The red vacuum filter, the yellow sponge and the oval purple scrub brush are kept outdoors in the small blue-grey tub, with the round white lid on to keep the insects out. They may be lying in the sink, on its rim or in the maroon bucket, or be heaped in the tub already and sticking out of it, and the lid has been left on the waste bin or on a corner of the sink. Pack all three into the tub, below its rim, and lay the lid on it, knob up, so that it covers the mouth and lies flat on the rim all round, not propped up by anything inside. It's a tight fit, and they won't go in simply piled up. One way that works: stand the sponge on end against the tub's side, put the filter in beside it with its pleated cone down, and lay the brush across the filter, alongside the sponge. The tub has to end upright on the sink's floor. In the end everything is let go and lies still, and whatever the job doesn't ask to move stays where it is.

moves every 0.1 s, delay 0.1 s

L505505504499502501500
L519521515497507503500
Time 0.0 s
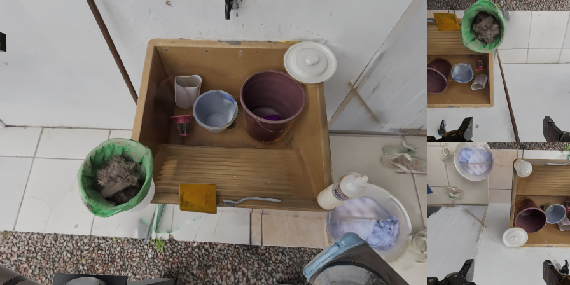C568 R599581310503588547400501506088 L415582320501589545400498506088

L540545529493516506500
L566577541489525511500
L592610546484536515500
L579595536487531513500
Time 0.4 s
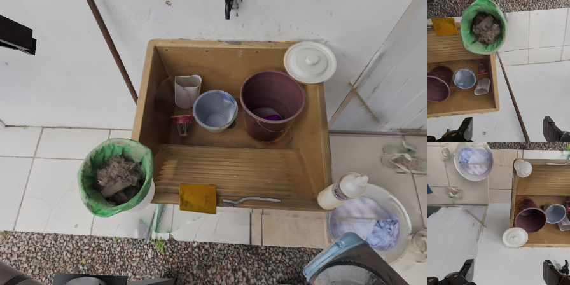C568 R599581310503588547400501506088 L426594328502592539402493521088

L595620529484537516500
L570591517488528512500
L586619506485536515500
L565592500489528511500
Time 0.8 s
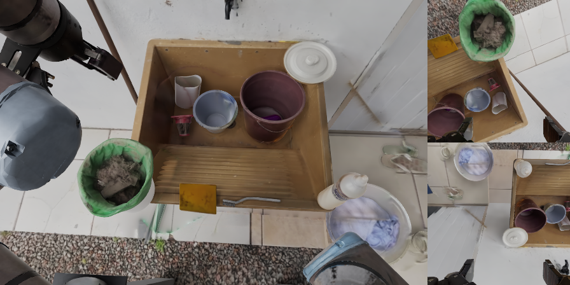C568 R599581310503588547400501506088 L446619334500596528413486548088

L578623486486538515500
L559596485489529512500
L567624468486538516500
L549595472489530512500
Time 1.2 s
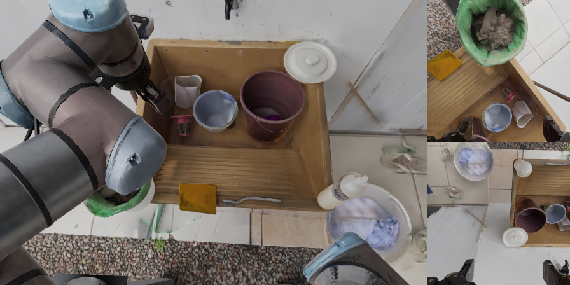C568 R599581310503588547400501506088 L464645332496598518432484571088

L552619454486538516500
L537591462489529512500
L535610445486537515500
L527619432485541518500
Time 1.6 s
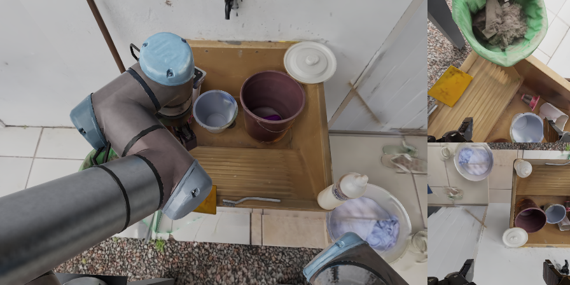C568 R599581310503588547400501506088 L475671323488599510456486589088

L518597442487534515500
L509598436487536516500
L499588437488534515500
L493579441489532514500
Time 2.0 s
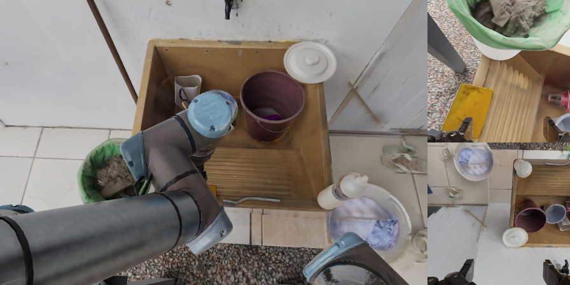C568 R599581310503588547400501506088 L480695308477597504487493599088

L490562452491526511500
L491541467494518508500
L493524480496510505500
L496512490498505503500
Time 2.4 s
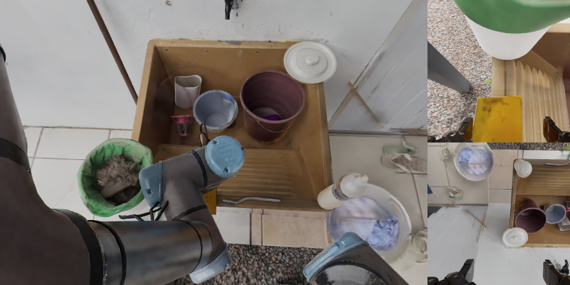C568 R599581310503588547400501506088 L478709297469595503507499600088

L498506495499502501500
L499503498
L499502499
hold
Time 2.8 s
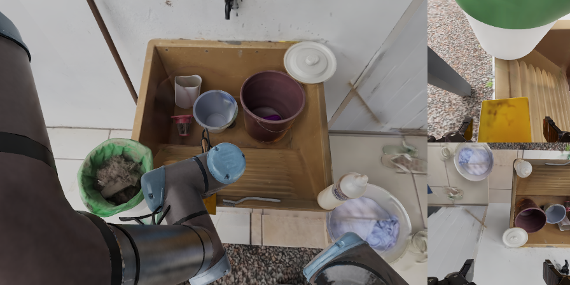C568 R599581310503588547400501506088 L477711296468595503509500600088

hold
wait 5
L498508501500501500500
L491527502
L483545502500503500500
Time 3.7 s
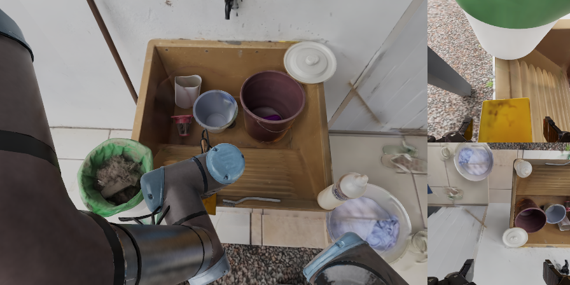C568 R599581310503588547400501506088 L477712296469595503509500600088

L480549501500503500500
L483540501
L488526500
L493515500
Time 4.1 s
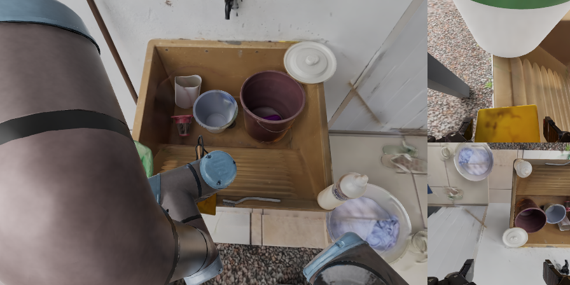C568 R599581310503588547400501506088 L473723296469595503511500599088

L496507500
L498503500
hold
hold
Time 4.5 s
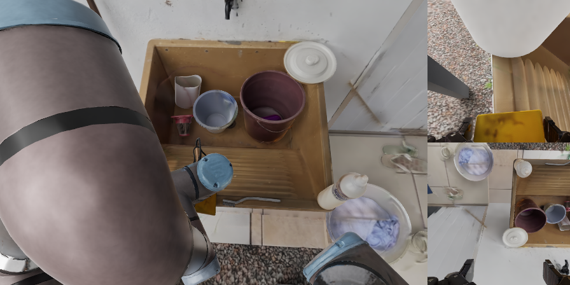C568 R599581310503588547400501506088 L472724296469595503512500599088

hold
R500500500500500500460 L500500500500500501460
R500500500500500500460 L500500500500500501460
R500500500500500500460 L500500500500500500460
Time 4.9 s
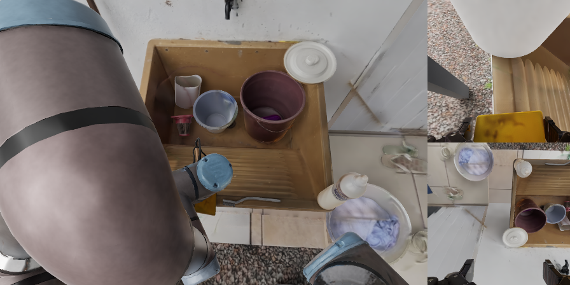C568 R599581310503588547400501506088 L472724296468595503512500599088

hold
R500499500500500500468 L501499500500500500460
R500499500500500500482 L501499500500500500460
L501499500500500500460
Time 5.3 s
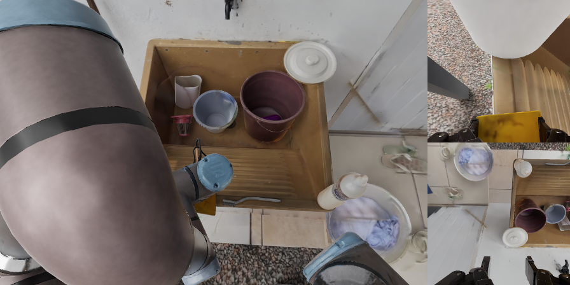C568 R599581310503588547400501506048 L472724296468595503512500599071

L501499500500500500460
hold
hold
hold
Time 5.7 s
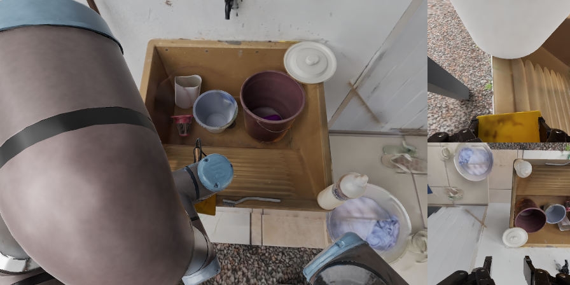C568 R599580310503588547400501506044 L472724296468595504512500599071

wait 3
L501491500
L501475500
L500466500
L499470500
L498479499
L498488499
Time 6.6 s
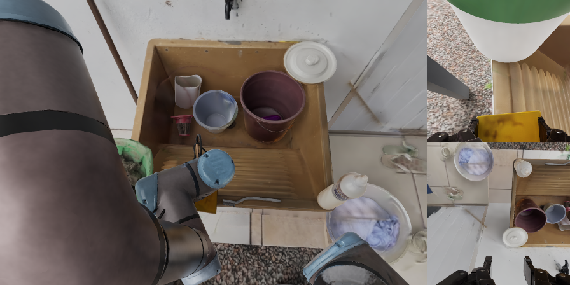C568 R599580310503588547400501506044 L473717297468595504512500599071

L498494499
L498498499
L498499499
hold
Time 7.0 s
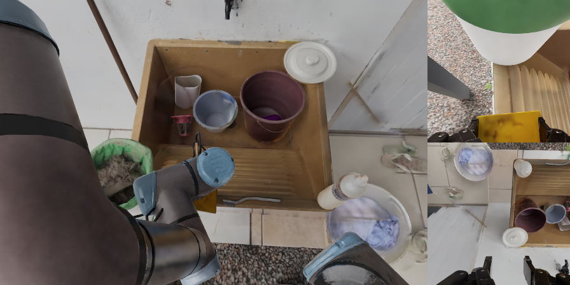C568 R599580310503588547400501506044 L472715296468595504512500599071

hold
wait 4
L510492511502497494490
L530467539507488479490
L547426579515479461490
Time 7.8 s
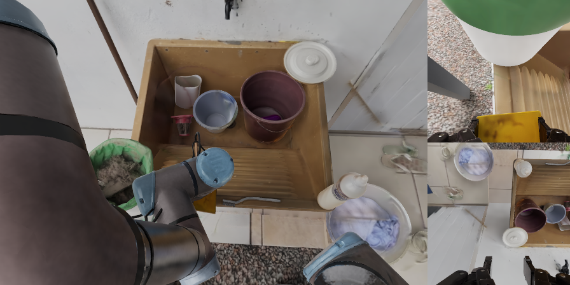C568 R599580310503588547400501506044 L473715297470595504511499599071

L544429575514480463490
L541390603522475453490
L526410581518481465490
L515386592522479461490
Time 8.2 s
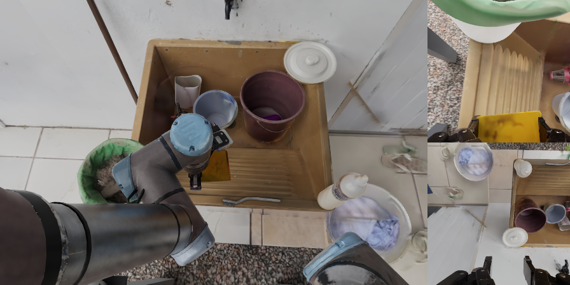C568 R599580310503588547400501506044 L484695317502599514489486598071

L507411568517485472490
L500415561516487475490
L498440541511491483490
L497460526507494489490
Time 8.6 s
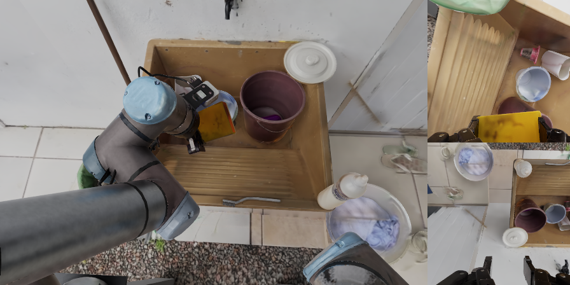C568 R599580310503588547400501506044 L486674334522593530473477593071

L498477515504497494490
L499488508502498497490
L500493504
L500496502
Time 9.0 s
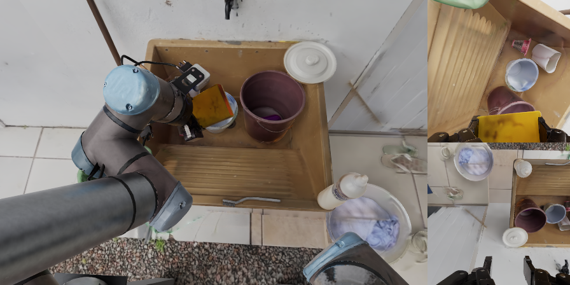C568 R599580310503588547400501506044 L485669337526591533469475592071

L500498501
L500499501
hold
hold
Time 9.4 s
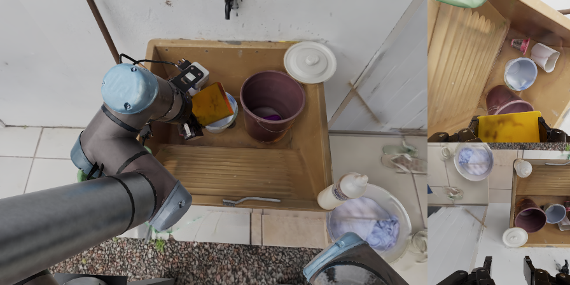C568 R599580310503588547400501506044 L485668338526590534468475592071

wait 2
R497504505500498502500
R488514520499493506500
R471530540498486513500
R449550562496478521500
R421570579494471528500
R430560565494476524500
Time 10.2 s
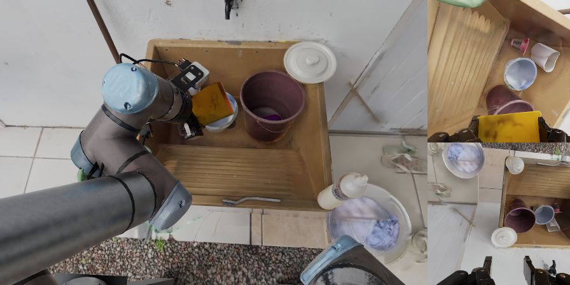C568 R591588320487589545401489493044 L485668337526590534468475592071

R406575568492472528500
R426557547493479521500
R400573548490475525500
R422557533492481519500
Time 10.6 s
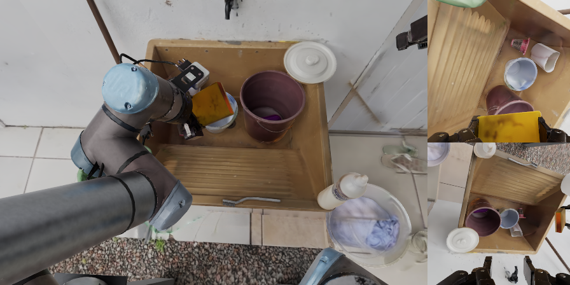C568 R572604335460585534409467474044 L485668337526590534469475592071

R394574531488478524500
R417557521491483518500
R392573515487480522500
R416556509490485517500
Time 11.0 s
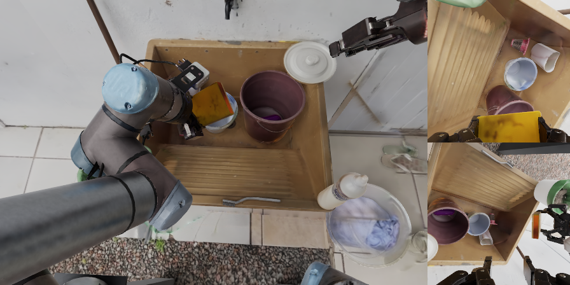C568 R550620343441579519422450464044 L485668337526590534469475592071

R397568501487483519500
R390573492485482519500
R411559490488486515500
R415557485488487514500
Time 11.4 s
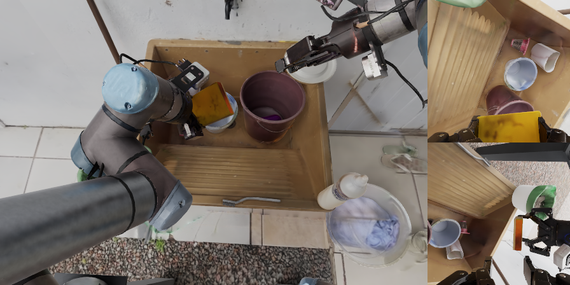C568 R525636343428569501436434460044 L485668337526590534469475592071

R435544485490490511500
R455531488493493507500
R472520492495496505500
R485511495497498502500
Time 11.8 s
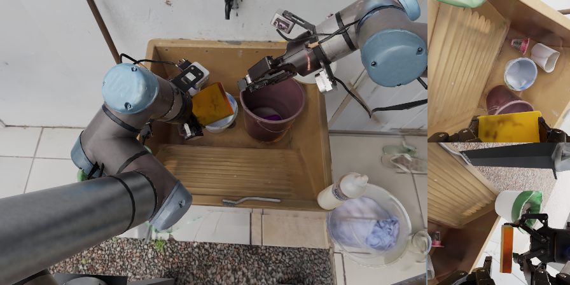C568 R511645340423563491445427460044 L485668337526590534469475592071

R492506498
R496503499
R498502499
hold
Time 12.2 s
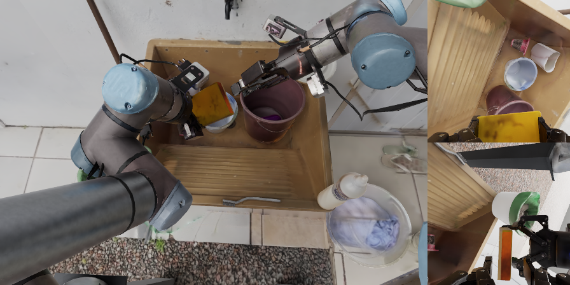C568 R509647339422562489446426461044 L485669337526590533469475592071

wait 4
R494505501
R478518500
R463530499
R458533497
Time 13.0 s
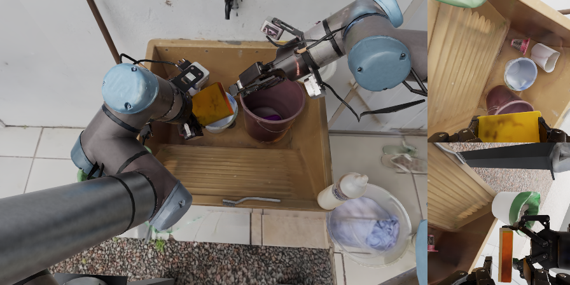C568 R506649339422562489446426461044 L485668337526590534468475592071

R466527497
R477518497
R487510498
R494505499
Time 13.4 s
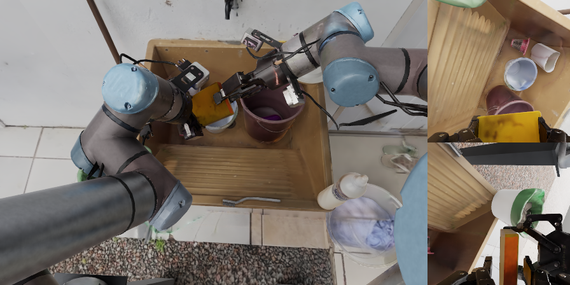C568 R498655339422562489446426461044 L485668337526590534468475592071

R497502500
hold
R502498500
R502498500
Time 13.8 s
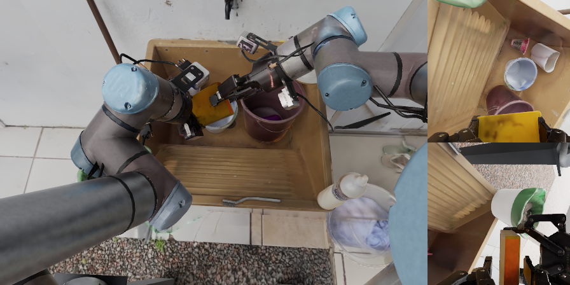C568 R497656339422562489446426461044 L485668337526590534468475592071

R503498500
R503498501
R502498501
R501498501
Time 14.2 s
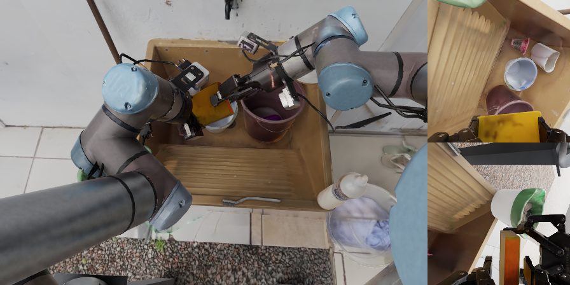C568 R498656338422562489446425461044 L485668337526590534468475592071

hold
hold
hold
hold
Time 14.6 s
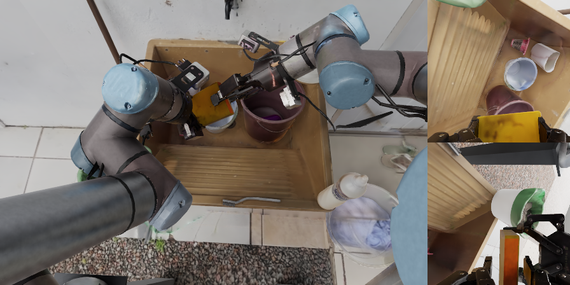C568 R498656339422562489446426461044 L485668337526590534468475592071

hold
R499501500499500500460
R499501500499500500460
R500501500499500500460
hold
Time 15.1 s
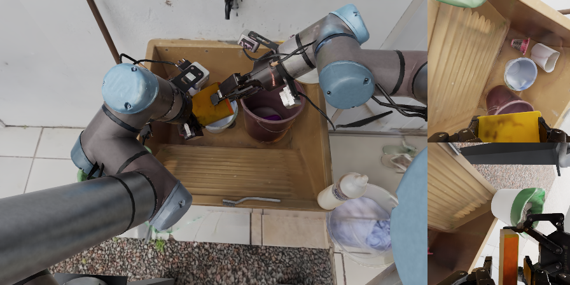C568 R498655339422562489446426461032 L485668337526590534468475592071

R500501499499500500468
R500500499500500500482 L500499500
R500500499500500500486
R500500499500500500486
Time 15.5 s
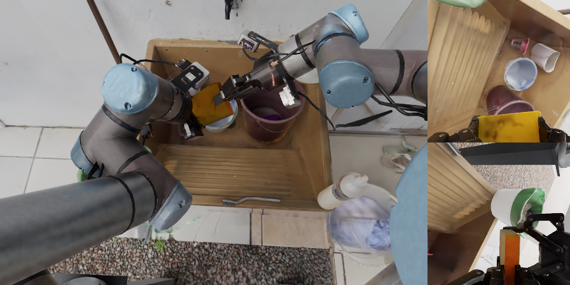C568 R498656339422562489446425461014 L485668337526590534468475592071

R500500499500500500486 L500499500500500500517
L500499500500500500517
R500499500 L501499500500500500517
L501499500501500500517
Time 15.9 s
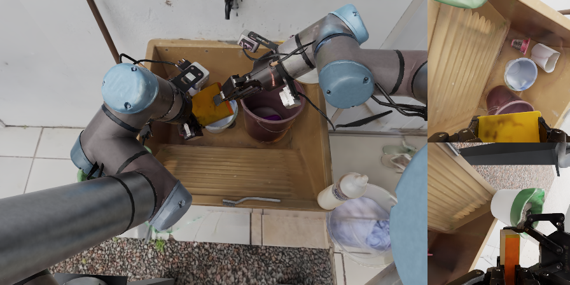C568 R498656339422562489446425462014 L485668337526591533469475592073

L501499500501500500514
hold
hold
hold
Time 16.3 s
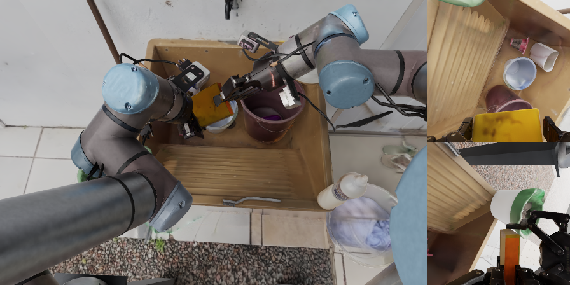C568 R498656338422562488446425462014 L486668337526590534469475591087

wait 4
L498491498
L492471490
L486452482
L484447479
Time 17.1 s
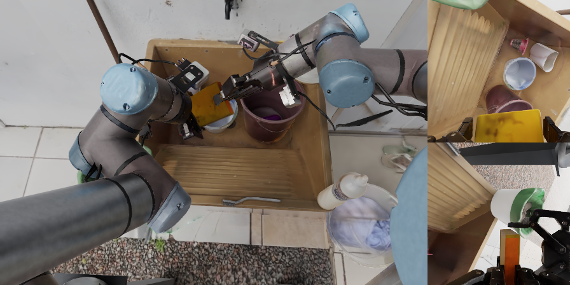C568 R498655339422562489446425461014 L484664336526590534469475591087

L486457483
L490472488
L494485493
L497493497
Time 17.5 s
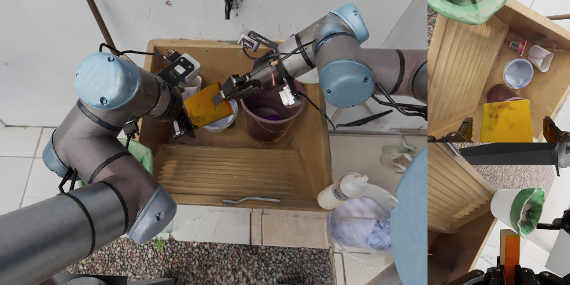C568 R498655339422562489446425461014 L481655332526590534469475591087

L499497498
L499498499
hold
hold
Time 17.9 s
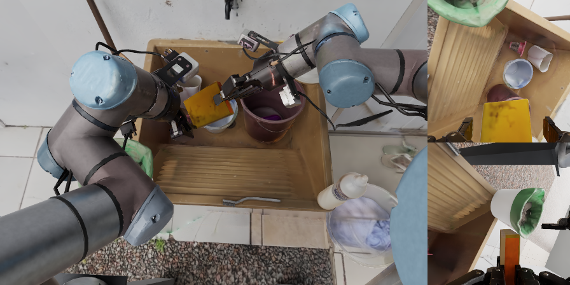C568 R498655339422562489446425461014 L481654332526590534469475591087

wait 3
R501505504500499499490
R502519516502496495490
R504539534505491489490
R506565556509486482490
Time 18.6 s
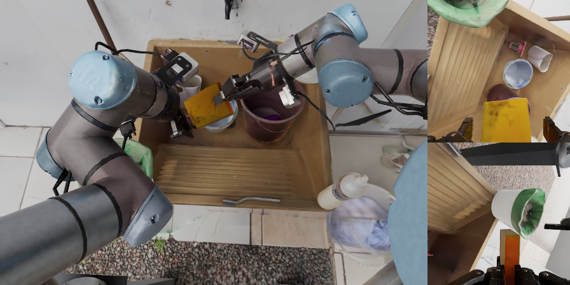C568 R498658341424564488445427460014 L481654332526590534469475591087

R507592576513481475490
R506579565511484479490
R506597576513481475490
R505614584515479472490
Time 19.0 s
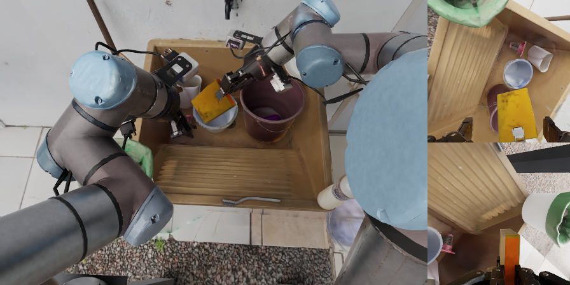C568 R499677356439577484440441446014 L481654332526590534469475591087

R504594569512483477490
R503611576514481474490
R501620577515481472490
R500597561512485478490
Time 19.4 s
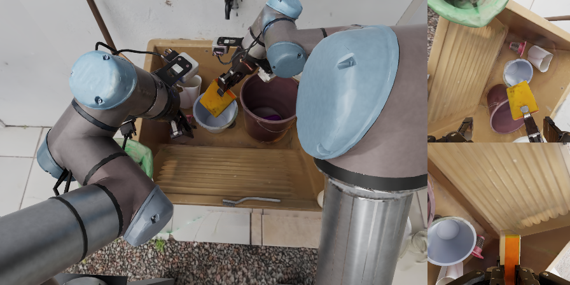C568 R500703374459590485439461431014 L481654332526590534469475591087

R499603560513484477490
R498600554513485478490
R498594549512486479490
R498577539510489482490
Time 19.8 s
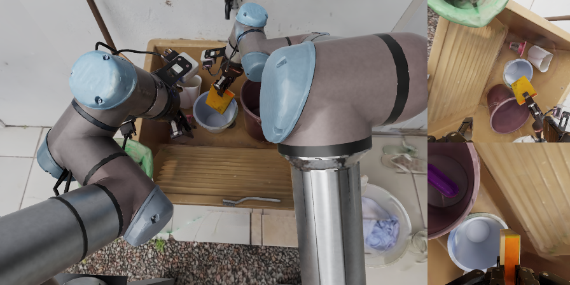C568 R500728388479597491443480420014 L481654332526590534469475591087

R499553526507492488490
R499531516505495493490
R500516508503497496490
R500507505
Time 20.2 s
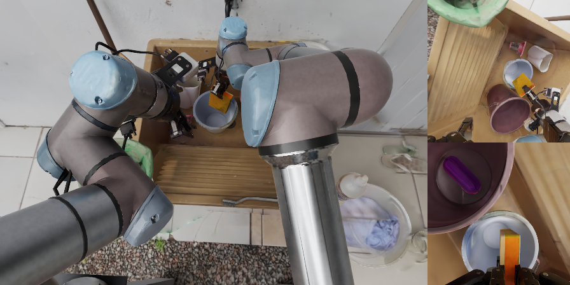C568 R500740394489599496447490416014 L481654332526590534469475591087

R500503503
R500501502
hold
hold
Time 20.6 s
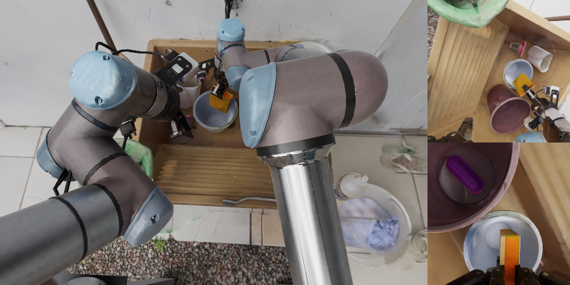C568 R500741395490599496447492415014 L481654332526590534469475591087

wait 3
R499510503
R496536509499501500490
R494570515498501499490
R492601517
R492615514497500499490
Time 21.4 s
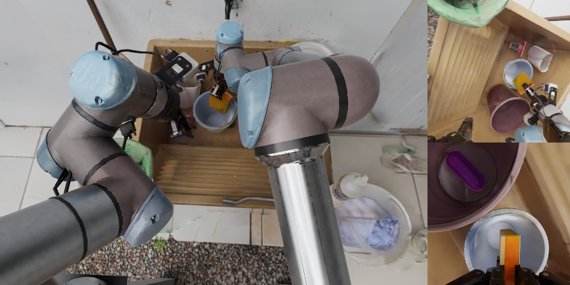C568 R499751397490599496447491416014 L481654332526590534469475591087

R494604509
R496576504
R498547500
R499526499
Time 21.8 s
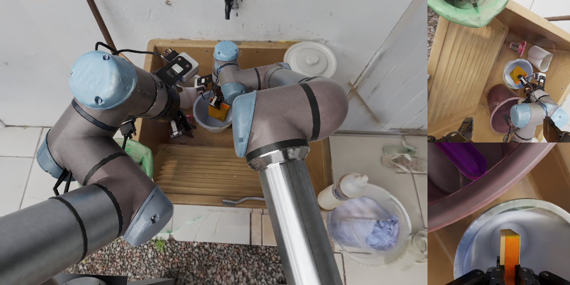C568 R498774400491599494447490416014 L481654332526590534469475591087

R499513499
R500506499
R500503499
hold
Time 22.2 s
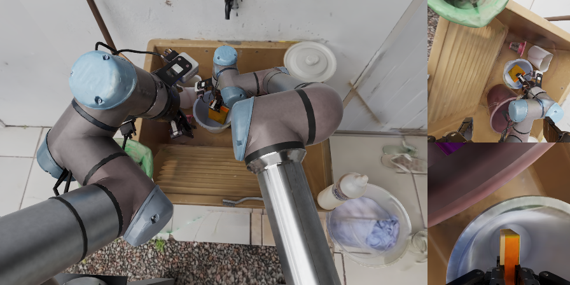C568 R497777400491599494447490416014 L481654332526590534469475591087

hold
hold
hold
hold
R500499500500501499515
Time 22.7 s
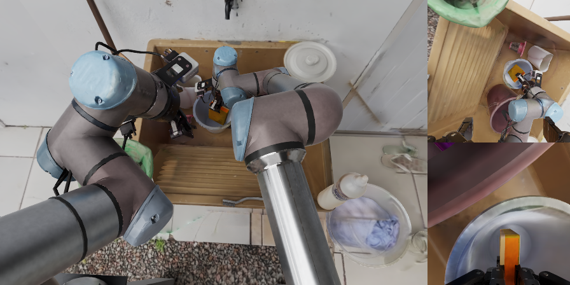C568 R497777400491599494447490416014 L481654332526590534469475591087

R500499500500500499515
R500499500500500500515
R500499500500500500515
R502497504503500498510
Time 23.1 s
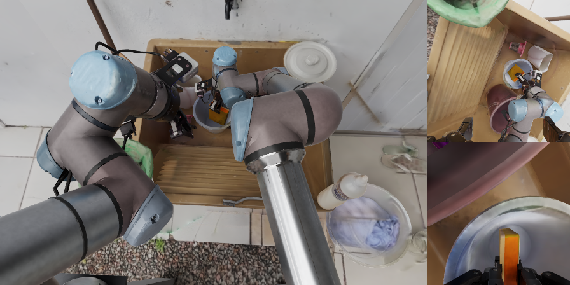C568 R498777399492599494447490416029 L481654332526590534469475591087

R504495507507500496500
R506494511510500494500
R507493512513500492500
R507491513514500492500
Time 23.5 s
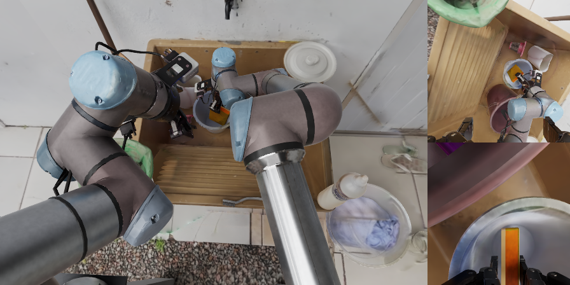C568 R499776401495600499447497416029 L481654332526590534469475591087

R507490513514500491500
R506485510511500493500
R504482508507500495500
R502478505504500498500
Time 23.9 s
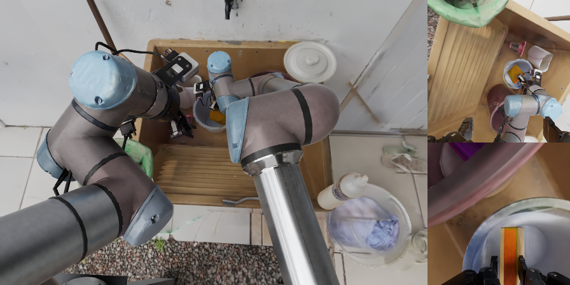C568 R500774403502600509447509416029 L481654332526590534469475591087

R501476503
R500475502
R500475501
R500477501
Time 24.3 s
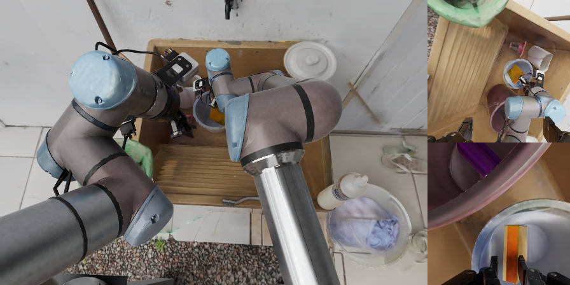C568 R500768404503599511447511416029 L481654332526590534469475591087

R500477501
R500477500
R500479500
R500479500
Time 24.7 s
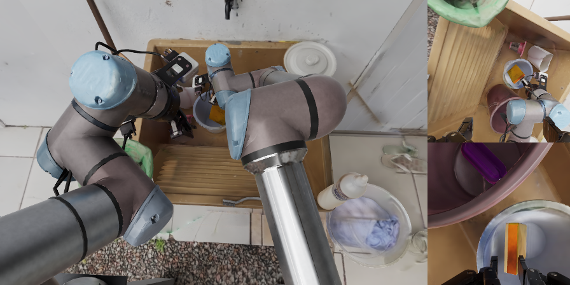C568 R500763404503599511447511416029 L481654332526590534469475591087

R500479500
R500481500500500500513
R500482500500500500513
R500484501500500500527
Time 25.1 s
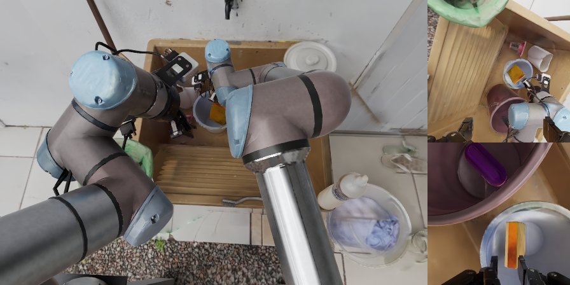C568 R500758404503599511447511416029 L481654332526590534469475591087

R500486501500500500527
R500487501500500500531
R500488500500500500528
R500491500500500500518
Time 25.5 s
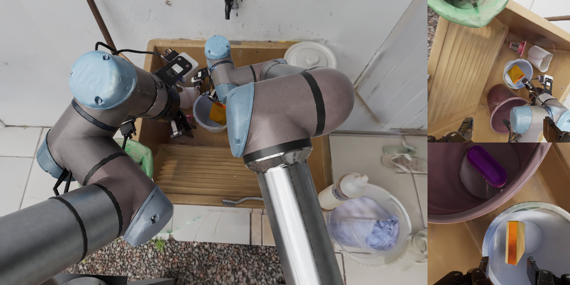C568 R500755404503599511447511416056 L481654332526590534469475591087

R500494500500500500515
R500496500
R500498500
hold
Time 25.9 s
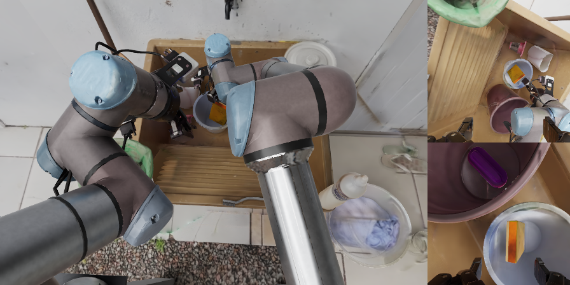C568 R500753404503599511447511416070 L481654332526590534469475591087

hold
hold
hold
R496502498501503500500 L504497504499500499485
R493503496502505501500 L507493507499501498485
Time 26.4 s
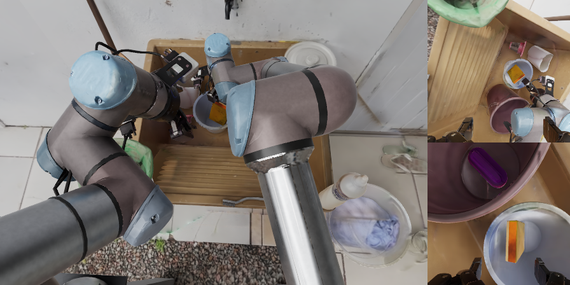C568 R500753404503599511447511416070 L481654332526590534469475591087

R489505494502508501500 L510490511498501498485
R487506493503509501500 L512488513498501498490
R486506492503510502500 L513487514498501498500
R487506492503509501500 L513488513498501498500
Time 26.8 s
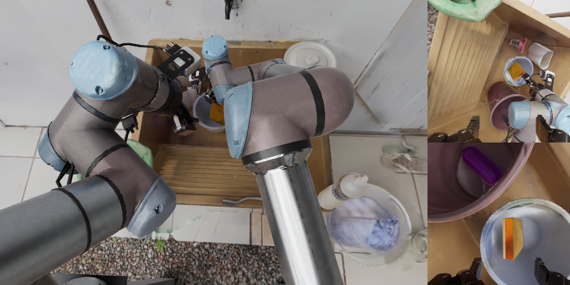C568 R498753403503599513441512420070 L483651334528590533469476592073

R487507491502509502500 L513487514498501498484
R487508491502509502500 L512487514498500498484
R486508490502510502500 L512486514498500497484
R486508490503510502500 L512486515498500497490
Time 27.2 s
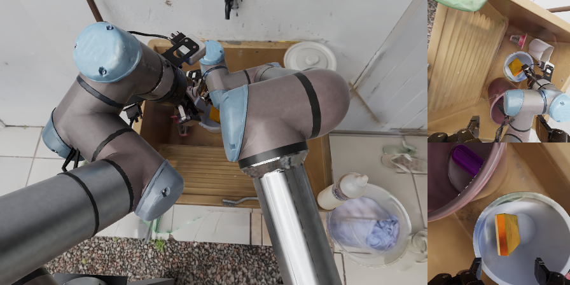C568 R495754401502599515435513425070 L486648338530590531469478593060

R485508490503511502500 L513486515498501497500
R487508491503510502500 L512487514498501498500
R487508490502510502500 L511486514498501498484
R487508490502510502500 L511486514498501498484
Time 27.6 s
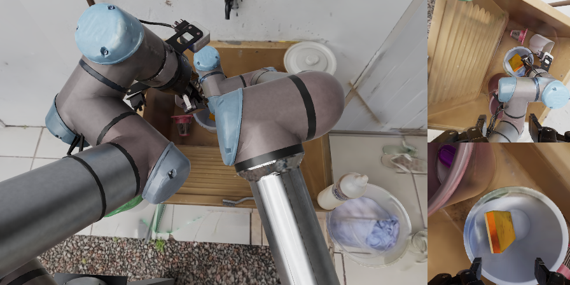C568 R491756399502598517429513431070 L489645341532590530469481593056

R487508489502510502500 L511485515498501497484
R486508489503510503500 L511485515498501497490
R486507489503510503500 L511485516498500497500
R487507490503509503500 L510486514
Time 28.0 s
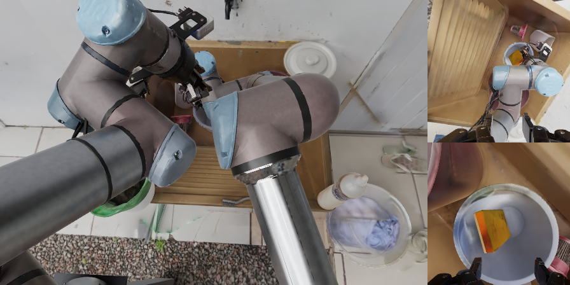C568 R488757397501598519423513438070 L492641344534590528469483594041

R487507489502509503500 L510486514498500498484
R488507489502510503500 L510485514498501498484
R487507488502510503500 L510485515498501497484
R487507488502510503500 L510484515499501497490
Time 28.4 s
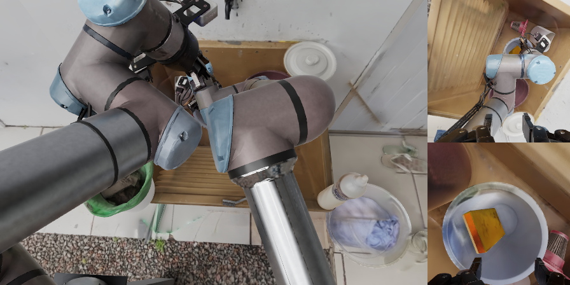C568 R484758395500598521418513444070 L494637348536589527469485594028

R487507488502510503500 L509484516499501497500
R488507489502509502500 L508486514
R488507489502509503500 L508485514499501498485
R488507489502510503500 L508485514498501498485
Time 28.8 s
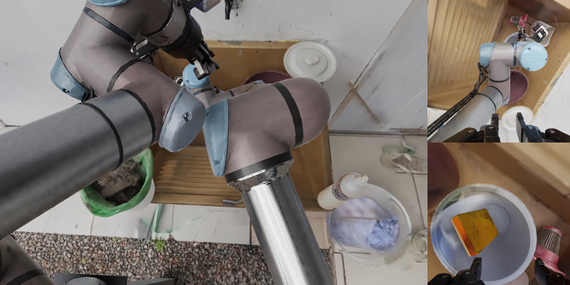C568 R481759392500597523414512451070 L497634351539589526469486594025

R488506488502510503500 L508484515498501497485
R487506488502510503500 L508484515498500497490
R487506487503511503500 L508483516498500497500
R488506488502509503500 L507485514499500497500
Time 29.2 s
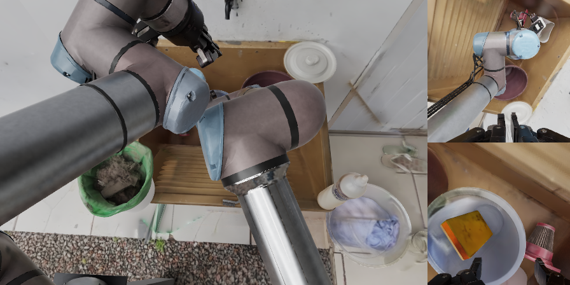C568 R478759390499597525410510459070 L499630355541588524469488594010

R489506488502509504500 L507485514499501497500
R489506488502509504500 L507484514499501497500
R488506487502510504500 L507484515499501497500
R488506487502510504500 L507483515498501497500
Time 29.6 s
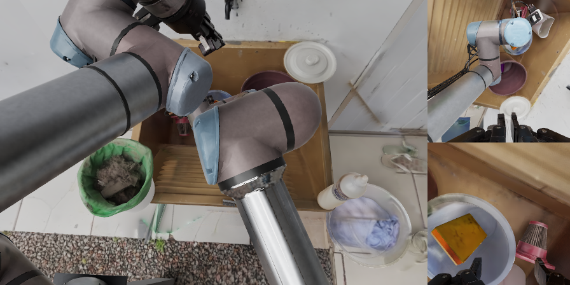C568 R475760387498596527406508466070 L500626358543587523470490595010

R487506486502511504500 L506483516498501497500
R489506488502509504500 L506485514
R489506488502509504500 L505484514
R489506488502509504500 L505484514499500498500
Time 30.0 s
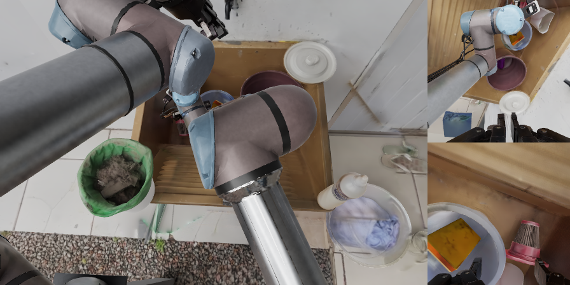C568 R472761385497596529404505474070 L502622362545586522470492595010

R489506487502510504500 L505483515499500497500
R489506486502510504500 L505482515499501497500
R489506486502510504500 L505482515499501497500
R490505487502509504500 L504484513499501497500
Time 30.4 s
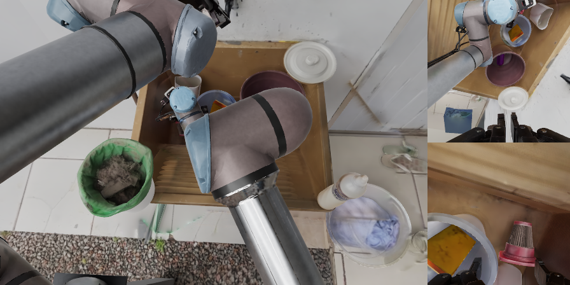C568 R469761382497595531402502482070 L503618365547586521470493595010

R490505487502509504500 L503489510
R490505487502509505500 L502493506
R490505486501510505500 L501497504
R490505487501509505500 L501499502
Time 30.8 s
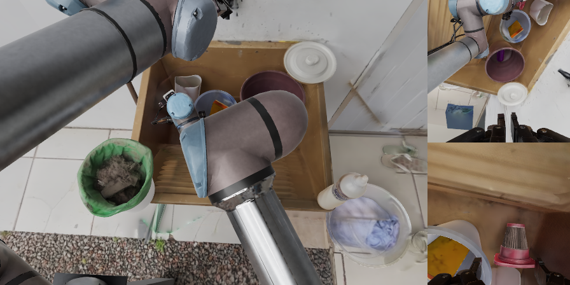C568 R467762379496594533401499489070 L504615367549585520471494595010

R490504487501509505500
R491504488501508504500
R492504490501507503500
R493504490501506503500
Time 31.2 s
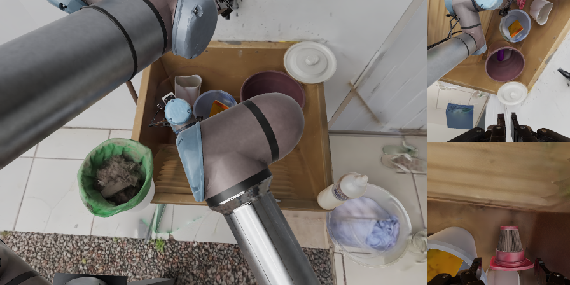C568 R464762376494594535400495497070 L504615368549585520471494595010

R494504491501506503500
R495504492501505503500
R496504492501505503500
R496504493500504502500
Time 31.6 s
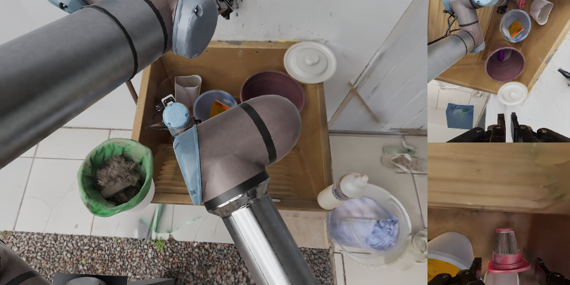C568 R463763375494593536400493501070 L504615368549585520471494595010

R497503493500504502500
R497503494500504502500
R497503494500503502500
R497503495500503502500
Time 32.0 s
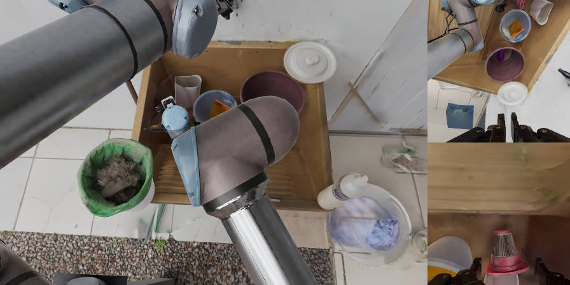C568 R462763373493593536401491504070 L504615368549585520471494595010

R497503495500503501500
R498503495
R498503495500502501500
R498503495501502501500
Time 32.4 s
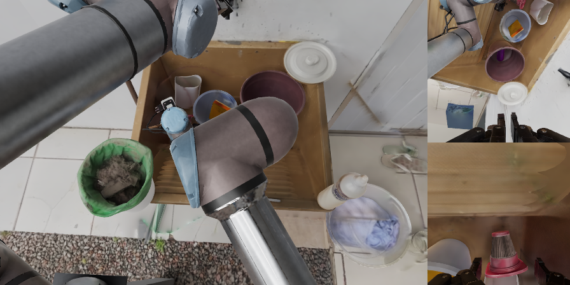C568 R461763372493593537401490507070 L504615368549585520471494595010

R498503495501502501500
R498503495501503501500
R498503495500503501500
R498503496500503501500
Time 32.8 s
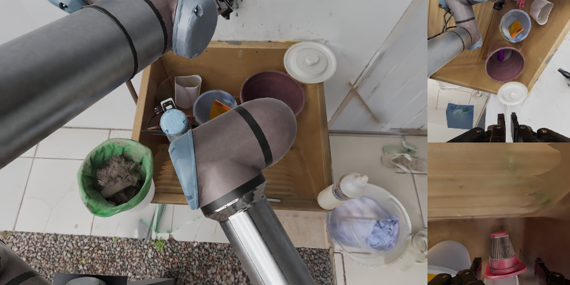C568 R460763372493592538401489508070 L504615368549585520471494595010

R498503496
R499503496
R500503497
R500503497
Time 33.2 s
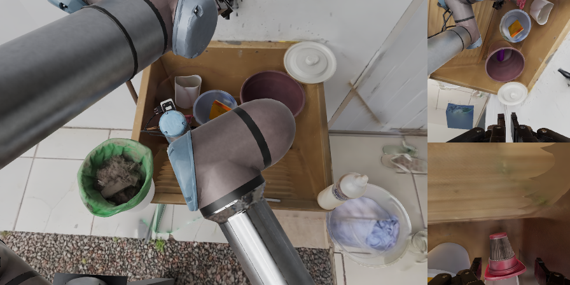C568 R460763371493592538401488510070 L504615368549585520471494595010

R501503498
R501503499
R501503499
R501502499
hold
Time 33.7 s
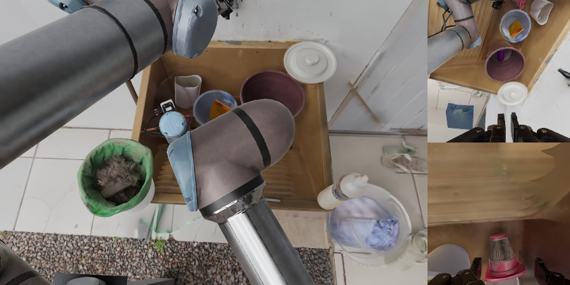C568 R460764370493592538401488510070 L504615368549585520471494595010

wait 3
R499507504
R497527514498500501500
R496553526495500501500
R497577535492499501500
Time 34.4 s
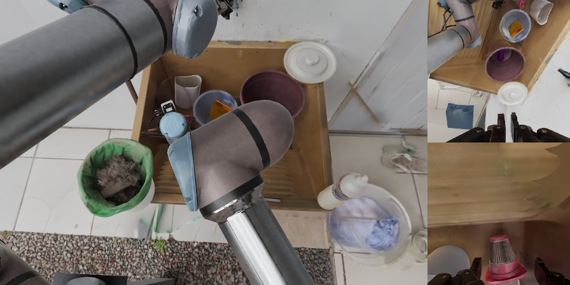C568 R460767372493593537401488511070 L504615368549585520471494595010

R499593537490499501500
R502594533490499501500
R504579525492499501500
R504555516494499501500
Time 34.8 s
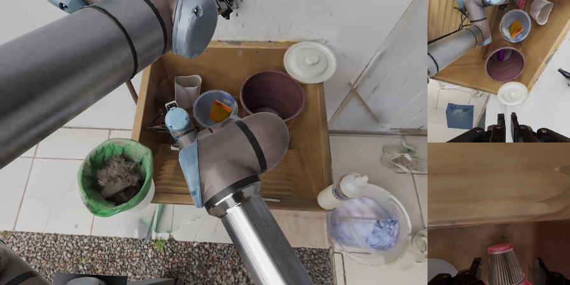C568 R460789380492595529401488511070 L504615368549585520471494595010

R503533509497499500500
R501517505
R500507502
R500503501
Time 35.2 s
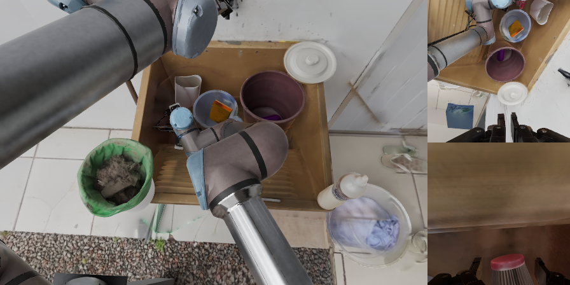C568 R460797382491596527401488510070 L504615368549585520471494595010

hold
hold
hold
hold
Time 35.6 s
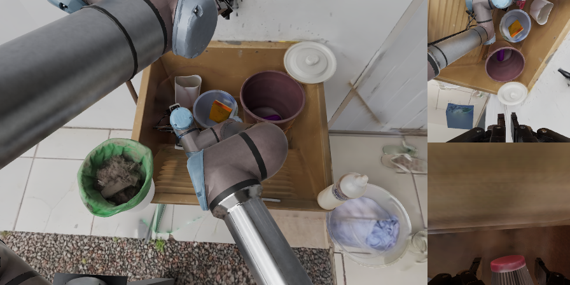C568 R460797382492596527401488510070 L504615368549585520471494595010

R500499501500500500483
R500499500500500500483
R500498500500500500478
R500498500500500500478
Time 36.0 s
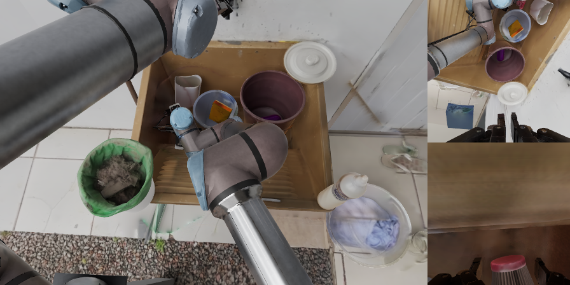C568 R460797382492596527401488510059 L504615368549585520471494595010

R500498500500500500484
R499497501500500500490
R499497501500500501460
R499497501500500501460
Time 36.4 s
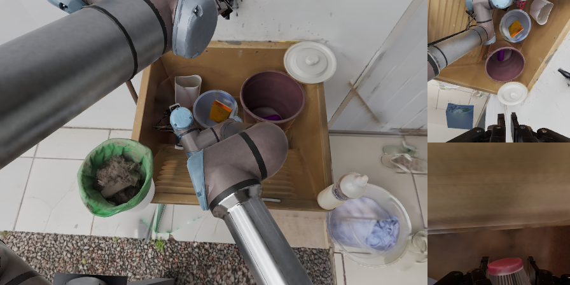C568 R460797382492596527401489510052 L504615368549585520471494595010

R500499500500500500460
R500499500
hold
hold
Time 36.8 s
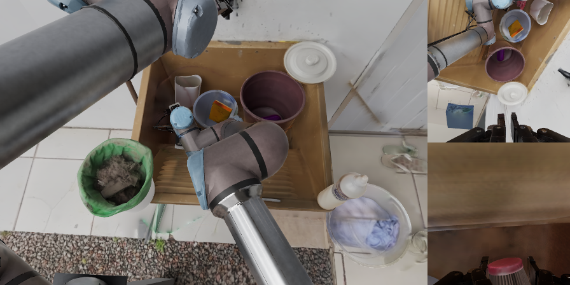C568 R460796383492596527401488510052 L504615368549585520471494595010

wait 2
R499498499
R497490495501500502490
R494478488501499504490
R492464479503498506490
R490449469503497508490
R490436459504496509490
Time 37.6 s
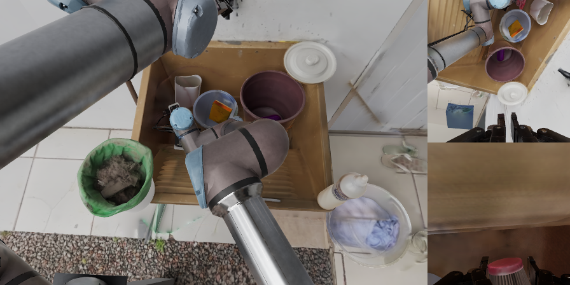C568 R459791379488595528402485509052 L504615368549585520471494595010

R492424449505495510490
R494417440505494511490
R497413434506494511490
R500414431506494511490
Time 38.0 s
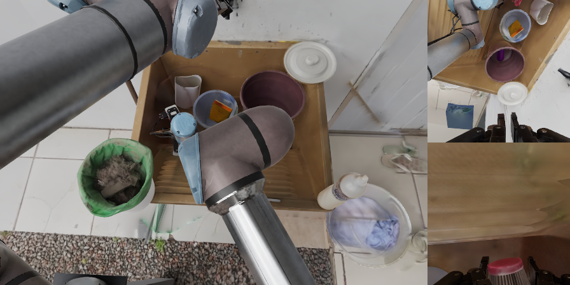C568 R457773367479593531403477504052 L504615368549585520471494595010

R503420434505495510490
R505431441504495508490
R505447454503496506490
R503465469502497504490
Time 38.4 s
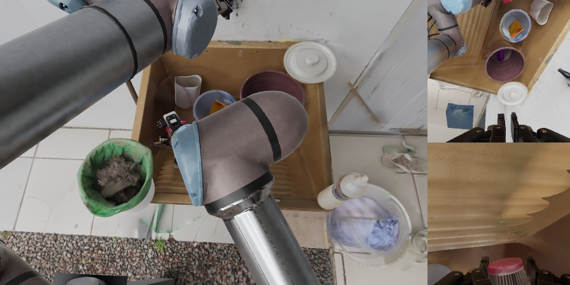C568 R458754352471590534405469499052 L504615368549585520471494595010

R502480482
R501490491
R500495496
R500498498
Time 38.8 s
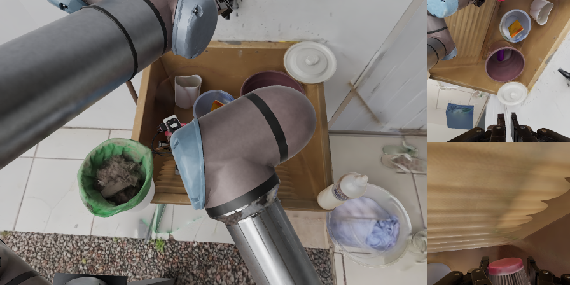C568 R458750348469589534405468497052 L504615368549585520471494595010

hold
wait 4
R501496503
R505485511503498501490
R511468522507495502490
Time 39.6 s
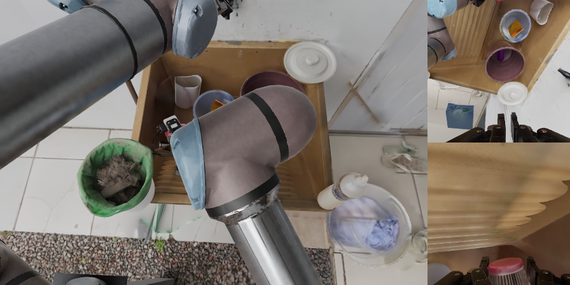C568 R458749348468588534406467497052 L504615368549585520471494595010

R520447535512491503490
R530424547517487504490
R541403556523484504490
R552385561528481503490
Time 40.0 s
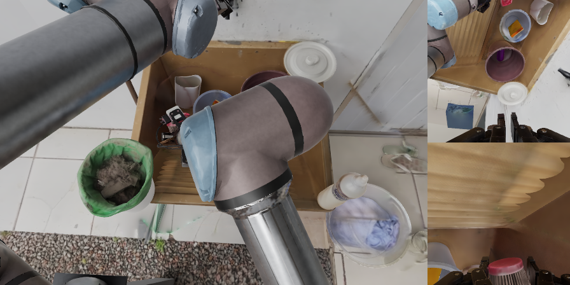C568 R463735357463583540407465486052 L504615368549585520471494595010

R544407547523485502490
R552397546527484501490
R561388543531483498490
R550409533525487498490
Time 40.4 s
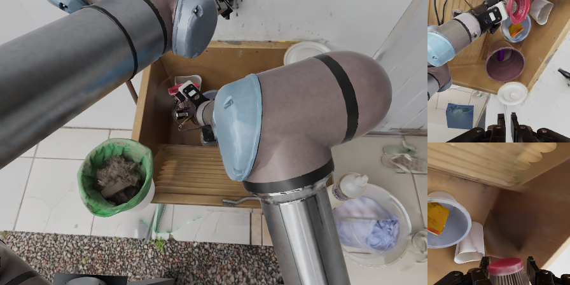C568 R475710369455573552411469466052 L504615368549585520471494595010

R560397531530486496490
R566389526534486493490
R554411519528489494490
R561402515532488491490
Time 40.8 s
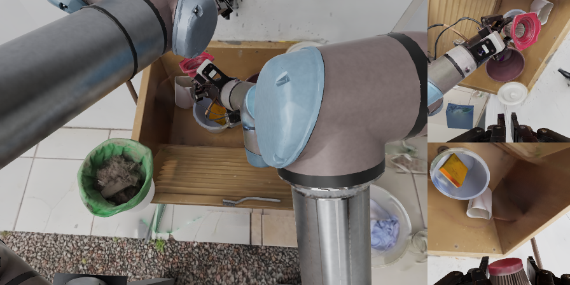C568 R489685377450559563416483449052 L504615368549585520471494595010

R564400509534488488490
R567396503536488485490
R567398497536489484490
R560408493533491484490
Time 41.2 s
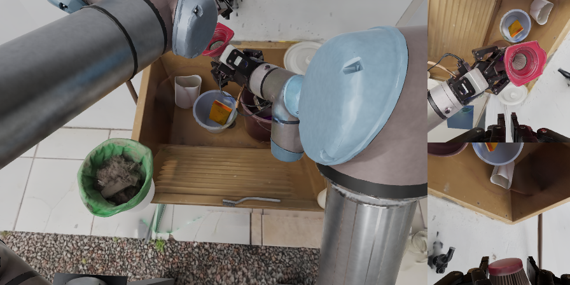C568 R504661379448545573421507439052 L504615368549585520471494595010

R550424490528493486490
R537445491521495489490
R524465493514497492490
R514480496508499495490
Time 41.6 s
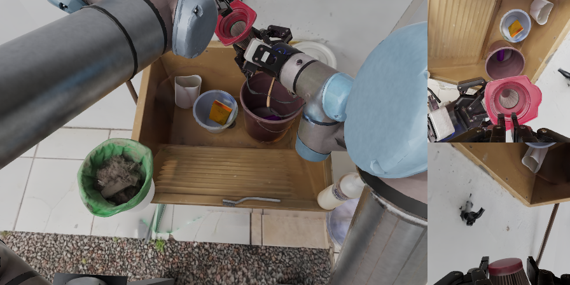C568 R515644377448534578426529439052 L504615368549585520471494595010

R507490498504500497490
R503496499
R502498500
hold
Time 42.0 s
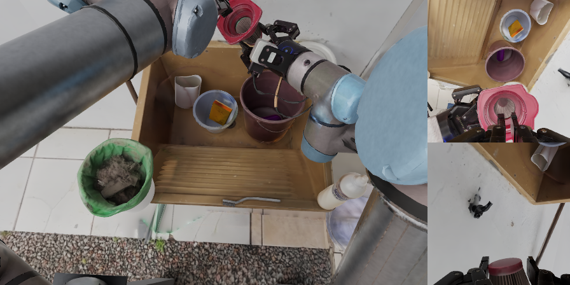C568 R517641376449533580427533440052 L504615368549585520471494595010

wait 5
L509514504
L525539510499501500500
L533554512
L529549510
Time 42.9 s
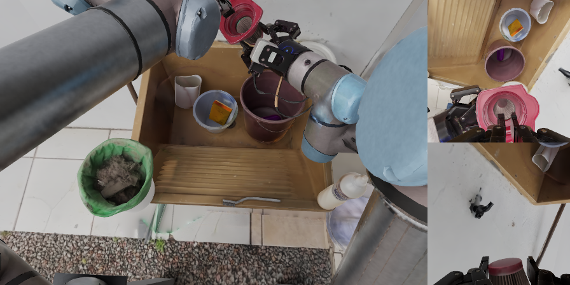C568 R517641376449533580427533440052 L507619369549585520471494596010

L521536506
L512522503
L506512501
L502506500
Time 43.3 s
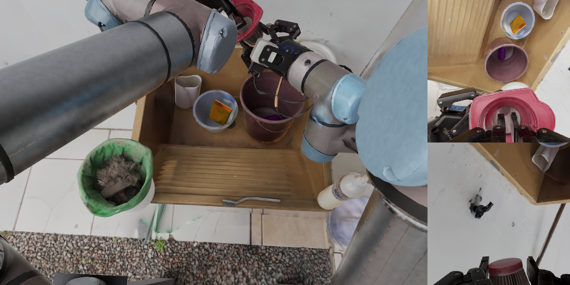C568 R517641376449533580427533440052 L512628371549585519471495596010

hold
L498498499
L498496499
L498496500
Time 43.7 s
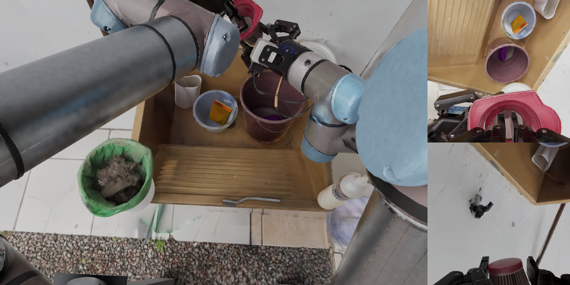C568 R517641376449533580427533440052 L513630371549585519472495596010

L498496500
L498495500
L499496500
L500497501
hold
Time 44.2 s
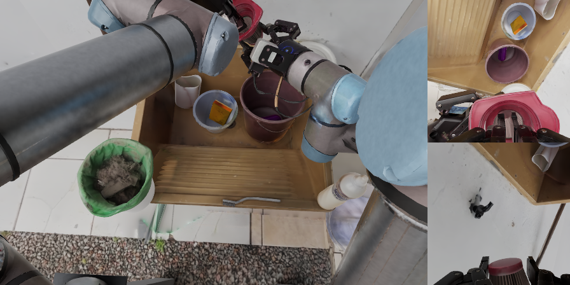C568 R517641376449533580427533440052 L512628370549585519471495596010

hold
hold
hold
hold
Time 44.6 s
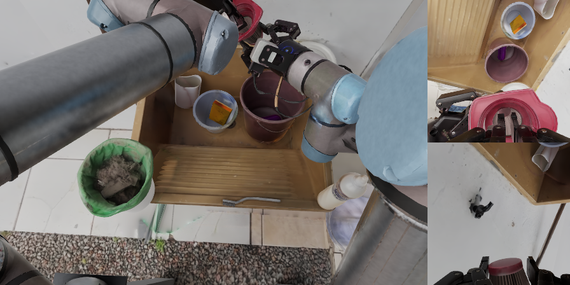C568 R517641376449533580427533440052 L512628371549585519471495596010

L500502500
L500502500
L500502499
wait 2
L500501499499500500512
L500501499499500500512
L500500500499500500516
L500500500499500500516
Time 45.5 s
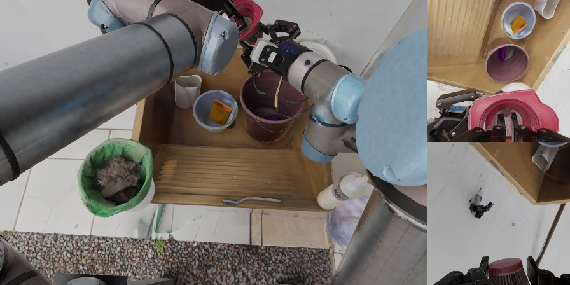C568 R517641376449533580427533440052 L512629370549585519472496596020

L500499501500500500511
L500498501500500500509
L500498501500500500510
L500499501500500500510
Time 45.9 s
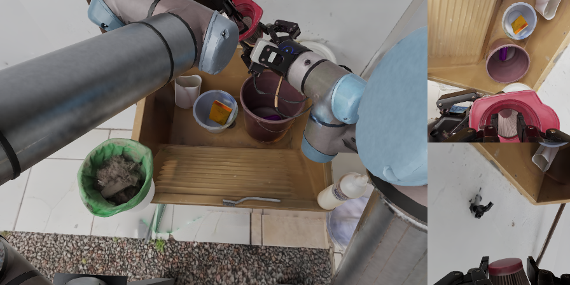C568 R517641376449533580427533440052 L512628371549585518472496596029

L500499500500500500540
R500499500 L500500500500500500540
R500499500500500500519 L500500500500500500540
R500499500500500500519 L500500500500500500540
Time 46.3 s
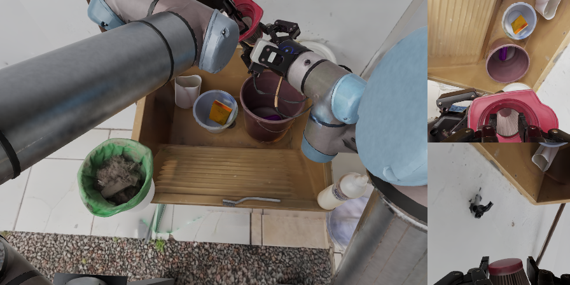C568 R517641376449533580427533440052 L512628371549585518472496596030

R500499500500500500519 L500499500500500500540
R500499500500500500519 L500499500500500500540
R500499500500500500516 L500499500500500500540
L500499500501500500540
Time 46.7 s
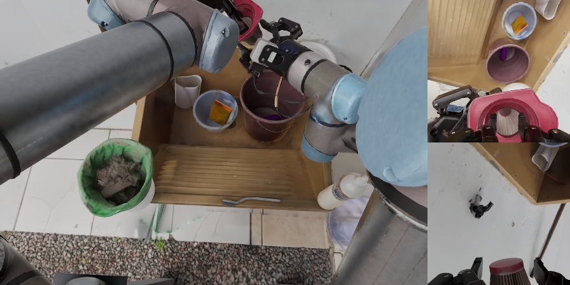C568 R517641376449533580427533440070 L512628371549585518471496596030

L500499500501500499540
L500499500501500499540
L500500500500500500540
L500500499500500500540
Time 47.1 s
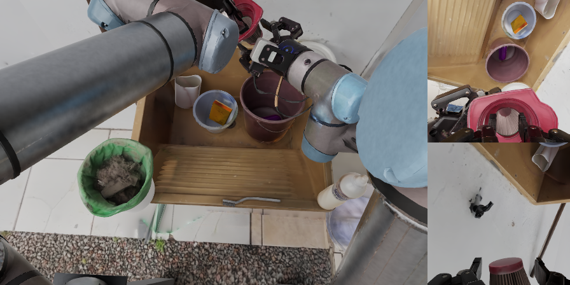C568 R517641376449533580427533440070 L512628371549585519471496596030

L500500499500500500540
R510495487 L500500499500500500540
R526485462 L500501499500500500540
R533481449 L500500500500500500540
R528483454 L500500500500500500540
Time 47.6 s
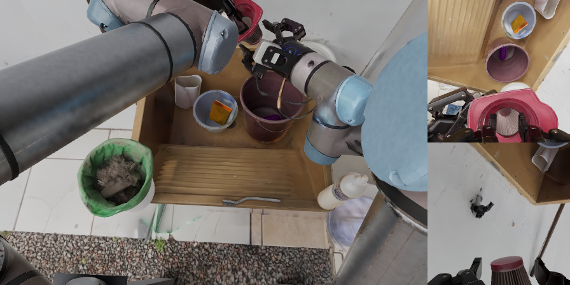C568 R521639372449533580427533440070 L512628371549585519471496596030

R519488466 L500500500500500500540
R510493480 L500500500500500500540
R505497490 L500500500500500500540
R502498495 L500500500500500500540
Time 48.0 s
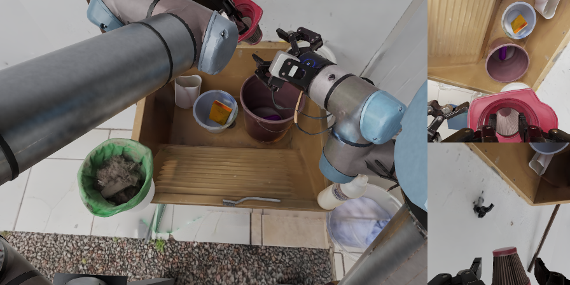C568 R525636364449533580427533440070 L512628371549585519471496596030

R501500498 L500500500500500500540
L500500500500500500540
L500500500500500500540
L500500500500500500540
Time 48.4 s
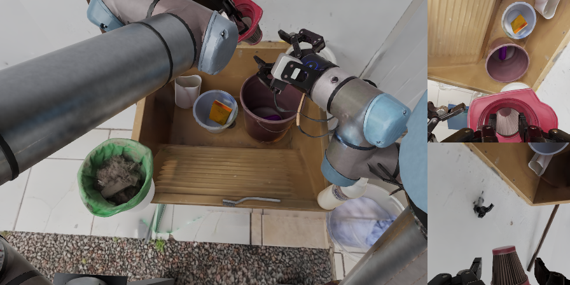C568 R525636363449533580427533440070 L512628371549585519471496596030

R499501502 L500500500500500500540
R499501502 L500500500500500500540
L500500500500500500540
L500500500500500500540
L500500500500500500540
L500500500500500500540
L500500500500500500540
L500500500500500500540
R510506504498502499500 L500500500500500500540
R536524516492509495500 L500500500500500500540
R572548527483517490500 L500500500500500500540
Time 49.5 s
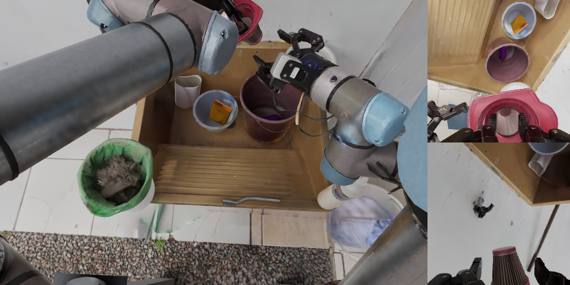C568 R526637364450534580427533440070 L512628371549585519471496596030

R607573531474525485500 L500500500500500500540
R593564525477522487500 L500500500500500500540
R606573515473523484500 L500500500500500500540
R603571504472521484500 L500500500500500500540
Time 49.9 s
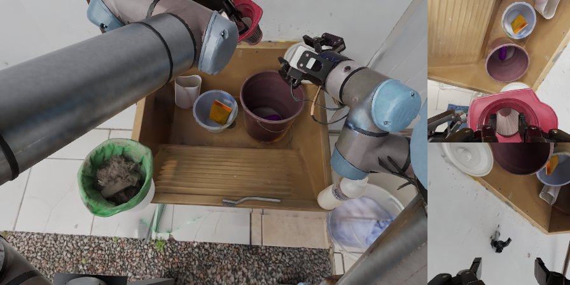C568 R548652371469553579420530449070 L512628371549585519471496596030

R591562497475517486500 L500500500500500500540
R567546495481512490500 L500500500500500500540
R542528495488507494500 L500500500500500500540
R523515496494504497500 L500500500500500500540
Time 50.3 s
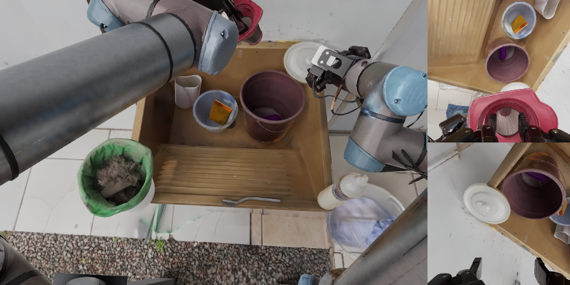C568 R568666371486570570416530454070 L512628371549585519471496596030

R511507498497502498500 L500500500500500500540
R505503499 L500500500500500500540
R503502500 L500500500500500500540
L500500500500500500540
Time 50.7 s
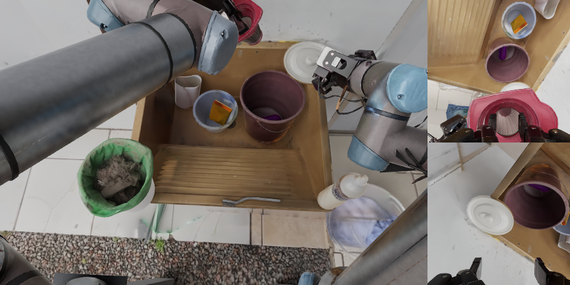C568 R571667370488572568416530454070 L512628371549585519471496596030

L500500500500500500540
L500500500500500500540
L500500500500500500540
L500500500500500500540
L500507504499500501540
L499528512497498504540
L497560523495495507540
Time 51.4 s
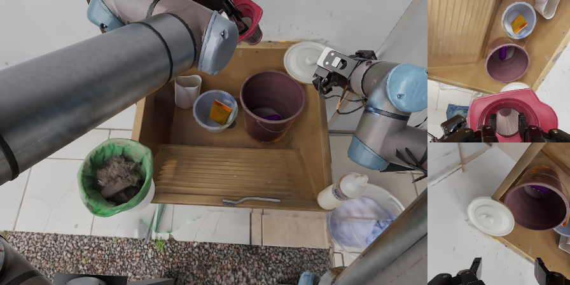C568 R571668370489572568416530454070 L512629371549585518471496596030

L493600535492492512540
L488638542489489517540
L489618535491490514540
L481642534490489517540
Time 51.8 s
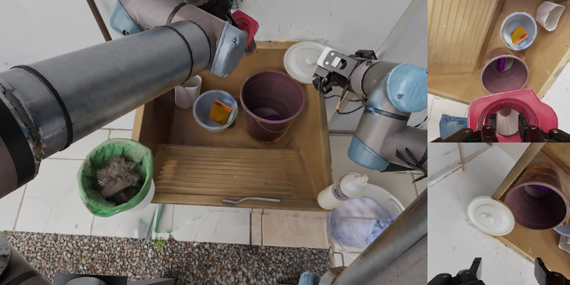C568 R571667370488572569416530454070 L511653379539591515465499594031

L484607523493492513540
L475634522491490516540
L480603515493493512540
L470632512491491516540
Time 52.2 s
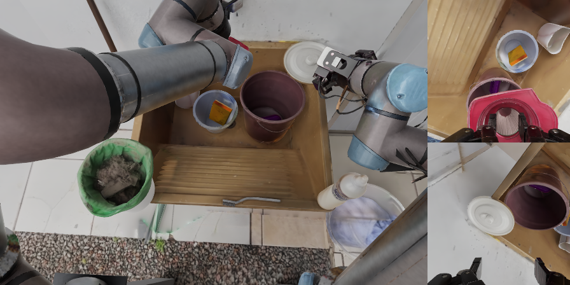C568 R571667370488572569416530454070 L507681385527596511458501591031

L475602508493493512540
L465627503492492515540
L472597501494494512540
L464616496493493514540
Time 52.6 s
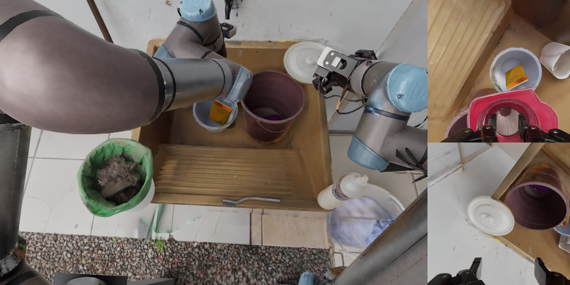C568 R571667370488572569416530454070 L500709387515599507453501588031

L459622491493493515540
L466599491495494512540
L465594488495494512540
L472572489496496509540
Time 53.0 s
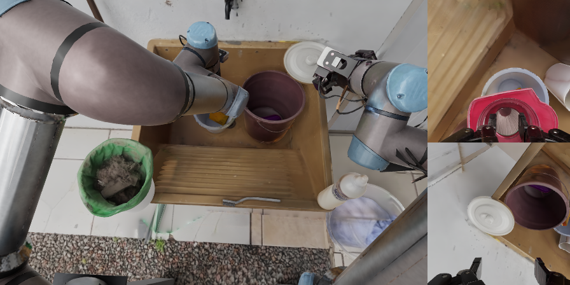C568 R571668370488572569416530454070 L492734385504600502448500585031

L479551492497497507540
L486532494498498504540
L492518497499499502540
L496510498500499501540
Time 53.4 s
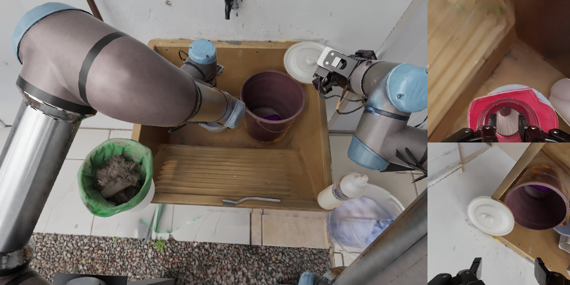C568 R571668370488572569416530454070 L487745383499600500446499584031

L498506499500500501540
L499504500500500501540
L499503499500500500540
L500501500500500500540
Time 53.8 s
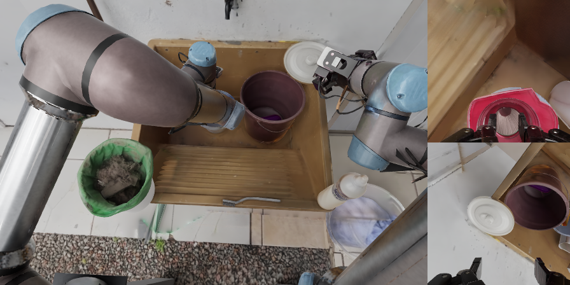C568 R571668370488572569416530454070 L486746383498600500446499584031

L500500500500500500540
L500500500500500500540
L500499500500500500540
L503509504500500500540
L508535513500500500540
L513568522500500500540
L516599527500500500540
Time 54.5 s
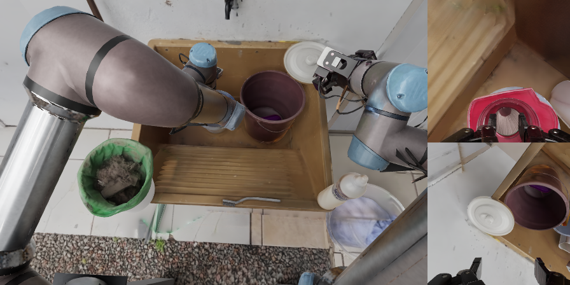C568 R571668370488572568416530454070 L487751385498600500446499584031

L515613526500500500540
L512602520500500500540
L507574513500500500540
L503546507500500500540
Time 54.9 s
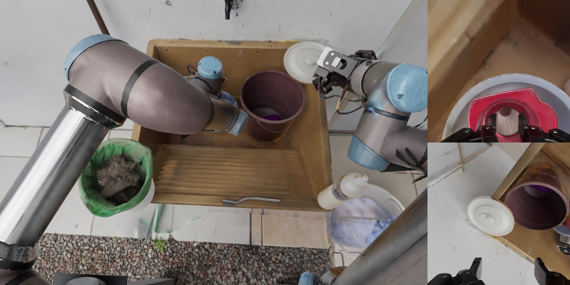C568 R571668370488572568416530454070 L491776391498600500446499584031

L501525503500500500540
L500512502500500500540
L500505501500500500540
L499500500500500500540
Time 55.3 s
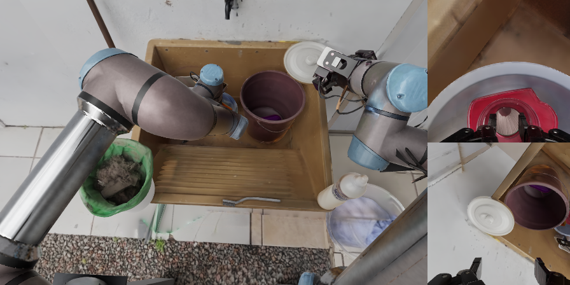C568 R571668370488572568416530454070 L492782392498600500446499584031

L499498498499500500540
L498497497499500500540
L499497497499500500540
L499496497499500500540
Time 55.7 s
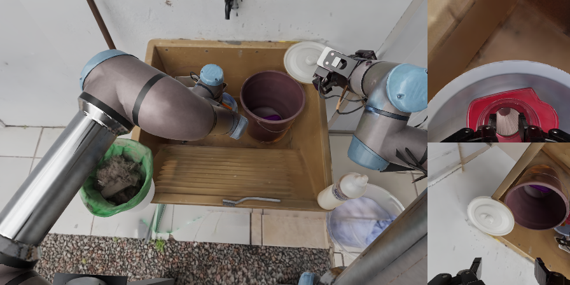C568 R571668370488572568416530454070 L492783392498600500446499584030

L499496497499500500540
L499496497500500500540
L499496497500500500540
L499496497500500500540
L499496497500500500482
L499495497499500500482
L499495497499500501482
L499495497
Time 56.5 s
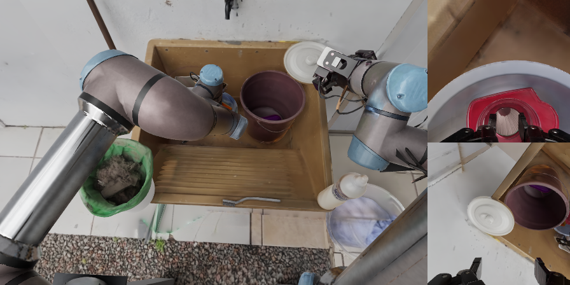C568 R571668370488572569416530454070 L492783392498600500446499584030

L499495497
L499495497
L499495498500500500485
L500494499
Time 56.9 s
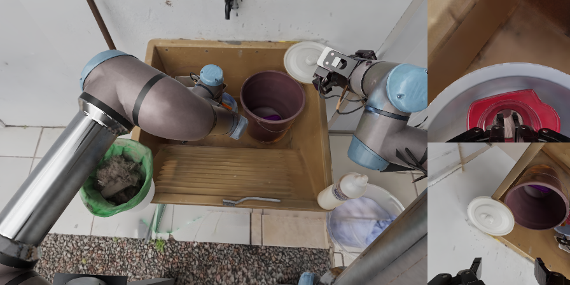C568 R571668370488572569416530454070 L491784391498600499446499584012

L501493500
L500500500500500500500
L500500500
hold
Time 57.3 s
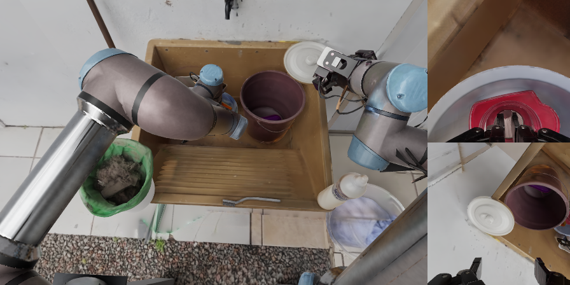C568 R571668370488572569416530454070 L491783391498600500446499584012

L500502500
L500489501
L500458501
L499419499
L495386493
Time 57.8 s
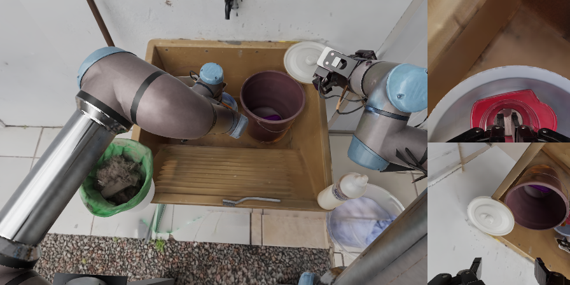C568 R571668370488572569416530454070 L491777391497600499446499584012

L491372487
L491399487
L491420486
L493451490
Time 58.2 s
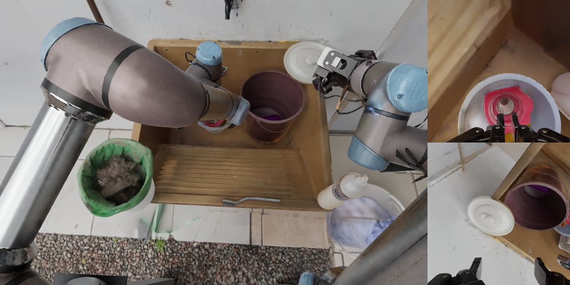C568 R571668370488572569416530454070 L490749389498600499446499584012

L496471493
L498485496
L499494498
L499498500
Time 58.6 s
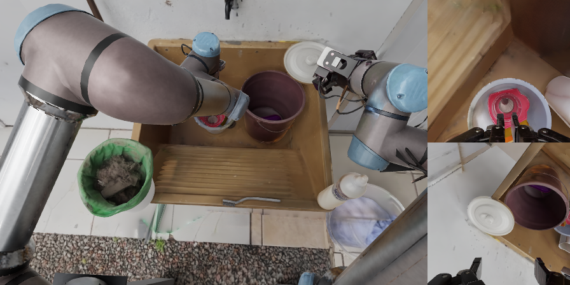C568 R571668370488572569416530454070 L489742387497600499446499584012

hold
hold
hold
L506500502501500498512
L512499503501500497512
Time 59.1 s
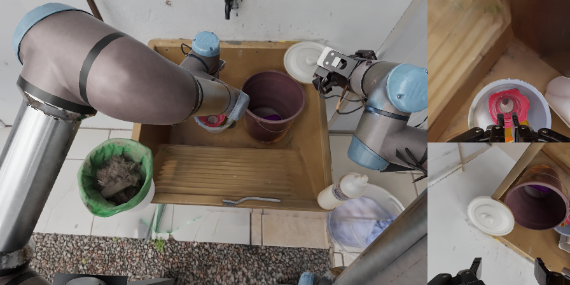C568 R571668370488572569416530454070 L489742387497600499446499584012

L518498504501500496512
L522498504501500496511
L524498503500500496500
L525499503500500496500
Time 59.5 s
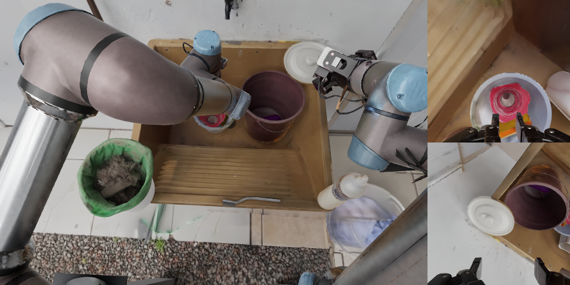C568 R571668370488572569416530454070 L493741388501600500446500584024

L520499502500500496500
L520499502500500496511
L521499502500500496511
L523498502500500496511
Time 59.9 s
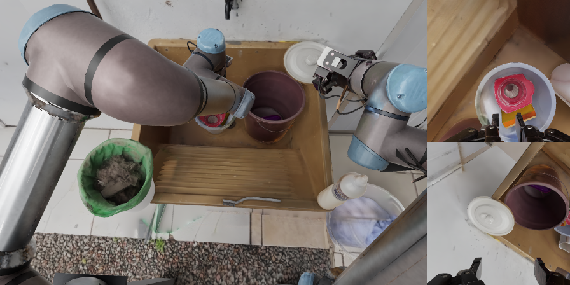C568 R571668370488572569416530454070 L498740389504600500446502584023

L524498502500500496511
L525498502500500496500
L525498502500500496500
L520499502500500496500
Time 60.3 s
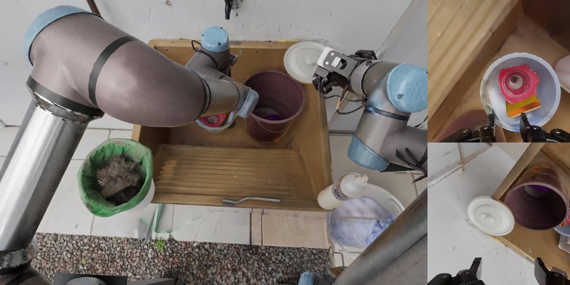C568 R571668370488572569416530454070 L503739390507600501446503584034

L520498501499501496512
L521498501499501496512
L523498501499501496512
L524498501499500496511
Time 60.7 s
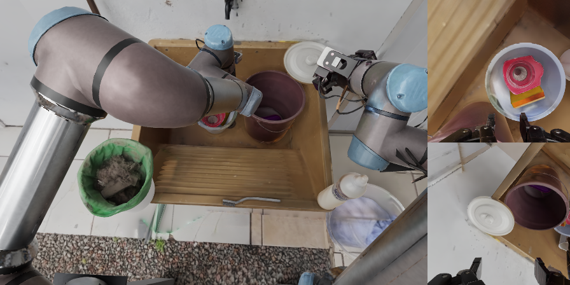C568 R571668370488572569416530454070 L508738391511599500446506584044

L525497501500500496500
L525497501500500496500
L520498500500500497500
L520498500500500496511
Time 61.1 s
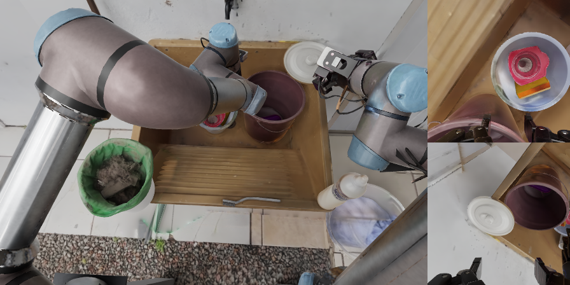C568 R571668370488572569416530454070 L514737391514599500447507584046

L521498500499500496511
L522497500499501496511
L523497500499501496511
L523497500499501496500
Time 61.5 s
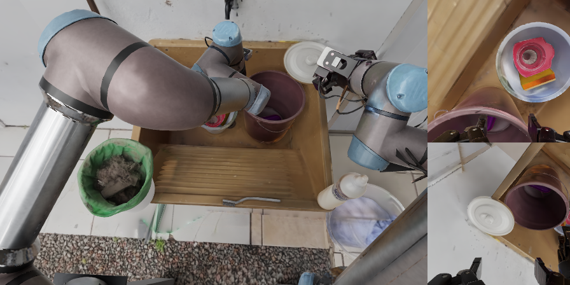C568 R571668370488572569416530454070 L519735391517599500447509584057

L522497500499500496500
L521498500500500497500
L519498499500500497512
L517498499500500497512
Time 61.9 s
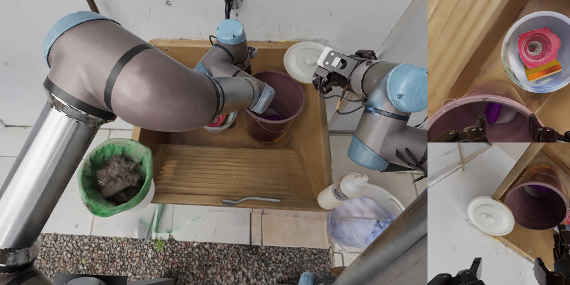C568 R571668370488572569416530454070 L524734392520598499448511585057

L516498499500500497512
L514499499499501497512
L513499499
L512499499
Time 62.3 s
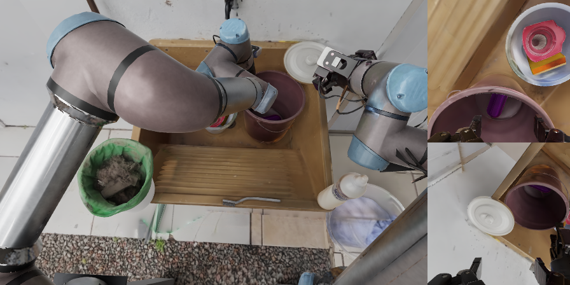C568 R571668370488572569416530454070 L527733392522597499448512585068

L510500498
L509500498500500499500
L508501498
L508501498500500499500
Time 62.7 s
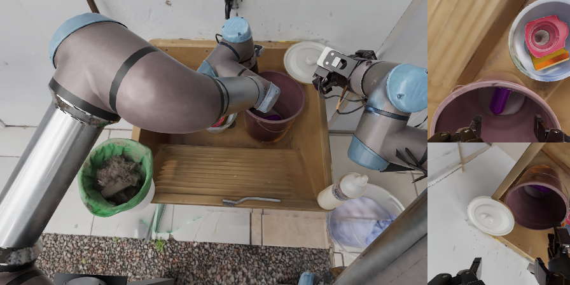C568 R571668370488572569416530454070 L529732392523597499449513585068

L507501499
L507501499
L506501499499500499500
L506501499
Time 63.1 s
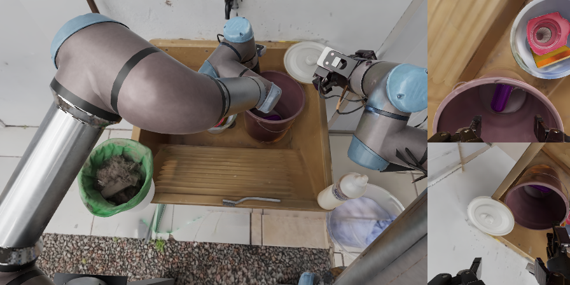C568 R571668370488572569416530454070 L531732392524597499449513585068

L505501499
L505502498499500499500
L505502498
L505502498
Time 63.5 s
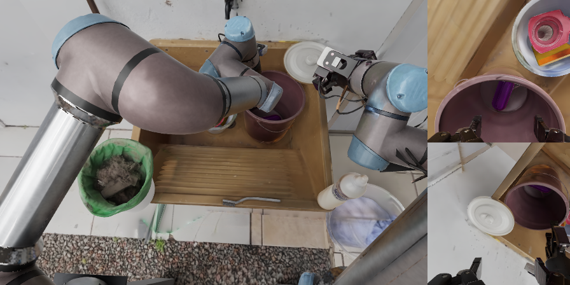C568 R571668370488572569416530454070 L532732392525597499449514585068

L505502499
L505501499500500499500
L504502499
L504502498
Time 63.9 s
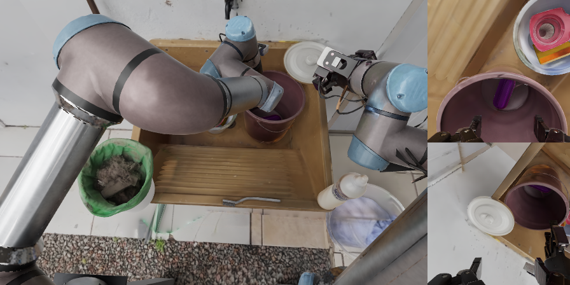C568 R571668370488572569416530454070 L533731392525597499449515585068

L504502499
L503502499
L502502499
L502502499
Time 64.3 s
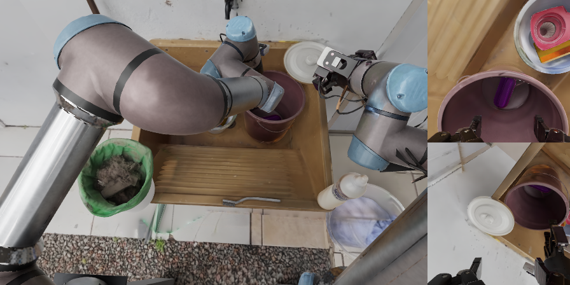C568 R571668370488572569416530454070 L534731392526597499449515585068

L501502498
L501502498
L501502499
hold
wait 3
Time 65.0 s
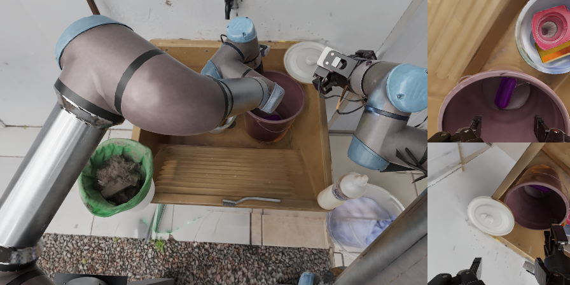C568 R571668370488572569416530454070 L534732391526597499449515585068

hold
L505508502499499499500
L518530504497495497500
L533559506494491495500
L544586505491487494500
L547598501489485494500
L540588498490487495500
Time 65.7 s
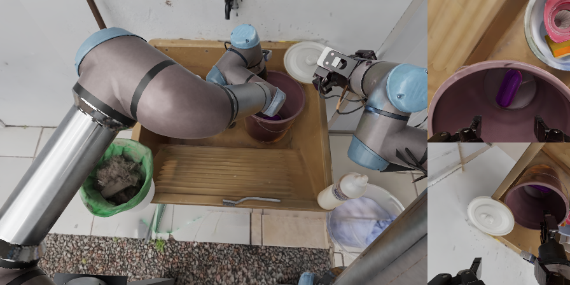C568 R571668370488572569416530454070 L542747393530595496443521580068

L527564496492490496500
L516540496495494498500
L508522497497497499500
L504511498
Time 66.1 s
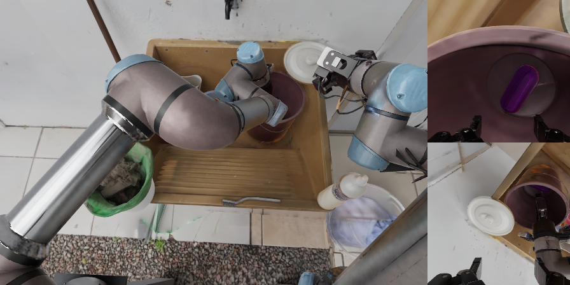C568 R571668370488572569416530454070 L549761392533594492438528573068

L501505499
L500503499
L500501500
hold
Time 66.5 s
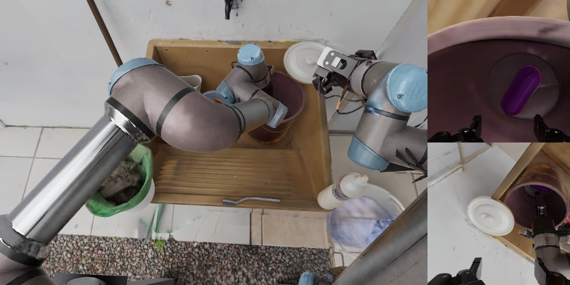C568 R571668370488572569416530454070 L549763392533594492438528573068

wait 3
L500505501502502501500
L503519503504507504500
L505539505508515509500
L506560506511523514500
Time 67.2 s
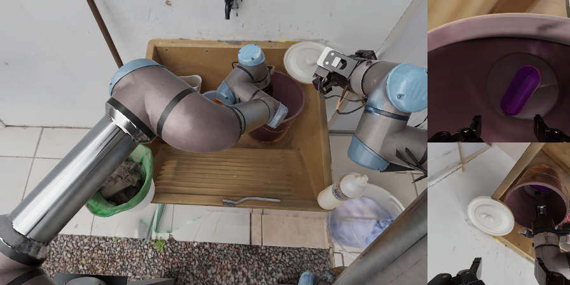C568 R571668370488572569416530454070 L550765392531595493440526575068

L506575506514531518500
L504583503515536521500
L501581501514537522500
L498572498512535521500
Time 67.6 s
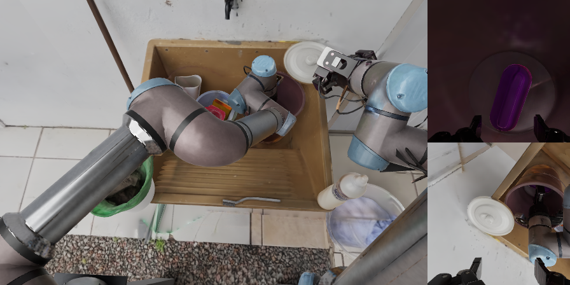C568 R571668370488572569416530454070 L551783394516599498458509591068

L496555497509528517500
L496536497506519512500
L497521498504511507500
L498511499502506504500
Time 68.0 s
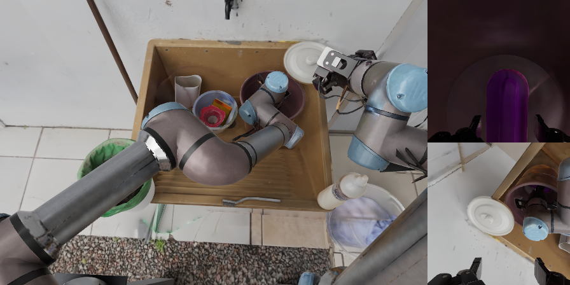C568 R571668370488572569416530454070 L550795393502600503479498598068

L499506499501503502500
L500503500
hold
hold
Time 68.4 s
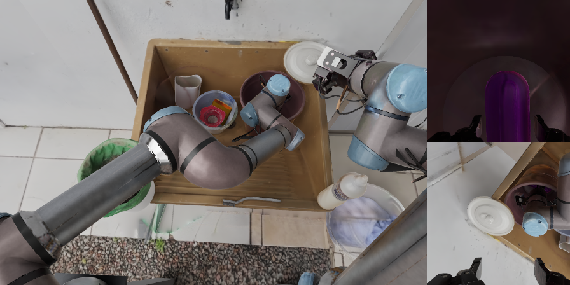C568 R571668370488572569416530454070 L550797393501600504481496598068

hold
L500500500500500500487
L500499500500499500487
L500499500500499500482
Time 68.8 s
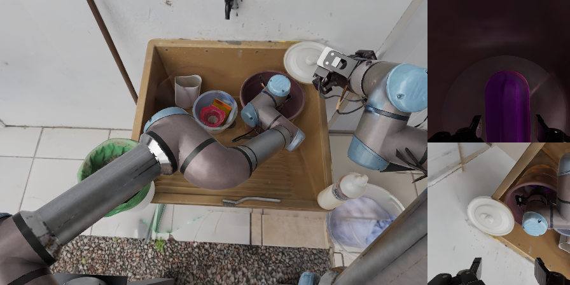C568 R571668370488572569416530454070 L550797393501600504482496598068

L500499500500499500482
L500499500500500500488
L500498500500500499490
L500498500500500499460
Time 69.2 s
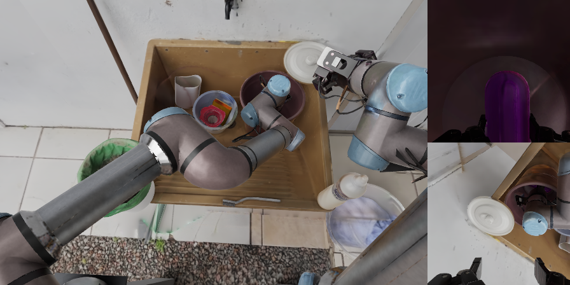C568 R571668370488572569416530454070 L550797393500600504481496598051

L500498500500500499460
L500498500500500500460
L500498501500500500460
L500498501
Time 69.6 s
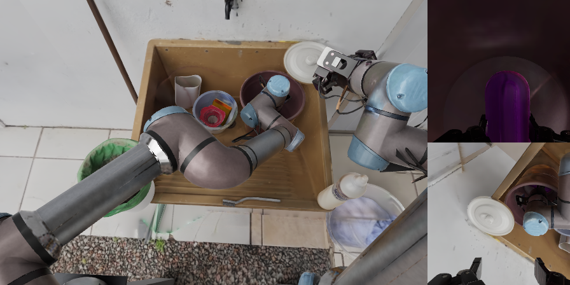C568 R571668370488572569416530454070 L550797392501600504481496598051

L501498501
hold
hold
hold
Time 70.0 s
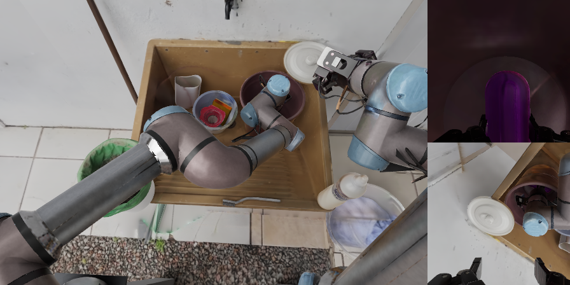C568 R571668370488572569416530454070 L550796393501600504481496598051

hold
L501498501500499499490
L500493503500496498490
L500484505499490496490
L499473508498484494490
L497461511497477492490
L495448513496470490490
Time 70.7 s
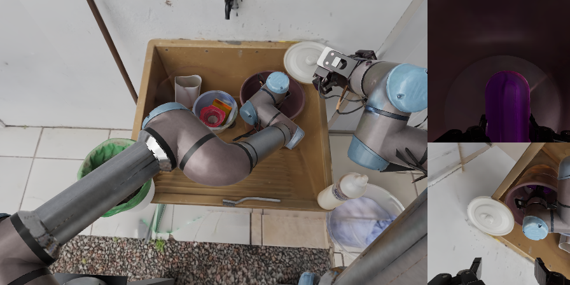C568 R571668370488572569416530454070 L550792394504600503472498596051

L492437515494465488490
L489426514493460486490
L484417512491456484490
L480409509490453483490
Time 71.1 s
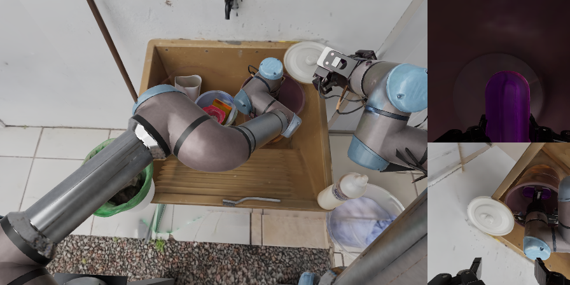C568 R571668370488572569416530454070 L549776398514599501445506583050

L475402505488451483490
L470398500486450482490
L465396495485450482490
L461396489483451482490
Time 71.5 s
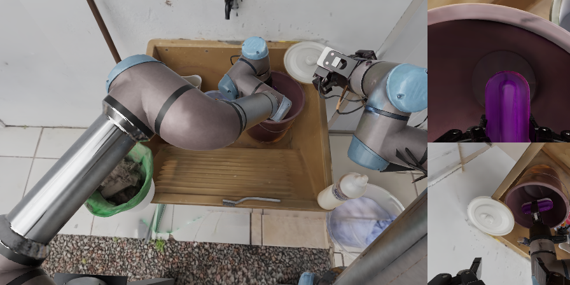C568 R571668370488572569416530454070 L543753399528596500419523554050

L459398483482452483490
L457402478482455484490
L458408475482458485490
L459416473483462486490
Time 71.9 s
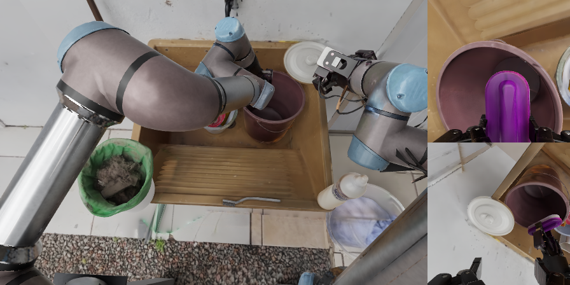C568 R571668370488572569416530454070 L533728396541591500410540515050

L462426472484467487490
L466437473486472489490
L472450476488478491490
L479464482491484493490
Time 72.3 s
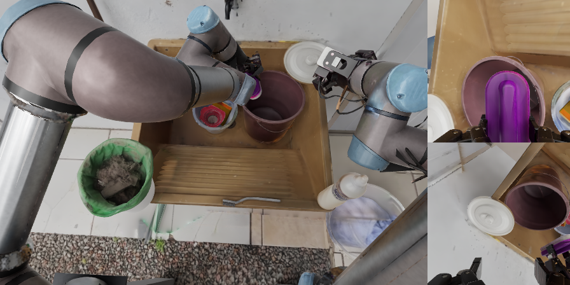C568 R571668370488572569416530454070 L525711390550587501414549485050

L487477488494490495490
L492487492497494497490
L496494495498497499490
L498498497
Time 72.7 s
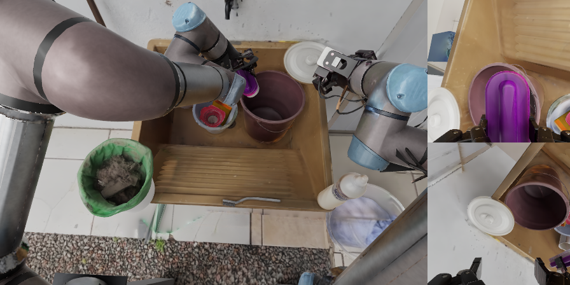C568 R571668370488572569416530454070 L522705387553585501418552476050

L499499498
hold
hold
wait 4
L497507502499498501490
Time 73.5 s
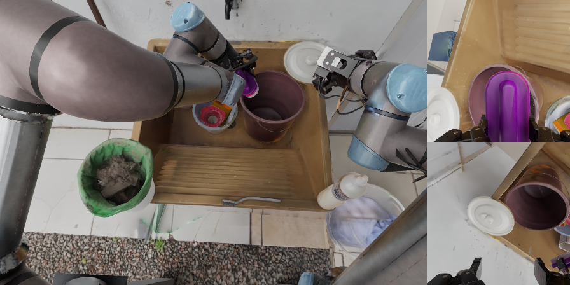C568 R571668370488572569416530454070 L521705387553585501418551475050

L489526505496492506490
L477553509493484513490
L462583512489475521490
L448607513487467528490
L436621511486462532490
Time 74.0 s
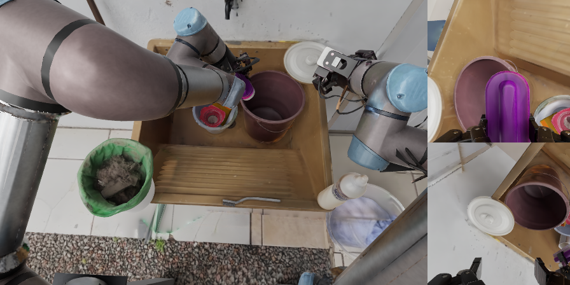C568 R571668370488572569416530454070 L515718389542591502417539460050

L448597507490469526490
L443596504491468527490
L442589501494470527490
L443582499495471526490
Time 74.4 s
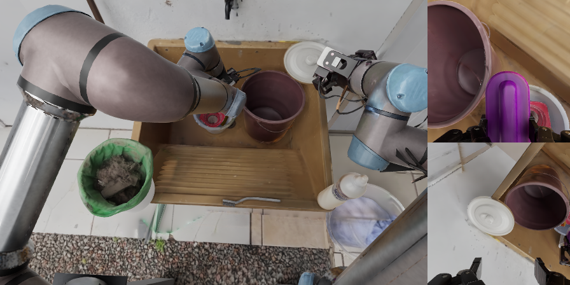C568 R571668370488572569416530454070 L502743391519598502426516435050

L452567498497477521490
L466546498498484515490
L479529498499490509490
L489516499500495505490
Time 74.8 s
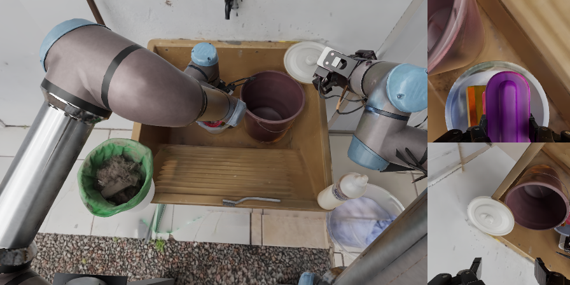C568 R571668370488572569416530454070 L491757391502600502437503422050

L495509499500498503490
L498505500
L499504500
L499503500
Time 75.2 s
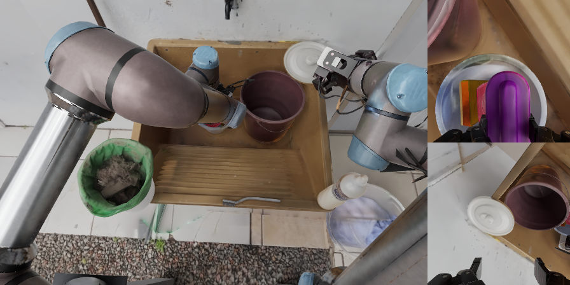C568 R571668370488572569416530454070 L490759391500600502439501421050

hold
hold
hold
hold
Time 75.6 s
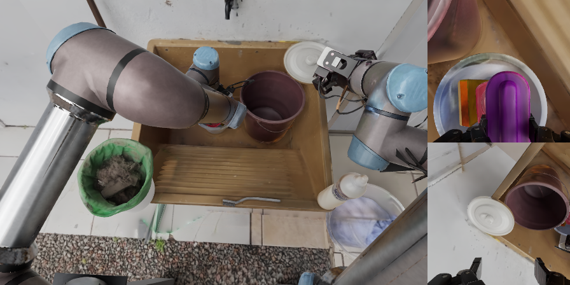C568 R571668370488572569416530454070 L490760390499600502439501421050

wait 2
L503515503
L507544506501499500490
L509559508
L508553506
L506539504
L503523502
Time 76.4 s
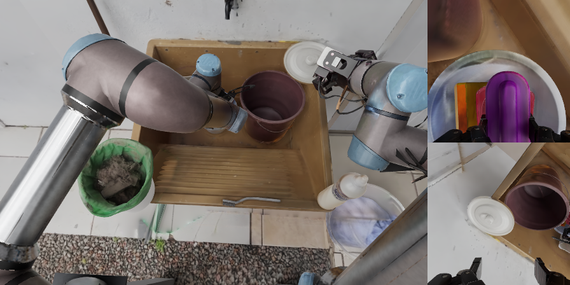C568 R571668370488572569416530454070 L492772392499600502439501421050

L501512501
L501505501
L500502501
hold
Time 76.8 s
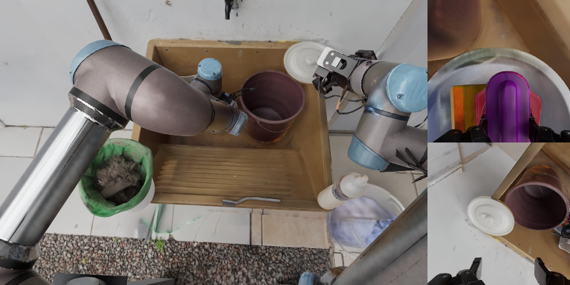C568 R571668370488572569416530454070 L492775392499600502439501420050

hold
hold
hold
L500499499500500500514
L500499499500500500509
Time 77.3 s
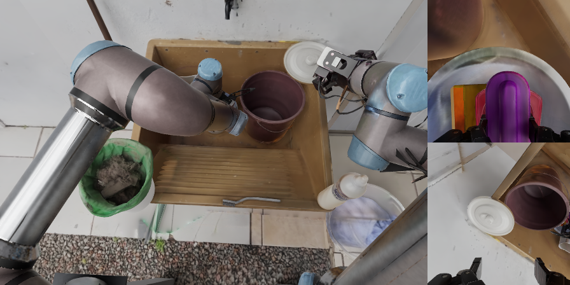C568 R571668370488572569416530454070 L492775393499600503439501420050

L500499499500500500509
L500499500500500500509
L500493501500500500506
L501486501
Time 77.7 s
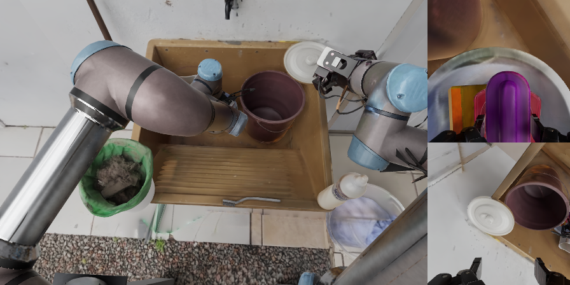C568 R571668370488572569416530454070 L492775392499600502439501420059

L501481501
L500478500
L500476500
L500475500
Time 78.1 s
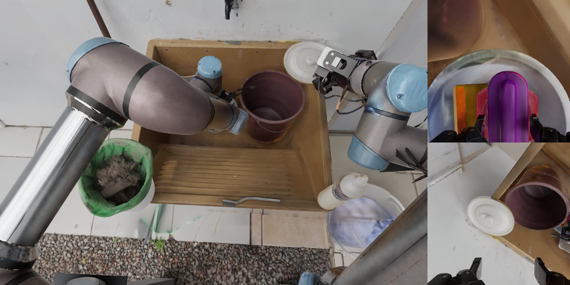C568 R571668370488572569416530454070 L492771392499600502439501420059

L500475500
L500475500
L500475500
L500480500
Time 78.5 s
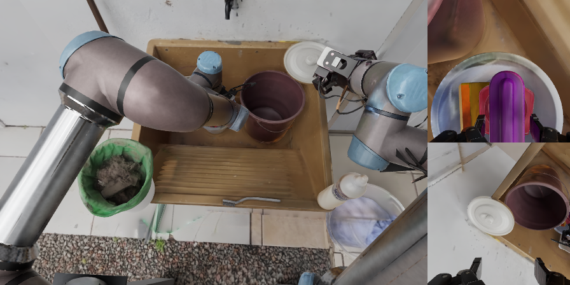C568 R571668370488572569416530454070 L492765392499600502439501420059

L499480499500500500529
L497480498500500500529
L495479497500500500529
L493478497500500500529
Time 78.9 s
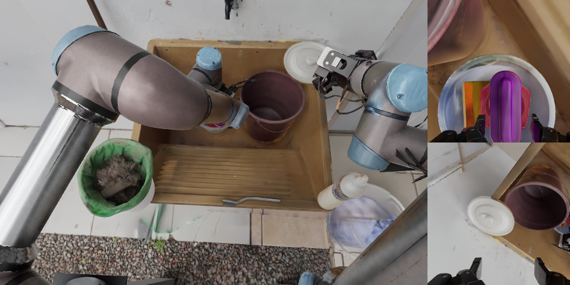C568 R571668370488572569416530454070 L492760392499600502439501420073

L492477496500500500515
L491477496
L493480497
L494486498
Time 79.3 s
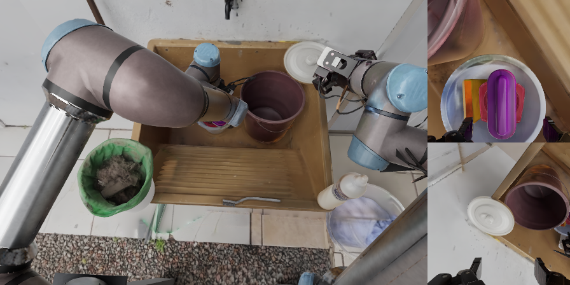C568 R571668370488572569416530454070 L490755391499600502439501420087

L496491499
L498495500
L499497500
hold
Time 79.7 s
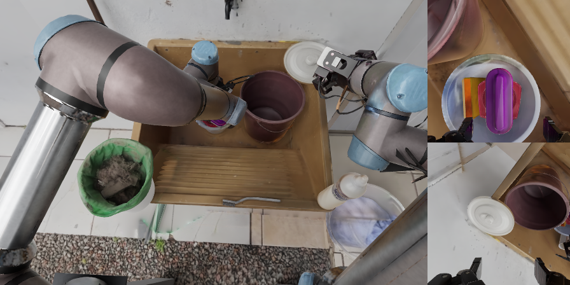C568 R571668370488572569416530454070 L489752390499600502439501420087

hold
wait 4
L498493502500499499500
L491473506500497497500
L480441511499494494500
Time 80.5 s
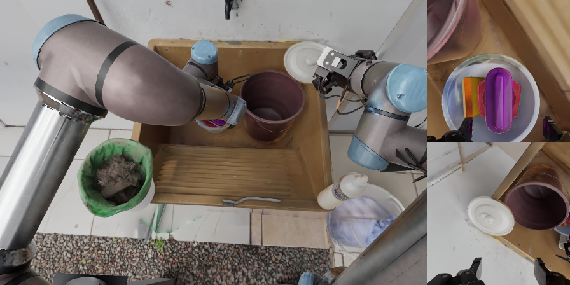C568 R571668370488572569416530454070 L489751391499600502440502420087

L466405514499490490500
L451370514499487486500
L458390510499489488500
L447371504500488486500
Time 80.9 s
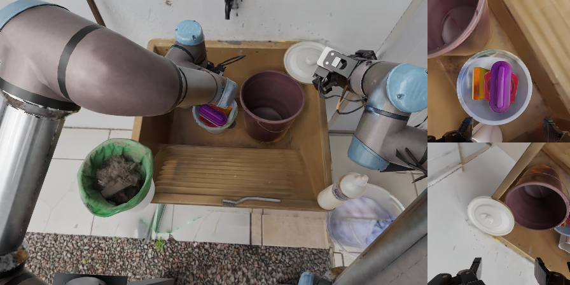C568 R571668370488572569416530454070 L480728394508600502447506416087

L459405501500491490500
L447384493501489487500
L436367483501487485500
L447390483501489487500
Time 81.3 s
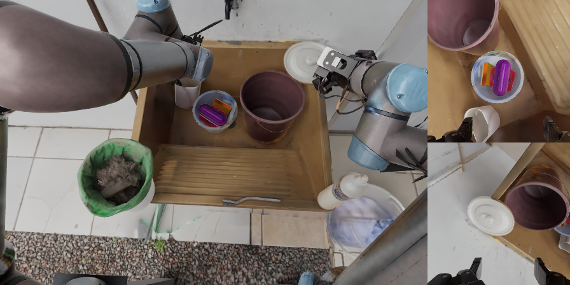C568 R571668370488572569416530454070 L469701394517598503455511411087

L440379473502488486500
L456412478501491490500
L451405470502491489500
L451405464502490488500
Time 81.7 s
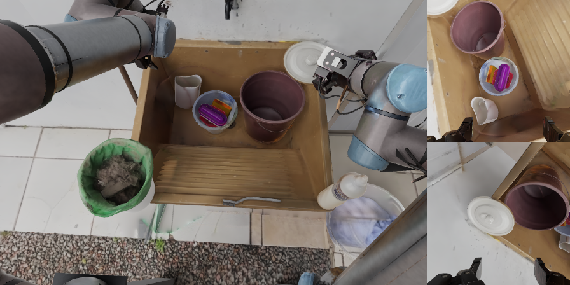C568 R571668370488572569416530454070 L456675389527596506465516408087

L452410461502491489500
L461426465502492490500
L473450474501495493500
L485471484501497496500
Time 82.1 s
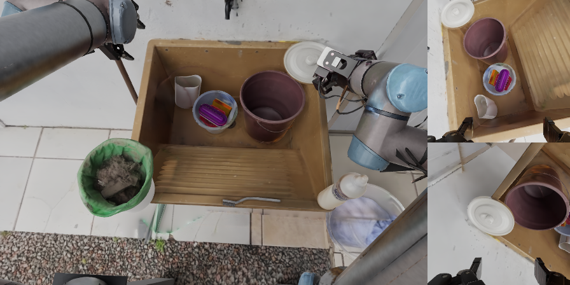C568 R571668370488572569416530454070 L445654381535593510473521406087

L492485491
L497493496
L499497498
hold
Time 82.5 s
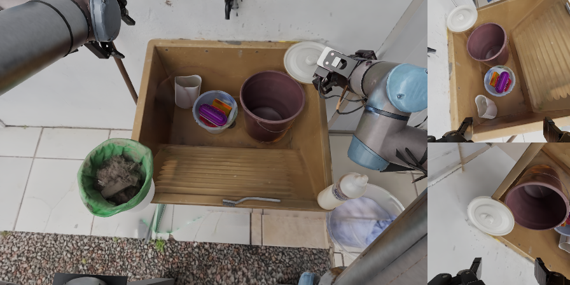C568 R571668370488572569416530454070 L443651379536592511475521406087

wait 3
R500501502
R503506509498499499500
R506513520495498498500
R511523533491497497500
R514532545487496495500
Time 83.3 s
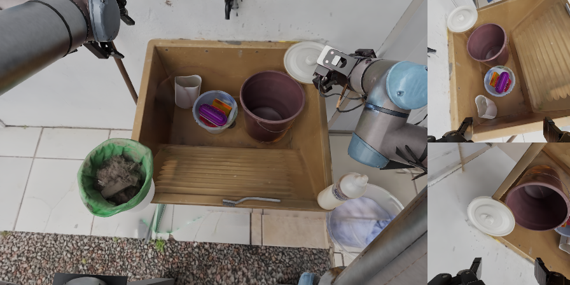C568 R572669373489574567417530453070 L443650379537592511475521406087

R517540556484495494500
R518546563480493493500
R517551567478492492500
R516554568476490491500
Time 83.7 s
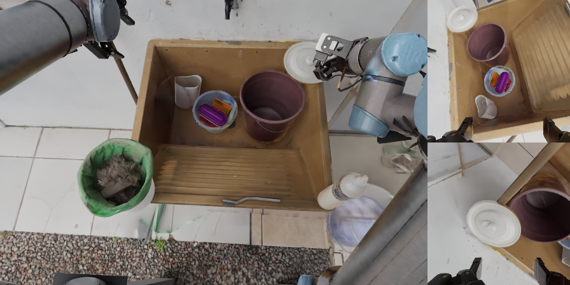C568 R576679387490583555421527445070 L443650379537592511475521406087

R514555566474488490500
R511554562473487490500
R508551556473486490500
R505547549473485490500
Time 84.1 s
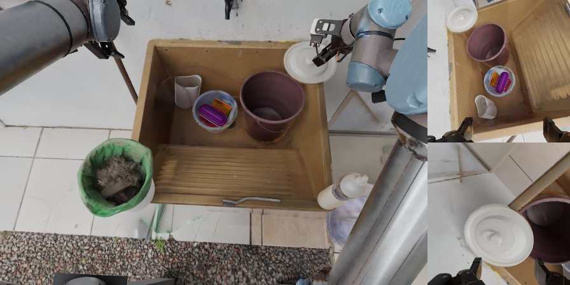C568 R580692403492593535428520433070 L443651379537592511475521406087

R502542541474485491500
R500537534476486492500
R499532526478487493500
R498526519481488494500
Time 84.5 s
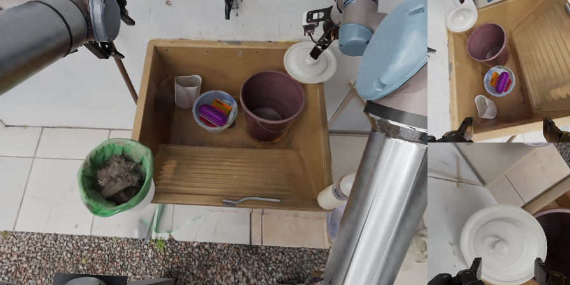C568 R580702412496599514438509422070 L443651379537592511475521406087

R498520513485490495500
R498514509489492496500
R498509505493495498500
R499506503496497499500
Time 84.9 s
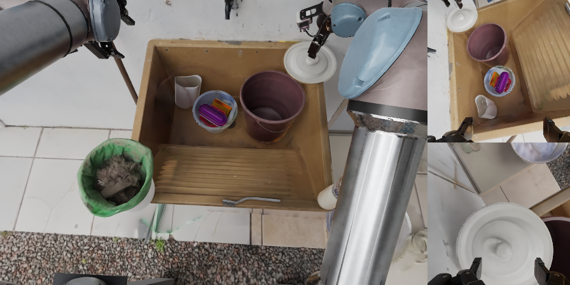C568 R580706416500600502445502417070 L443651379537592511475521406087

R499504501498498499500
R500503500
hold
hold
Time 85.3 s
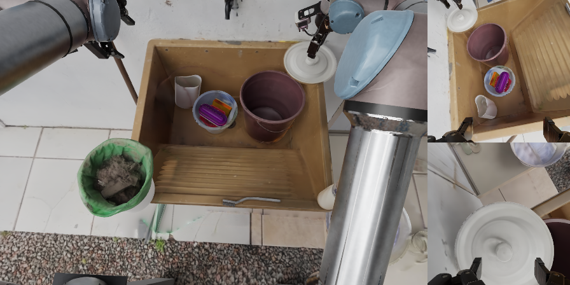C568 R580707416500600501446501416070 L443651379537592511475521406087

hold
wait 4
R500514502
R501541503
R502556503
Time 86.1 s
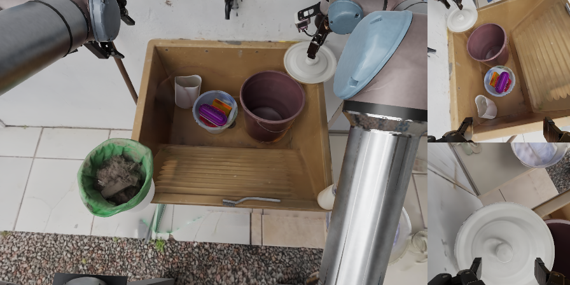C568 R580709416500600501446501416070 L443651379537592511475521406087

R502549503
R501535502
R501520501
R501510500
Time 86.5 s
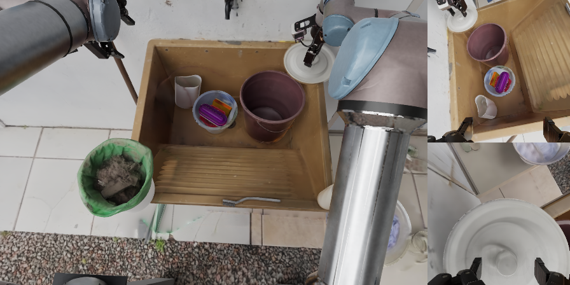C568 R580720416500600501446501416070 L443651379537592511475521406087

R501504500
hold
R500497500
R500496500
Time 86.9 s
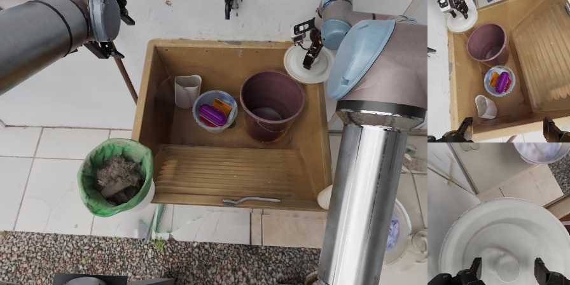C568 R580722416500600501446501416070 L443651379537592511475521406087

R500496500
R500496500
R500496500
R500497501
R500498500
hold
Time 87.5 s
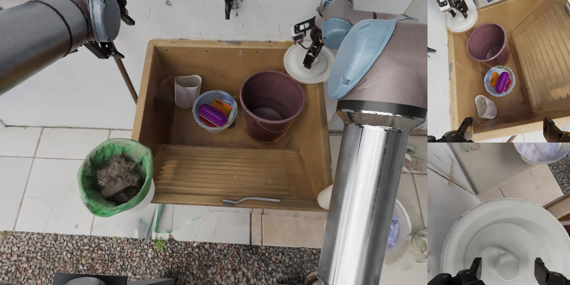C568 R580721417500600501446501416070 L443651379537592511475521406087

hold
hold
hold
hold
R500502500499500500483
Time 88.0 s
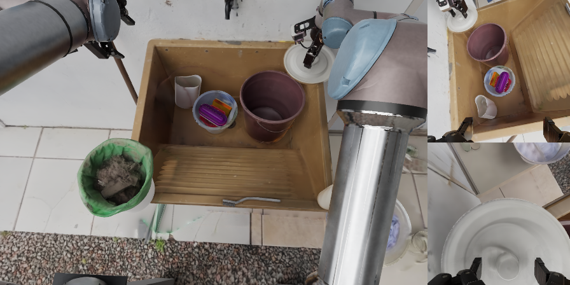C568 R580721417500600501446501416070 L443651379537592511475521406087

R500501500499500500483
R500501500499500500467
R500501500500500500467
R500501500500500500474
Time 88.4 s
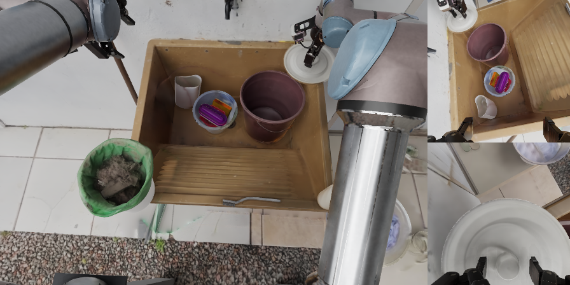C568 R580721417500600500446500416053 L443651379537592511475521406087

R499501500500500500480
R499500500500500500487
R499500500500500500492
R500499500500500500490
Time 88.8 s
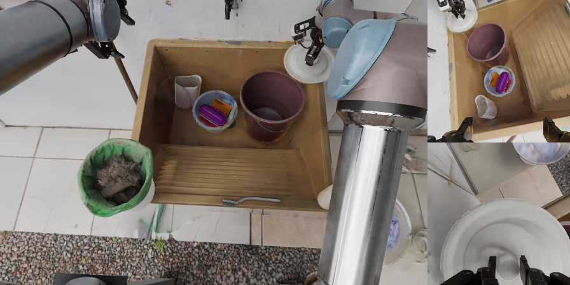C568 R580721416500600500446500416032 L443651379537592511475521406087

R500499500500500500491
R500499500500500500470
R500499500500500500471
R500493499500500500471
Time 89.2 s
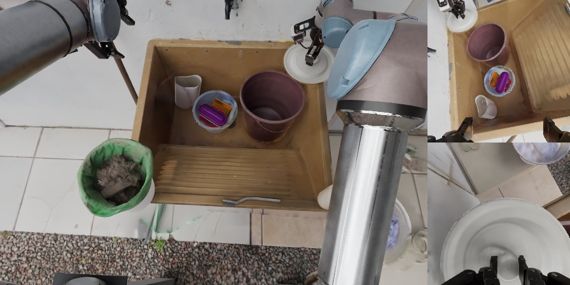C568 R580721416500600500446500416029 L443651379537592511475521406087

R500487498
R500483498
R498479495
R496479493
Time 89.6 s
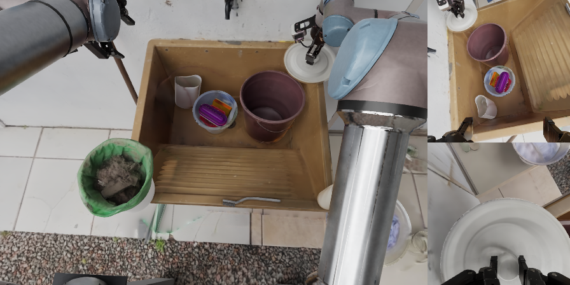C568 R580719416500600500446500416029 L443651379537592511475521406087

R494479490
R492479489
R492480489
R492480488
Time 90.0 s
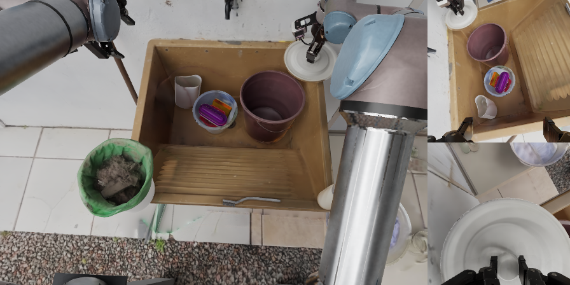C568 R578714414500600500446500416029 L443651379537592511475521406087

R492480488
R491480487
R491480487
R491480487
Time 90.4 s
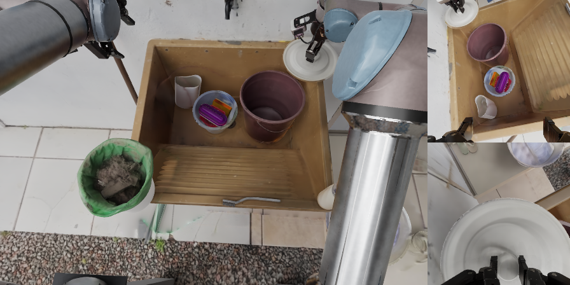C568 R576709411500600500446500416029 L443651379537592511475521406087

R493484490
R495489493
R497493496
R499496498
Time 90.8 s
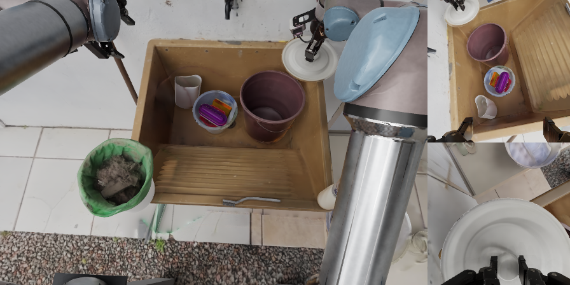C568 R575706409500600500446500416029 L443651379537592511475521406087

R499498499
hold
hold
hold
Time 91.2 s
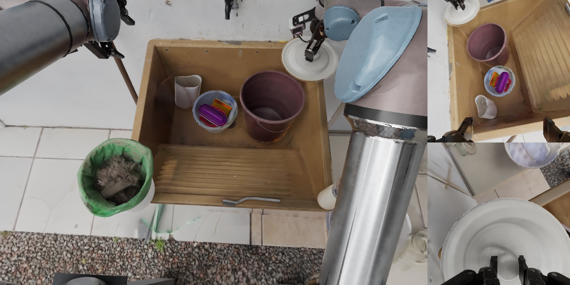C568 R574705409500600500446500416029 L443651379537592511475521406087

hold
R480509501500497500490
R425529498500489500490
R353556486500477500490
R362553486500479500490
R390542487500483500490
R354557468500477500490
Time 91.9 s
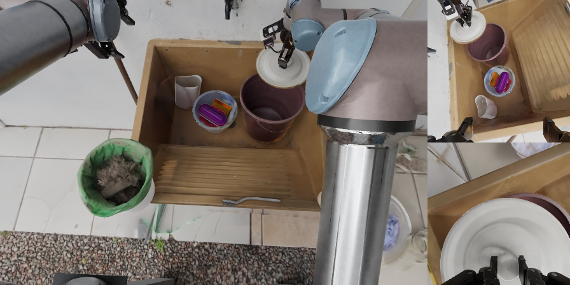C568 R546715407500600500459500409029 L443651379537592511475521406087

R387545472500482500490
R340564448500474500490
R374551455500479500490
R406538464500484500490
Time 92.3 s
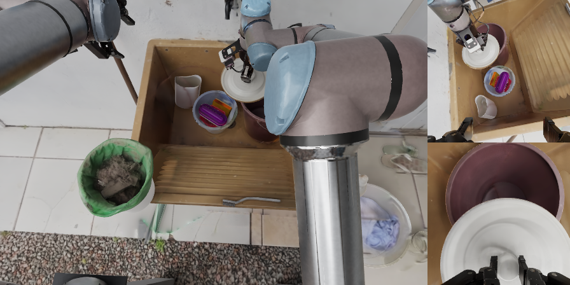C568 R514728399500600500476500403029 L443651379537592511475521406087

R395544451500482500490
R405541451500483500490
R423534459500486500490
R447524471500490500490
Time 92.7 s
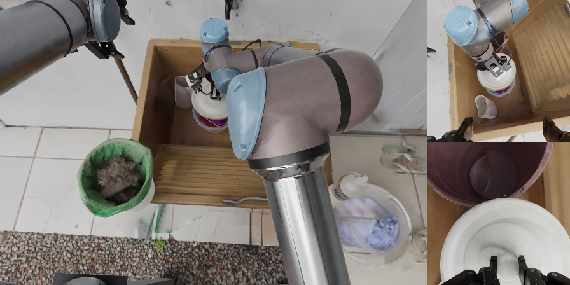C568 R491737388500600500490500401029 L443651379537592511475521406087

R471514483500494500490
R485508492
R493504496
R497503498
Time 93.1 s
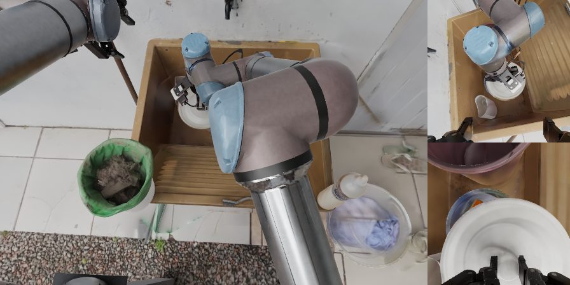C568 R484740384500600500495500400029 L443651379537592511475521406087

R499502499
hold
hold
hold
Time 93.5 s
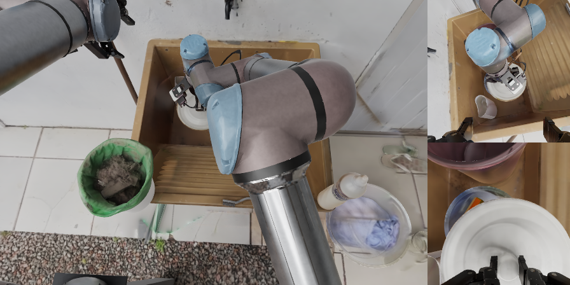C568 R483741384500600500495500400029 L443651379537592511475521406087

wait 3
R507513509
R521544525
R535576539
R540584542
R532569532
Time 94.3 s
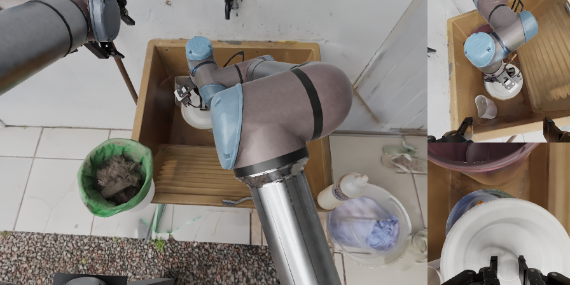C568 R489752390500600500495500400029 L443651379537592511475521406087

R522546521
R512526511
R506513505
R503506503
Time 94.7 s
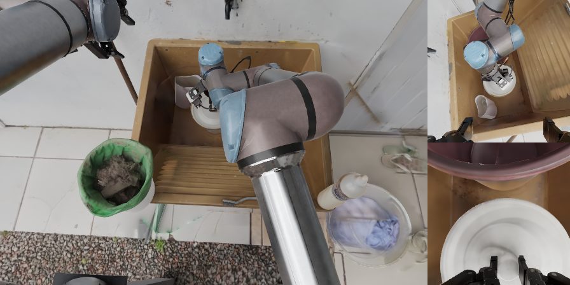C568 R494763395500600500495500400029 L443651379537592511475521406087

R501503501
hold
hold
hold
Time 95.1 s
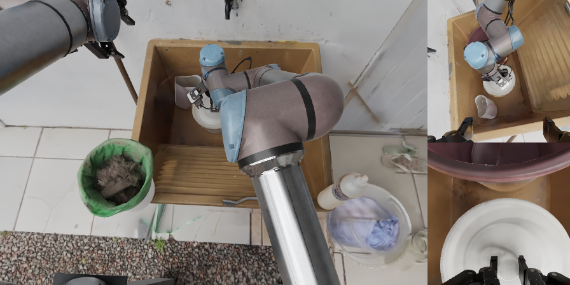C568 R495764395500600500495500400029 L443651379537592511475521406087

hold
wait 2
R499499500500500500540
R499499500500500500540
R499498500500500500540
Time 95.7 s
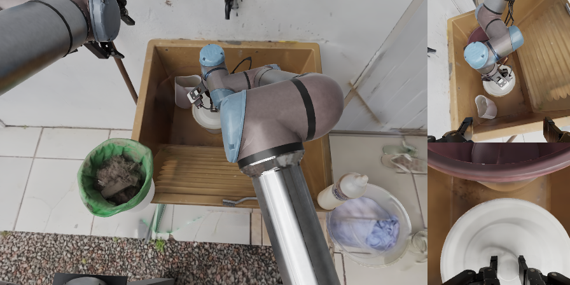C568 R494764395500600500495500400029 L443651379537592511475521406087

R500498500500501500540
R500498500500501500540
R500499500500500500538
R500499500500500500524
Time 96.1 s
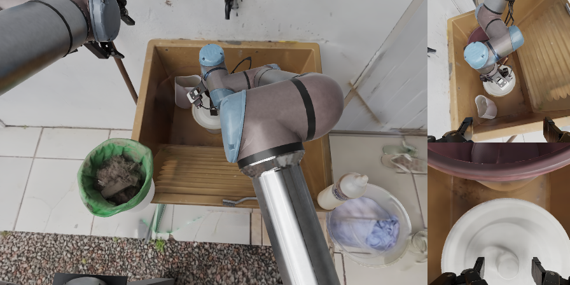C568 R494763395500600500494500400069 L443651379537592511475521406087

R500500500500500500519
R500500500500500500514
hold
hold
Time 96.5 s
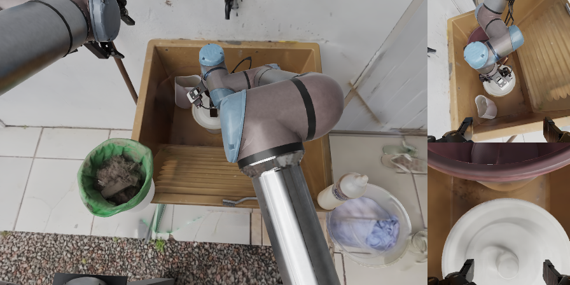C568 R494763395500600500494500400087 L443651379537592511475521406087

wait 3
R501492501
R504469502
R508435501
R513399498
R519368491
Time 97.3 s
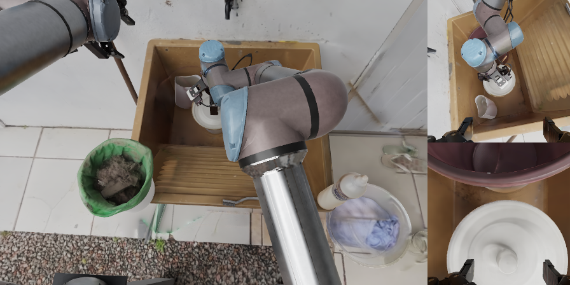C568 R495754395500600500494500400087 L443651379537592511475521406087

R517390491
R521379482
R523376473
R519402476
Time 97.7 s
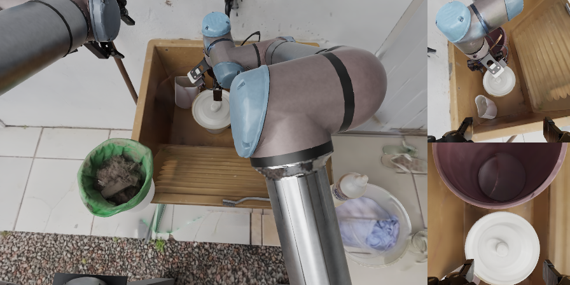C568 R499725392500600500494500400087 L443651379537592511475521406087

R521401470
R520412468
R517428471
R513448478
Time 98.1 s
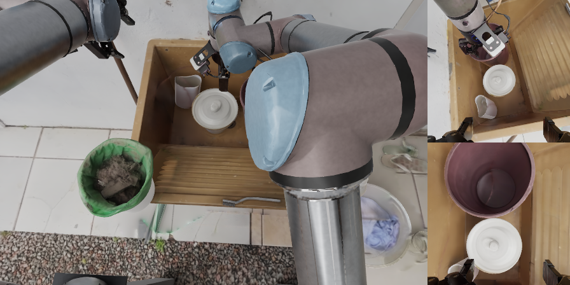C568 R504701385500600500494500400087 L443651379537592511475521406087

R508469486
R505483492
R503492496
R502496498
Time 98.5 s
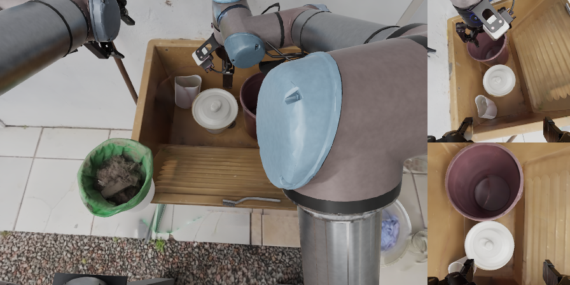C568 R506694382500600500494500400087 L443651379537592511475521406087

R501498499
hold
hold
hold
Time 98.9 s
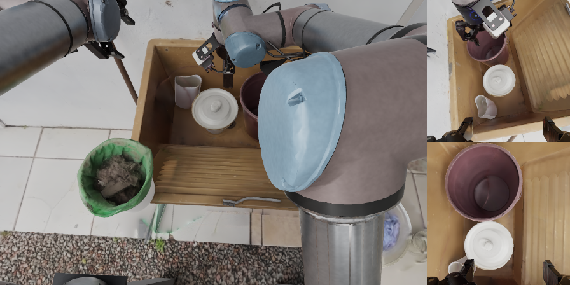C568 R506693382500600500494500400087 L443651379537592511475521406087

hold
hold
hold
hold
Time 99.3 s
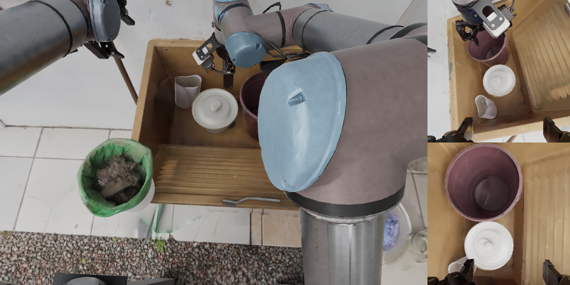C568 R506693382500600500494500400087 L443651379537592511475521406087

hold
hold
hold
hold
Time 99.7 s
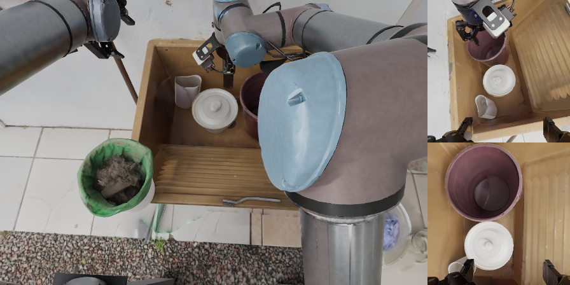C568 R506693382500600500494500400087 L443651379537592511475521406087

hold
hold
hold
hold
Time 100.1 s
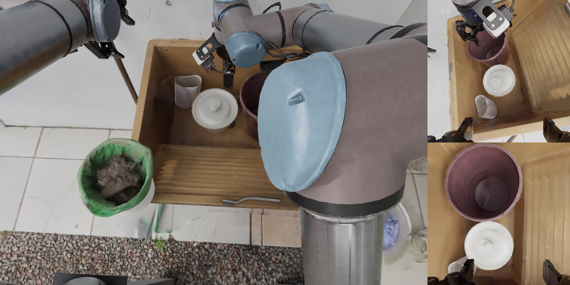C568 R506693382500600500494500400087 L443651379537592511475521406087

done
